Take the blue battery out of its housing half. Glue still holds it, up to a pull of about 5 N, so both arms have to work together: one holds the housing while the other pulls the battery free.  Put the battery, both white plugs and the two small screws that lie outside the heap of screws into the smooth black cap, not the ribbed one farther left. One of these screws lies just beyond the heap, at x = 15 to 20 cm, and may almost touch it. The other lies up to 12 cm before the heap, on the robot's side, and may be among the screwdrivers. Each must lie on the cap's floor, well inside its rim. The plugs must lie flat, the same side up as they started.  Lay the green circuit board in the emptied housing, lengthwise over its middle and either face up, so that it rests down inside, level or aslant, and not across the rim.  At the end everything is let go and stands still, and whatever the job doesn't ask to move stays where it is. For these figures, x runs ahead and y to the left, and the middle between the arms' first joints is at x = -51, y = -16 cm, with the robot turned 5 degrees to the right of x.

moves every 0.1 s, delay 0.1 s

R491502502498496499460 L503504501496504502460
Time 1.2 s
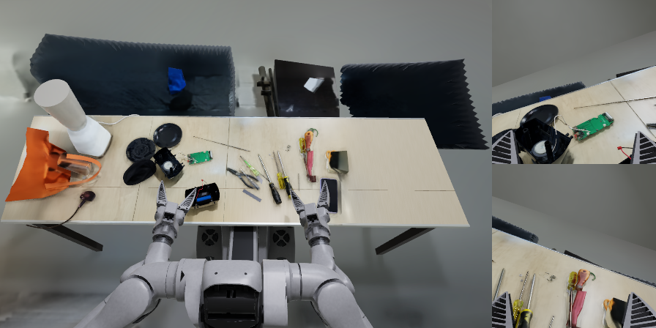C563 R558773363501534594594468510119e578730202 L430773367504536593595528485118e372713227

R482504503497492499460 L506509502492508505460
R469506506495485498460 L509511501490511507460
R459509508494481497460 L511512502490512507460e496504509
R450509511493477496463 L511512502490512507460e494509515
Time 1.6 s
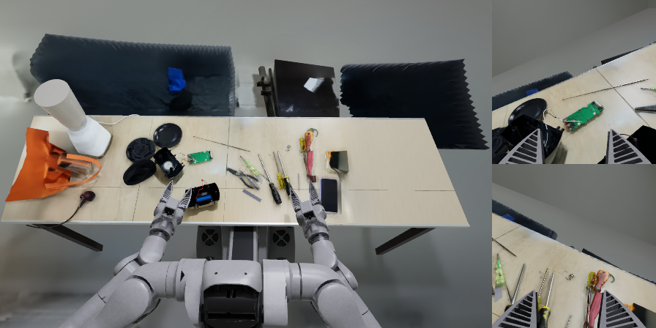C563 R549776365488540591591467526055e583734208 L433777367512547588590532470055e370711230

R446510513492475495486 L509510504490512508481
R446509514492474495500 L510510504490512508500
R447508515493474495500 L510510505490512508500
R449506518493474494500 L508509505490512508500
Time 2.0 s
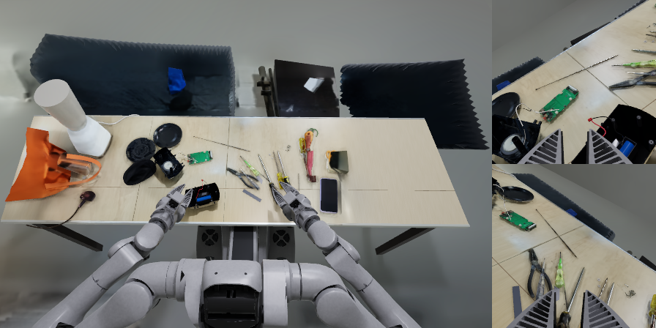C563 R526783368460553575574470560028e598744234 L437782367521561576580534451024e366712240

R448507517493474494500e536485611 L507508506490513508500
R452503522495474493500e525473611 L507509506490513508500e489472552
R454500525496474493500 L508510506491512509500e494468553
R448499527495472494500e479507607 L509513503490512508500
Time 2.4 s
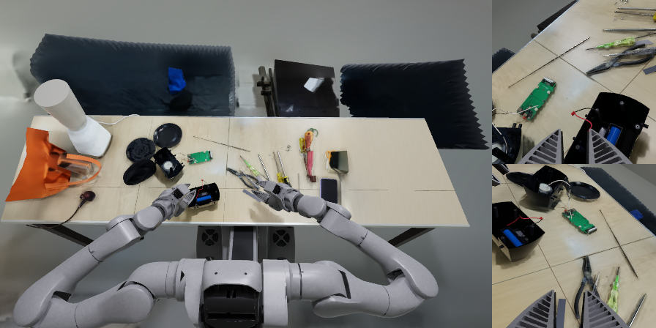C563 R505790371441564549547478585028e609743271 L441786369526574562566533433024e362706259

R441499529493468494500e459514614 L509511504489513508500
R432500531492465493500e443511621 L508511504489513508500
R424499530492462493500e430500624 L508510505490512508500
R427499527493463492500e425488615 L506507508491512509500
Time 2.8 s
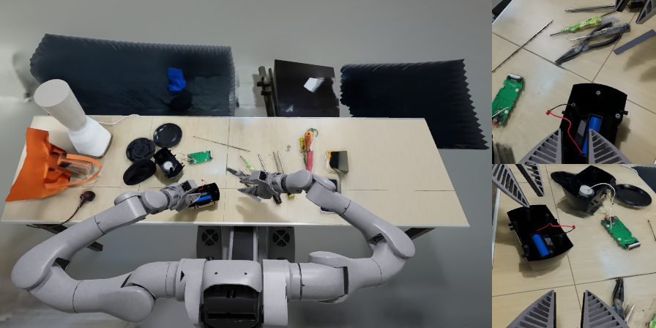C563 R489796375432570523520488597028e600747298 L445794367528586544550526417024e363696278

R433496525495466493500e424478599 L507498517492514510500e503536569
R449490523498475495500e438475570 L512495521490517511500e507522582
R464487520500485499500 L519494522488520512500e512506596
R479494511499492500500 L521490523489521512500e515493598
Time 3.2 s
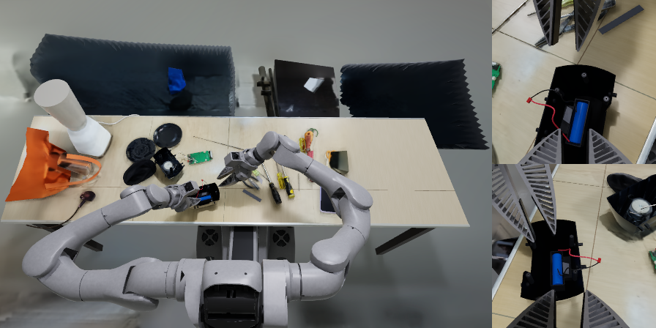C563 R467798382435575489481498598028e578743329 L444800365526590534544520413024e364702286

R488499505499495499500 L520488522490521512500e518484596
R495499502e496489508 L514484521492519512500e517478583
R498499501e503491505 L508480521495516512500e516474569
R500497504 L503479519498512510500e513474553
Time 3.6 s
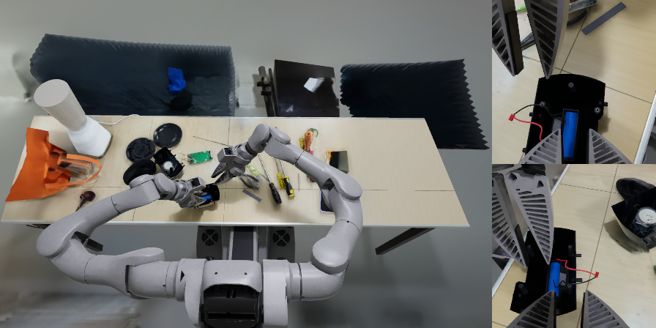C563 R463798383437576484474499597028e571740335 L449803366527593523534513407024e365705299

R500498502 L498478519500508508500e510476536
L497479520503504505500e506482520
L499484518504501502500
L499495506
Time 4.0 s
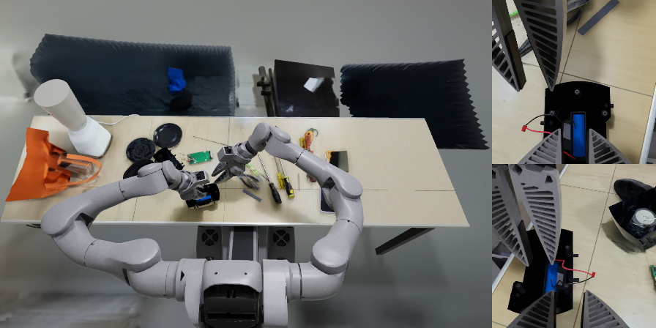C563 R463797384437576484474499597028e571739336 L450798370521596520525514404024e368699311

L499499502
L498500501
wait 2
R490511498 L500515501
R481521497500502500500 L500530501
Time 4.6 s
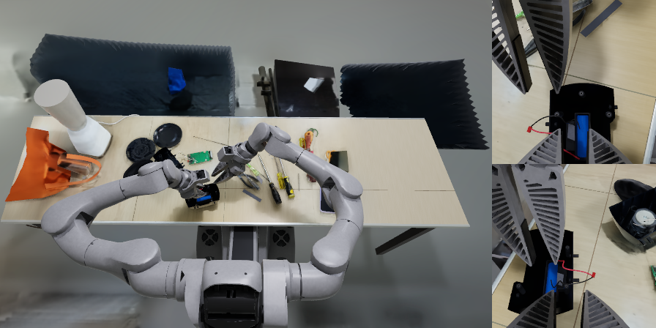C563 R462797384437576484474499597028e571739336 L449799371521596521525515404024e369699311

R484517496 L503524499
R492516497 L503519498
R495517499e498501500 L502520500
R497517498e500500500 L502521499
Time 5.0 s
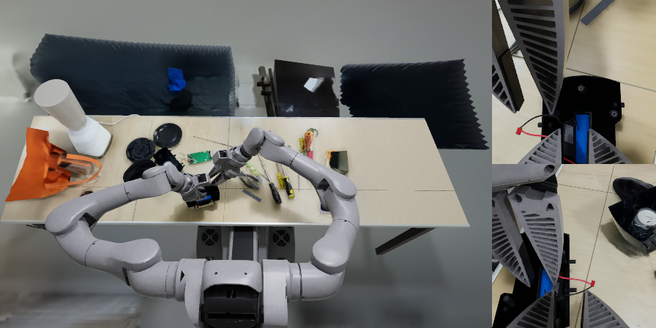C563 R457804383436576485476499597028e568741335 L449808371520596521525515404024e369703312

R498508501 L502518500
R498506501 L502515500
R498504499 L502508499
R499504499 L502506500
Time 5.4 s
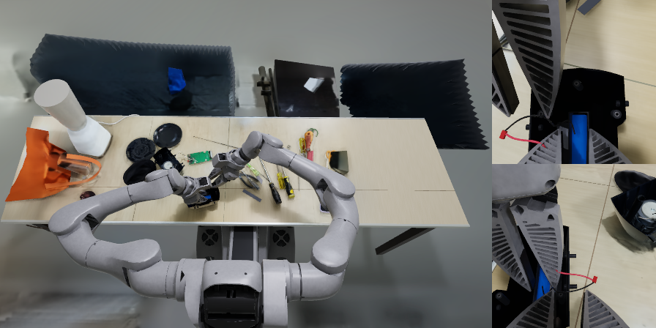C563 R456807383436576486476498597028e568742335 L449814371520596520525515404024e370706313

R499506499 L502507500
R499507499 L502508500e501497502
R499506499 L502507500e501496503
R500506499e502498501 L502501505
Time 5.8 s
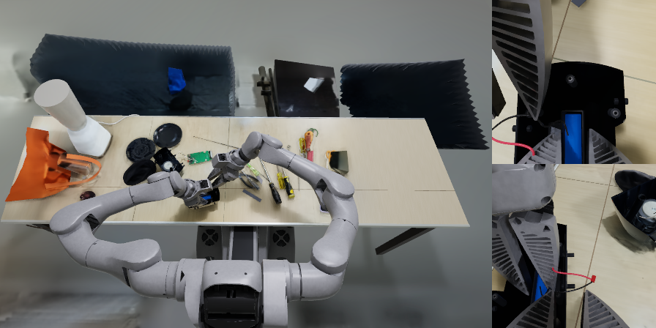C563 R456808383436576485476499597028e567742335 L449818370520596520524515404024e370706313

R500506499e503497501 L502503503
R500502501 L502505501
L501503501
hold
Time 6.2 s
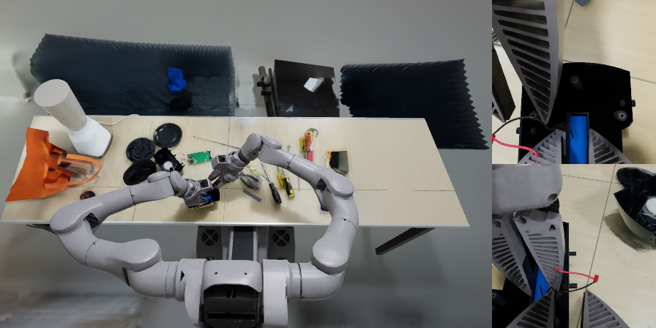C563 R456810383436576485476499597028e568741335 L449819371520596520525515404024e370706314

hold
hold
hold
R500501500500500500472
R500501500500500500472
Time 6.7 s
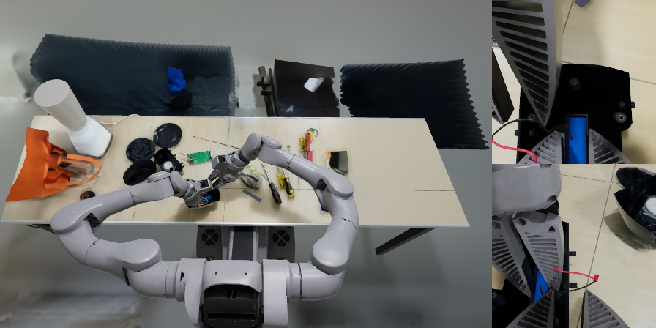C563 R456810383436576485476499597019e568741335 L450820371521596520525515404024e370706314

R500500500500500500491
hold
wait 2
L500500500500499500485
L500500500500499500485
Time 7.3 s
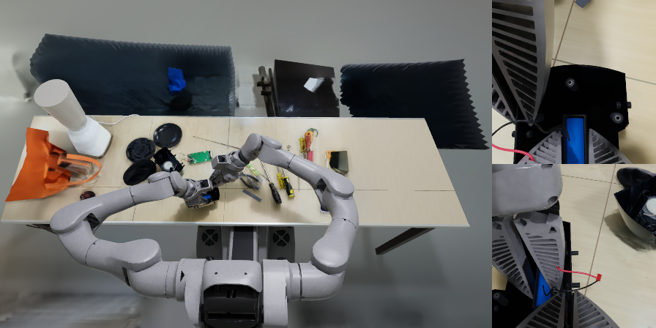C563 R456810383436576485476499597005e568741335 L450820371521596521525515404020e370706314

L500499499500500500493
L500499499500500500493
L500500500500500500493
L500494500
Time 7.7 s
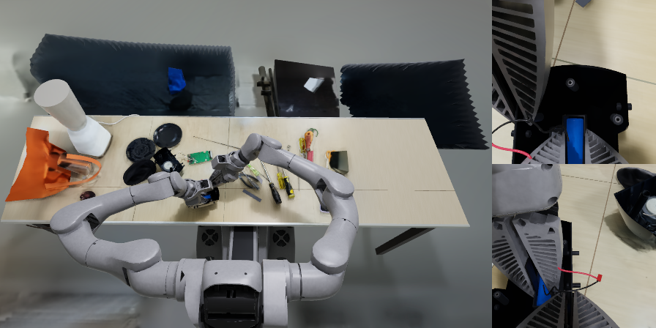C563 R456810383436576485476499597005e568741335 L450820371521596521525515404016e370706314

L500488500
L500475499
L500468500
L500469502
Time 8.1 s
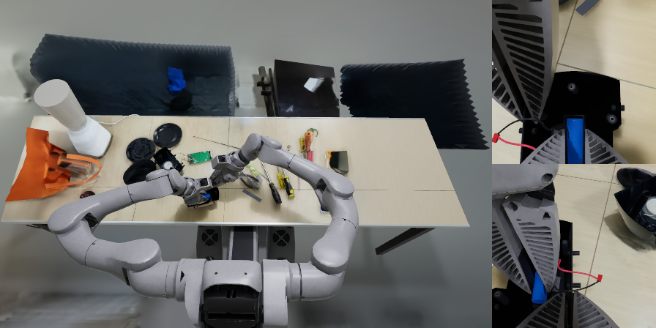C563 R456810383436576485476499597005e568741335 L450813371521596520525515404016e370704313

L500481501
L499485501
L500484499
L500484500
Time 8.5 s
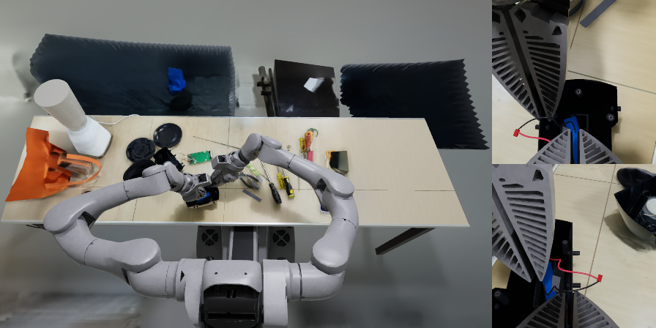C563 R456810383436576485476499597005e568741335 L450805371521596521525515404005e369700313

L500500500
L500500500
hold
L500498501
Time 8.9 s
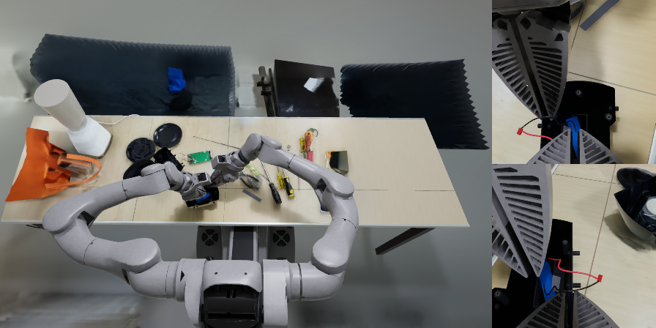C563 R456810383436576485476499597005e568741335 L450803371521596521525515404005e369699312

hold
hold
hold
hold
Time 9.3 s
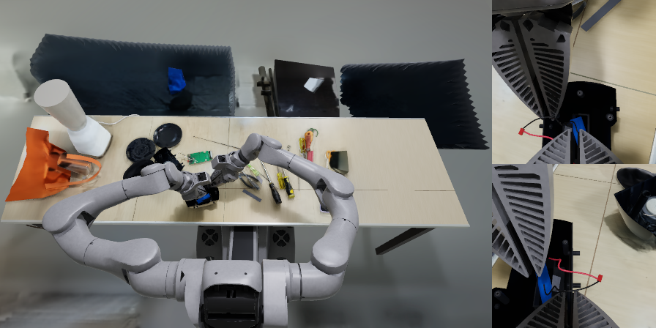C563 R456810383436576485476499597005e568741335 L450803371521596521525515404005e369699312

hold
hold
hold
hold
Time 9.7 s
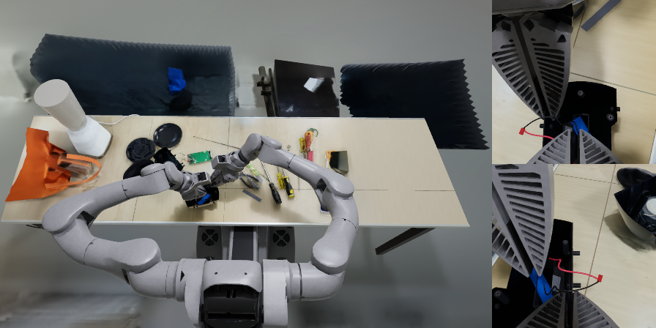C563 R456810383436576485476499597005e568741335 L450803371521596521525515404005e369699312

hold
hold
L499502499497493500519
L498503498493486499519
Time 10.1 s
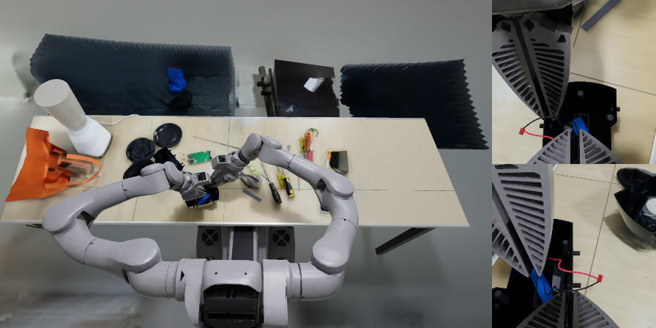C563 R456810383436576485476499597005e568741335 L450803370520596520527514405009e369699313

L495502504493483500511
L494498510495482500500
L495498512496483500500
L495502507494483500500
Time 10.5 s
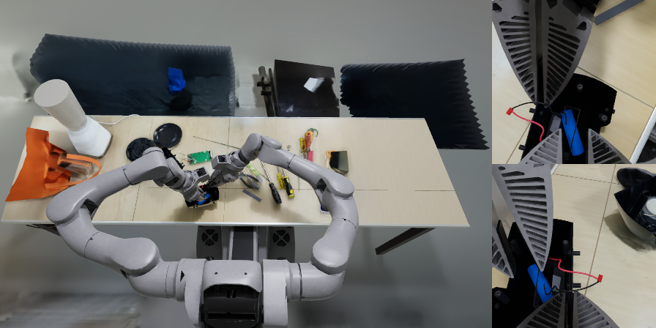C563 R456810383436576485476499597005e568741335 L449805368518598513549503413023e372696319

L496505503493483499500
L497504505494482499500e507489510
L498511505496487500500e506491510
L500511514500492500500
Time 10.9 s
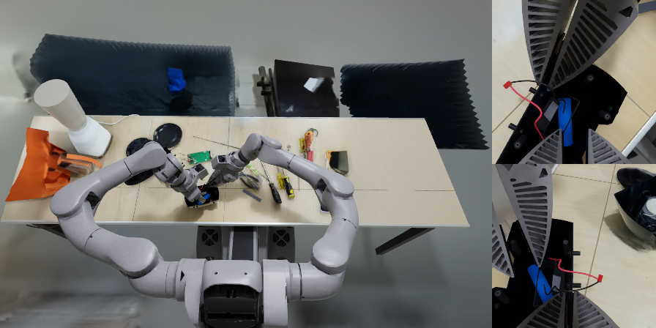C563 R456810383436576485476499597005e568741335 L447808366516599505567493427023e375695323

L502517508500497500500
L502519504
L502518501
L501515500
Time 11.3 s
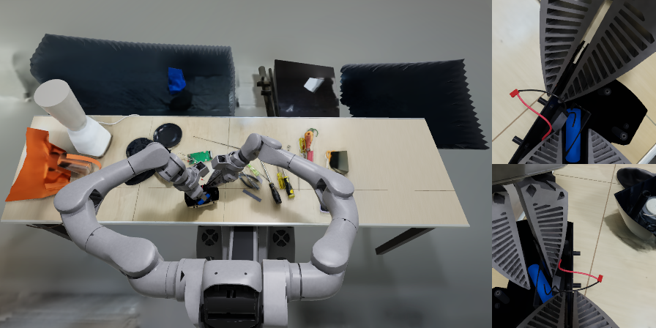C563 R456810383436576485476499597005e568741335 L448813369516599506571493429023e376695325

L500512501e503497505
L500511501e504495505
L501504506
L501504504
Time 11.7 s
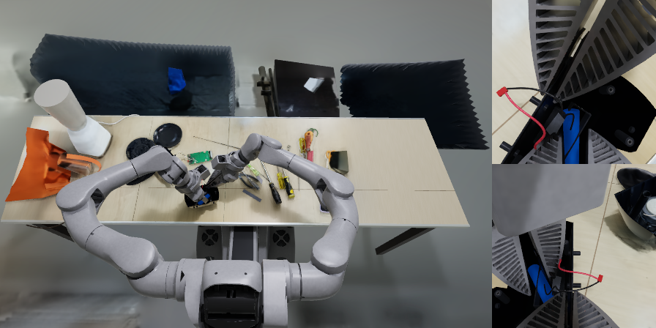C563 R455810383436576485476499597004e568741335 L449817369516599505571492430023e378695326

L500507503
L500508502
L499508501
L499506502e503496503
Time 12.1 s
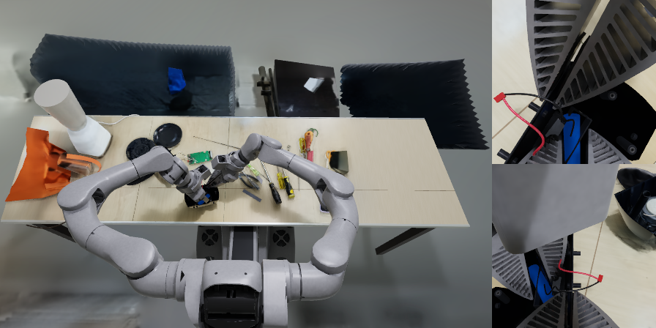C563 R455810383436576485476499597004e568741335 L449819369516599506571493430023e378696327

L499504502e502495503
hold
hold
L499502500
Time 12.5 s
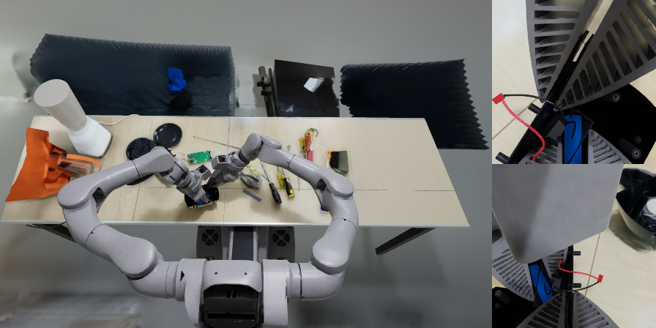C563 R455810383436576485476499597004e568741335 L449820370516599506571493430023e379695328

L499502500
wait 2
L499501500500500500486
L499501500500500500486
L499500501500500500492
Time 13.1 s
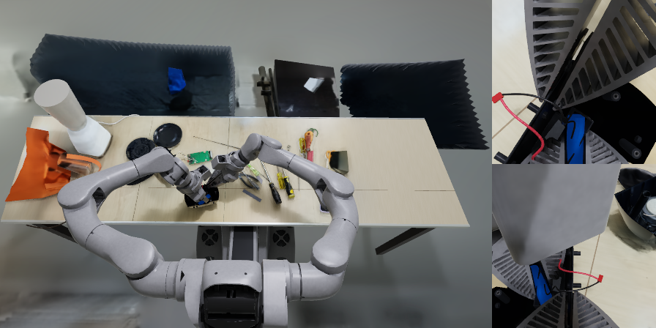C563 R455810383436576485476499597004e568741335 L449820369516599506571493430017e379695328

L499500501500500500493
L499500501500500500493
hold
hold
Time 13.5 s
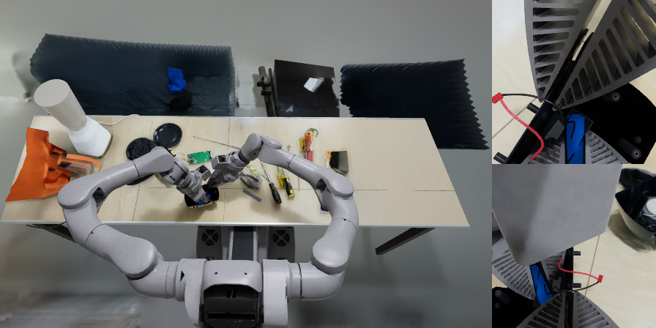C563 R455810383436576485476499597004e568741335 L449820369516599505571492430017e379695328

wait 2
L498494500
L497489500
L498479499
L499471499
L498465501
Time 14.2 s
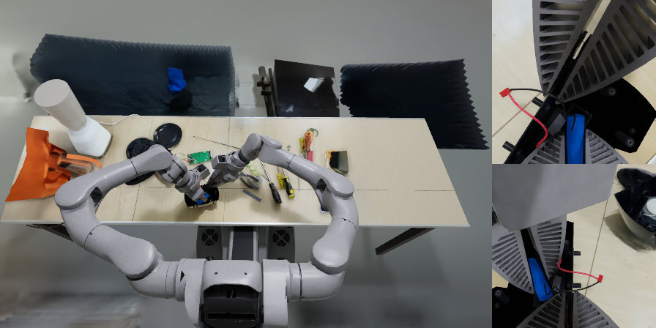C563 R455810383436576485476499597004e568741335 L448815369516599505571492430017e378692326

L498462501
L498461502
L497461502e499475492
L498476502e500482495
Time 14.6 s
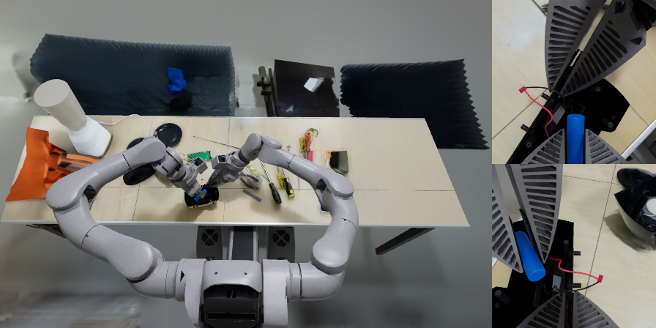C563 R455810383436576485476499597004e568741335 L447801368516599505571492430017e377686324

L500488503
L502497499
L502499497
L502499497
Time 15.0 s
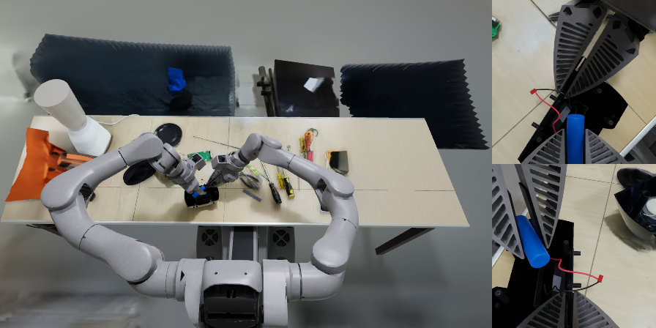C563 R455810383436576485476499597004e568741335 L447797370515599506571493430017e377682323

L502499497
L501499498
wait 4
R500500500500500500517 L498500506
R500500500500500500517 L496500513
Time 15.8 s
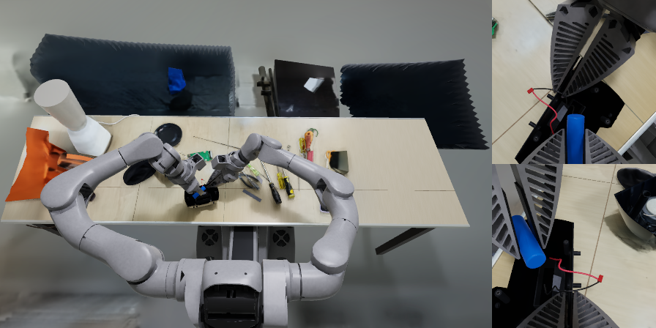C563 R455810383436576485476499597005e568741335 L447797369516599505571492430017e377682323

R500500499500500500514 L492500525
L490500528
R504491500 L488501535e512494513
R508482501 L486501539e514493516
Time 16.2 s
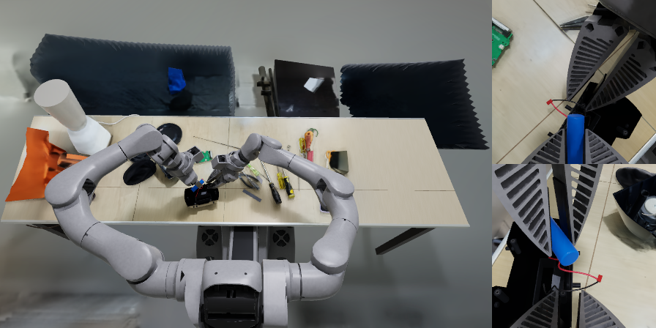C563 R456810383436576486476498597019e568741335 L445797378516599505571492430017e379682326

R513474505 L486496545
R517470506 L487497545
R524479511501501497500 L487500543
R529488515502502494500 L488500542
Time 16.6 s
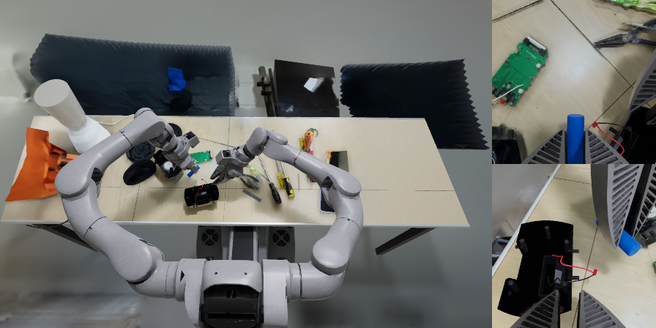C563 R462802385437577486476498597019e572737336 L439796395516599506571492430017e385680332

R538495520502502491500e513478506 L488500543e528487520
R545501523503503490500e514477506 L488498546e532486521
R548499529504504490500 L486493552503500500490
R549500528504503489500 L485496549
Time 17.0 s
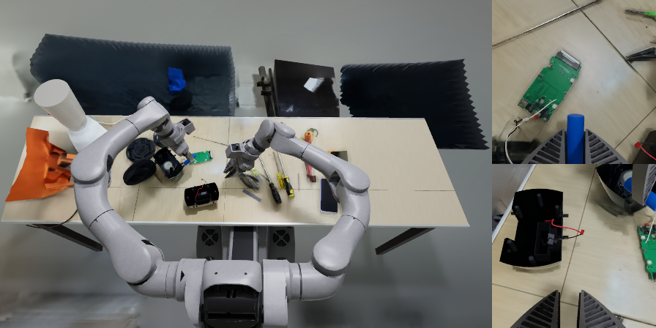C563 R478801392447584490479498598019e577730338 L433797411516599504571491430017e396678340

R549501528503503489500 L482501544502500501490
R549500527503503490500 L480503543503501502490
R549500527503503490500 L476507540506501506490
R549500527504503490500e508478503 L474509538509501510490
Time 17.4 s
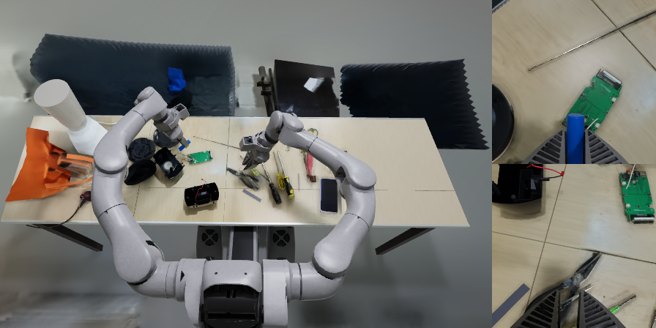C563 R499803403461592496483497599019e580723339 L425797429515599507571495430017e409679347

R548500527504503490500e507477504 L471512534510502511490
R546496530504503490500 L469512533510502510490
R546497529504503490500 L467513531510501510490
R546499526504503490500 L466514530510501510490
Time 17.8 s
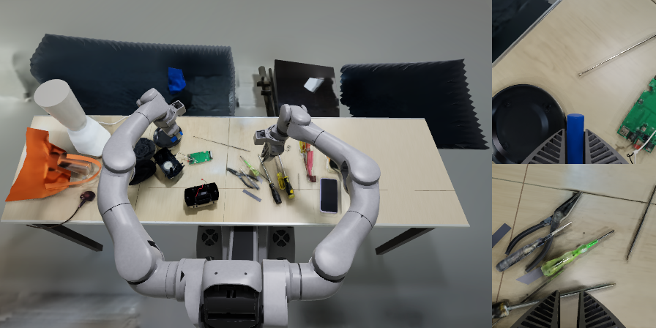C563 R520804413475597502488495599019e583717340 L414801442501598521570514430017e412683349

R545500525503503490500 L468513527509501510490
R545501525503502490500e496485505 L468513526509501509490
R539500522503502491500e496485505 L473511524508502508490
R531495523503502493500 L477510521507501507490
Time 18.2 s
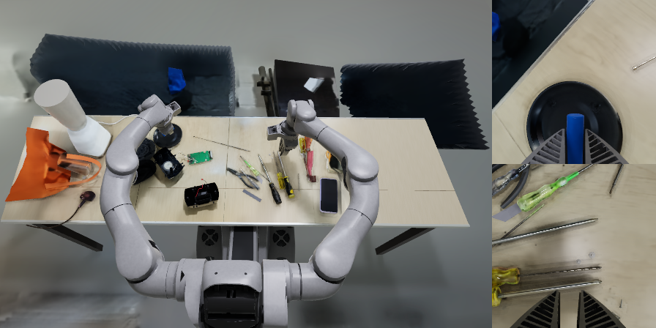C563 R540806422491599506491493599019e582713341 L401806453489594533566532432017e412688350

R523497517502501495500 L480508517505501506490
R519500511501501496500 L485507514504501505490
R512500507 L490505510503501504490e499511500
R507499504501500498500e499489502 L492504507502501503490e497508499
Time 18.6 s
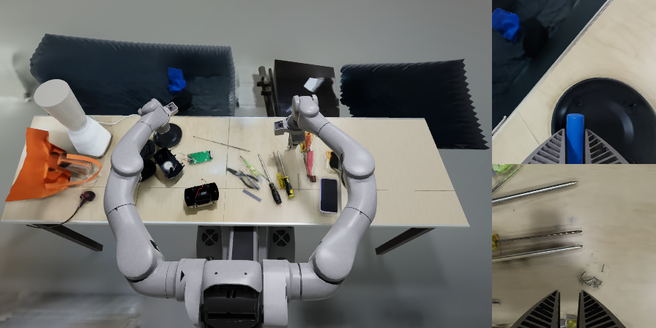C563 R550805429498600509493490599019e580711342 L395808460483590540563541434017e414693351

R503499501e500488502 L494506500
R496494503 L495502499
R495496501 L498499501
R496500498 L499499502
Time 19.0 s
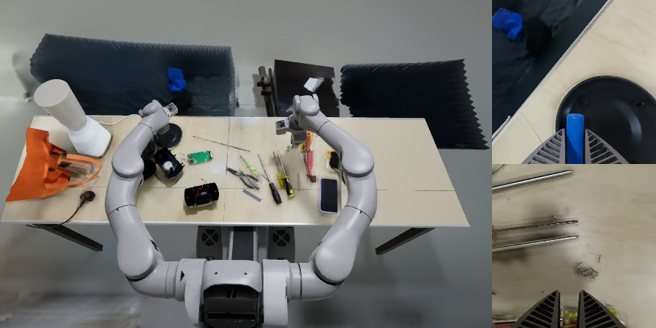C563 R553805430501599511493489599019e580709343 L393809461482589541562543434017e413695351

R496500498 L499499502
R496500498 L499499502
R498499499 L499499502
hold
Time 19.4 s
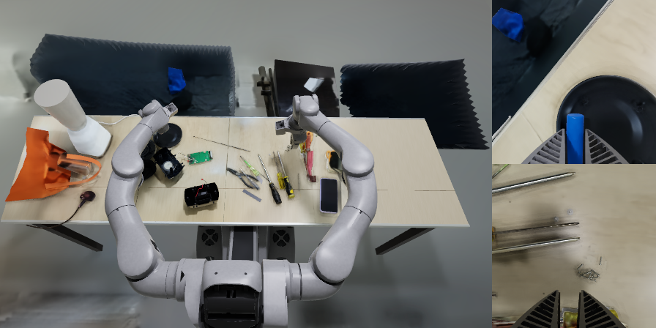C563 R552805429500599510493490599019e580709343 L393809461481589541562543434017e413695351

hold
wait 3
L501510500
L501518500
L501520499
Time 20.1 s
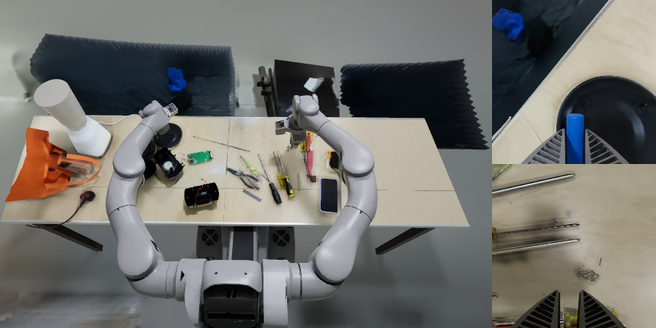C563 R552805429500599510493490599019e580709343 L393811461481589541562543434016e414696351

L501516499
L500513500
L500507500
L501506499
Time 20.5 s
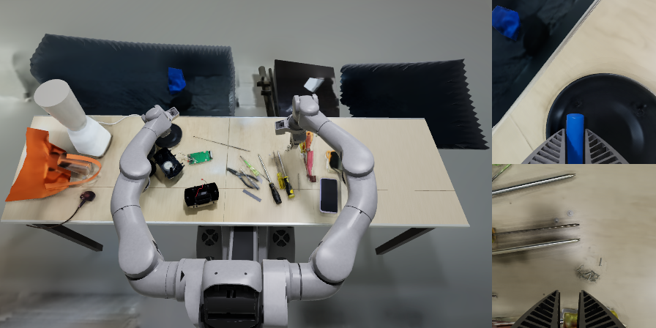C563 R552805429500599510493490599019e580709343 L393817461481589541562543434016e417701351

L501506499
L500507500
L500506500
L501507500
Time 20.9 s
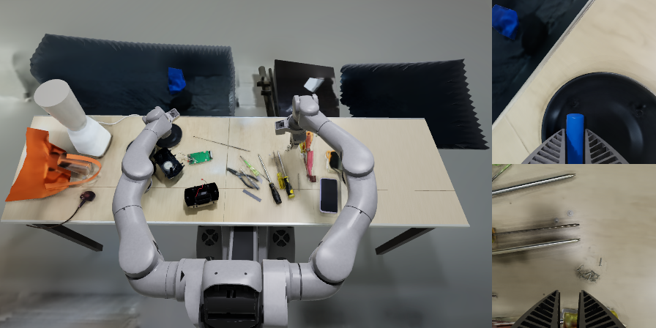C563 R552805429500599510493490599019e580709343 L393819461481589541562543434016e418702352

L501507500
L501505499e499504499
L501502499e496501499
L498504496
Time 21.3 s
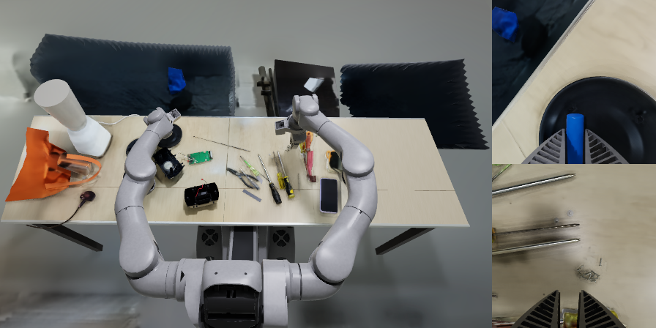C563 R552805429500599510493490599019e580709343 L394820462482589542561544434016e419704352

L498503497
L499501498
hold
hold
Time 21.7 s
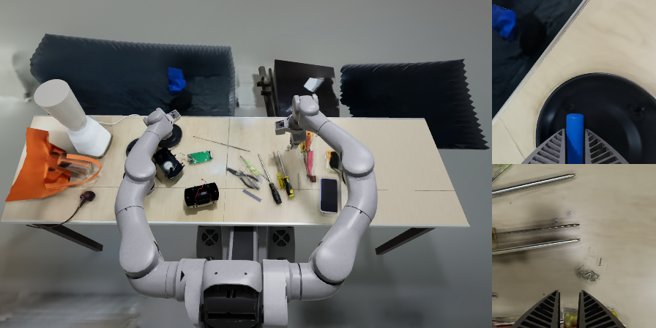C563 R552805429500599510493490599019e580709343 L393821461481589541562543434016e419704352

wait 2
L499500500500500500514
L500500500500500500508
L500500500500500500506
hold
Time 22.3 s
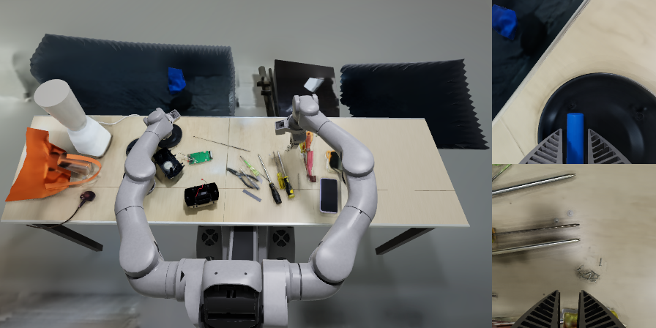C563 R552805429500599510493490599019e580709343 L393821461481589542561544434022e419704352

hold
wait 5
R499502502500500500493 L501491498499501499500
R498504503500501500493 L501482497497503499500
R497506504501502500500 L500472498496505500500
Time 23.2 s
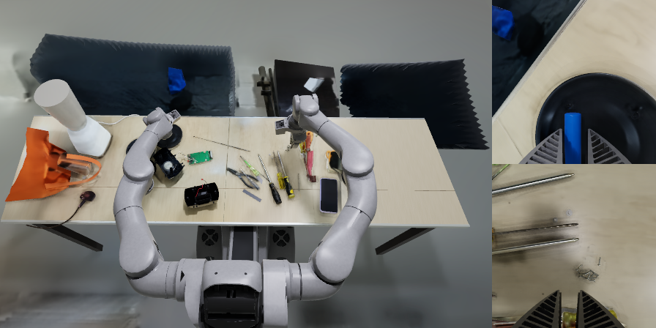C563 R552805430500599510493490599014e580709343 L394820460483590540561541433022e418703352

R497508505 L500466501496506500500
R497509506501503500500e493499503 L507470500496507500540
R495510507501503501500e492499504 L512475499496507500540
R496506511502503500500 L524486494495508499527
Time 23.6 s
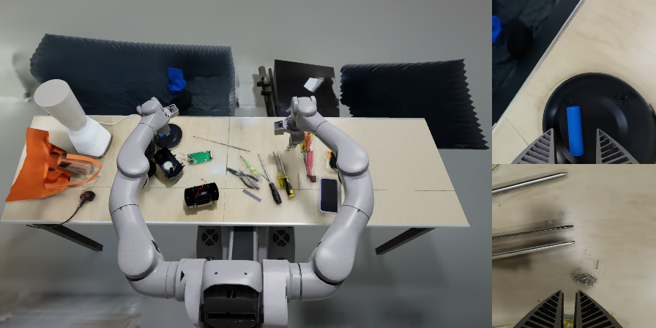C563 R551809431500599511496489599012e578710344 L396810457487593534556535425048e417696352

R496507512503503500500 L532494491494508499509
R495511508502503500500 L541499487493510500500
R495512507501504500500 L547500485492511500500
R495511508502504500500 L548500481491511499500
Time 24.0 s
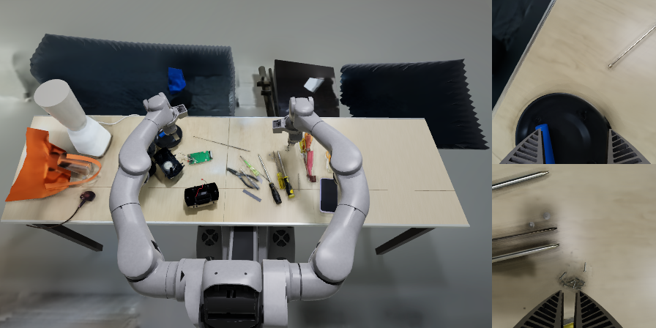C563 R550811436501599515500485599012e574711345 L410809451492597525547525416065e419693352

R495511507502503500500 L547499479492511499500e508497501
R496510505 L545499477492511499500e504496500
R496509505501503501500 L545501473491511499500
R495508505 L540501475492510499500
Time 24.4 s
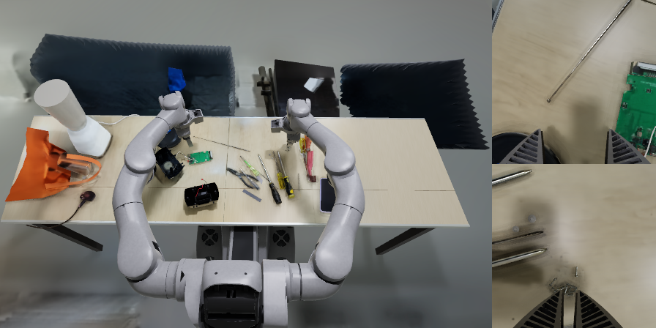C563 R549814439502599517504483598012e570714346 L429810440497599512534512407065e423691353

R496507504501502500500 L536500477493509499500
R496506503 L528499481495508500500
R497506503500502500500 L524499485496507500500
R498505502 L516499490497505500500
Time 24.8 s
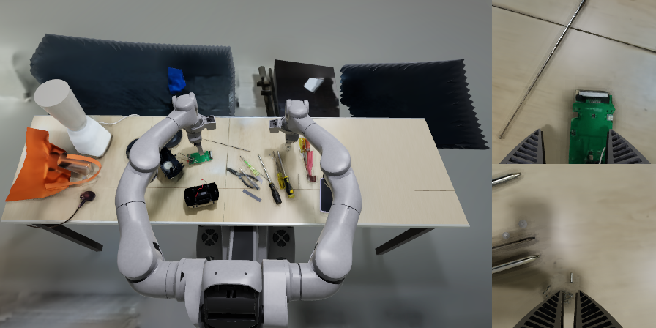C563 R548816441503598518507482598012e568716346 L442810430500600502524502403065e427691353

R497504501e498499501 L511499494498503500500
R497503500e500497501 L505499499
R498498503 L501499502
R498498502 L499499503
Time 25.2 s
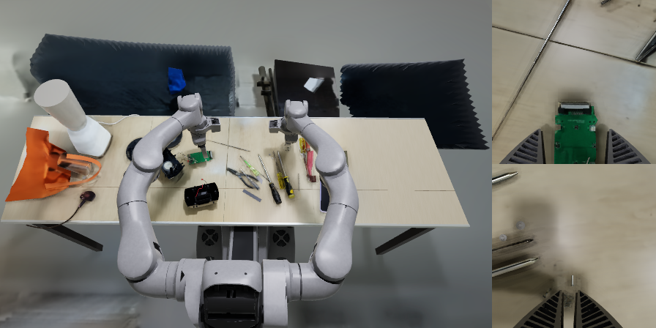C563 R548818440502598517508483598012e566716347 L447810427500600498521498402065e429690353

L498499503
L498499502
L499500502
L499499502
L498499502
L499500502
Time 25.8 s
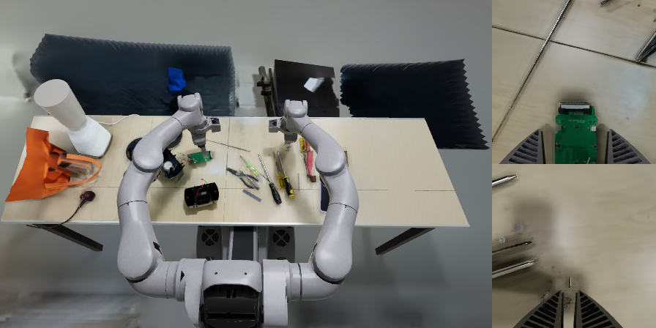C563 R547818441502598518508482598012e566716347 L447810427500600499520499402065e429690353

hold
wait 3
R495505503 L498510498500502500500
R491509505 L496519496500504500500
R490510501 L497516495
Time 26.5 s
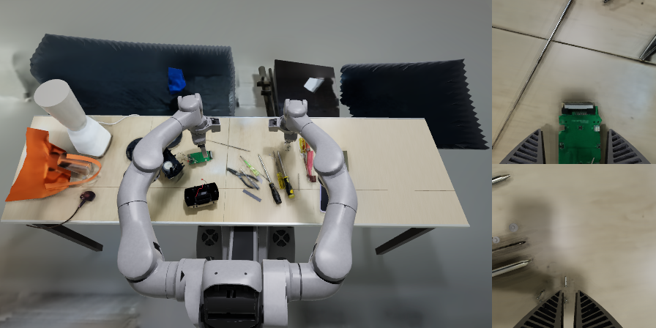C563 R547818442503598519508481598012e564717347 L446812428500600500518500402065e429691353

R494510498 L499514496
R497509498 L500515498
R498508498 L500515499
R498507499 L501512499
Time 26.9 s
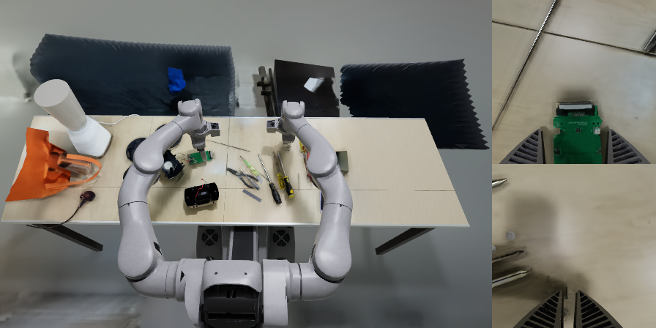C563 R545821442503598518508482598012e560719347 L445818427499600499517499401065e428694353

R499506500 L501510499
R499504499e503501499 L501506499
R499503499e504500499 L502505499
R499502500 L502505500e505499500
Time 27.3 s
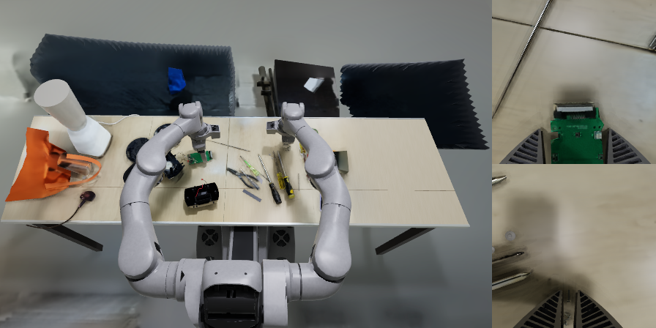C563 R545823442503598518508482598012e559721347 L445821427499600499517499401065e430697353

R498501501 L502506500e506499500
L503503501
R499503499e504501499 L503503500
R499504498e504502499 L503504499
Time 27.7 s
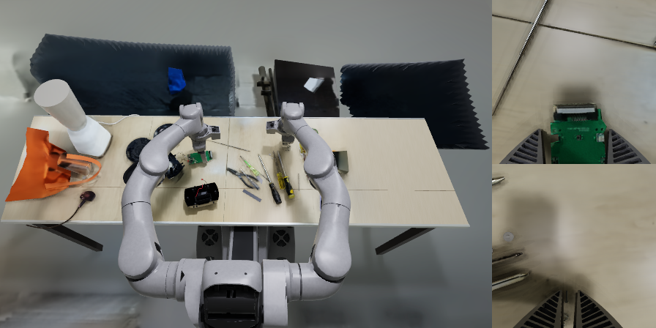C563 R545823443503598518508482598012e559720347 L445823427499600500516500401065e431698354

R499502500 L503503498
R500502500 L503502498
R500502499e504501499 L502501498
R500502499e505501499 L502501498
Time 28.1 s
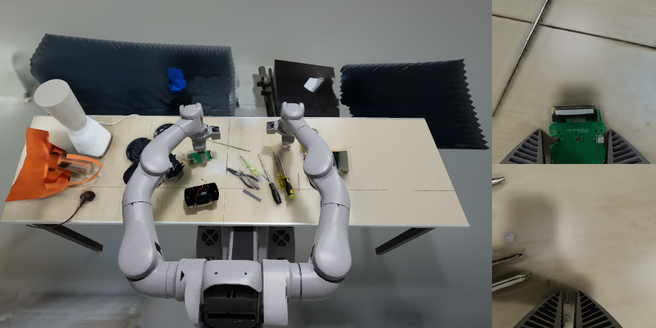C563 R545823442502598518508482598012e559721347 L445824427499600500516500401065e432698354

R499502499 L503501498
R499502499 L502501498
R500502499
R500502499
R499502499
R499502499
R500502499
R500502499
R499502499
R499502499
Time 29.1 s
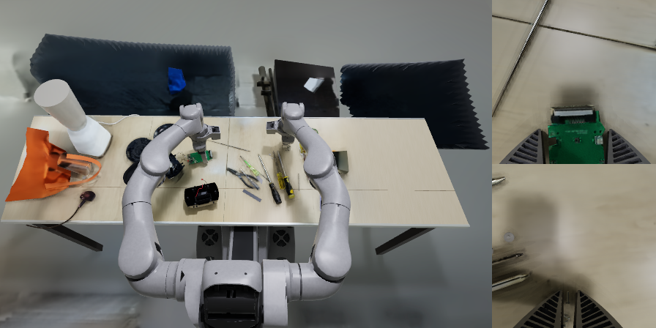C563 R545823442502598518508482598012e559720347 L445824427499600499516500401065e432698354

R500502499
R500502499
R500502499501500500495 L501500499500500500484
R499502499501500500495 L501500499500500500484
L501499499500499500491
R501499503e494504500 L500499499500499500493
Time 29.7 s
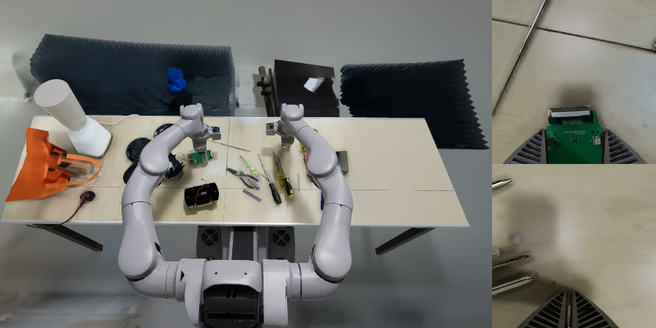C563 R545823441502598518508482598003e561720347 L445824427499600499516500401057e431698354

L500499499500500500493
R502503496e495502500 L500499500500500499493
R502503497e494501500
R501502499e493501501
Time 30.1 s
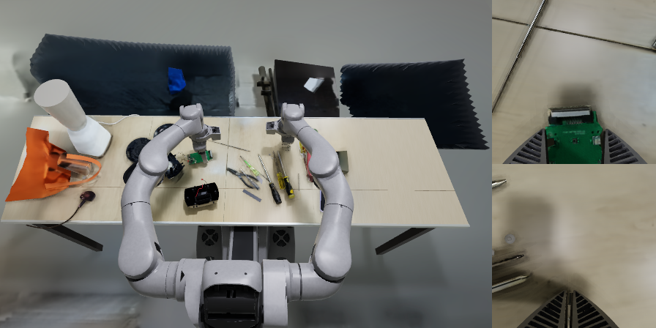C563 R544823442502598519508481598003e561720347 L445824427500600499516499401057e431697354

R501501499e493501501
R501501498e494501501
R500501499e494501501
Re493500501
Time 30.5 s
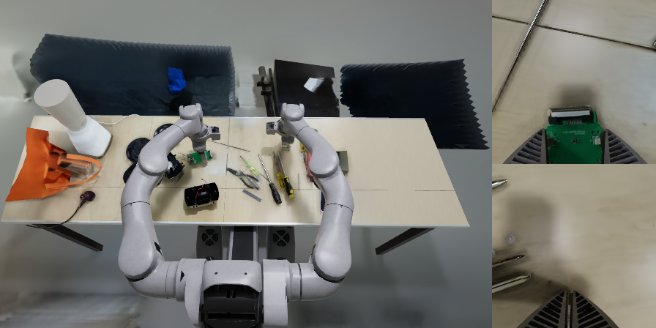C563 R545823442502598519508481598003e561720346 L445824427500600499516499401057e431697354

Re493500501
Re494500501
Re494500501
Re494500501
Re494500501
Re494499501
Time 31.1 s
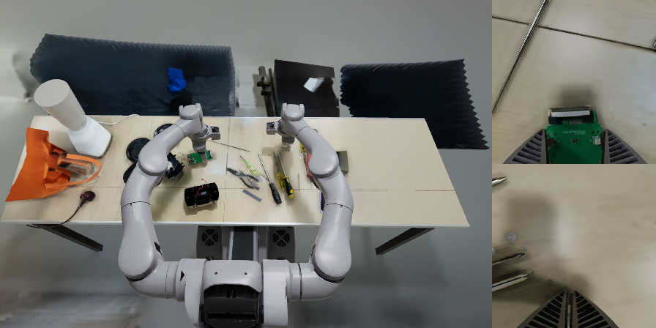C563 R545823442502598519508481598003e561720346 L445824427500600499516499401057e430697353

Re494499501
Re494499501
Re494500501
Re494500501
L505498496
L510495491
L515494486
L517495484
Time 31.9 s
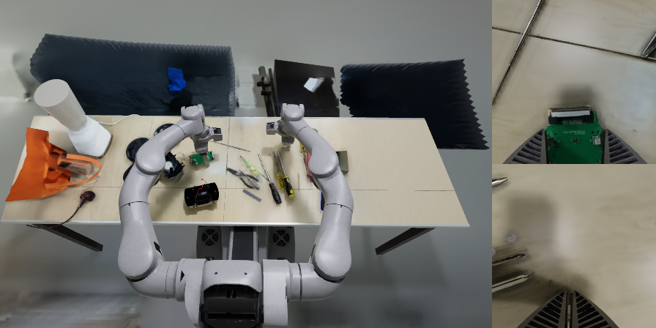C563 R545823442502598519508481598003e561720346 L448823424500600499516499401057e428695353

L513487483
L507479484
L503466483
L502458481
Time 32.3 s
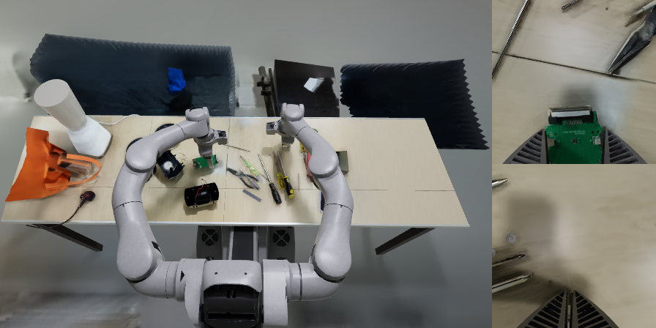C563 R545823442502598519508481598003e561720346 L454817416500600499516499401057e423688352

L501455479
L500456477
L499466471501499500490
L499476467502498498490
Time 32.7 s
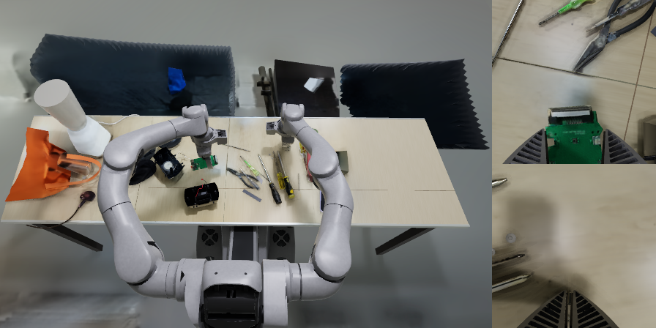C563 R545823442502598519508481598003e561720346 L455800406500600499516499401057e413677347

L497489457501498496490
L495498451501497496490
L494503451501497496490
L493506452500498496490
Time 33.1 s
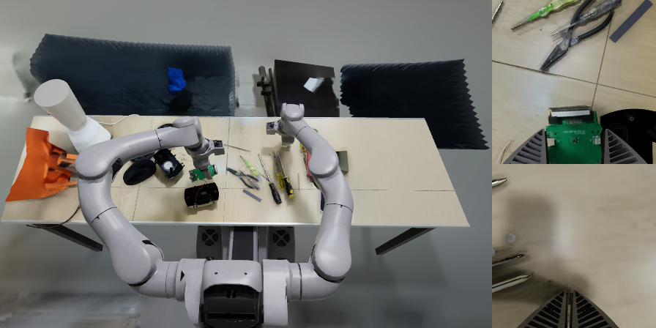C563 R545823442502598519508481598003e561720346 L456795389506600502519501402057e397674340

L494506459500498497490
L495505467500498498490e481501484
L496504477e490495489
L499499489501499499490
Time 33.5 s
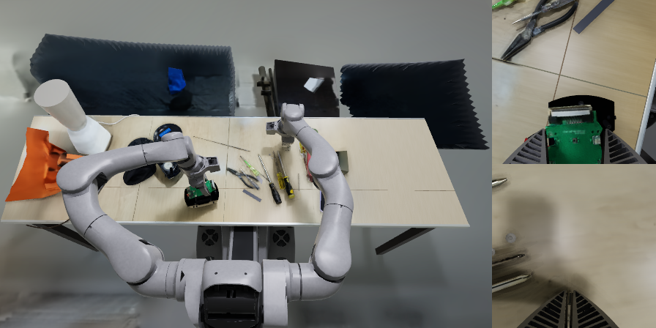C563 R545823442502598519508481598003e561720346 L454797373510599502521499402057e386678333

L500499496
hold
L499501499
L499501499
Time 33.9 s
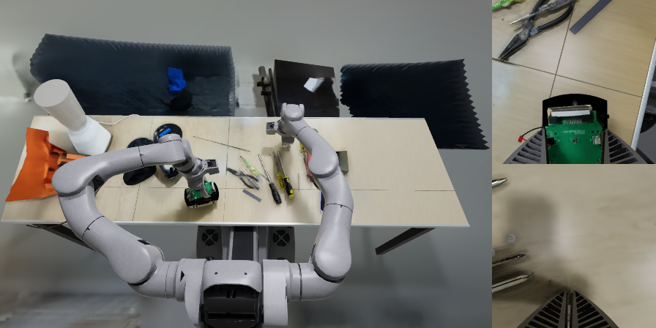C563 R545823442502598519508481598003e561720346 L454797372511599503522500402057e385677331

L499502499
hold
Le501496500
Le501495500
L501498502
hold
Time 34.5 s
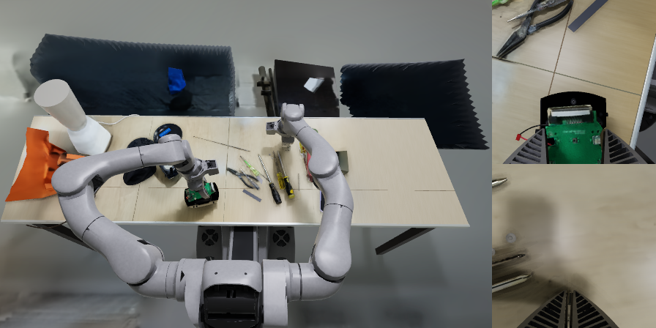C563 R545823442502598519508481598003e561720346 L453797371511599502522500402057e385676331

hold
hold
hold
hold
hold
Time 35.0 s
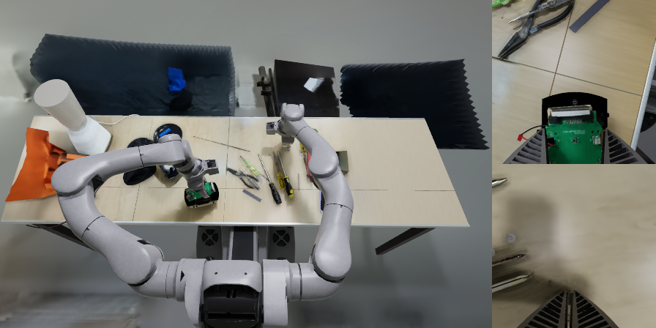C563 R545823442502598519508481598003e561720346 L453797372511599503522500402057e384676330

R500497500 L500508499501504492490
R500495500 L499515499503507486490
R500495500 L499508499502504489490
R501492502 L500506500501502494490
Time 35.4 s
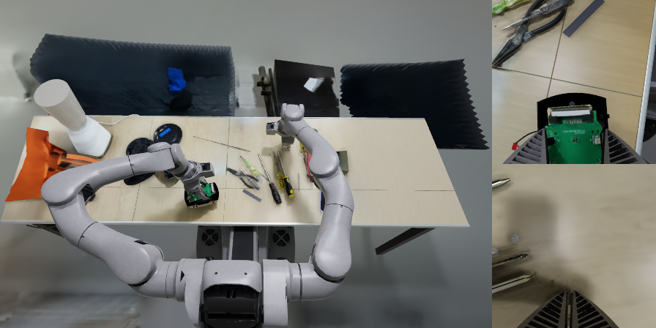C563 R545823441502598518508482598003e562720346 L453801371522597503516499401057e378679324

R501491502 L500509502501502497490
R500492502 L499508500
R500493501 L498507501
R500493501 L498508501
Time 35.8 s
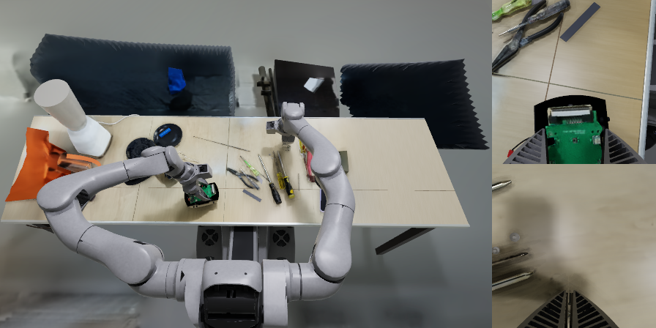C563 R545821442502598518508481598003e563719347 L454803371527596503514499401057e376681321

R501493501 L499508501
R500494501 L499507502
R500493501 L499504501501500500514
R500492501 L498502501501500500506
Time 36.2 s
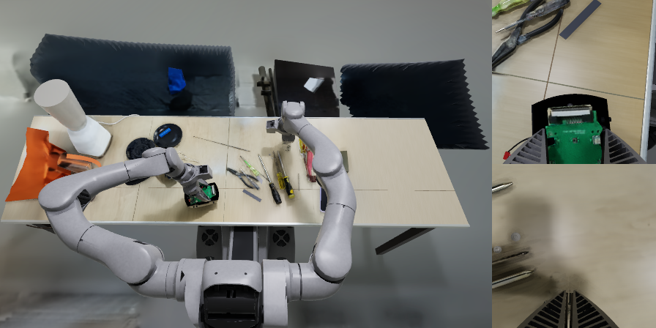C563 R545819442502598519508481598003e563718347 L454805371527596503514499401058e376682322

R500493501 L498501501
R500495501
R500497501
R500498501
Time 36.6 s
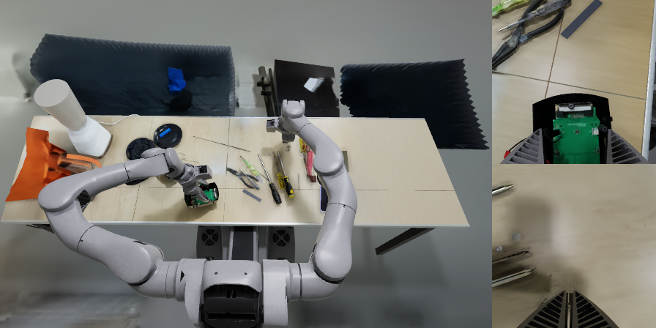C563 R545817442502598519508481598003e564717347 L454806371527596503515499401063e376682322

R500498501
hold
hold
hold
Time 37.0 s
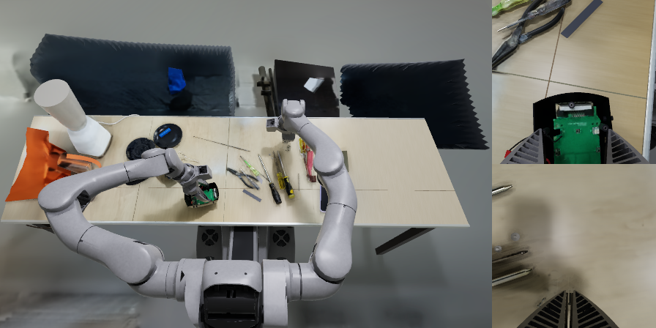C563 R545817442502598519508481598003e564716347 L453806371527596504514500401063e375682322

hold
R491499496 L500499500500500500460
R483498493 L500497500500500500460
R471498489499498500500 L500495501500500500470
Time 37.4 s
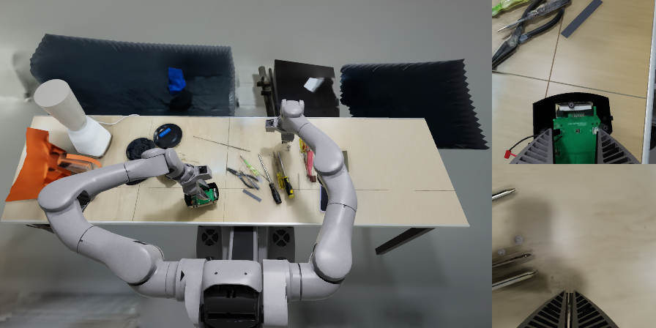C563 R543817441502598518508482598003e564716347 L453806371527596504514500401031e375682322

R462497487499496500500 L500493501500500500494
R453498484498492501500 L500492501
R500500500500500500500 L500500500
R500500500500500500500 L500500500
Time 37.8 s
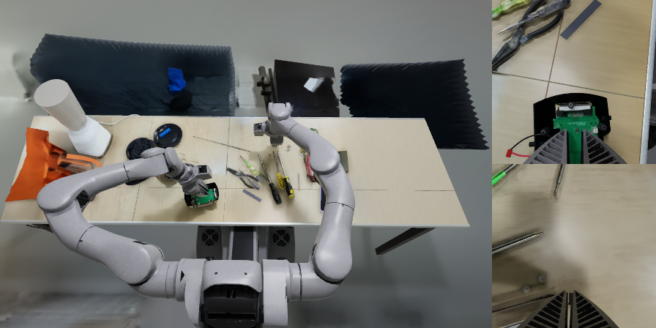C563 R531816436502599516503484599003e561715348 L453804371527596504514500401013e375682321

R495500498
R491501497
R498500500
hold
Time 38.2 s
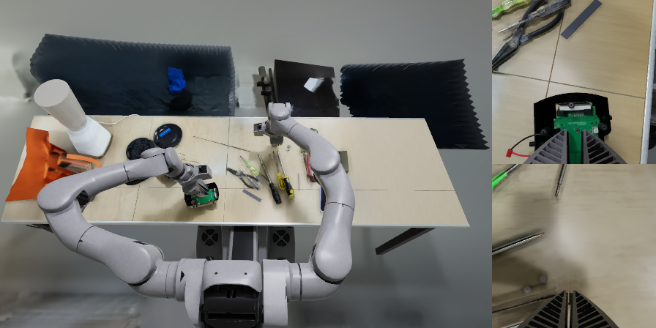C563 R531817436502599516503484599003e561715348 L453805371527596504514500401013e375682321

hold
R489499497500497500500 L500497500
R480499494499495500500 L500495500
R467499489498492500500 L500493500
R457499485498489500500 L501492500
R450499483498486500500 L501491500
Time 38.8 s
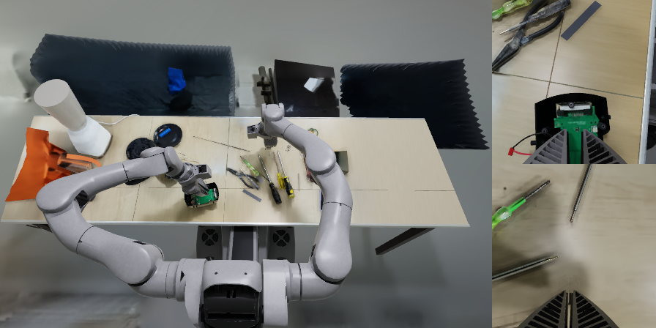C563 R521816433500599514496486599003e557714349 L453803371527596504514500401013e375681321

R447499481497485500500 L500491500
R447500481498488500500 L500492500
R447502481498490500500 L500492500
R454505482499494500500 L501492500
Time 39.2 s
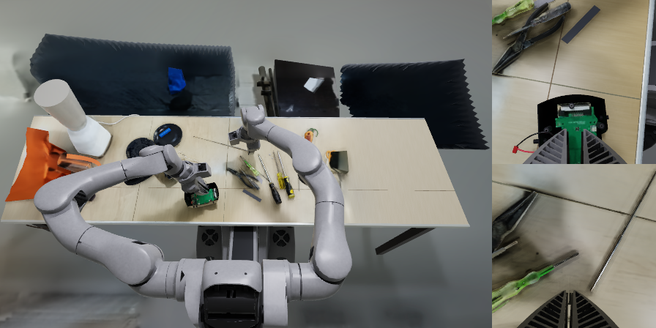C563 R500816426497599510479489597003e548715349 L453800371527596504514500401013e375680320

R459506484 L501493500
R471509488 L500494500
R478512492 L500495500
R486515495 L500496500
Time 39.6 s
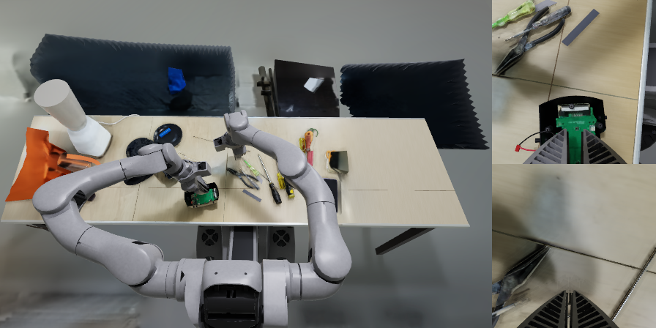C563 R486818421497599510476490596003e538717348 L453797371527596504514500401013e375679319

R491516497 L501497500
R496511498 L501498499
R498505499
R500502501
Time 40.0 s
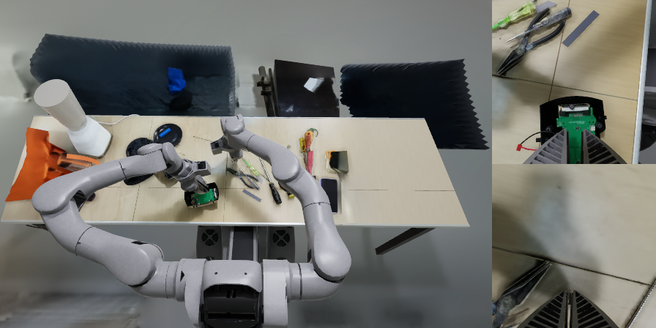C563 R483822420497600509476490597003e534720346 L453797371527596504514500401013e375679319

R500502500
R500502500
R500502500
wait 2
R499500500500500500510
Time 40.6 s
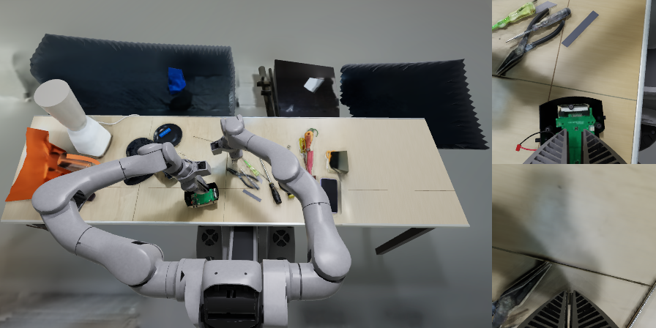C563 R483822420497599510476490596003e534720346 L453796371527596503514500401013e375679319

R499500500500500500510
R500500500500500500506
hold
hold
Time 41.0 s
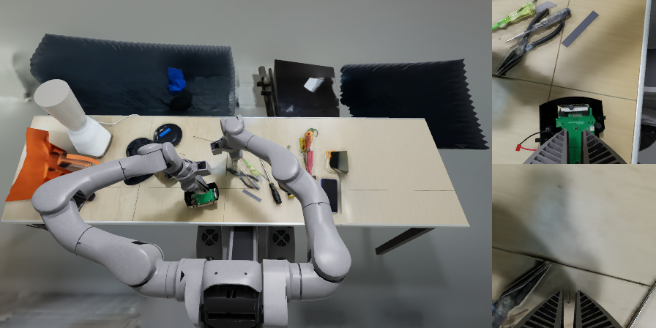C563 R483823420497599510476490596012e534720346 L454796371527596503514500401013e375678320

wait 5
R502490501 L503500508500500501500
R504480501 L507501515500500502500
R511477505500504501500 L512503525499500504500
R517480506499507501500 L516506530499500505500
R530487509499514502500 L520507537499500506500
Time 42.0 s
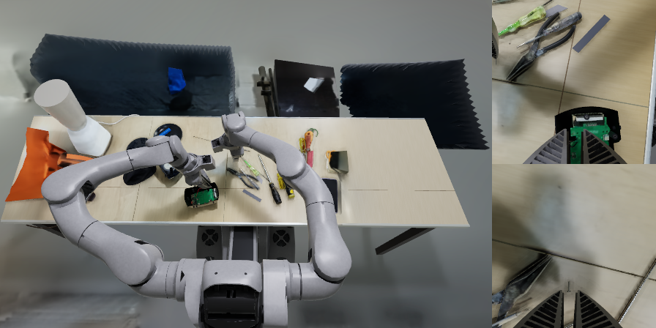C563 R485817420497599510477490597012e538717348 L457796379524597503515500401013e382677327

R538492510499520503500 L523507540498500507500
R550495513499525504514 L525508541498500507500
R555496513498528504514 L525508542499500507500
R559497513497529504508 L524513543499500508500
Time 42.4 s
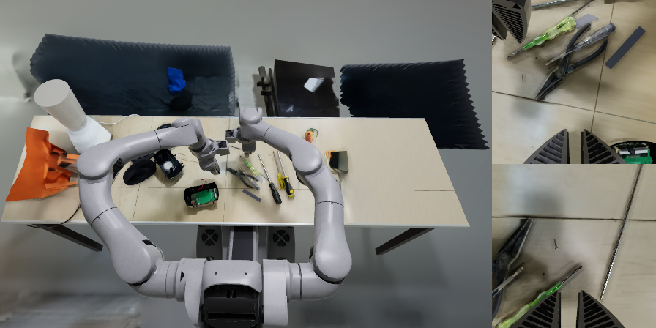C563 R501814424494599510506491599020e549715349 L466798395515599502516499401013e402676342

R558498511497529504500 L524518542499500508500
R559499510498529504500 L522524536499501507500
R558499509498528504500 L520527532499501506500
R551502507497525504500 L516527525499501505500
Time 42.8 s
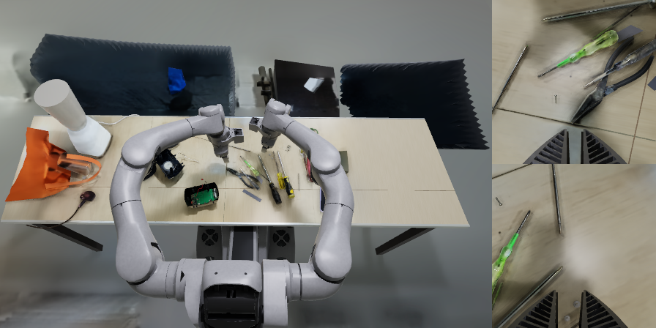C563 R523812428492599510545494589024e559715348 L475805411505600500517499401013e428680351

R544504507497522503500 L514526520499501505500
R535510506498513502500 L509526511500501503500
R528514505499504501500 L506526505
R519513504 L500522502
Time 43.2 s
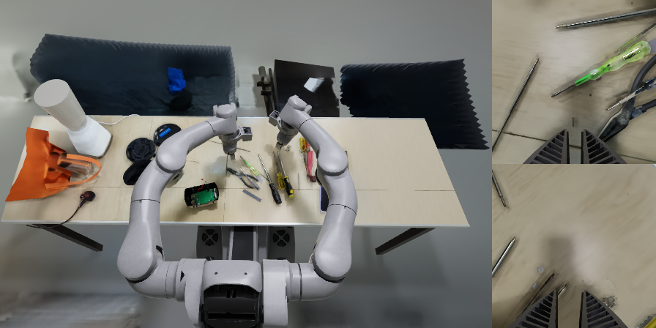C563 R539814431490599510565498576024e562717347 L480814418500600499517499401013e446690352

R516511503 L498517501
R507507501 L498510501
R503504499 L497505502
R501502498 L497502502
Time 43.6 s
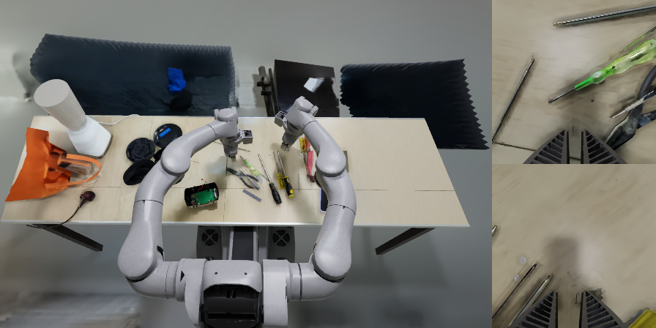C563 R544817432490599510565499576024e562719347 L480819418501600499517499401013e448694352

R501502498 L496502502
R501502499 L497502502
R501501499 L497502501
R501501499 L498501500
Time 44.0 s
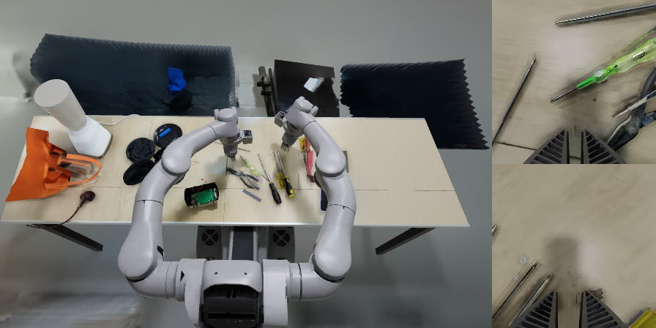C563 R544817432490599510565499576024e561719347 L480819418500600500517500401013e448694352

hold
hold
hold
hold
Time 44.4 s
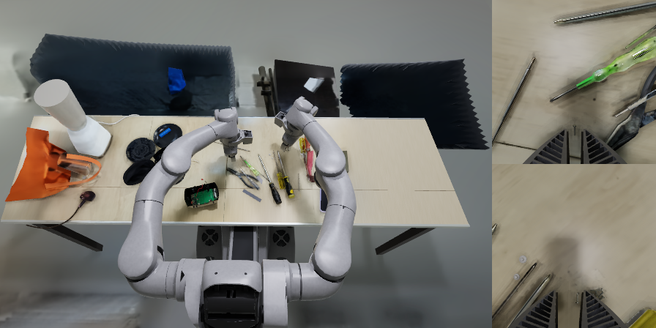C563 R544817432490599510565499576024e561719347 L480819418500600500516500401013e448694352

R499506501 L501501500500507500500
R498511502 L501502499500513500500
R497512501 L503501498499512500500
R497509500 L502503499499508500500
R499507500 L502505500500505500500
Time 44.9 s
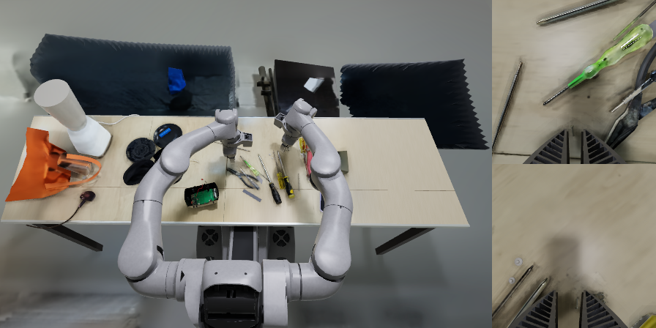C563 R544821433490599510565499576024e558721347 L480821418499600499502499400013e448694352

R500505500 L502506499500504500500
R500505500 L502506499500504500500
R500504500 L502505499500503499500
R499503500 L501504500
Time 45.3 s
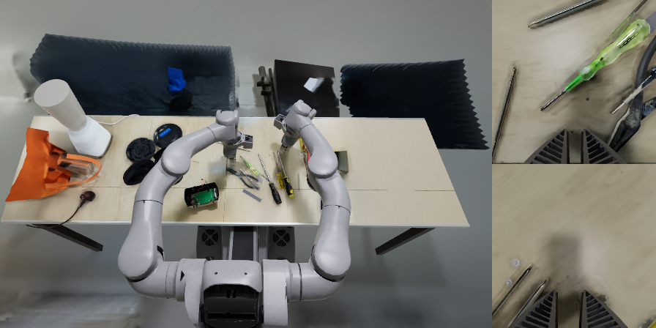C563 R544823433490599510565499576024e556723347 L480823418499600500496499400013e448695352

L500503500
R500502500 L500503500
R500502500 L500503501
hold
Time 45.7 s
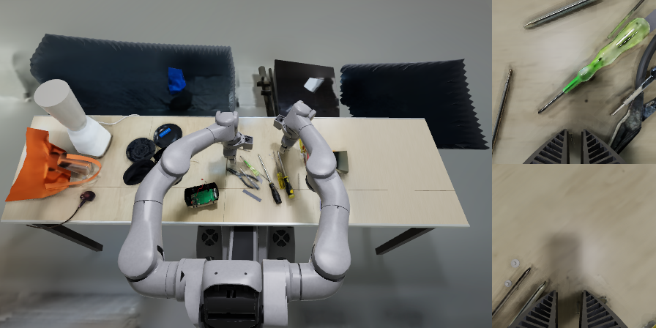C563 R544823433490599510565499576024e556723346 L480824418500600499495499400012e448696352

hold
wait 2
R500501500
R500502500
R500502500
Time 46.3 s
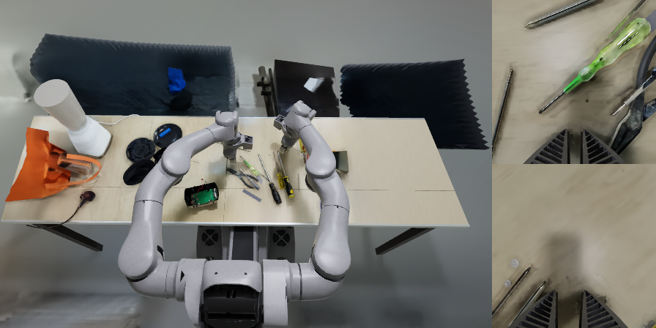C563 R544824433490599510565499576024e555723346 L480824418500600499496499400012e448696352

hold
hold
hold
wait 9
R500501500500500500482
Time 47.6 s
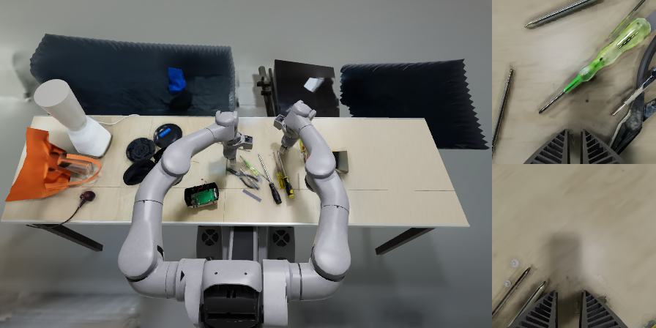C563 R544824433490599510565499576024e555723346 L480824418500600499496499400012e448696352

R500501500500500500482
R499501499500500500495
R500500500500500500506
R500500500500501500505
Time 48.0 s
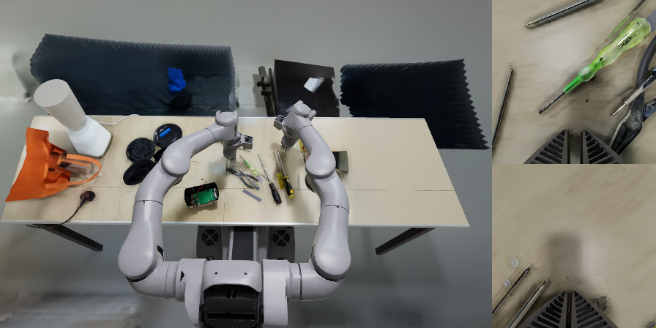C563 R544824433490599510565499576001e555724346 L480824418500600499496499400012e448696352

R500500500500501500505
R499500500500500500505
R500500500500500500505
R500499500500500500512
R500498500500501500512
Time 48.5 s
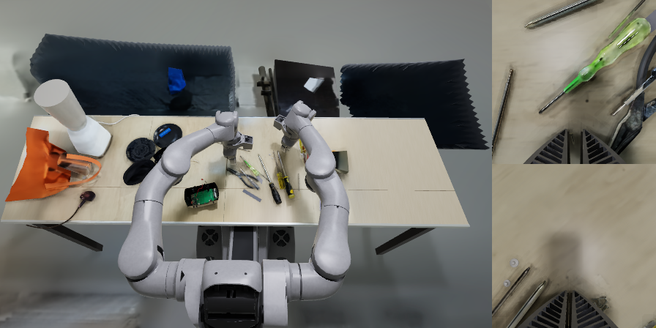C563 R544824433490599510565499576003e555723346 L480824418500600499496499400012e448696352

R499497499500500500508
R497495498
R500495497500501497500
R502495497501502493500
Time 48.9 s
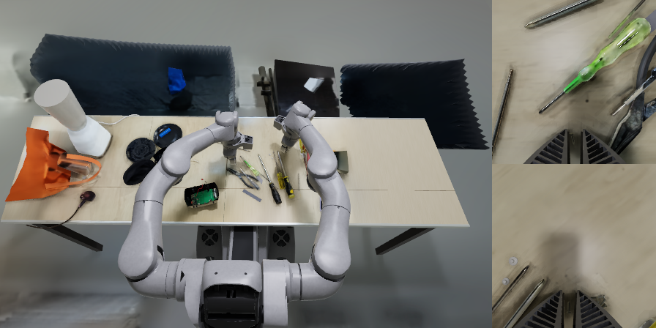C563 R545824432492599510564497576011e556723346 L480824418500600499496499400012e448696352

R503494498501501492500
R501495499501500496500
R499496501
R500496502
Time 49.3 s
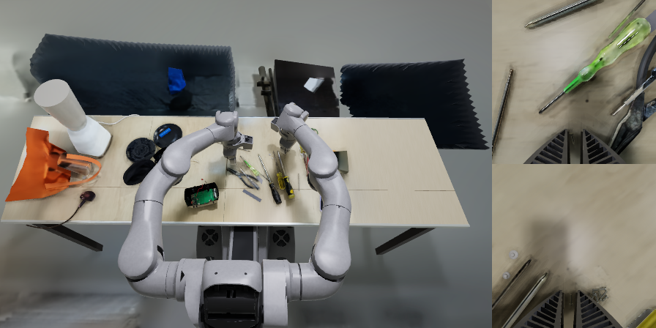C563 R546823431501599511564491576012e557722347 L480824418500600499496499400012e448696352

R498496502
R497496502
R497496502
R498497501
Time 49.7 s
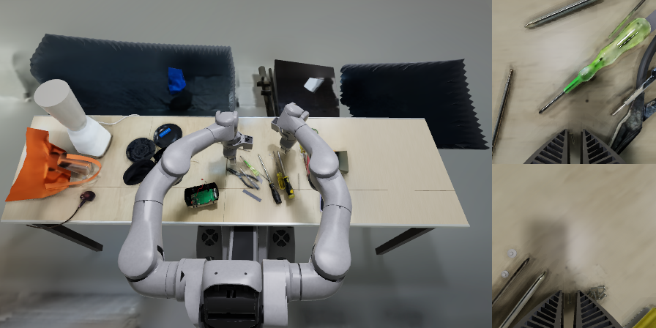C563 R546823431501599511564491576012e558722347 L480824418500600499496499400012e448696352

R499498501
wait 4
R500502499
R500504498
R500505498
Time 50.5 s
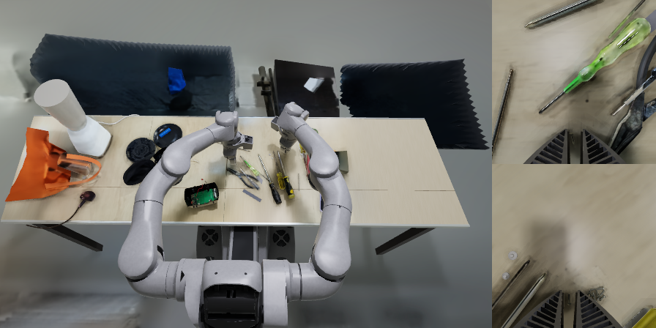C563 R546822432500599512565491576012e558722347 L480824418500600499496499400012e448696352

R501505498
R501505498
R501505498
R500506498
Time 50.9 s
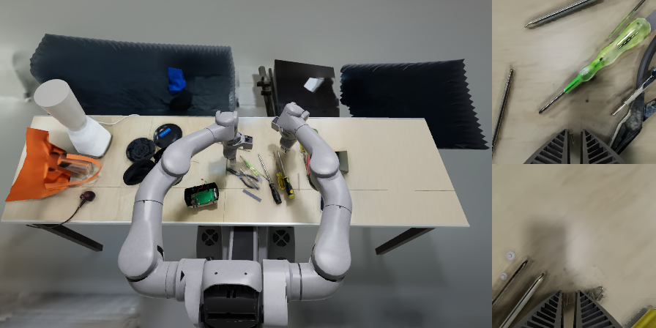C563 R546823432501599512565491575012e558722347 L480824418500600499496499400012e448696352

R500505498
R500504499
R500503499
R500503498
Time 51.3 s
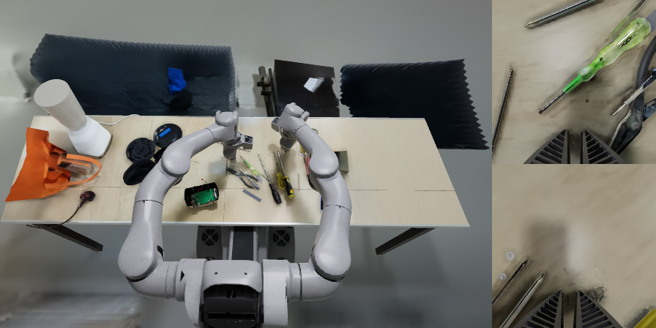C563 R546823432500599512565491575012e557722347 L480824418500600499496499400012e448696352

R500503498
R500503498
R501502499
R501502499
R501502499
R501502499
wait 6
R500502499500500499495 L500501500500500501495
R500502499500500499495 L500501500500500501495
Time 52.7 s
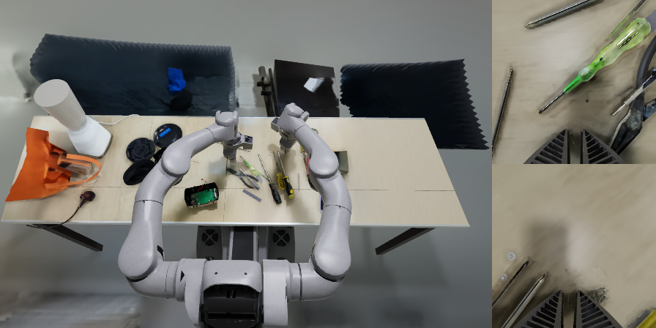C563 R546823431500599512565491576011e557722347 L480824418500600499496499400010e448696352

R501501499
hold
hold
hold
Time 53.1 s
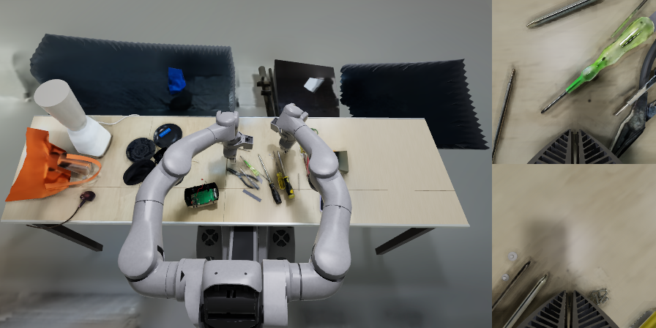C563 R545824431501599512565491576004e558722347 L480824419499600500495500400004e448696352

hold
R501488500 L500491499
R501475500 L500481499
R501479501 L500484500
R501491502 L501492501
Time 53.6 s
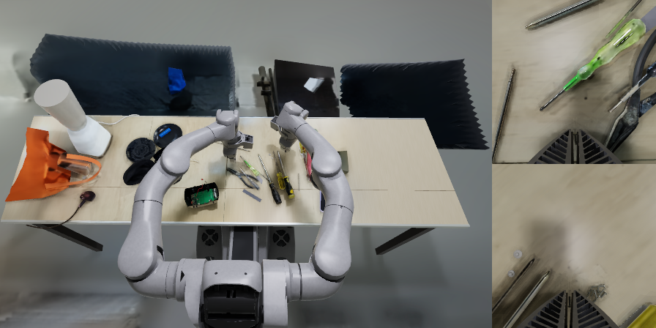C563 R545819431501599511564491576004e559720347 L480821418499600499495499400004e448694352

R501498500 L502497500
R500498500 L502497500
L502497499
L502498500
L501499500
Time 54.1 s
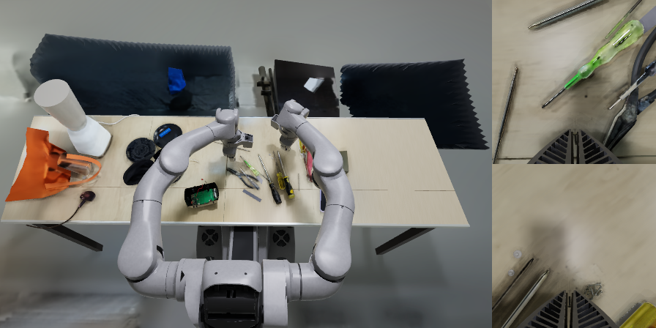C563 R545818431501599512565490576004e560719347 L480820418499600499495499400004e447693352

hold
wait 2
R492499498 L492499502501497499500
R484497496 L483499505503494499500
R472496495500498500500 L466498510505490500500
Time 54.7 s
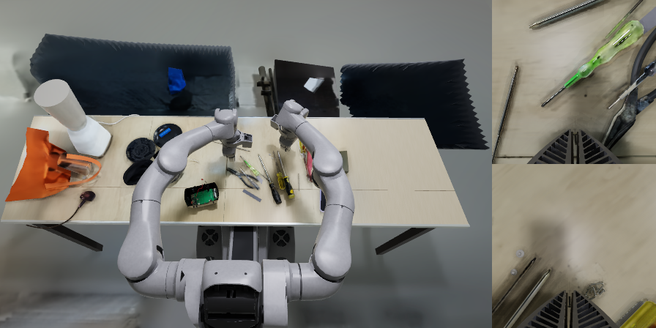C563 R544818430501599511565491575004e559719347 L478820418500600500498500400004e444692352

R465496493500495500500 L456497511506487499500
R462496493500486500500 L447496513507484499500
R463497494500478499500 L442496514507483499500
R466497496501475498500 L440497515507482499500
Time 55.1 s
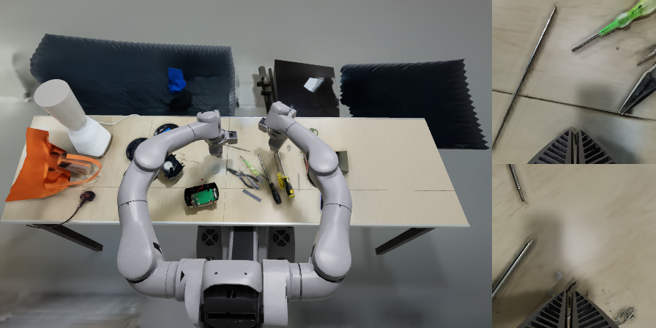C563 R531817427500600510555492583004e557718348 L462819423501600509517509402004e428689353

R464497497502474499500 L440497514508482499500
R465497496501474499500 L440498513507482500500e454509487
R465497495501474499500 L439500511507482499500e458513486
R464497496501474499500 L436505509507482500500
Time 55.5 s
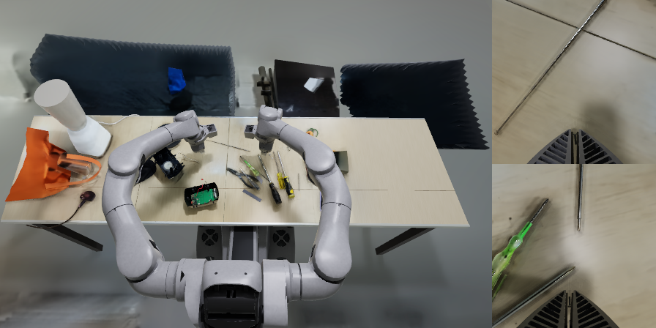C563 R518817425498600510522491597004e556715349 L440816431499598521541519411004e410690349

R464498495501474498500 L438502509506482500500
R464498495501474498500 L441500513506483499500
R464499495501475499500 L440501515506484499500
R462500494501484499500 L444503519504491500500
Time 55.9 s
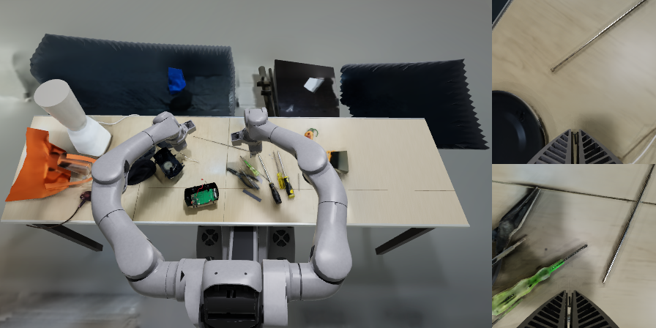C563 R503816423497600509486491599004e551714349 L416816436494595529561526425004e400693345

R460502493501492499500 L450503523501497500500
R464504493500497500500 L458500524
R469506492 L468498524e515509508
R476509494 L477503518e513512507
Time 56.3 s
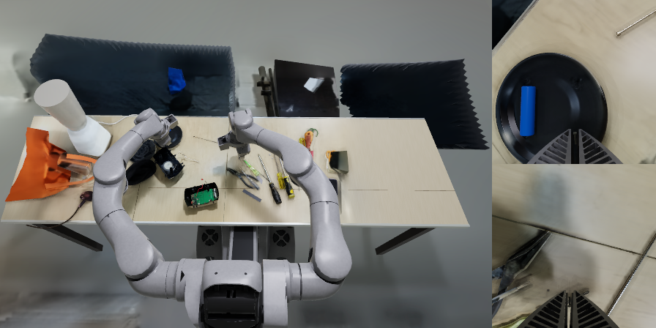C563 R490817421497600509477490597004e541715349 L398816445493595530566527430004e401695345

R482513495 L484512509
R489515496 L490515504
R492514497 L494515503
R496509499 L496510501
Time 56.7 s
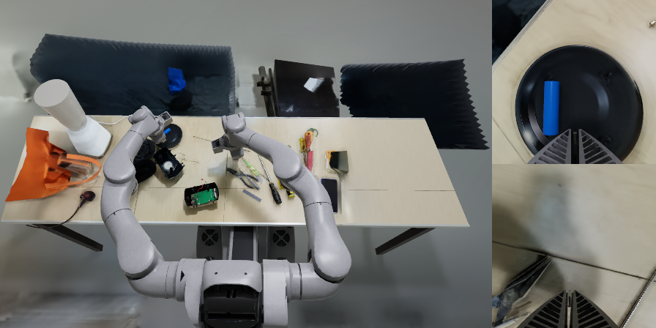C563 R484821420497600509477491597004e535719347 L392820449493595531566527430004e406699348

R498504500 L498505500
R499502501
R499502502
R499502501
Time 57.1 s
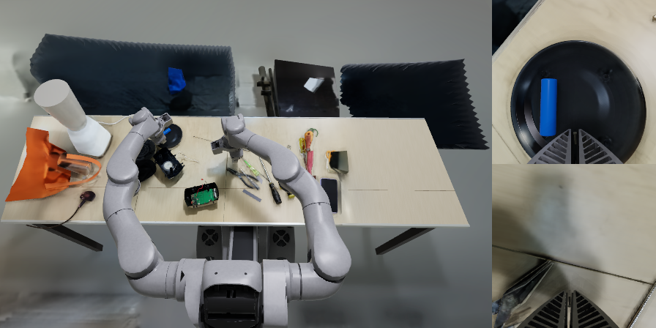C563 R483822419496600508477491597004e534720346 L391821449493595531566527430004e407701348

R499502501
hold
hold
hold
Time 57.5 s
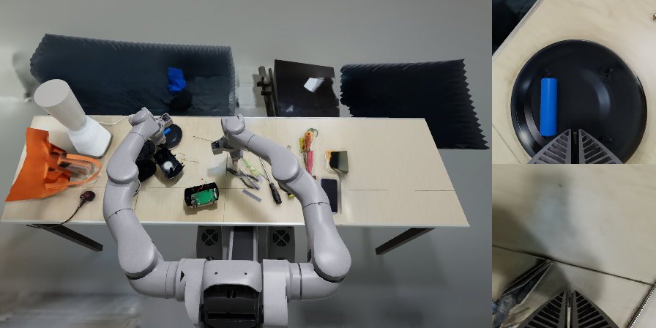C563 R483823419497600509476491597004e534720346 L391822449493595531565527429004e407701348

hold
R499499500501499500518 L500499501500500500509
R500500500501499500518 L500499500500500500509
R502499501500500500510 L501500500500500500506
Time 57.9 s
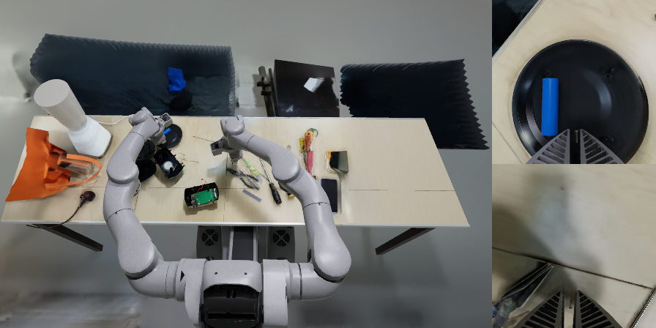C563 R482823419496600509475490596015e534720346 L391822449493595531565528429008e407701348

R501498502
hold
hold
hold
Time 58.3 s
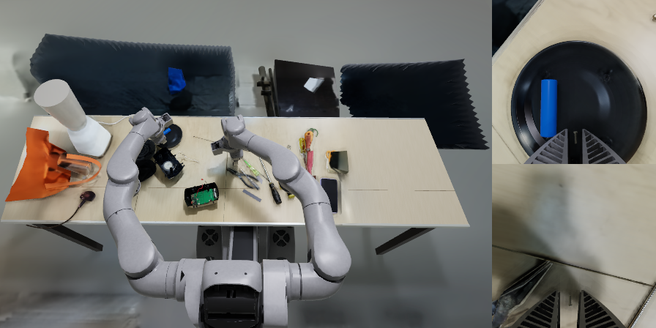C563 R483823419496600509475490596020e534720346 L391822449493595531565528429011e407701348

hold
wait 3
R501497500
R501494500
R502491501
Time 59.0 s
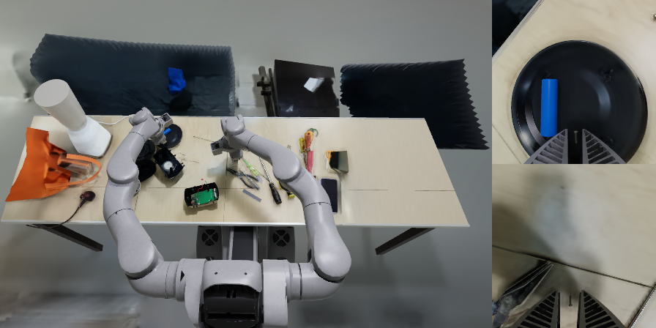C563 R483822419496599509474490596020e535720347 L391822449493595531565528429011e407701348

R503489500
R503489500
R503489500
R504490499
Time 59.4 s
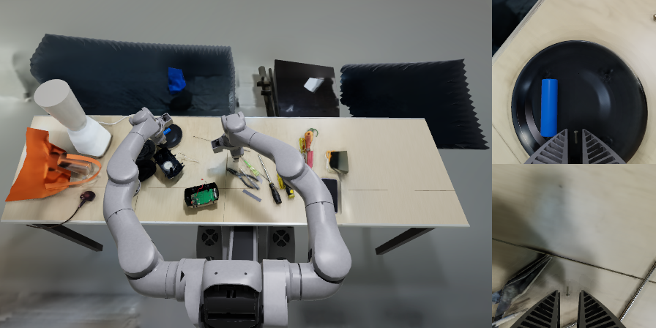C563 R484818420497599510474489596020e537717348 L391822449493595531565528429011e407701348

R506492499499502500500
R508494500499503500500
R509496500499504500500
R511498500498504500500e505492502
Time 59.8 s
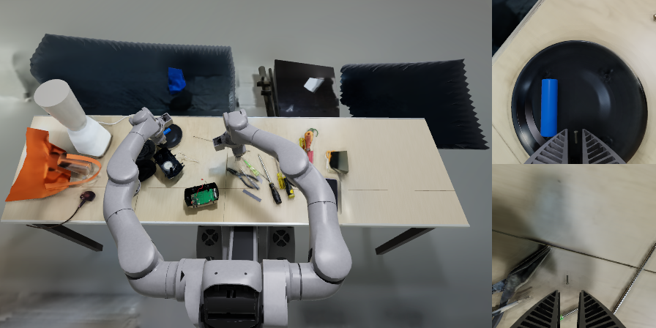C563 R487815421497599510476490597020e539715349 L391822449493595531565528429011e407701348

R513499501498504500500e505492502
R515497506500504500500 L500490499
R516498504499505500500 L500480498
R521500503498506500500 L505478496
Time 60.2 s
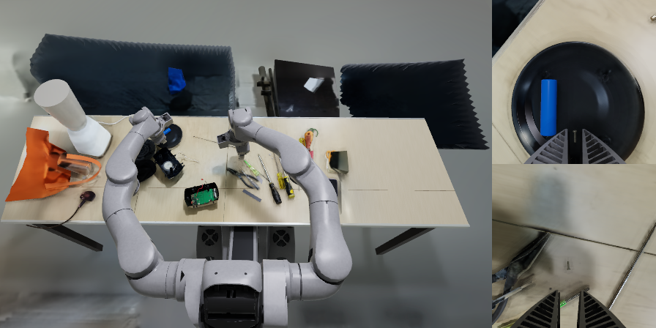C563 R492814421498600508481492598020e542712349 L392819449493595531565528429011e406700348

R523500503498506500500 L510481492
R525500503498506499516 L522490485
R524500501498506499516 L530496481
R524499501498507500510 L540500476
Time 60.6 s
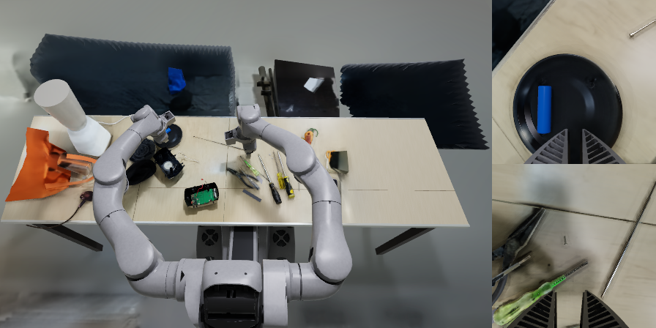C563 R500813423499600506489493599030e546712350 L398814445493595531565528430011e399695345

R525499501498507500500 L546501473
R525499501498506499500 L552503474496508500500
R524499500497506499500 L553505476492515501500
R522499501497506500500 L556501484492518502500
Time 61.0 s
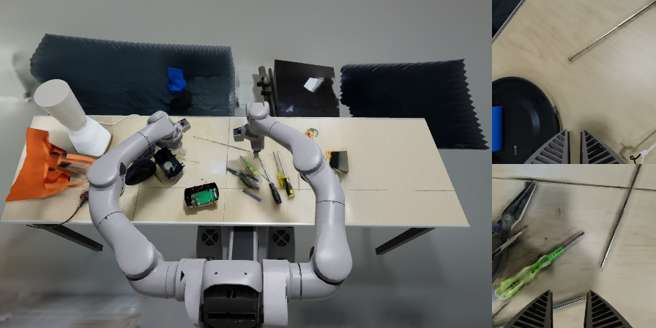C563 R510812423500600504497496600035e550711350 L416814435495596528561525425011e397694343

R521500502498506500500 L559498490493519501500
R519502501498505500500e506495501 L560498490494519501500e529495513
R517503500498505500500e504496500 L558498490494519501500e531497513
R513501506 L559500487492519501500
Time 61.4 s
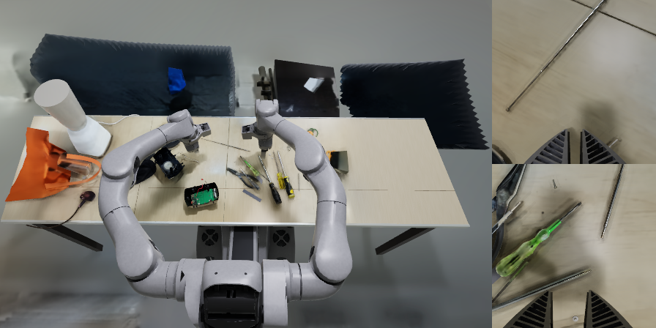C563 R519813423501600501505499600035e552710350 L439814429498598518539518410011e409691349

R512504504 L558500488493519501500
R513507502 L559499490494519501500
R513510501 L557500489493518501500
R511510500 L550500490494516501500
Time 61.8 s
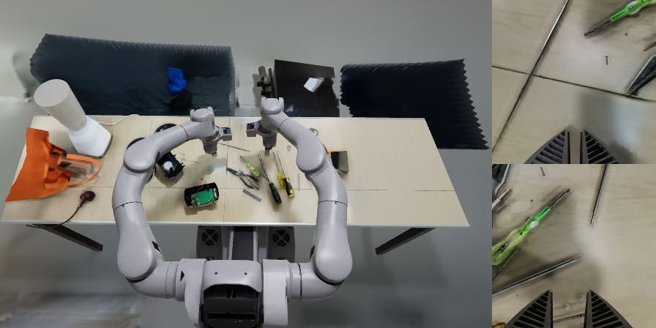C563 R523813426500600502506498600035e553710350 L461815423500600508514507401011e424690352

R510510500 L544500491495515501500
R509509500 L532504493496512501500
R509508500 L524508495496509501500
R507507499 L512513495498505501500
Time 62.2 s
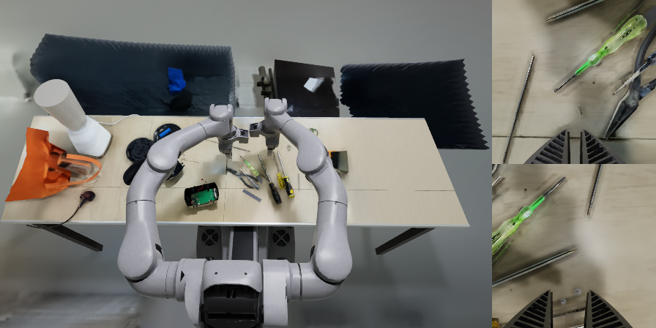C563 R526815427500600502506498600035e554712349 L477815420500600501497501400011e439692353

R504506498 L507515496
R501505497 L502511497
R501504497e500497501 L500505499
R501504497e500496501 L499502500
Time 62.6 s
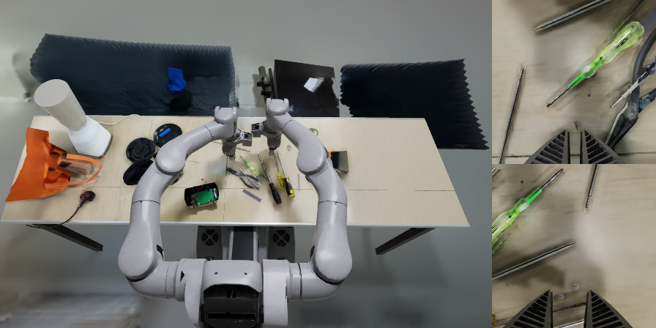C563 R528817426500600501506499600035e554713349 L480819419500600500494500400011e444695353

R498499502 L498502500
R498499501 L498502500
L498501499
hold
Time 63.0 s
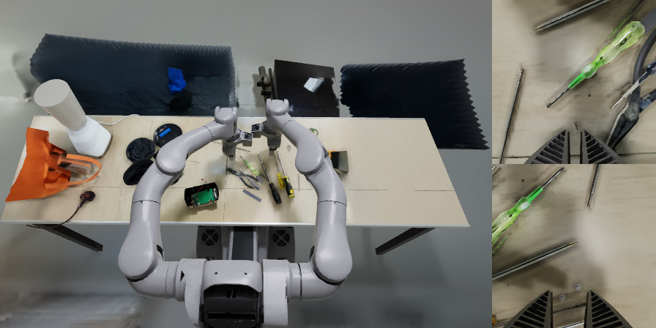C563 R527817426500600501506499600035e554712349 L480819419500600500494500400011e444695353

hold
hold
hold
hold
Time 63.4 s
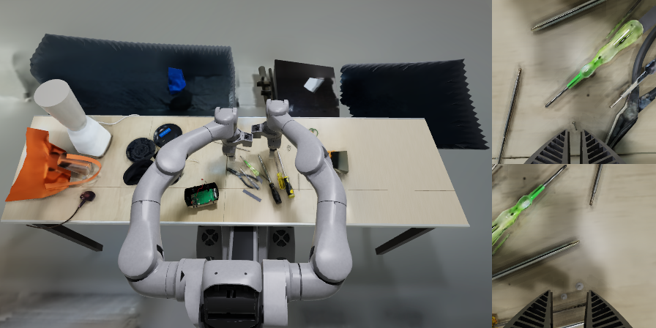C563 R528817426500600501506499600035e554712349 L480819419500600500493500400011e444695353

hold
R496505500500500500506 L502505500
R493509500500500500506 L504509500500501500500
R492511498 L506510499
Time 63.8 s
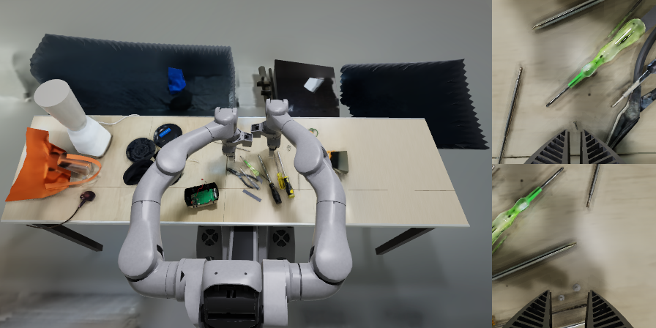C563 R527817427500600502506498600038e553713349 L480820419499600500493500400011e444695353

R495508497 L505506499
R498508497 L503505499
R500509498 L501504499
R500509498 L501504499
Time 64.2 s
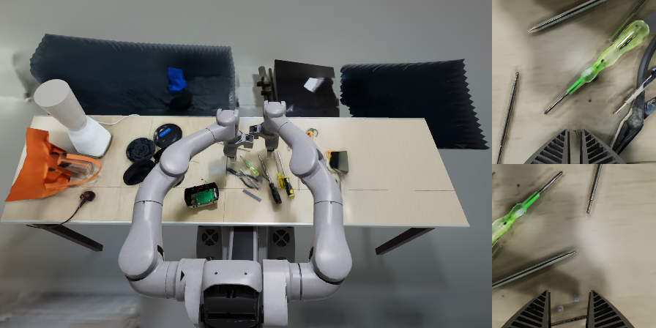C563 R525820427500600502506498600040e550715349 L481822419499600500493500400011e446697352

R501509497 L501504500e507500499
R501508497 L501504500e508499499
R501506498 L504500501
R501505499 L504501500
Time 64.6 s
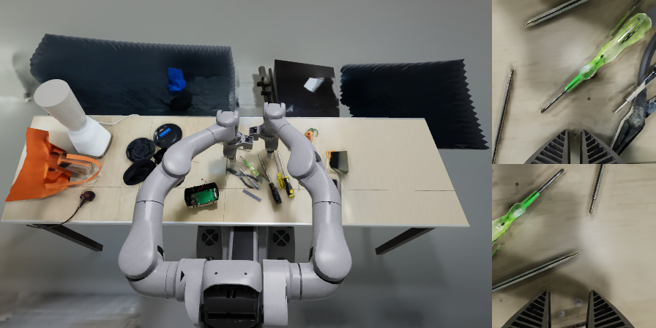C563 R525822427500600501506499600040e549718348 L480824419499600500493499400011e448698352

R502505499 L504501500
R502504498 L503502499
R501503498 L503501498
R501503498 L503501497
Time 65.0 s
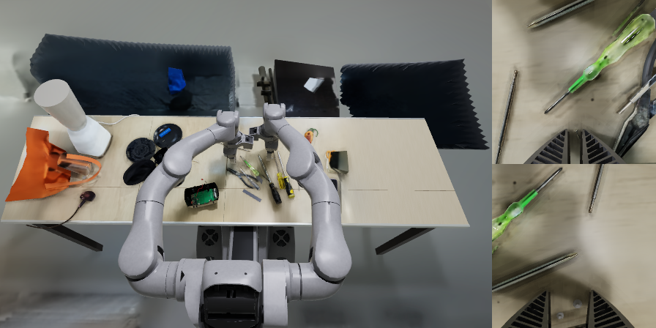C563 R525823427500600502506498600040e548718348 L480824420499600500492500400011e448698352

R501503498 L503501498
R502502498 L503501498
R501502498e501497501 L503501497
R500501499 L503501497
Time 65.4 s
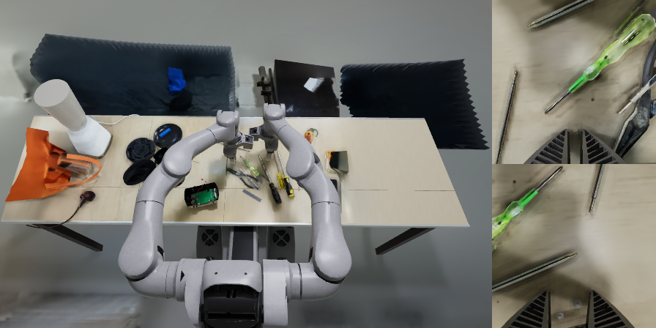C563 R525823427500600502506498600040e548719348 L480824420499600501492500400011e448698352

R500501499 L503501498
R500501499 L503501498
R500501499 L503501498
R500501498 L502501498
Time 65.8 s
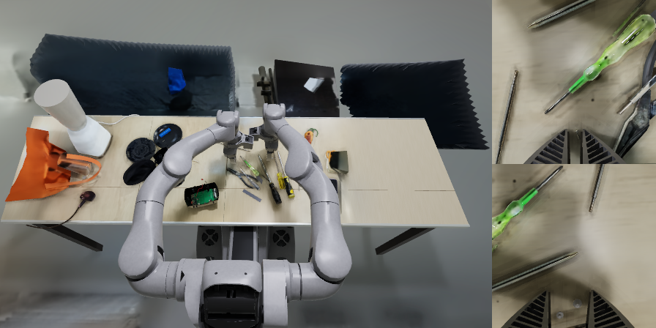C563 R525823427500600502506498600040e548718348 L480824420499600500493500400011e448698352

L502501498
L502501498
L502501498
L502501498
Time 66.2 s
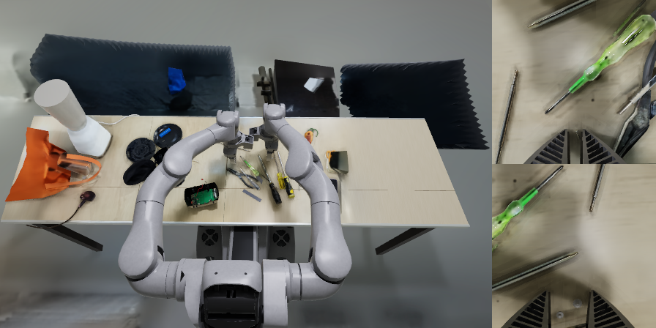C563 R525823427500600502506498600040e548718348 L480824420499600500493500400011e448698352

L502501498
L502501498
L502501498
L502501498
L502501498
R500501499500500500481 L502499498
R500501499500500500481 L503497498
R500501500500501500490 L503497498
R500499500 L503498498
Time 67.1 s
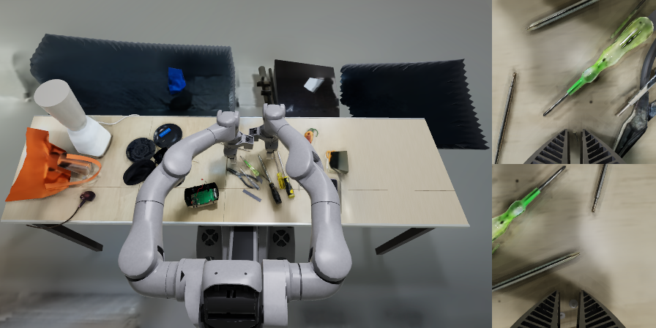C563 R525824427500600501505499600019e549718348 L481824419499600500492500400011e448698352

R500497500 L502499499
R500498500 L501500500
L500501500
L500501501
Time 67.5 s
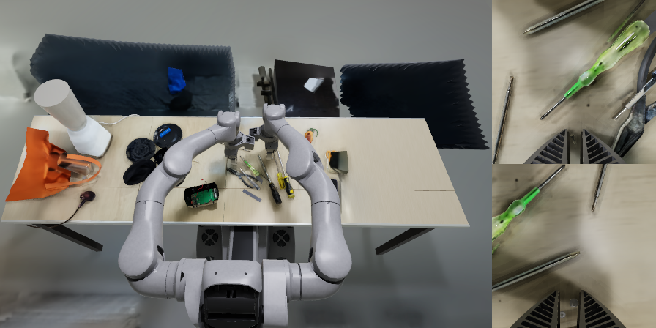C563 R525824426501600501506499600020e549717348 L482824419499600500492500400011e449697352

R500498501 Le505499499
R500498501
hold
hold
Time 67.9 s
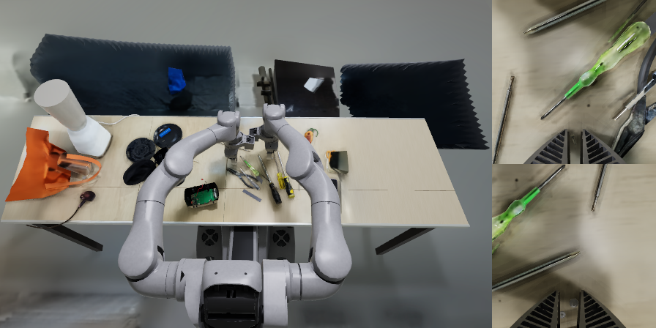C563 R525824426501600501506499600020e549717348 L482824419500600500493500400011e450697352

hold
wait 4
R500501500500500500490 L500501501500501500495
R500502500500500500490 L500501501500501500495
R499502500500500500495
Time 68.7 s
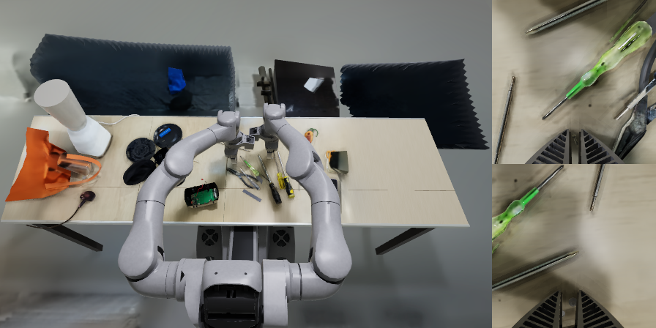C563 R525823427500600501507499600012e549717348 L482824419500600500492500400006e450697352

R499502499
R499503497
R500503497
R500503499
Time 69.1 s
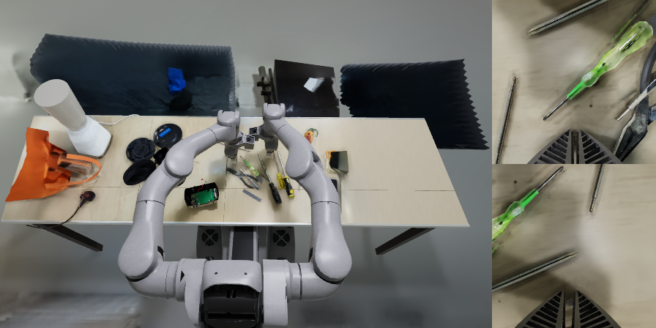C563 R525823427500600501507499600008e548717348 L482824419500600500492500400004e450697352

hold
hold
R500501498
R500501499
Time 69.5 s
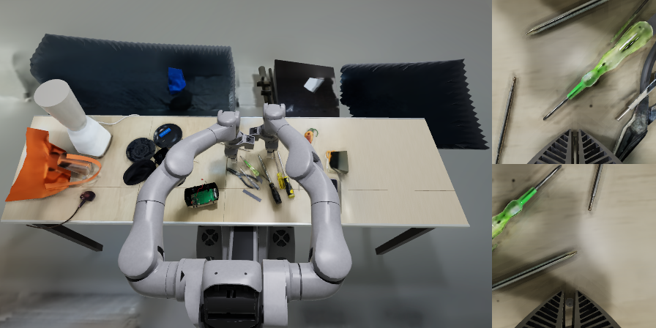C563 R525824427500600501507499600008e548718348 L482824419500600500492500400004e450697352

hold
hold
hold
hold
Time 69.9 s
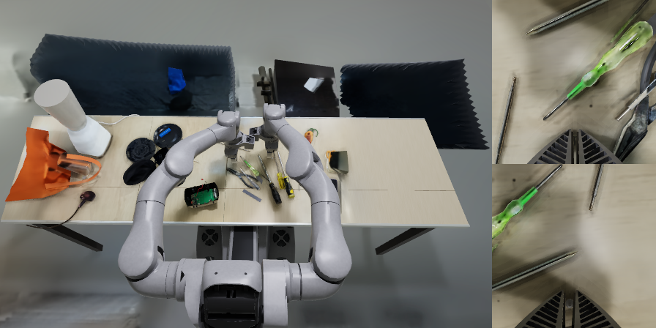C563 R525824427500600501507498600008e549717348 L482824419500600500492500400004e450697352

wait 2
R500489500 L499491499
R500477500 L499481499
R501480503 L498484501
R502490505 L498492502
R501496502 L499497501
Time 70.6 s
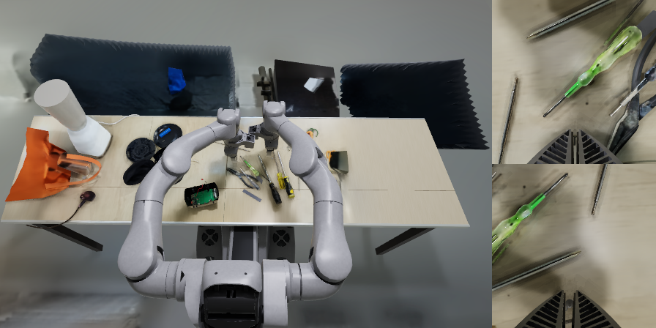C563 R525819426500600501506499600008e551713349 L482820419500600500491499400004e448694352

R501497502 L499498501
R501497502 L499498501
R501498503 L499498501
R501498502 L499498501
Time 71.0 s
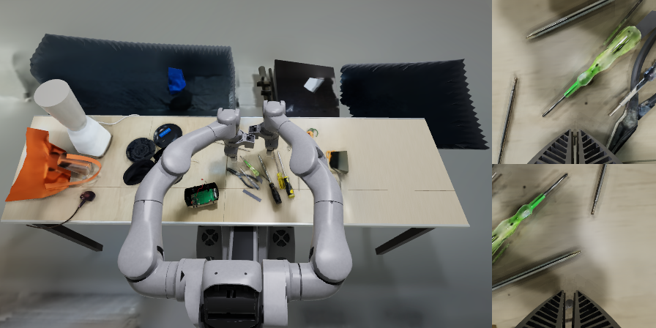C563 R525819426500600501506499600008e551713349 L482820418500600499491499400004e448694352

hold
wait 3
R497499499 L492497500
R495499499 L484495499
R492499499501499500500 L473494504502496500500
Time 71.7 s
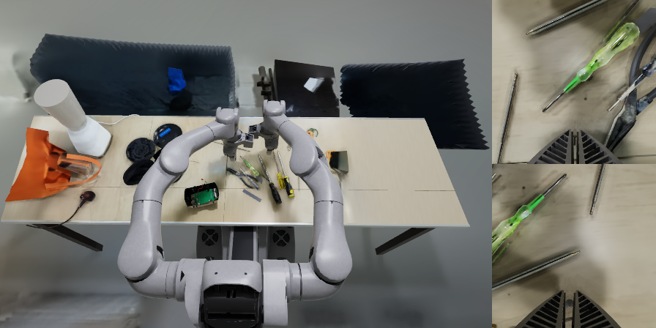C563 R525818426500600501507499600008e551712349 L480819418500600499491499400004e446693352

R490498499502499501500e504492501 L466494508504493499500
R489497499 L463496512506489499500
R491497498501500501500 L462497517507487499500
R491498499 L473499511505490499500
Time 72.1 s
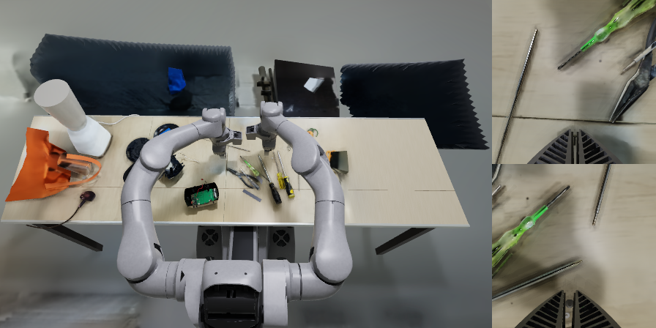C563 R521818425500600503506497600008e552710350 L468817422501600506503506400004e433689353

R490498499502500501500 L473500511506490499500
R487498499 L470500514507488498500
R489498499 L472501511505489499500
R487498499502500500500 L472502511505489499500
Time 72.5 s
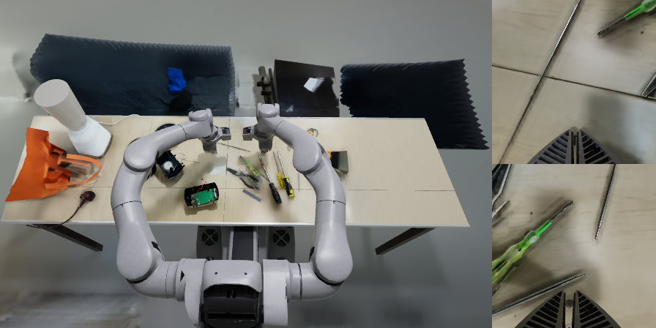C563 R517817425499600504506496600008e552709350 L457816428501599515518515403004e422688352

R483498497503500501500e499495501 L470502513506487498500
R485498497 L472503510505489499500
R486499498 L472503509505490499500e477511494
R482499498502500501500 L470503512506488498500e474513492
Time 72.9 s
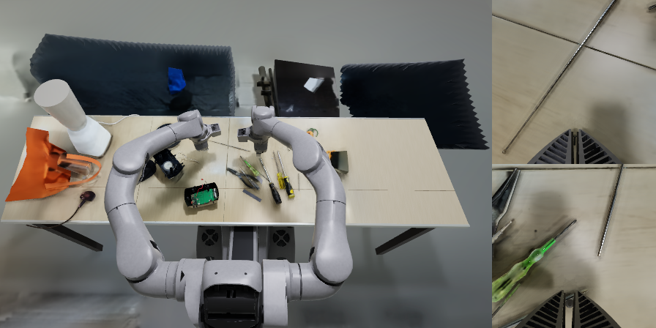C563 R512817424498600507506493600008e552707350 L447816434501597523534522408004e414689350

R483500497 L469506509505489500500
R483501495 L470506507505489500500
R479500497501500501500 L470503511506488498500
R481501497 L472504508505490499500
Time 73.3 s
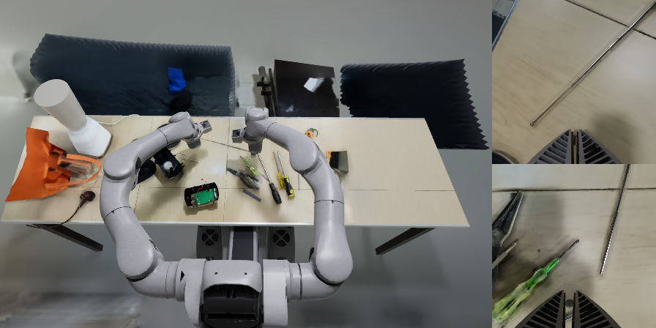C563 R505816423497600509506491599008e549707350 L435815440498595532549529418004e406693348

R482503495501500500500 L472505509504490499500
R479503495 L470504512505489499500
R481503495 L472504511504491499500
R482504495 L472505510502494499500
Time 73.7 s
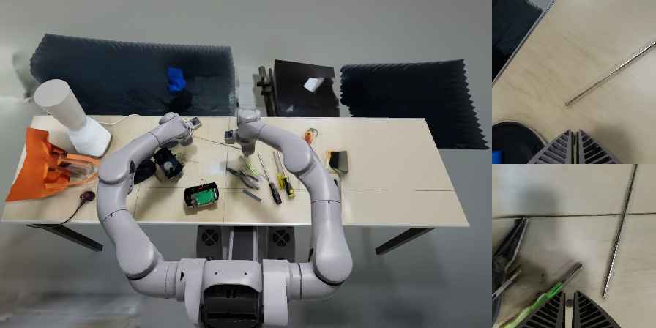C563 R497816422497599511506489599008e544708350 L424815446495592539560534428004e402696346

R480505494 L470503515502496499500
R482504494 L474501515502497500500
R482505494 L474501515
R482505494 L475502515
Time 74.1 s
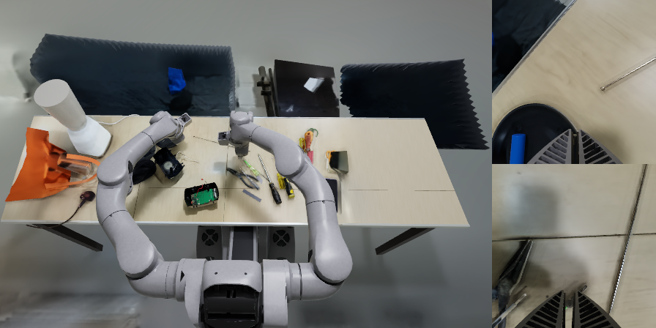C563 R491817421497599511507490599008e538710349 L413816451494591540565534433004e401697346

R486504495e492508497 L481501513
R491506497e496508498 L485500512
R495508498e497508498 L486501511
R495507497e499507498 L488501509
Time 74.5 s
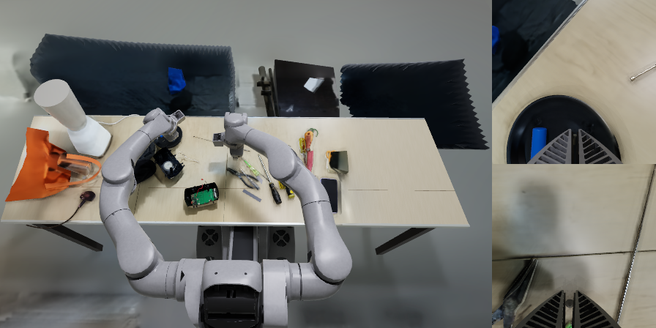C563 R485818420496599510507490599008e533713348 L406817455494591540566534433004e404698347

R497507498e500507499 L492504506
R497507498e500507499 L493507504
R497507499e500506499 L494509502
R497506499 L496507502
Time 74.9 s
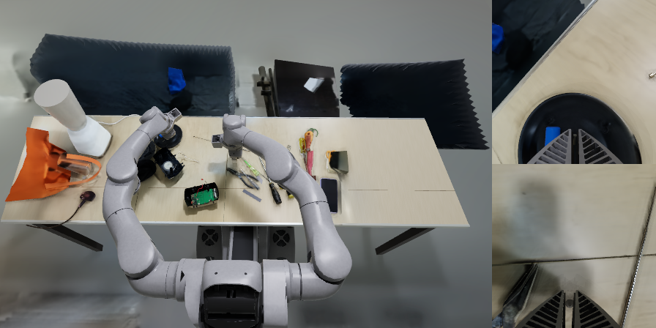C563 R485820420497599511507490599008e531715347 L402817458494591541566534433004e407699348

R497506498e502505499 L498507501
R497507496e503506499 L498507501
R498507497e503507499 L498508500
R499507498e503506499 L498508500
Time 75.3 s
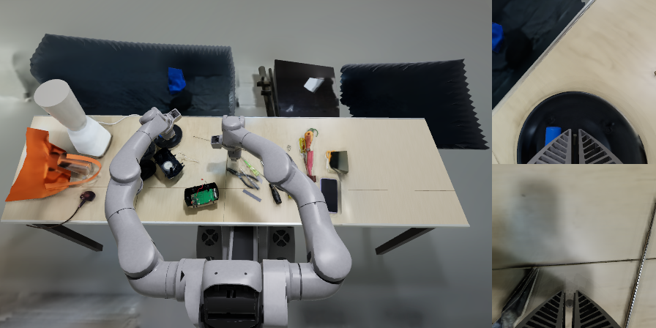C563 R483821420497599510507490599008e530717346 L401819459494591541566534433004e409701349

R500505499e504505500 L498506500
R499503499e504503501 L499504500
R499502499e505502501 L499503500
R500502500e505502501 L499502499
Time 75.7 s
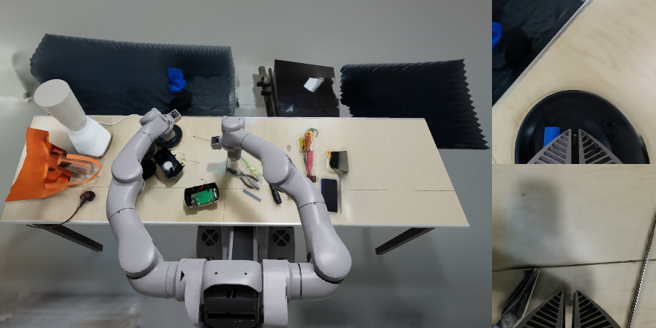C563 R483822419497599510507490599008e529718346 L401820459494591541566534433004e410702349

R500502500e505502501 L499502499
R499502499e505502501 L499502500
R500502499e506501502
Re506501502
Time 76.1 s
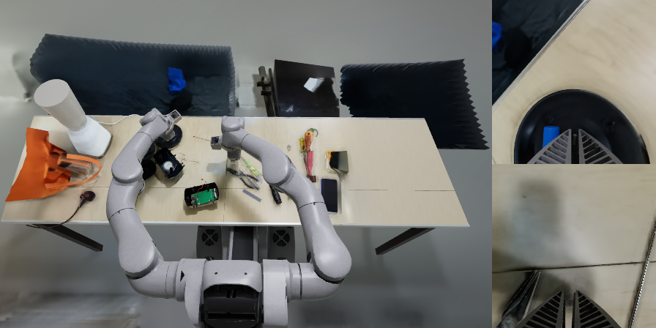C563 R483822419497599510507490599008e529718346 L401821459494591541565535433004e410702349

Re506500502
Re506500502
Re506500502
Re506500502
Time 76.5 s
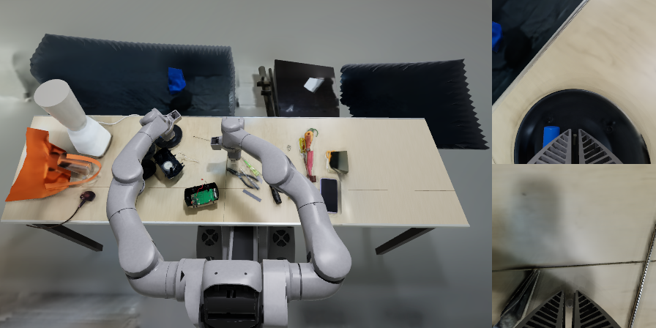C563 R483823419497599510506490599008e529718345 L401821459494591541565535433004e410702349

Re507500502
Re507500502
Re507500502
Re507500502
Re507501502
Re507501502
Re507500502
Re507500502
Re507500502
R501500500501500500513e507497503 L500500500500500500517
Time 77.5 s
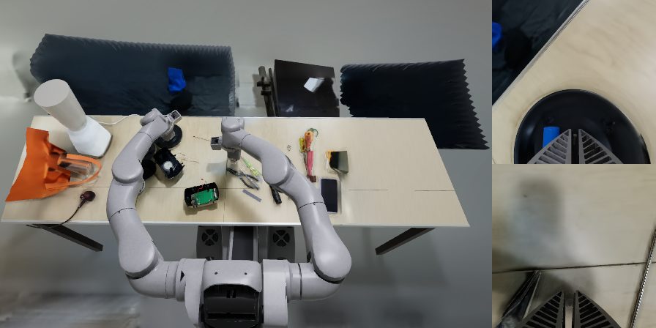C563 R483823419497599510506490599008e529718346 L401821459494591541565535433004e410702349

R501500500501500500513e507497503 L500500500500500500517
R500499500500501501508 L500500500500500500510
hold
hold
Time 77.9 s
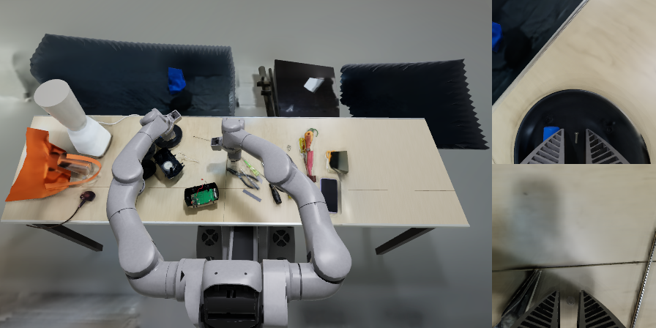C563 R483823419497599511506490599019e530718346 L401821459494591541565535433018e410702349

hold
hold
hold
hold
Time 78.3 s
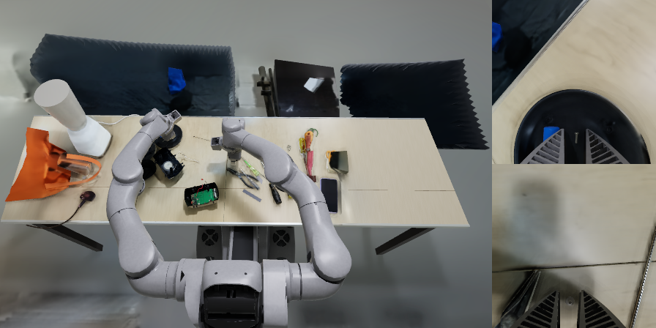C563 R483823419496599511507489599020e531717346 L401821459494591541565535433018e410702349

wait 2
R501495500 L500490499
R502490500 L501480497
R504485502 L505477495
R505483502 L510480492
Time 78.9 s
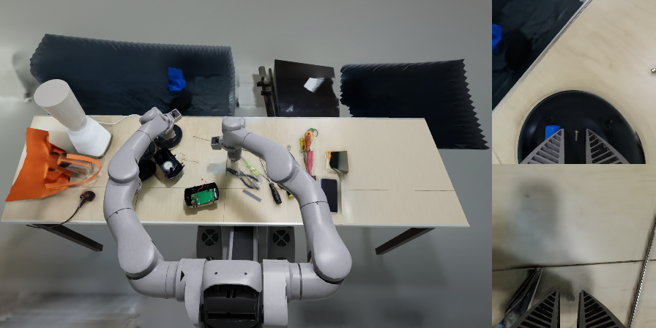C563 R484821419496599511507490599020e532715347 L402817458493591541564535432018e407699348

R508485502500499500500 L523488486
R510488503 L533494482
R514493503499498499500 L542499476
R517496503499496499500 L547500473499501500500
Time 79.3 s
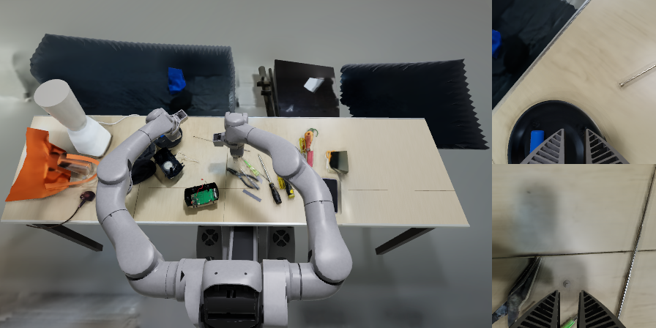C563 R486815419496599510506490599020e537711349 L412813452493591542565536433018e401696346

R523498504499495498500 L545503473495513502500
R528499505499495498500 L541503477493523504500e504492502
R531499505499494498500 L541496486494527504500e508488504
R534498505498493498500 L545496486493527503500
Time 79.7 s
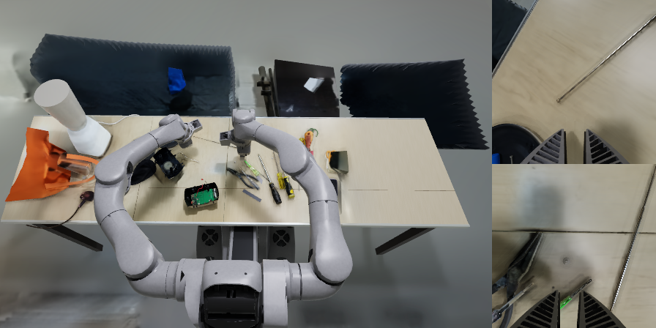C563 R495815420497600508500492600020e543708350 L428815442497593536547533418018e401694346

R535497505498493498500e525498501 L545495487493527504500
R535497504499494498500e525498500 L546493489494528504500
R534499501498494499500 L545494488494528504500
R535498501498493499500 L543495488494527504500
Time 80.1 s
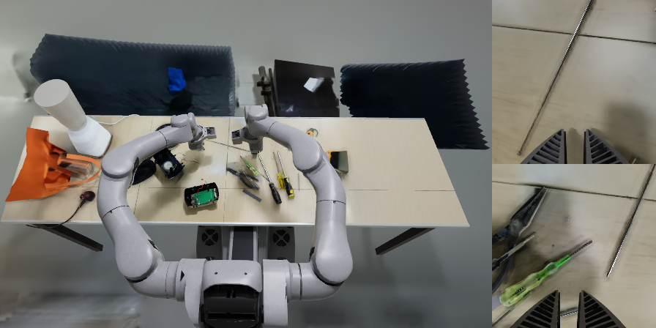C563 R508813421498600505491495599020e552707350 L445815434503597525509525404018e409690349

R534498503498494498500 L543496487493527504500
R531499503498494498500 L543496486493527504500
R528502504499495498500 L544497486493527504500e530504507
R526504505499497499500 L543498486493527504500e534507507
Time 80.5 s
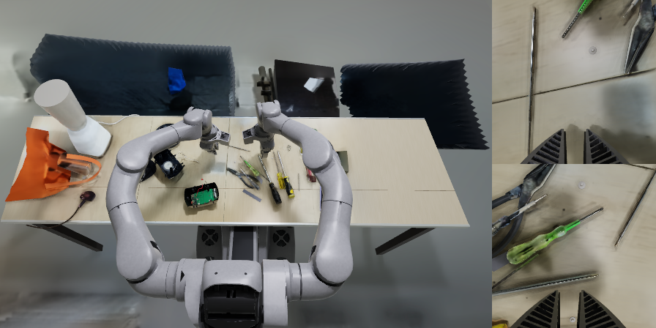C563 R519813422499600502482498598020e559706350 L461814429504599514470514406018e420688352

R523507505 L542502483493526503500
R521511504 L540501484493526504500
R518513501 L532504487494521503500
R515512501 L526507490496517502500
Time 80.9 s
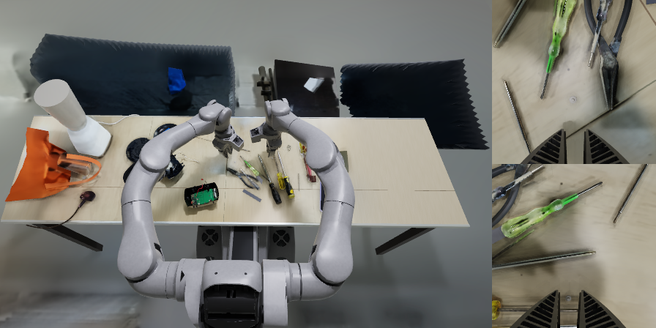C563 R526814424498600502481498598020e561707349 L476815423501600503438503421018e435692353

R512510500 L516511494498509501500
R510508499e500500500 L510513496499503500500e520508498
R508506499e499498500 L504508498e512503499
R501500502 L505499501
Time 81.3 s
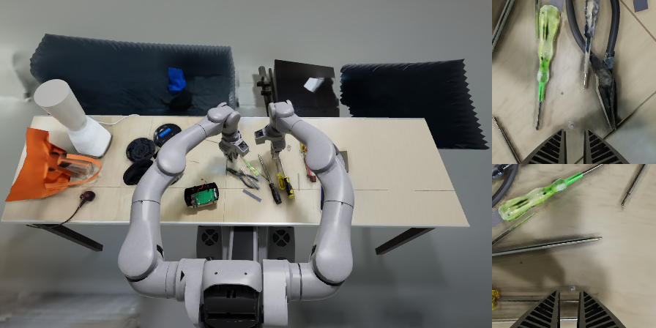C563 R530818424499600501481499598020e562709349 L480820420498600500430499429018e445696353

L505497501
L504498500
L504498500
L503499500
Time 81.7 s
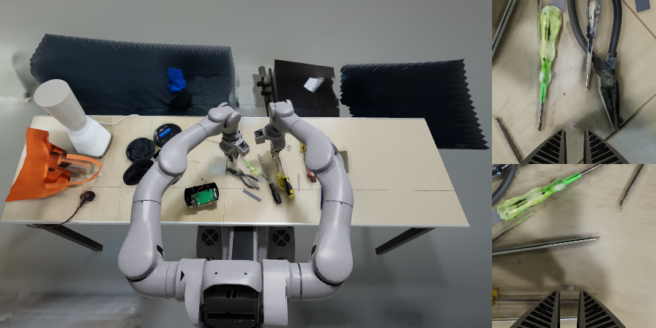C563 R530818425500600501481499598020e562708349 L481819420499600500429499429018e446696353

hold
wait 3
R496505499 L501505499
R493509499 L502509498
R492511497 L501511497
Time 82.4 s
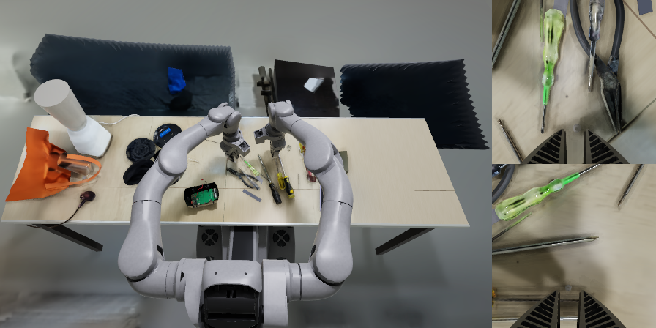C563 R530818425500600502480498598020e561708349 L482820420500600500429500429018e446696353

R495508497 L499508498
R498507498 L498505499
R499508498 L497505500
R498509498 L496505500
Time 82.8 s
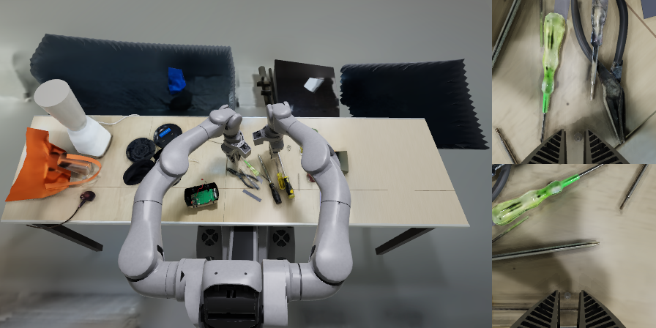C563 R529820425500600501480499598020e559710349 L483822419500600500429500429018e447698352

R498509498 L496505500e508500498
R499508498 L496505500e509500498
R499506498 L500500503
R499505499 L499501502
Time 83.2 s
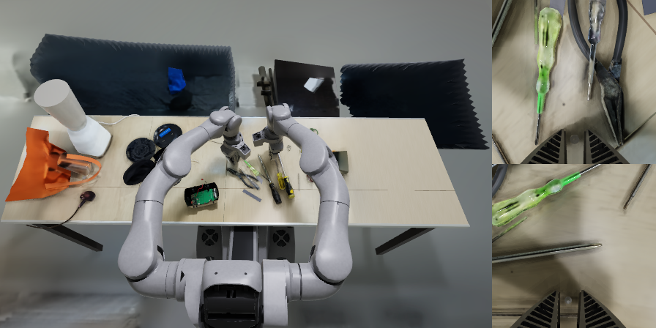C563 R528823425500600501481499598020e559712349 L482824419500600500430500429018e449698352

R499504499 L499502500
R499504498e498497501 L499503499
R499503499e499497501 L498503498
R500501500 L498503498
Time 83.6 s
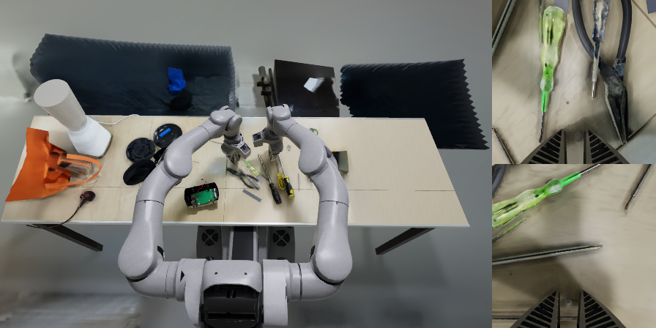C563 R528824425500600501481499598020e558712349 L483824420500600500430500429018e449698352

R500502499 L498502499
R500502499 L497502500
R500502499 L497502499
R500502499 L498502498
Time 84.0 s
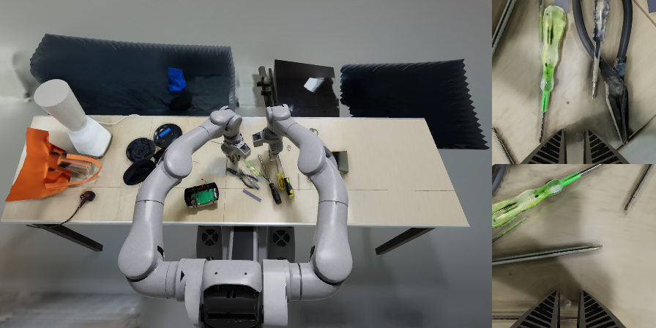C563 R528824425500600501480499598020e558712349 L483824420500600500430500429018e449698352

R500502499 L498501499
R501502499 L499501499
R501502499 L499501499
R500502499 L498501499
R500502499 L498501499
R500502499
R500502499
R501502499
R501502499
R500502499
R500501499500500499495
R500501499500500499495
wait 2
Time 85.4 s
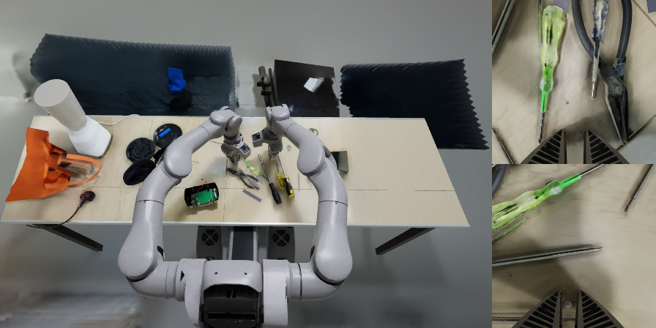C563 R528824425500600501480499598015e557712349 L483824420500600500430500429018e449698352

hold
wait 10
R501501499500500500494 L499501499500500500491
R501501499500500500494 L499500499500500500491
R501500500 L500500500500500500495
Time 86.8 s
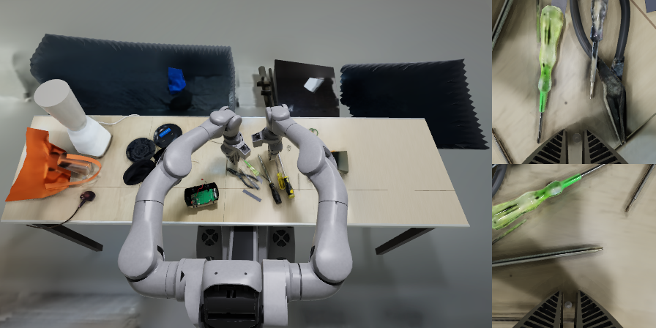C563 R528824424500600501480499598010e558712349 L482824419500600500429500429012e449698352

L500499502e505502499
R501499500 L499499501
hold
hold
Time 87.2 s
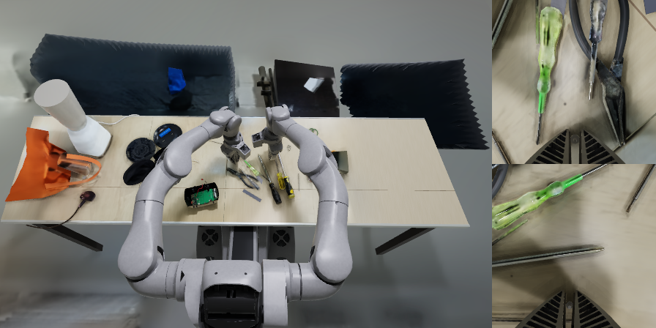C563 R528824424500600501480499598008e558711349 L482824419500600500430500429009e449698352

hold
hold
R501497500500500500513 L500498501500500500513
R501496500500500500513 L500497501500500500513
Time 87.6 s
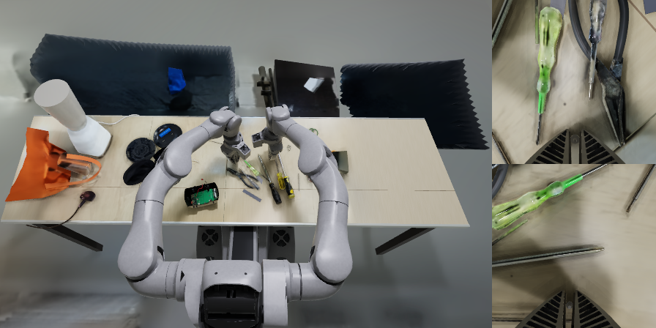C563 R528824424500600501480499598009e558711349 L482824419500600500430500429011e449698352

R501497500500500500509 L499498500500500501509
R500500500 L500500500
R500500500
hold
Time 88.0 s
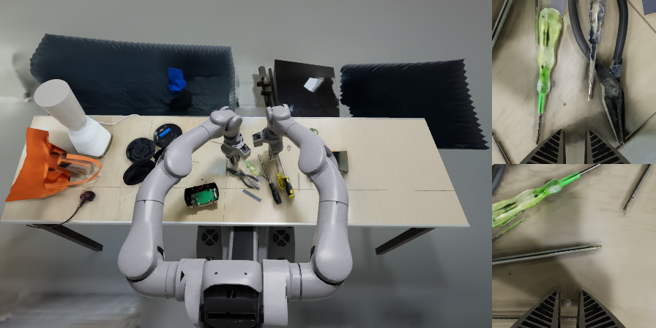C563 R528823425500600502481498598019e558711349 L482824419500600500429500429020e450697352

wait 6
L499501500
R500500499
R501500498 L499502500
R501500498 L499502501
hold
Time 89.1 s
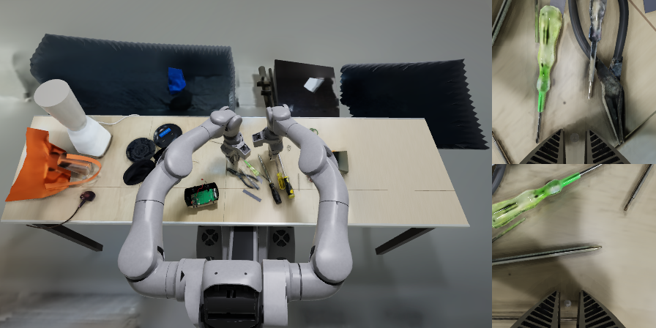C563 R528824425499600502480498598019e558711349 L482824419499600500430499429020e450698352

hold
hold
hold
L500501500500500499495
L500501500500500499495
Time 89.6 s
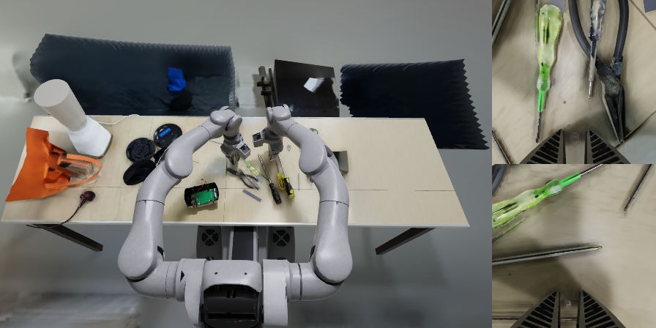C563 R528824425499600502480498598019e559711349 L482824419499600500430499429020e450698352

hold
hold
hold
hold
R500500499500500500490 L501500500500500500493
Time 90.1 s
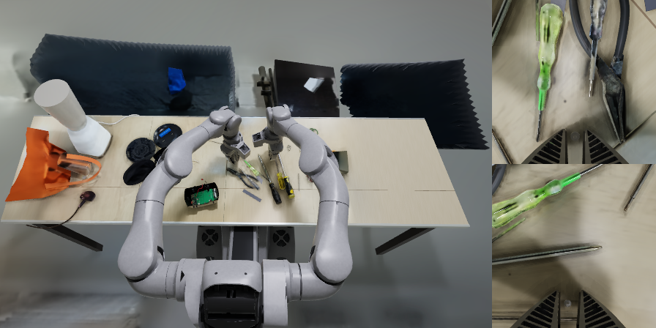C563 R528824425499600502480498598019e559711349 L482824420500600500430500429016e450698352

R500500499500500500490 L501501500500500500493
R500499500500500500495
R501498502 L500498500
R501498501 L500497500
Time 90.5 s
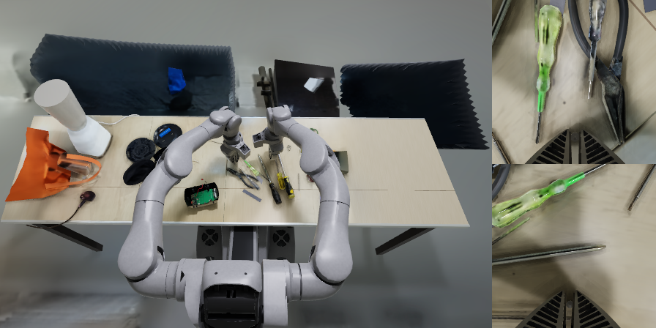C563 R528824424499600501480499598007e559711349 L482824419500600500430500429008e450698352

R500498500 Le503502499
R500498501 L500498502e504503499
R500498501 L500498502e503504499
R500498501
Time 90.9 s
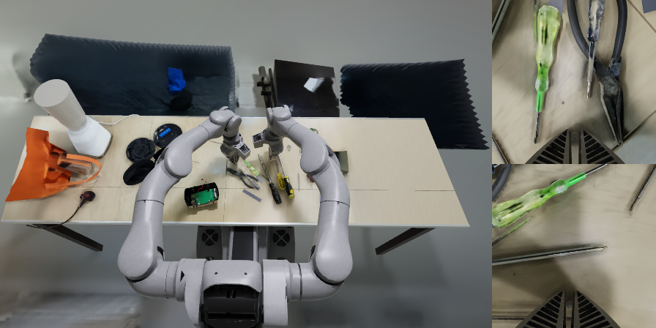C563 R528824424499600501480499598007e559711349 L482824419500600500430500429008e450697352

R500498501
R500498501 L501499501
R501498501
hold
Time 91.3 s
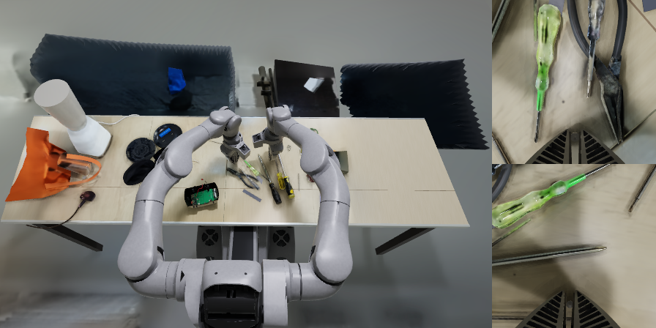C563 R528823424499600501480499598007e560710349 L482824419499600500430500429008e450697352

hold
hold
hold
R500501500 L500499500500500500513
L500499500500500500513
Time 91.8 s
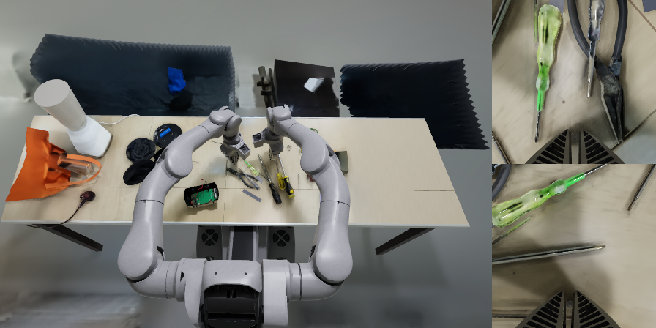C563 R528823424499600501480498598007e560710349 L482824419500600500430500429010e450697352

R500502500 L500500500500500500508
R500503500
R499503499
R499503498 L500501500
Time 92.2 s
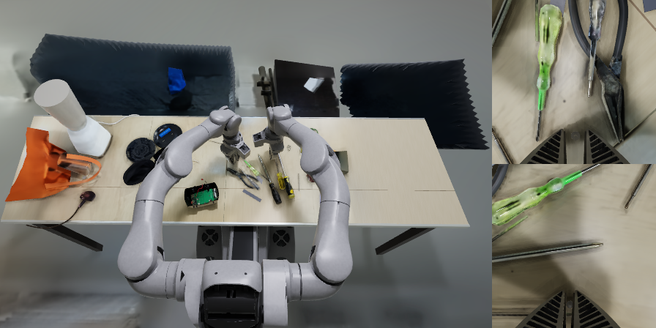C563 R529823425499600502480498598007e560710349 L482824420500600500430500429019e450697352

R499503498 L500502500
R499503498 L500503500
R499503498 L500502499e506501499
R499502499 Le506500499
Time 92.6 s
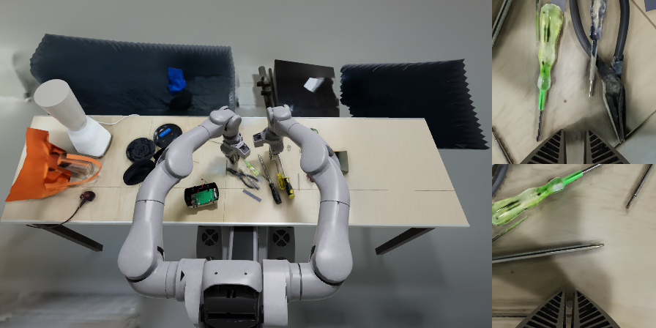C563 R529823424499600502480498598007e559710349 L482824420500600500430500429019e450698352

hold
hold
hold
hold
L500501500500500500490
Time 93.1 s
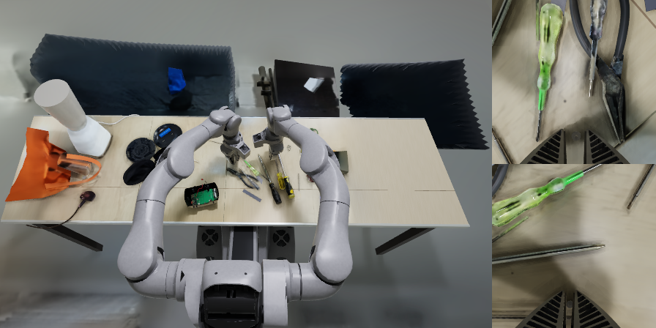C563 R528824424499600502480498598007e559711349 L482824420500600500430500429019e452697351

L500501500500500500490
L500501500500500500494
L499499501e503503499
L499497502
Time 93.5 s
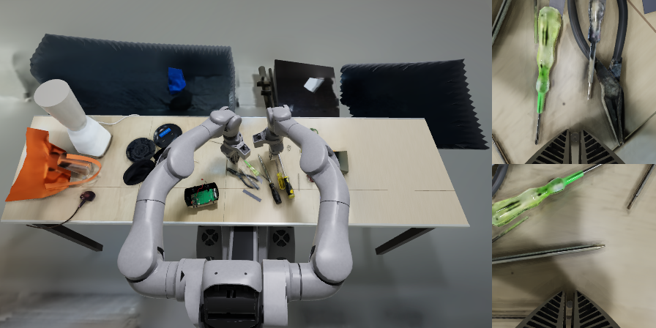C563 R528824424499600502480498598007e559711349 L482824419500600500430500429008e452697351

L499497502
hold
hold
hold
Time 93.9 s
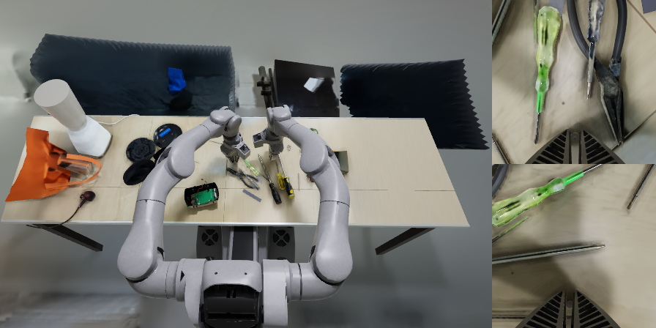C563 R528824424499600502480498598007e559711349 L482824419500600500430500429008e452697351

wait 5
L500501500
L500502500
L500503500
L500503500
L500502500
hold
R500495500 L500496499
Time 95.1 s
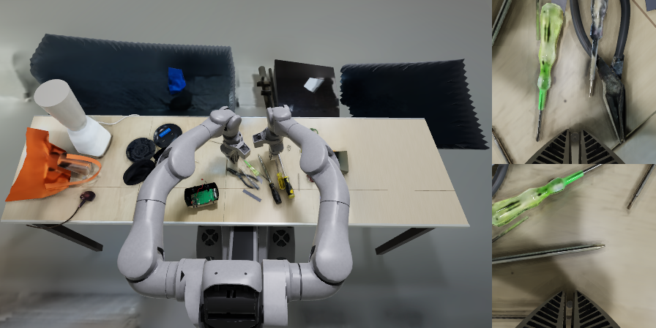C563 R528824424499600502480498598007e559710349 L482824420500600500430500428008e452697351

R500489500 L500492499
R500484500 L499488500
R501481502 L499487500
R501487502 L499492500
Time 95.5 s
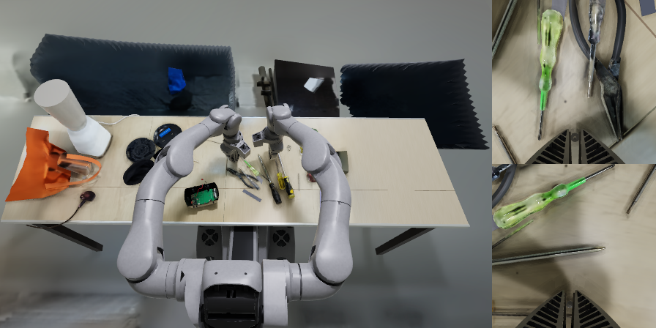C563 R528821424499600501479498598007e560708349 L482821419500600500430500429008e452695351

R501493502 L499497500
R501497500
R501497500
R501497501
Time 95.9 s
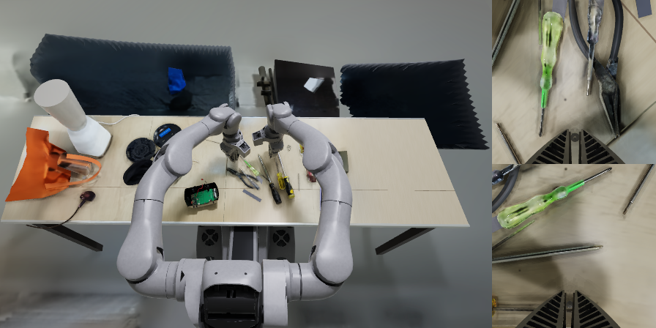C563 R528819424499600501479498598007e561707349 L482820419500600500430500429008e451693351

R501497502
R501498501
hold
hold
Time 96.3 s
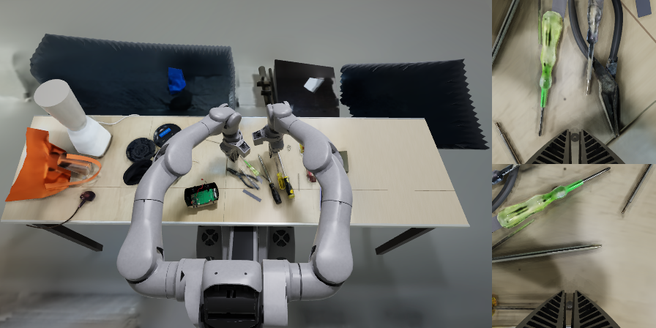C563 R528818424499600502480498598007e561706349 L482820419500600500430500429008e451693351

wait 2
R498500499 L498499501
R495499499 L496499502501500501500
R493499500 L492499503
R491499500501500500500 L488500505501501501500
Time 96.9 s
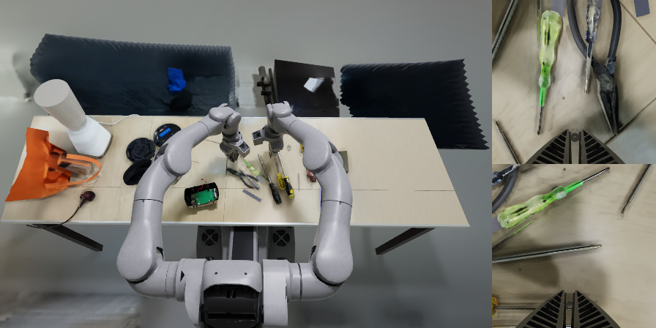C563 R528818424500600501480498598007e561706349 L481820419499600500430500429008e450692351

R489498499 L484500506502501502500
R487497499502500501500 L482500507503501503500
R485497500 L478499508503500503500
R484497500502499501500 L476498509503500503500
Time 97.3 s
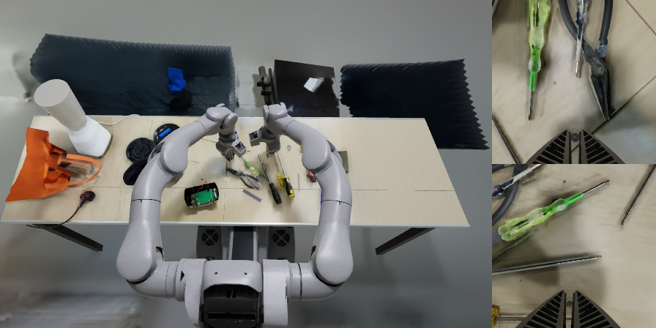C563 R524818423500600503481497598007e560705350 L475820421497600502430499429008e448691352

R482497500 L475498510503500503500
R481497499502500501500 L475498510503500503500
R479498499 L475499509504500503500
R477498499502499501500 L475499509504500503500
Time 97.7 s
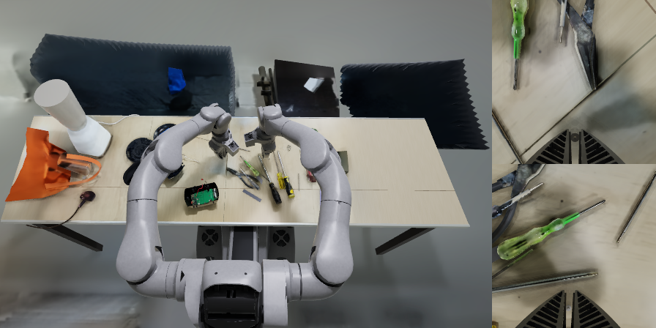C563 R518817423499600505481495598007e558704350 L466819424494600506430500429008e444688352

R475498499503499501500 L475498509503501503500
R475499498 L475498509503501503500
R474499498 L476499508503500503500
R473500498502500501500 L476499508503500503500
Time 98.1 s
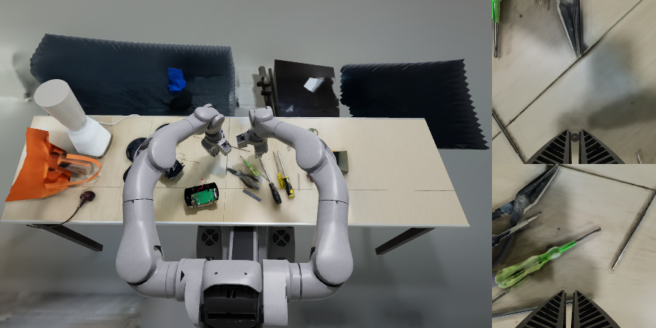C563 R510816422498600507480492598007e554703350 L457819427490599510430500429008e440686352

R473503495 L476498509503501503500
R473503494 L476498509503501503500
R472503495 L476499509503500503500
R473504495 L476499508503500503500
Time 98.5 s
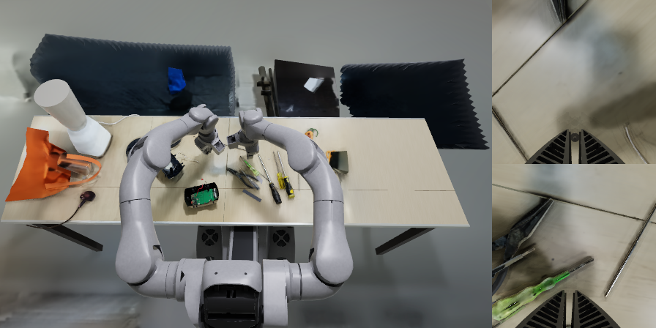C563 R500816422498600509481490598007e548704351 L448818430487598513430500429008e437684352

R474505494 L476498508503500503500
R474505494 L476498509503501503500
R476506494 L475499509503501503500
R478507494e485514496 L476499508503500503500e487499500
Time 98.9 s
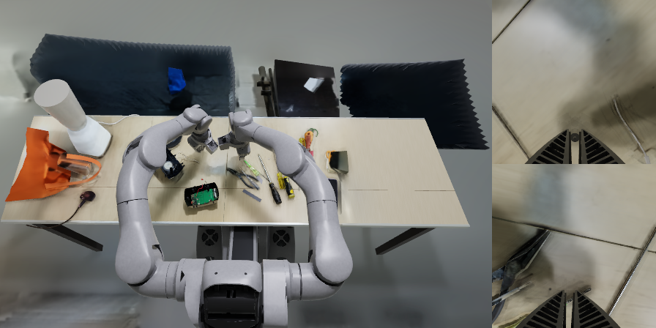C563 R491817421498600509481490598007e540708350 L439818433483597517430500429008e435683352

R483509496e489514496 L477499508503500503500e487499499
R489511497 L476500507503500503500
R492511497e495511497 L476500506503501503500
R494511497e498510497 L476499507503500503500
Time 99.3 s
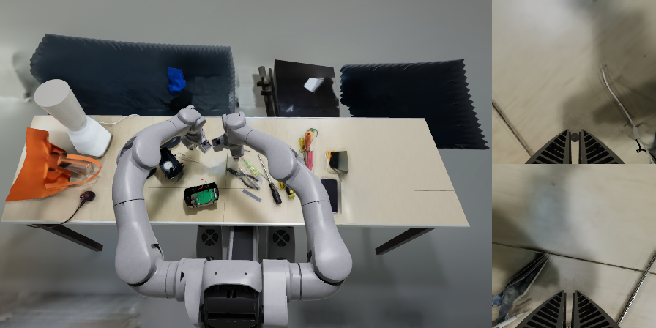C563 R485819420497600509482491598007e534712348 L430817436479596521430500429008e431683352

R495510498e499510498 L476498509503500503500
R495509498e499509498 L476499509503501503500
R496507498e502506499 L476499510503501503500
R497504499 L477499511503500503500
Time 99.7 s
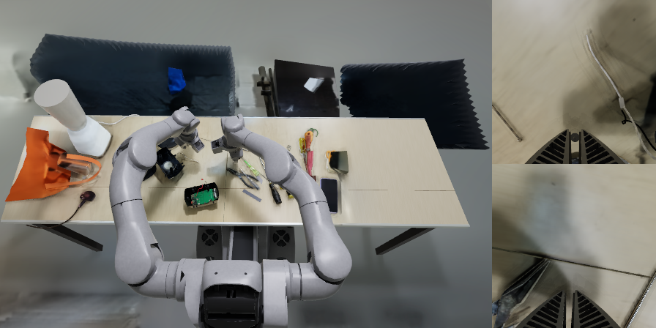C563 R484822419498600509482491598007e532715347 L421817439476594525430501429008e428683352

R498502499e504502501 L477499512503500503500
R499502499e505501501 L477500511503501503500
R499502499e505501501 L478501512502501503500
Re505501501 L479502512502501503500
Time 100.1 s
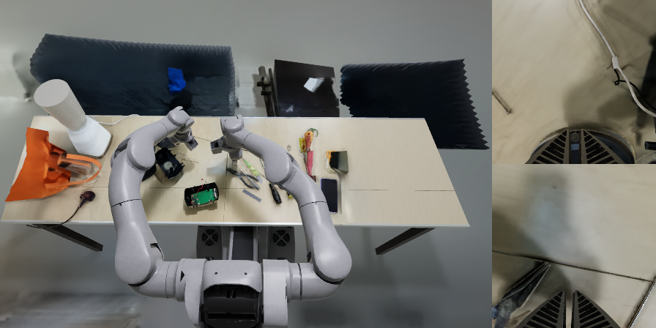C563 R483822419497600509481491598007e532716347 L412816444473592529430501429008e427685352

Re505501501 L479502513502501503500e495512501
Re505501501 L480502513502501503500e496513501
Re505501501 L479504511502500502500
Re505500501 L481503510502500502500
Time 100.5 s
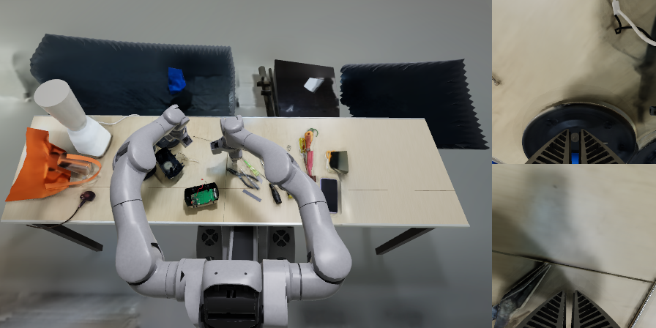C563 R483823419498600509481491598007e532716347 L405816450470590532430502429008e426689353

Re505500501 L488502506
Re505500501 L490504505
Re505500501 L489505507
Re505500501 L492504505
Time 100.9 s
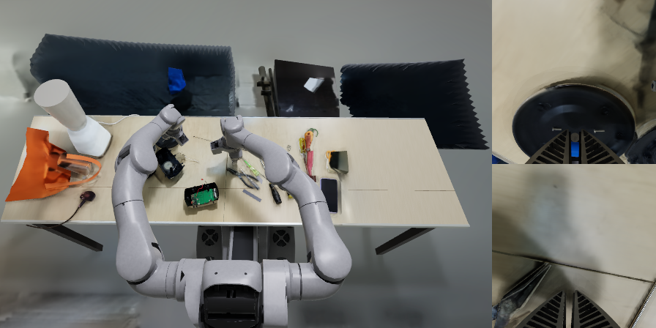C563 R483823419497600509481491598007e532717347 L399816453468589533430502428008e426693353

Re505500501 L496506503
Re505500501 L497507503
Re505500501 L498508502
Re505500501 L500506501
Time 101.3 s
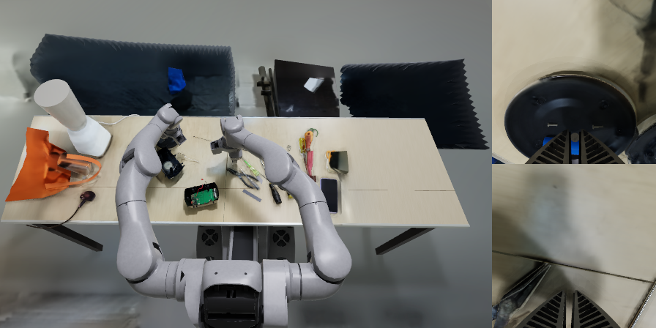C563 R483823419497600509480491598007e532717347 L397818454468589533431502428008e428698353

Re505500501 L500506501
Re505500501 L499506501
Re505500501 L499507501
Re505500501 L500507501
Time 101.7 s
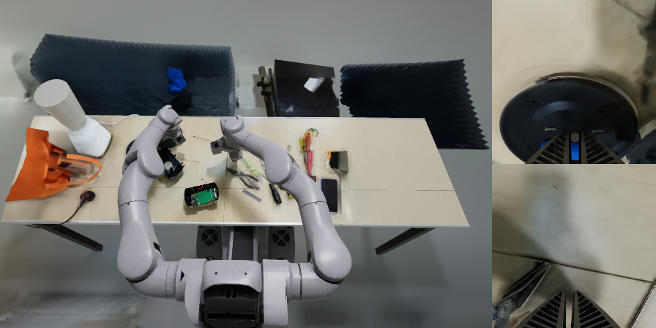C563 R483823419497600509481491598007e532717347 L396820455468589533430502428008e429701353

Re505500501 L501505500
Re505500501 L501503500
Re505500501
Re505500501
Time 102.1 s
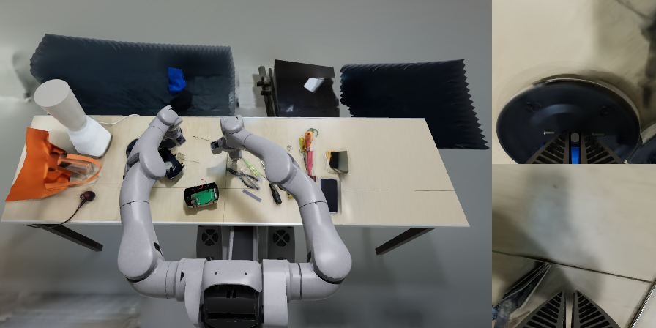C563 R483823419497600509481491598007e532717347 L396821455468589533430502428008e430703353

Re505500501
Re505500501
Re505500501
Re505500501
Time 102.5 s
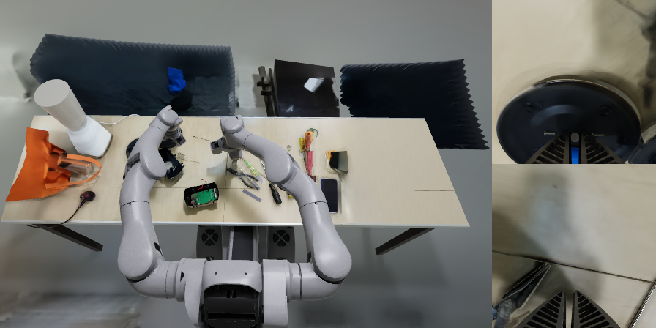C563 R483823419497600509481491598007e532717347 L396822455468589533430502429008e430703353

Re505500501
Re505497502 L500500500500500500513
Re505497502 L500500500500500500513
R498498502e505498502 L500500500500500500508
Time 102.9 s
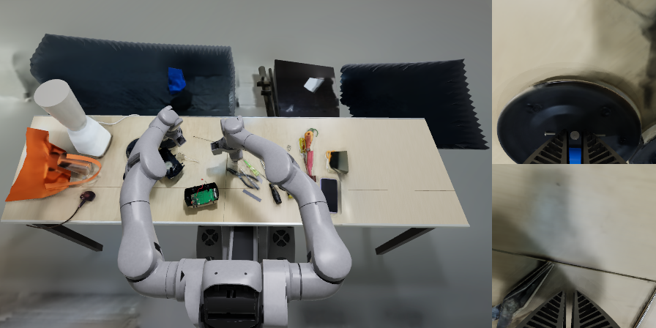C563 R483824419498600508481491598007e532717347 L396822455468589533430502429016e430703353

R499498502e505499502
R499499502e505499502
Re505499502
Re506499502
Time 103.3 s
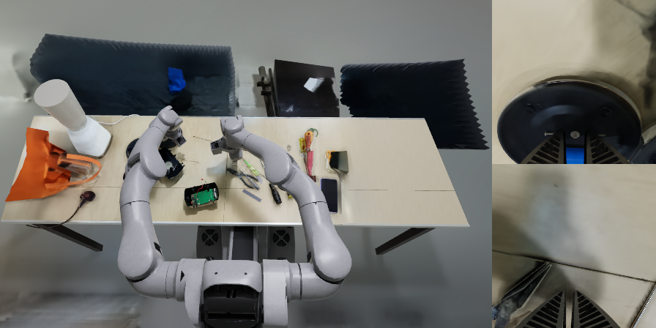C563 R483823419498600509481491598007e532717347 L396822455468589533430502429019e430703353

Re506499502
Re506499502
Re506499502
Re506499502
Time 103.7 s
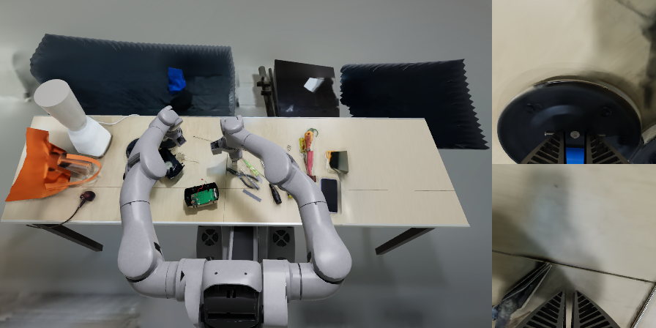C563 R483823419498600509481491598007e532717347 L396822455468589533430502429019e430703353

Re506500502
R502490500501500501513e511487506
R505480500501500501513e516479508
R513476503499500499508
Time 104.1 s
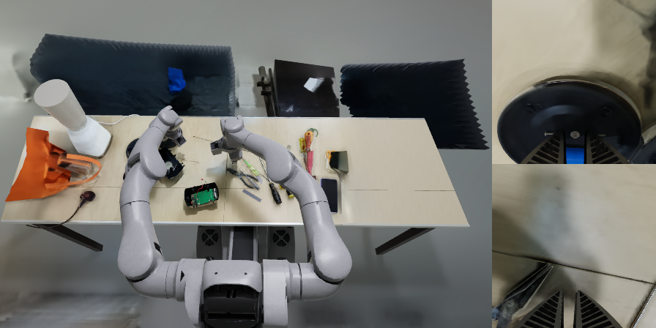C563 R483821419497600509480490597015e534714348 L396822455468589533430502429019e430703353

R519480505498501499500
R530488506496500498500
R542495507494500497500
R551497510496500497500
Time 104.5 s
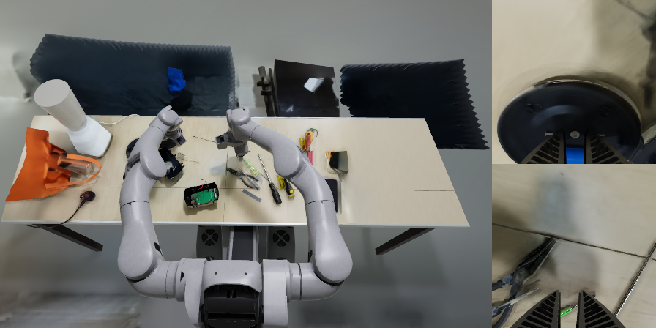C563 R492814420498600504480495598019e540709349 L396822455468589533430502429019e430703353

R556500508498500498500
R558498507
R557496510
R548500509
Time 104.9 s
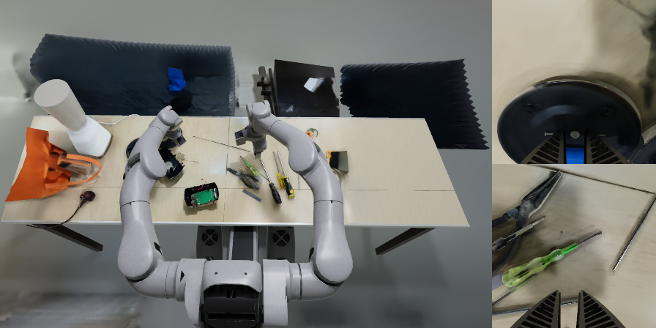C563 R513814422500600501480499598019e551707350 L396822455468589533430502429019e430703353

R540504506
R528507503
R520507502
R510505501
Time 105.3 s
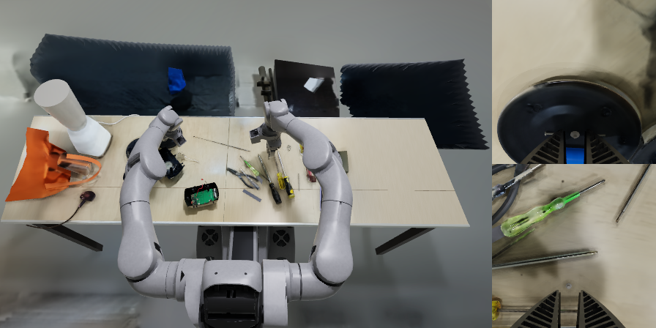C563 R526815424500600502480498598019e560706350 L396822455468589533430502429019e430703353

R506503500
R503503499
R503503498
R503503498
R503503499
R502502499
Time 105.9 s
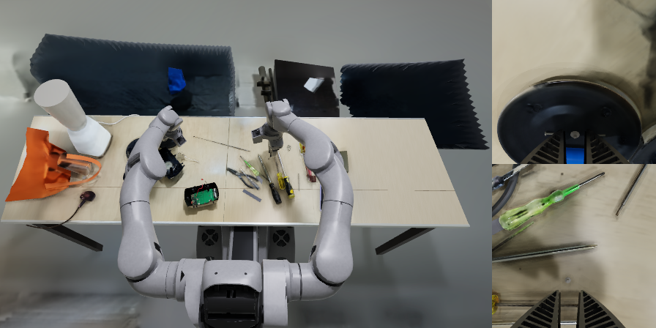C563 R528815425500600502480498598019e561706349 L396822455468589533430502429019e430703353

R502501499
hold
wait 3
R494505498
R490509497
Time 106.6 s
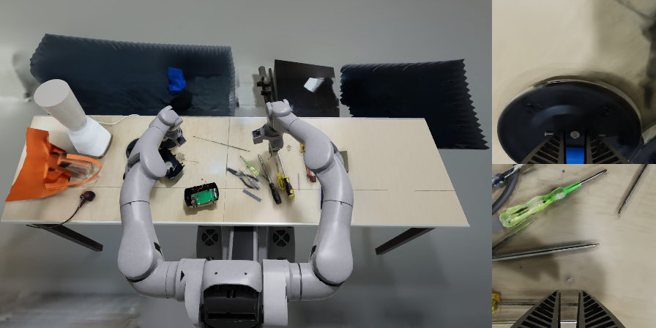C563 R528816424500600502480498598019e561707349 L396822455468589533430502429019e430703353

R489510496
R493510498
R496509499
R497508500
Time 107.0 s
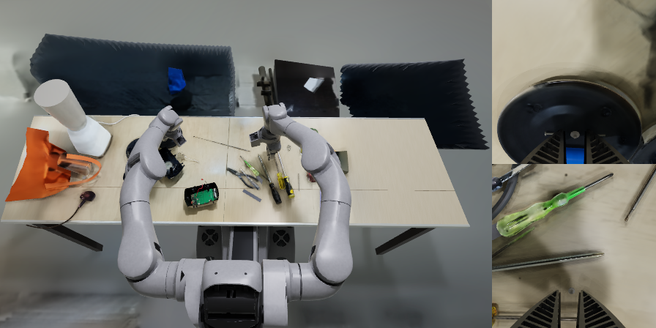C563 R526820423501600502480499598019e559709349 L396822455468589533430502429019e430703353

R497506501
R497506501
R497506500
R497503500
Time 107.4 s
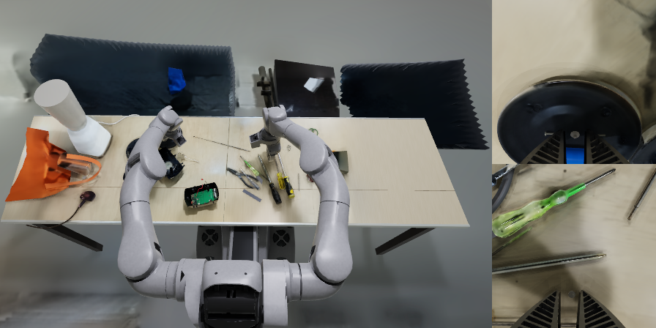C563 R526823423501600501480499598019e558711349 L396822455468589533430502429019e430703353

R497501501
R497501501
R497502501
R498502501
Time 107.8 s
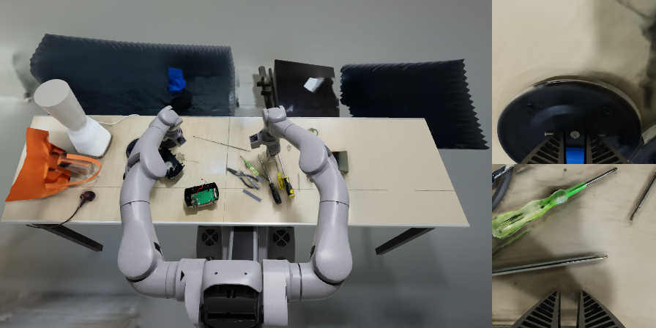C563 R526824423501600501480499598019e558711349 L396822455468589533430502429019e430703353

R498502501
R497502501
R497502501
R498502501
R498502501
R497502501
R497502501
R498502501
R498502501
R497502501
R497502501
R498502501
R498502501
R497501501500500501490
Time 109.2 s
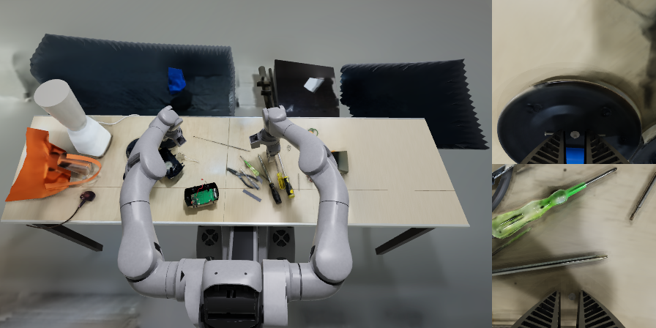C563 R526824423501600501481499598018e558712349 L396822455468589533430502429019e430703353

R497501501500500501490
R498501499
R497499500
R497498500
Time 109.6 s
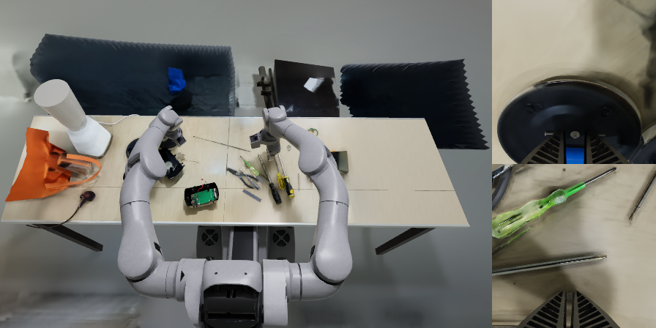C563 R526824423501600501481499598006e558712349 L396822455468589533430502429019e430703353

R497499500
R497499500
R497499500
R497499500
R498499500
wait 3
R499494500
R499488500
R500484501
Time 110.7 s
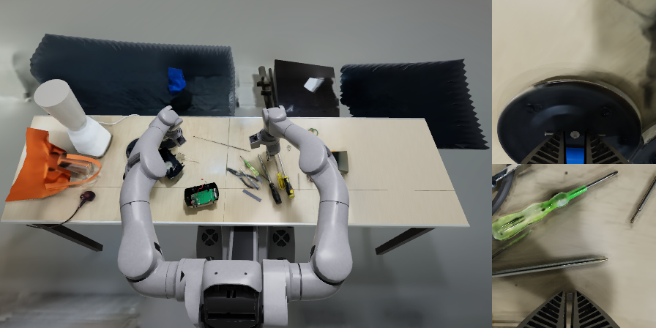C563 R525823423500600501480499598006e558711349 L396822455468589533430502429019e430703353

R501484501
R501490501
R501495502
R500498501
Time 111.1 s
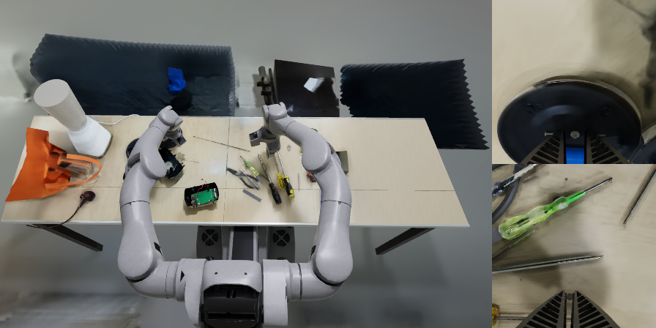C563 R525819423500600501480499598006e559708349 L396822455468589533430502429019e430703353

hold
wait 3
R497499500
R493498499
R489497499
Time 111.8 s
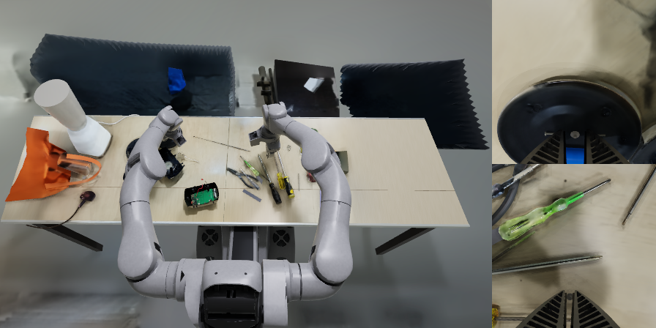C563 R524818423500600501480499598006e559708349 L396822455468589533430502429019e430703353

R486497499501500500500
R482497499
R479496498502500501500
R475497498e491495501
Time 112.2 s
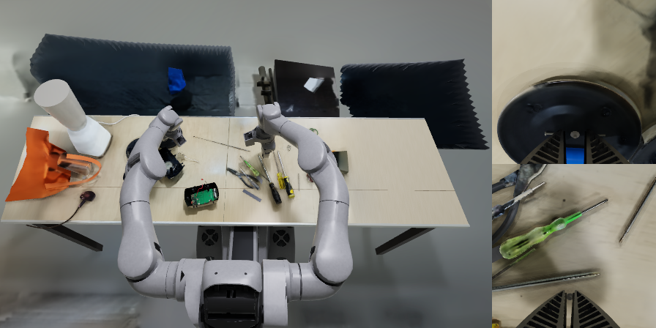C563 R518817422500600502480498598006e556707350 L396822455468589533430502429019e430703353

R475497498502500500500
R475499500503500500500
R475500499
R473500497502499500500
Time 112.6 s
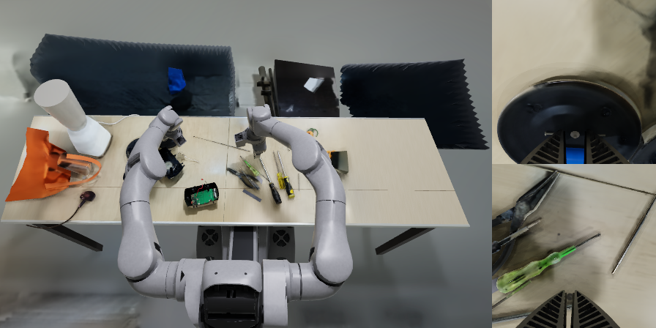C563 R508816422499600505481495598006e551706350 L396822455468589533430502429019e430703353

R473502496
R473505495501500501500
R473505495
R477506496501500501500
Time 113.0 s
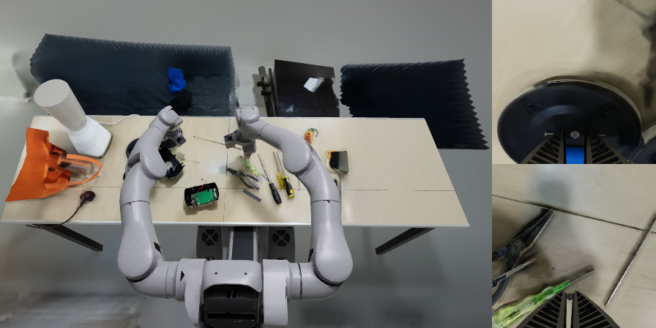C563 R497816421498600507480493598006e545707350 L396822455468589533430502429019e430703353

R478506496
R488505497
R490506497501500500500
R490506497
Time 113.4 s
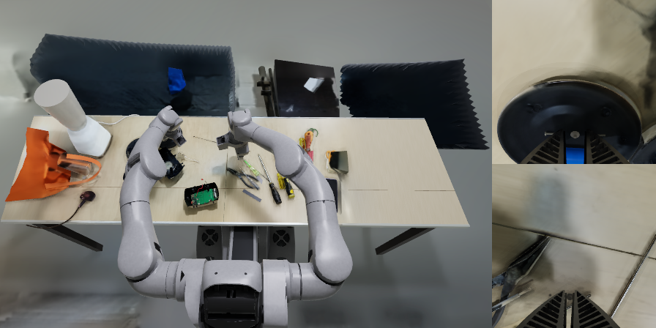C563 R490817421497600509481491598006e539709349 L396822455468589533430502429019e430703353

R490506497
R494507498
R496509498
R496509498
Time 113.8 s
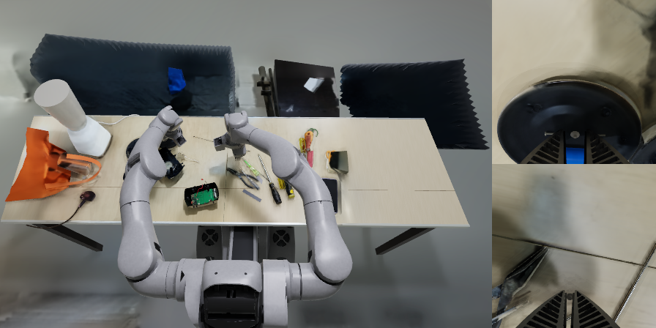C563 R487818421497600509481490598006e537711349 L396822455468589533430502429019e430703353

R497507498
R499507499
R500508500
R500508499
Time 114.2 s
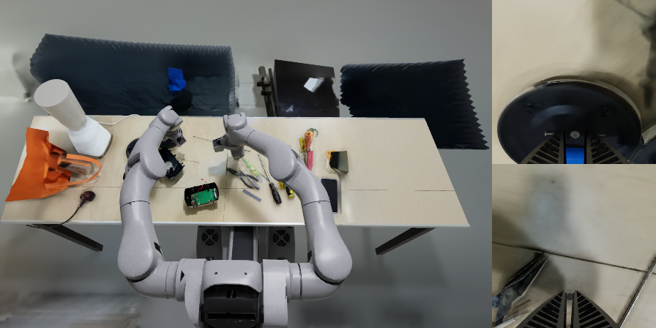C563 R485820420496600509482491598006e535713348 L396822455468589533430502429019e430703353

R500508499
R502506500
R502504500
R503503500
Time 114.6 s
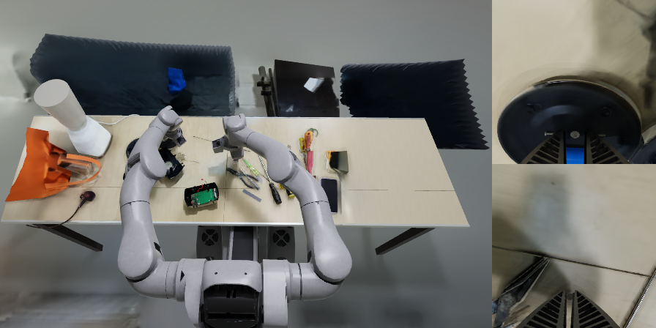C563 R484822420496600509482491598006e534715347 L396822455468589533430502429019e430703353

R503503500
R503502501
R503502501
R502502500
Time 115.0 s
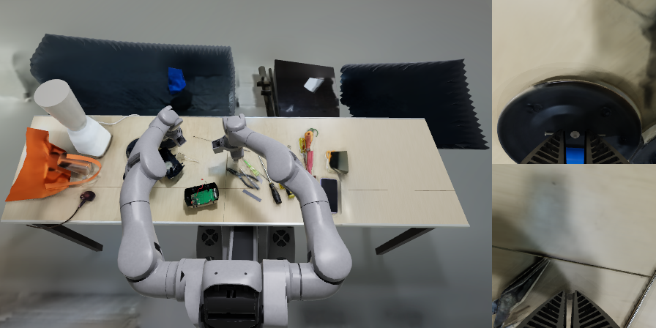C563 R484822420496600509481491598006e534715347 L396822455468589533430502429019e430703353

R502501500
R501501500
hold
hold
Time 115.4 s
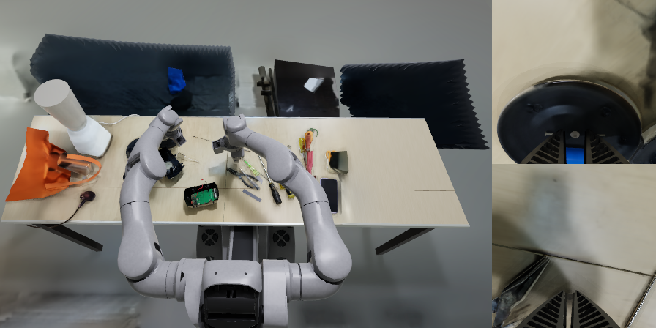C563 R485823420497600509481491598006e534715347 L396822455468589533430502429019e430703353

hold
hold
R500500501501500500508
R500500501501500500508
R501499500500500500505
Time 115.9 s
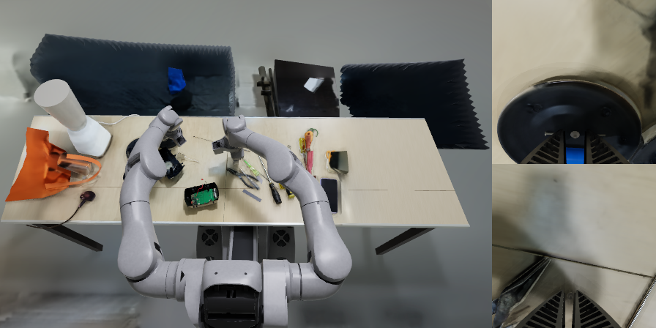C563 R485823419497600509480490598010e534715348 L396822455468589533430502429019e430703353

R500498501
hold
hold
hold
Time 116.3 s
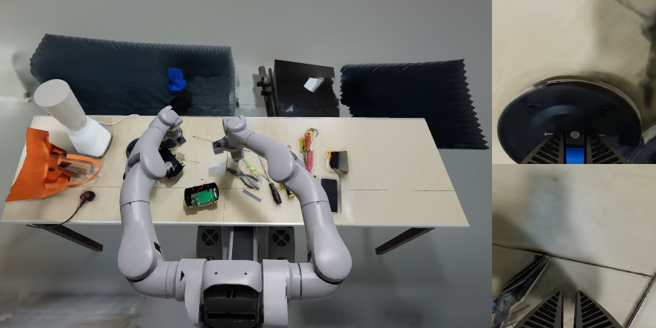C563 R485823420497600509480490598012e535715348 L396822455468589533430502429019e430703353

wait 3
R501493500 L501490499
R503486500 L502480498
R506480501 L504476496
R508478502 L508477494
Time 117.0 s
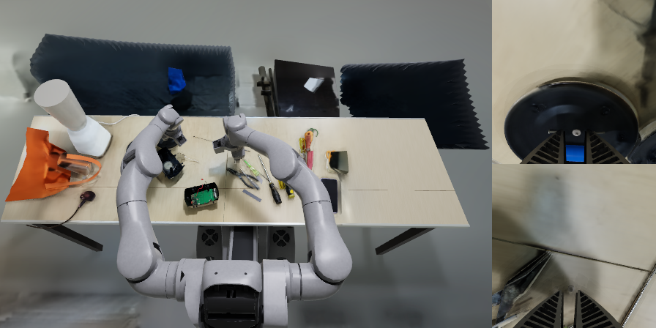C563 R486820419498600509480491597012e537712349 L398818454469589533429501429019e428697353

R513481503 L518486487
R518486503 L526492482
R527489504 L537496476
R533489505 L543496474
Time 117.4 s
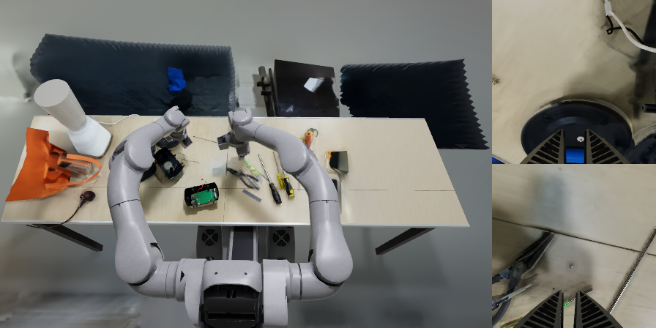C563 R493813420497600509480490597012e544705350 L407814447469589533429501429019e425685352

R539488506 L548497476497500497500
R541487506 L552498480493500493500e502496500
R543486506e537491497 L553499483492500492500e503502501
R542486507e536494495 L549504482492500493500
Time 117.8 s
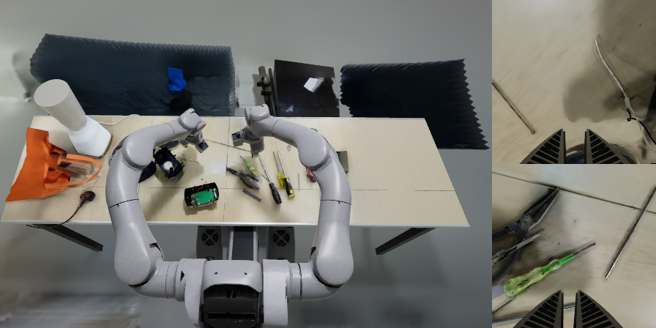C563 R508809421497600509480491598012e557699350 L428813438474592528429502429019e427679351

R542487505 L550504482492500493500
R542487505 L553503483492500493500
R544487505 L554502483492500492500
R543487506 L554503483492500492500
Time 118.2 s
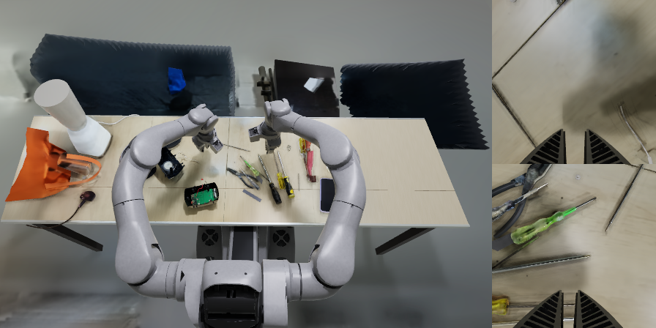C563 R525804423497600509481490598012e570696347 L448813431484597517430501429019e432682352

R541487506 L552503483492500493500
R539488505 L552503483492500493500
R534489504 L546503484493500494500
R529491503 L540503486494500495500
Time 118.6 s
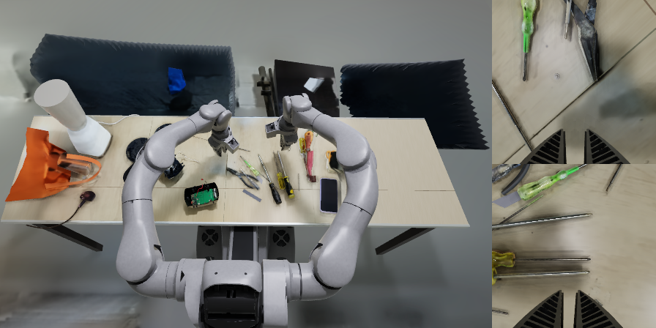C563 R541800425497600509481490598012e579693344 L469814425494600507430500429019e440686353

R523493503 L530506490495500495500
R519494503 L522509492496501496500
R513496502 L512513494
R509497502 L507515496
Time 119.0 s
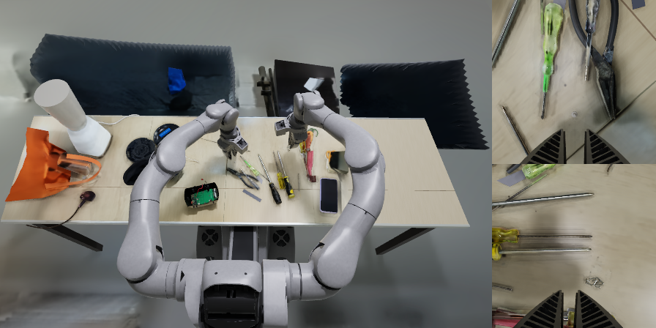C563 R549797425497600509481490598012e583692341 L480816421499600501430500429019e446692352

R505499501 L504509497
R503500501 L502503498
R502500500
hold
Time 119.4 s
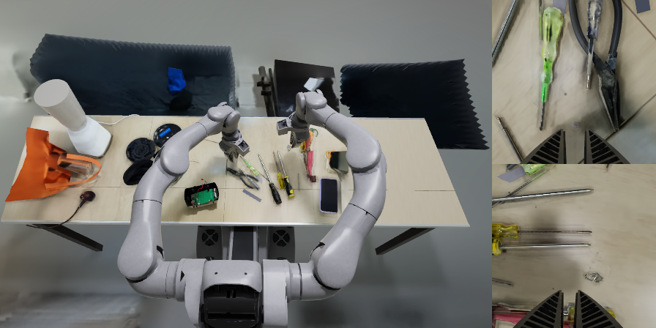C563 R551796425497599509481490598012e584691341 L481819420500600500429500429019e448695352

R502500501
hold
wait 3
L501504499
L501508499
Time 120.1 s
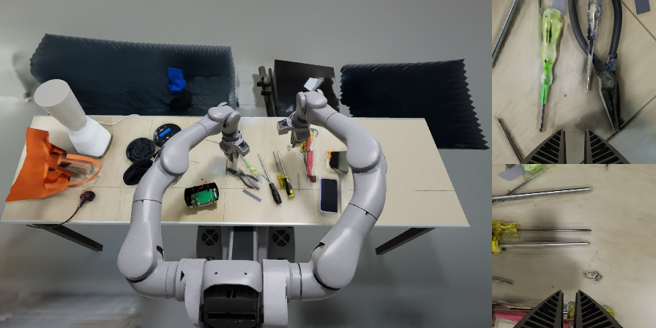C563 R551796426497599510481490598012e584691341 L481819420500600500429500429019e448695352

L501509498
L500508498
L499507499
L499507499
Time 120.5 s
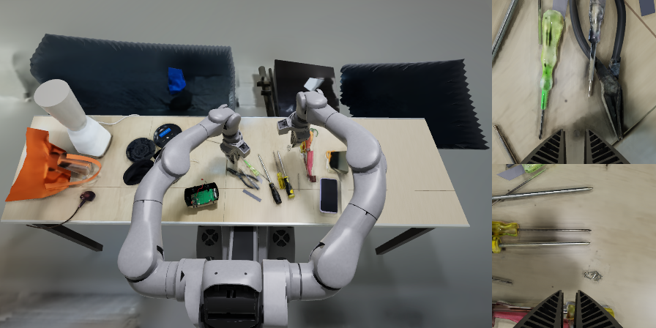C563 R551796426497599510481490598012e584691341 L482822419501600500429500429019e448696352

L498505499
L498504500
L498504500e507501499
L498504501e508501498
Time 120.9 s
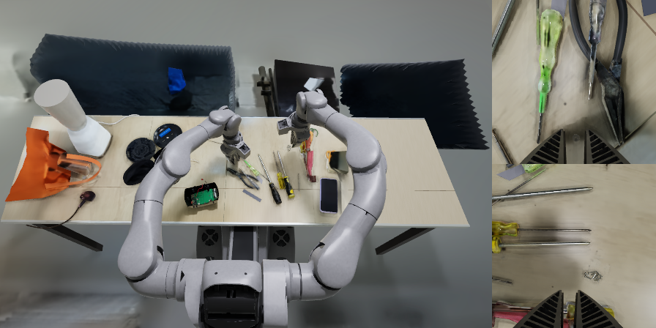C563 R551796426497599510481490598012e584691341 L482824419500600500430500429019e449697352

hold
hold
hold
hold
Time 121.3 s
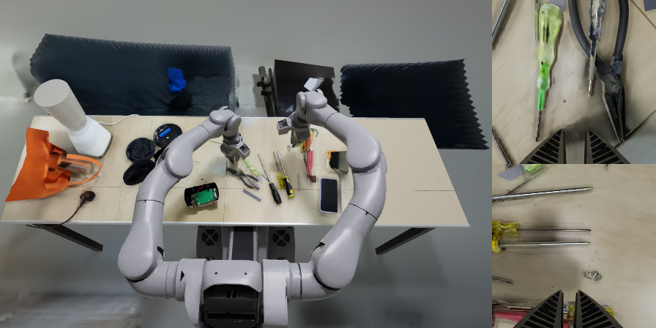C563 R551796426497599510481490598012e584691341 L482824420500600500429500429020e450697352

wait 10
L500501499500500500488
L500501499500500500488
L500500499500499500494
hold
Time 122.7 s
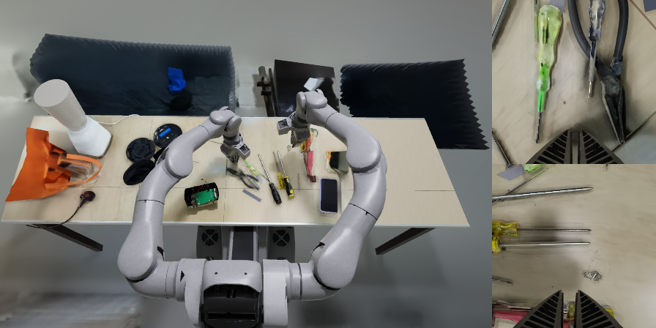C563 R551796426497599510481490598012e584691341 L482824419500600500429500429006e450697352

hold
hold
hold
L499496500
L499491500
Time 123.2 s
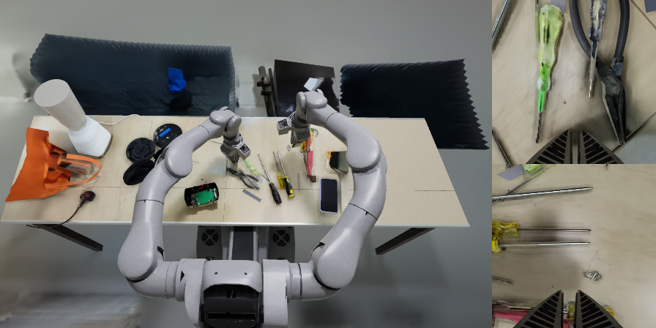C563 R551796426497599510481490598012e584691341 L482824419500600500430500429006e450697352

L500488501
L500486502
L500491502
L500495502
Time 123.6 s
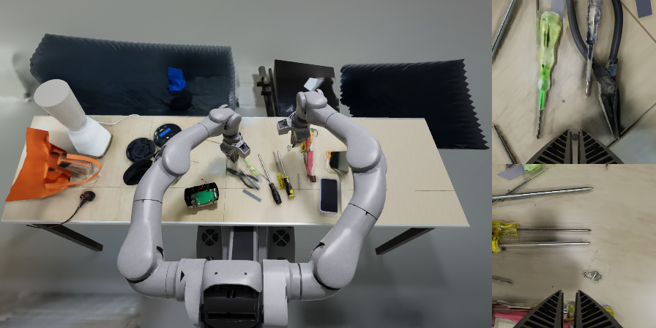C563 R551796426497599510481490598012e584691341 L482821419500600500430500429006e449694352

L500498501
hold
hold
L501498500
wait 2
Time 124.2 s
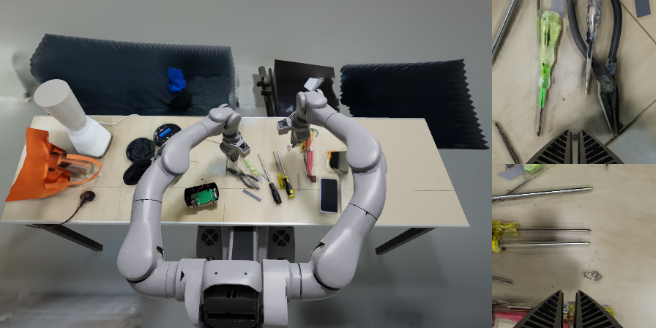C563 R551796426497599510481490598012e584691341 L481820419500600500430500429006e449693352

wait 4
L498500501
L495500502
L491500503501501501500
L488500503
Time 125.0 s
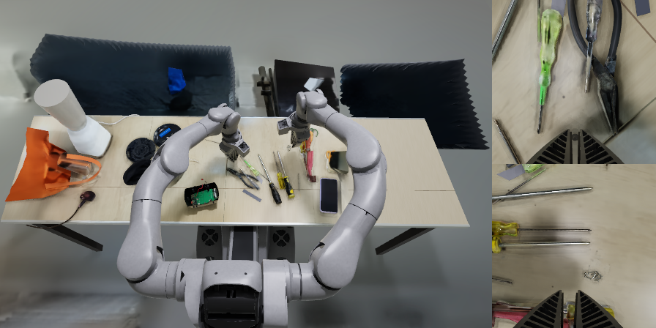C563 R551796426497599510481490598012e584691341 L481820419500600500430500428006e448693352

L484500505502501502500
L480500506503500503500
L477499507503500503500
L474498508503500503500
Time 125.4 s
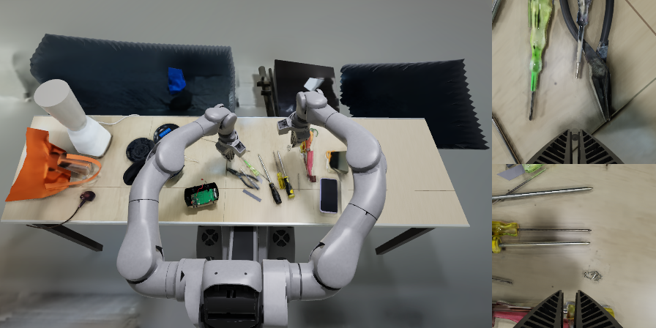C563 R551796426497599510481490598012e584691341 L476819421498600502430500429006e445691352

L474499509503500504500
L474499509503500504500e495494500
L475499508503501503500
L476498508503501502500
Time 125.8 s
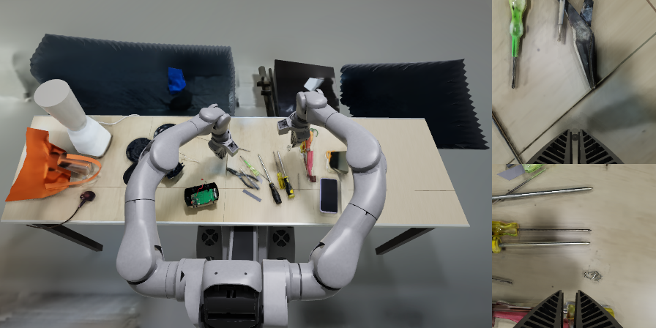C563 R551796426497599510481490598012e584691341 L466819424494600506430500429006e441688353

L476498507502500503500
L474498507502500503500
L474499508503501503500
L474499508503501503500
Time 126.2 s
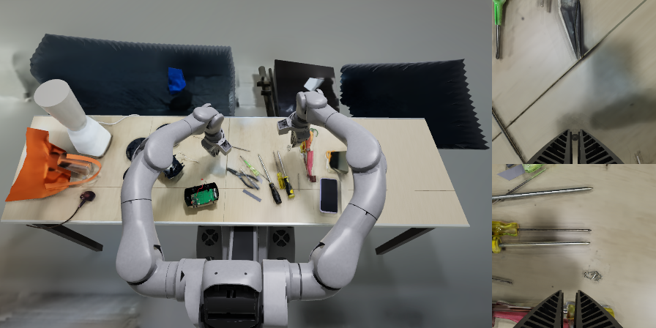C563 R551796426497599510481490598012e584691341 L457818427491599509430501429006e438686353

L475499507503500503500
L475499508503500503500
L474499508503500504500
L474498508503500504500
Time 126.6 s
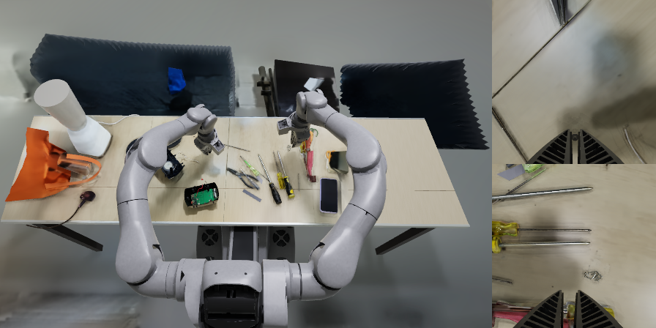C563 R551796426497599510481490598012e584691341 L448818430488598513430501429006e434684352

L475498507503501503500
L475499508502501503500
L474499507502500503500
L475499507503500503500e486500499
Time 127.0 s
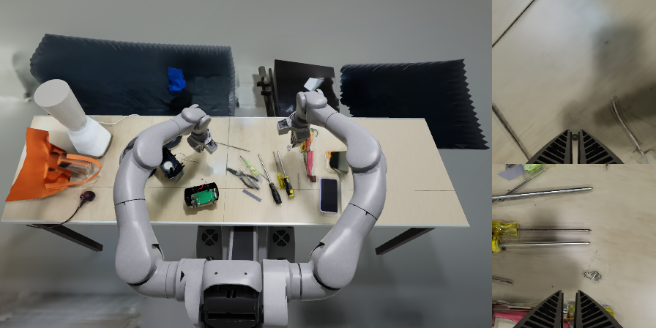C563 R551796426497599510481490598012e584691341 L439817433484597516430501429006e431683352

L474499507503501503500e486500499
L475500506502500503500
L475500506502500503500
L476499508503501503500
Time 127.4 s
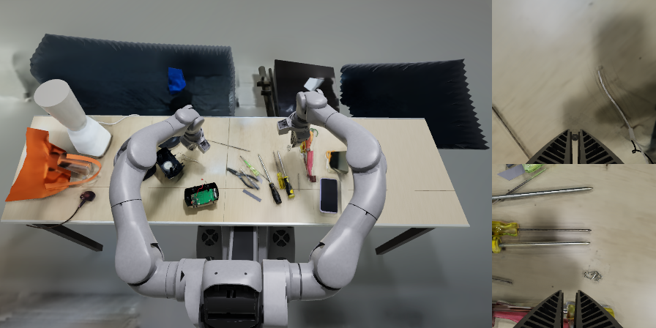C563 R551796426497599510481490598012e584691341 L430817435481596520430501428006e427683352

L475499509503501503500
L476499508502500503500
L476499510502500503500
L476500511502501503500
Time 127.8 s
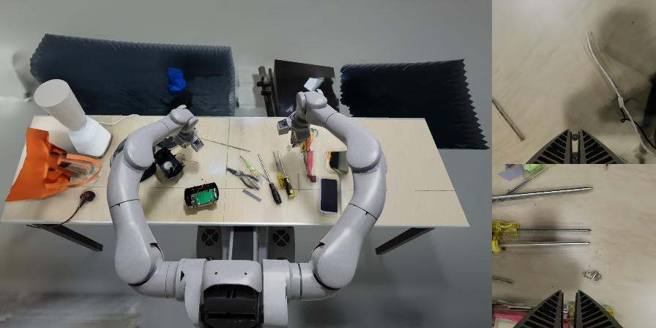C563 R551796426497599510481490598013e584691341 L421816439478595523430502428006e425684352

L477502511502501503500
L477502511502501503500
L477503512502501503500
L478503513502500504500
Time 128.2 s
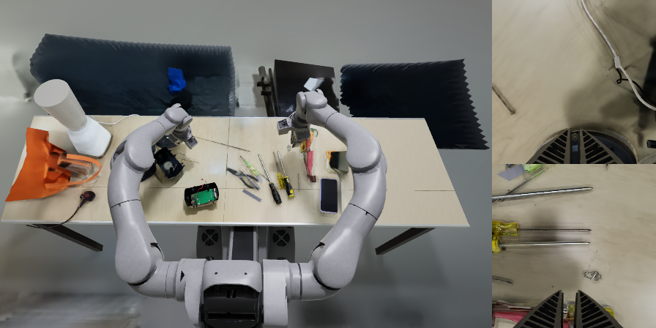C563 R551796426497599510481490598013e584691341 L413816444475593527430502429006e425686352

L479503512502500503500
L481503510502501503500e498513501
L487502506e497509500
L489505504
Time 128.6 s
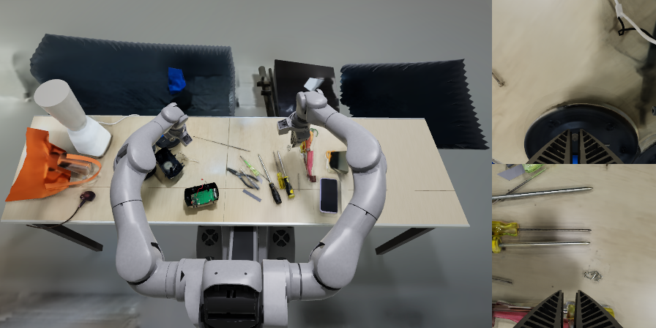C563 R551796426497599510481490598013e584691341 L406816450472591530430502429006e425691353

L487505505
L491504503
L495507501
L496508502
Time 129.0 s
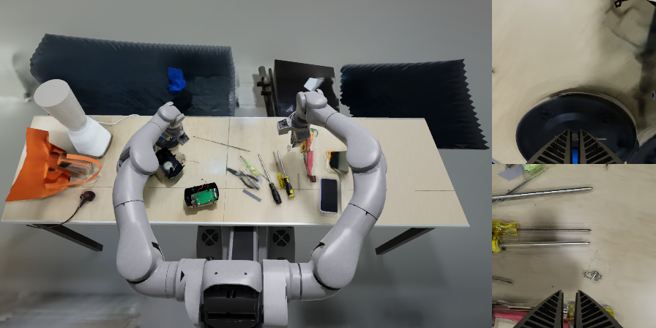C563 R551796426497599510481490598013e584691341 L402817451472591530430502428006e426695353

L496508501
L498506500
L499506500
L499506501
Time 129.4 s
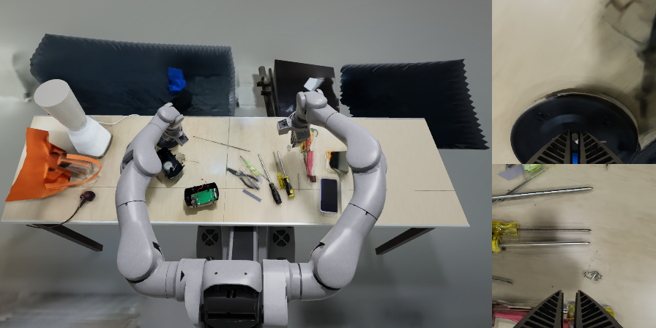C563 R551796426497599510481490598013e584691341 L401819452472591530430502428006e427698353

L498507500
L498507500
L499505500
L500503500
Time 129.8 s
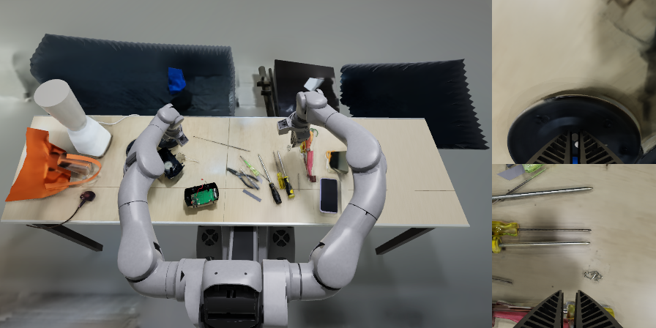C563 R551796426497599510480490598013e584691341 L401821452472591530430502428006e429701353

hold
hold
hold
hold
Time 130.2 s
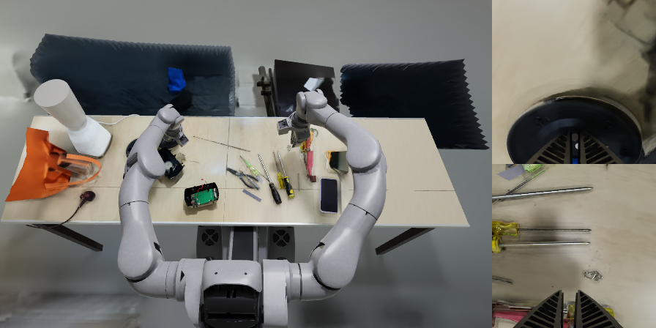C563 R551796426497599510480490598013e584691341 L401821452472591530430502428006e429702353

hold
hold
hold
L500500500500500500507
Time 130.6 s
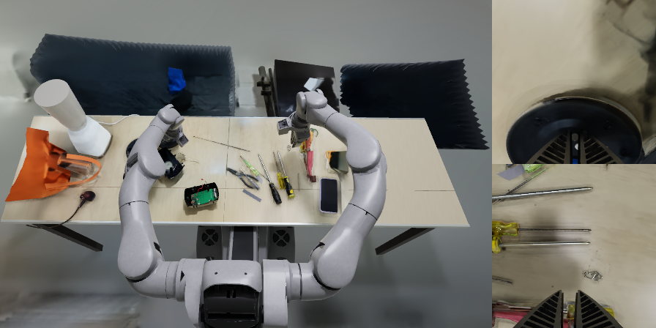C563 R551796426497599510480490598013e584691341 L401822452471591530430501429006e429702353

L500500500500500500507
L500500500500500500505
hold
hold
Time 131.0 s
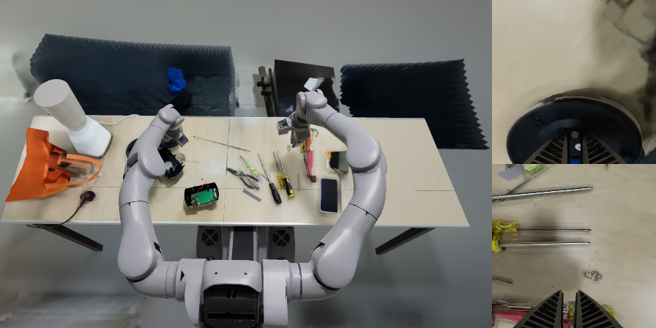C563 R551796426497599510480490598013e584691341 L401822452471591530430501429012e429701353

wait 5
L502491497
L505483495
L502467496
L501458496
L500453497
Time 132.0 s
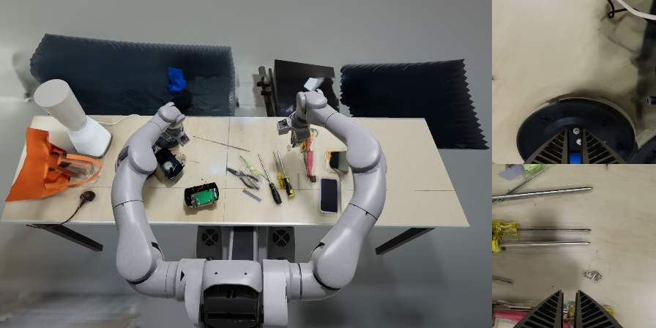C563 R552796426497599510480490598013e584691341 L404814450472591529429501430012e425691352

L500453497
L500460498
L500467498
L499477498e490487494
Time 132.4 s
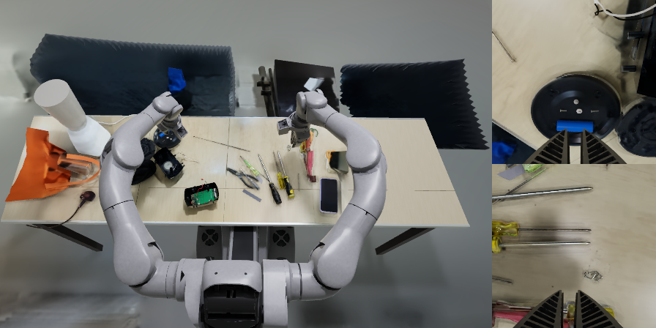C563 R552796426497599510480490598013e584691341 L404798449472591530429501430012e420678350

L499484498e491492496
L497493498
L497497499
L498498500
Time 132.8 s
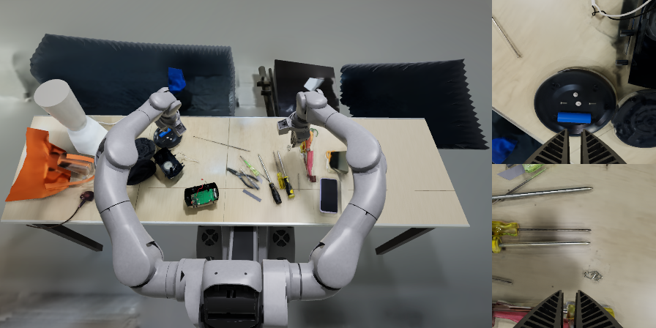C563 R552796426497599510480490598013e584691341 L405793448472591530429501429012e417674348

L499498499
L499499499
hold
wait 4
L499510501500500500488
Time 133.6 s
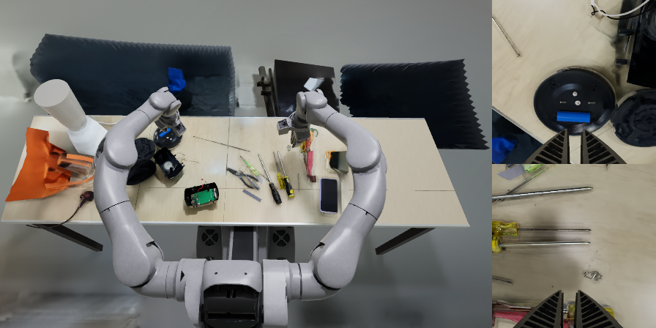C563 R552796426497599510480490598013e584691341 L404793448472591530430501429012e417675348

L499520502500500500488
L499534502
L499543502
L498543503
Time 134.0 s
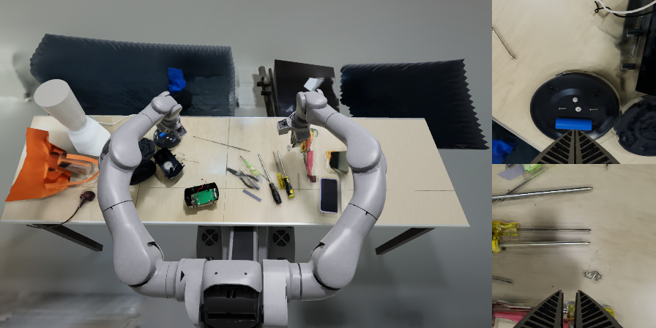C563 R552796426497599510480490598013e584691341 L403801449472591530430502429000e419680350

L497539504
L498529503
L499522502
L501512501
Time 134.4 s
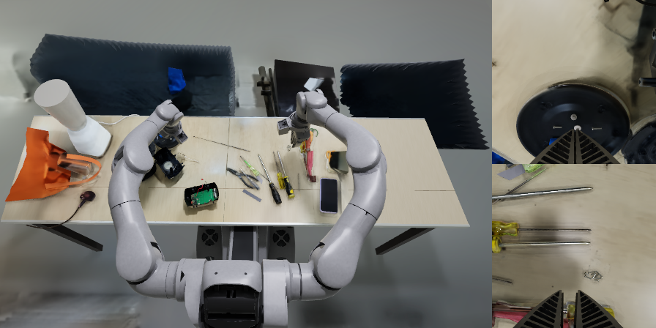C563 R552796426497599510480490598013e584691341 L401814451471591530430501428000e423691352

L502506500
L502502500
L503501500
L503501500
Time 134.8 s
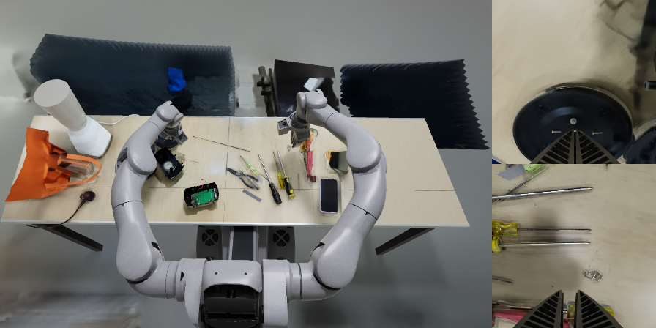C563 R552796426497599510480490598013e584691341 L401816451471591530430501429000e425694353

L503501500
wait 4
L500505501
L499510502
L499509500
L499508499
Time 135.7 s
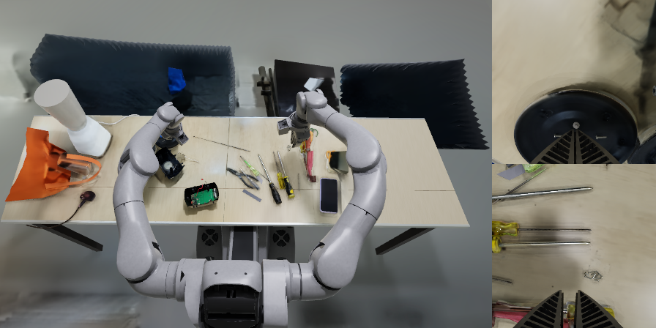C563 R552796426497599510480490598013e584691341 L401818452472591530430502429000e426696353

L499508501
L499508501
L499506500
L499504500
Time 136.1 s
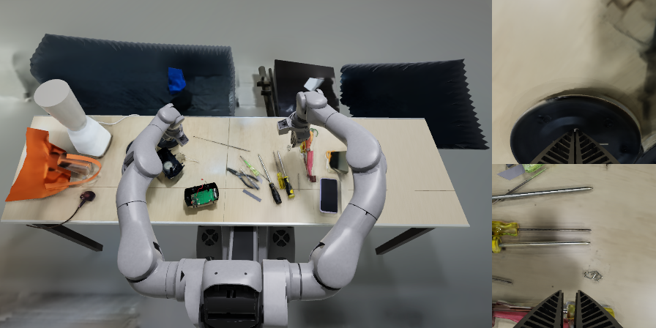C563 R552796426497599510480490598013e584691341 L401820452472591530430502429000e427700353

L499504501
L498504501
L498503500
L499502500
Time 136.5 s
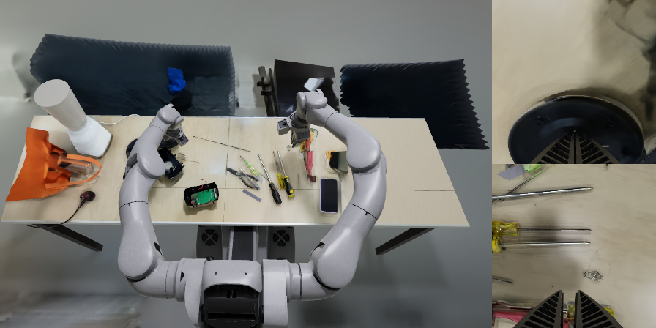C563 R552796426497599510480490598013e584691341 L401821453472591530430502429000e429702353

L499502500e507511500
L498502500e508512500
L500501501
L501502500
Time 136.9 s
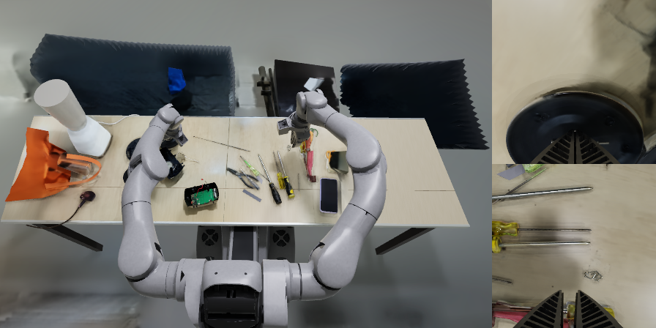C563 R552796426497599510480490598013e584691341 L400821454471591530430501429000e432705353

L500503499
L501502498
L501502498
L501502498
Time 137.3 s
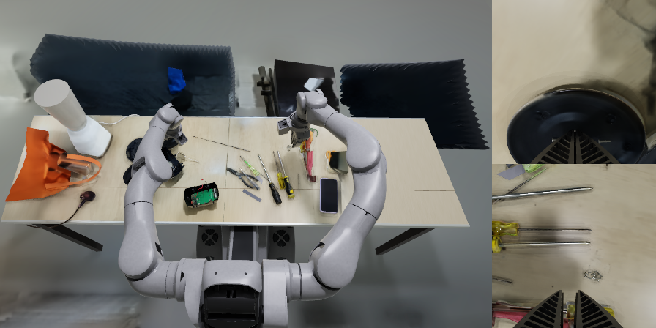C563 R552796426497599510480490598013e584691341 L399821454471591531429502429000e433707353

L501502498
L501502498
L501502498
hold
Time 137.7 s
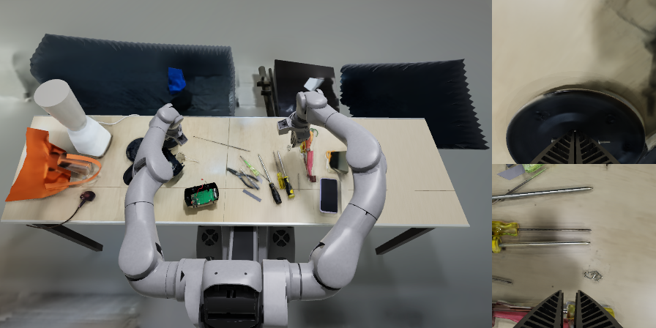C563 R552796426497599510480490598013e584691341 L399822454471591530430502429000e434708353

hold
L501498499
L501496499
L503487498500500500518e485471502
L500485499501500500518e484469501
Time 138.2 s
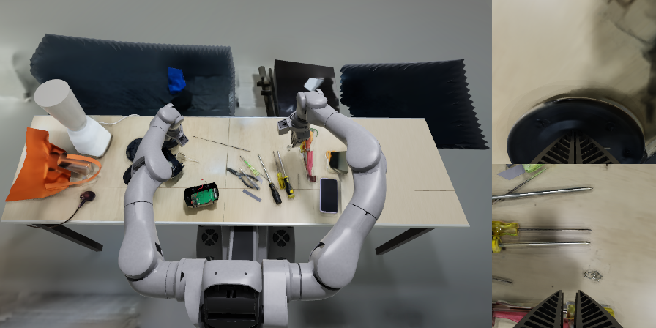C563 R552796426497599510480490598013e584691341 L401822452472592529429500429002e432705353

L501476501502499500514
L503464500
L504453499
L501451500e479458492
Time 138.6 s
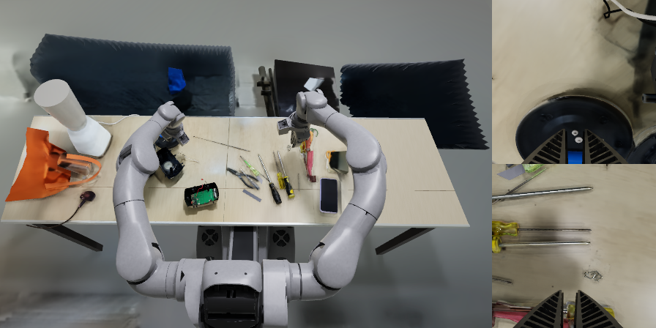C563 R552796426497599510480490598013e584691341 L404814449472592528429500429016e427691353

L500453501e481465491
L496465502
L495474504
L497485505
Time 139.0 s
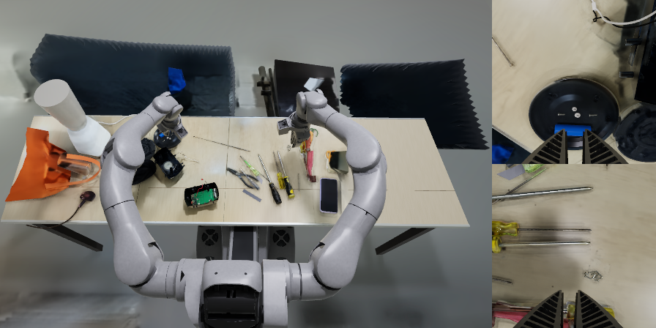C563 R552796426497599510480490598013e584691341 L405799448472592528430501429016e421678350

L497492505
L497495504
L497495504
L497496504
L497496504
L498496503
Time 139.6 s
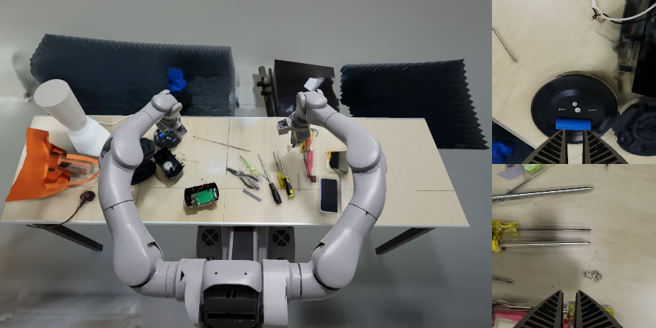C563 R552796426497599510480490598013e584691341 L404797448472592529430501429016e420677350

L498497502
L498499502
L499500501
hold
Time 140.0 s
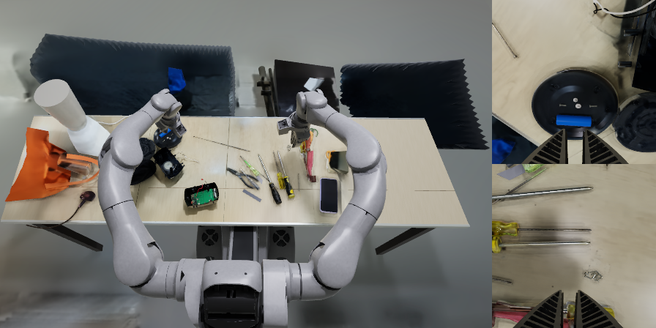C563 R552796426497599510480490598013e584691341 L404796449472591530430501429016e420676349

hold
hold
hold
hold
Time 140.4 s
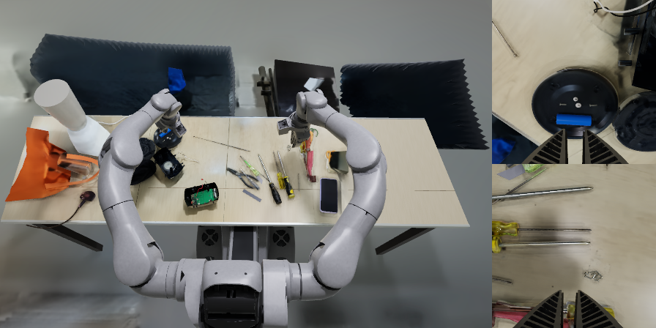C563 R552796426497599510480490598013e584691341 L404796449471591530430501429016e420676349

hold
hold
hold
hold
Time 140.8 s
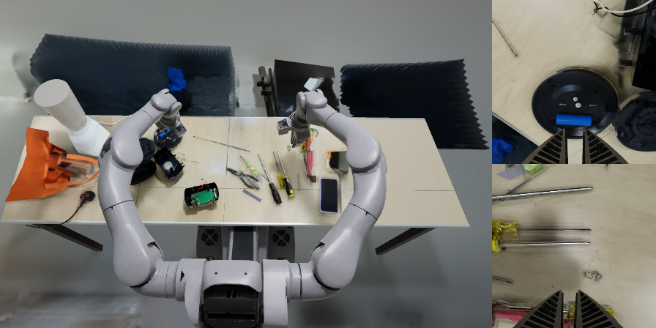C563 R552796426497599510480490598013e584691341 L404796449471591530430501429016e420676349

hold
hold
hold
hold
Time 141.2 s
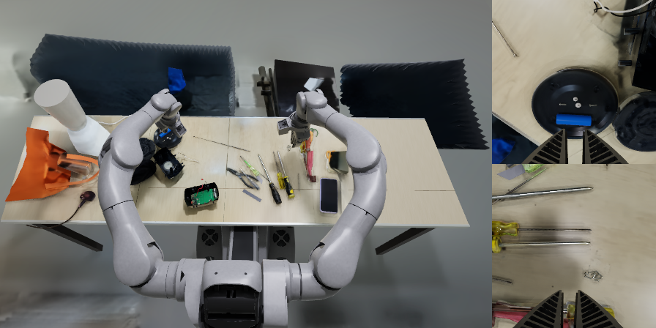C563 R552796426497599510480490598013e584691341 L404796449471591530430501429016e420677350

done
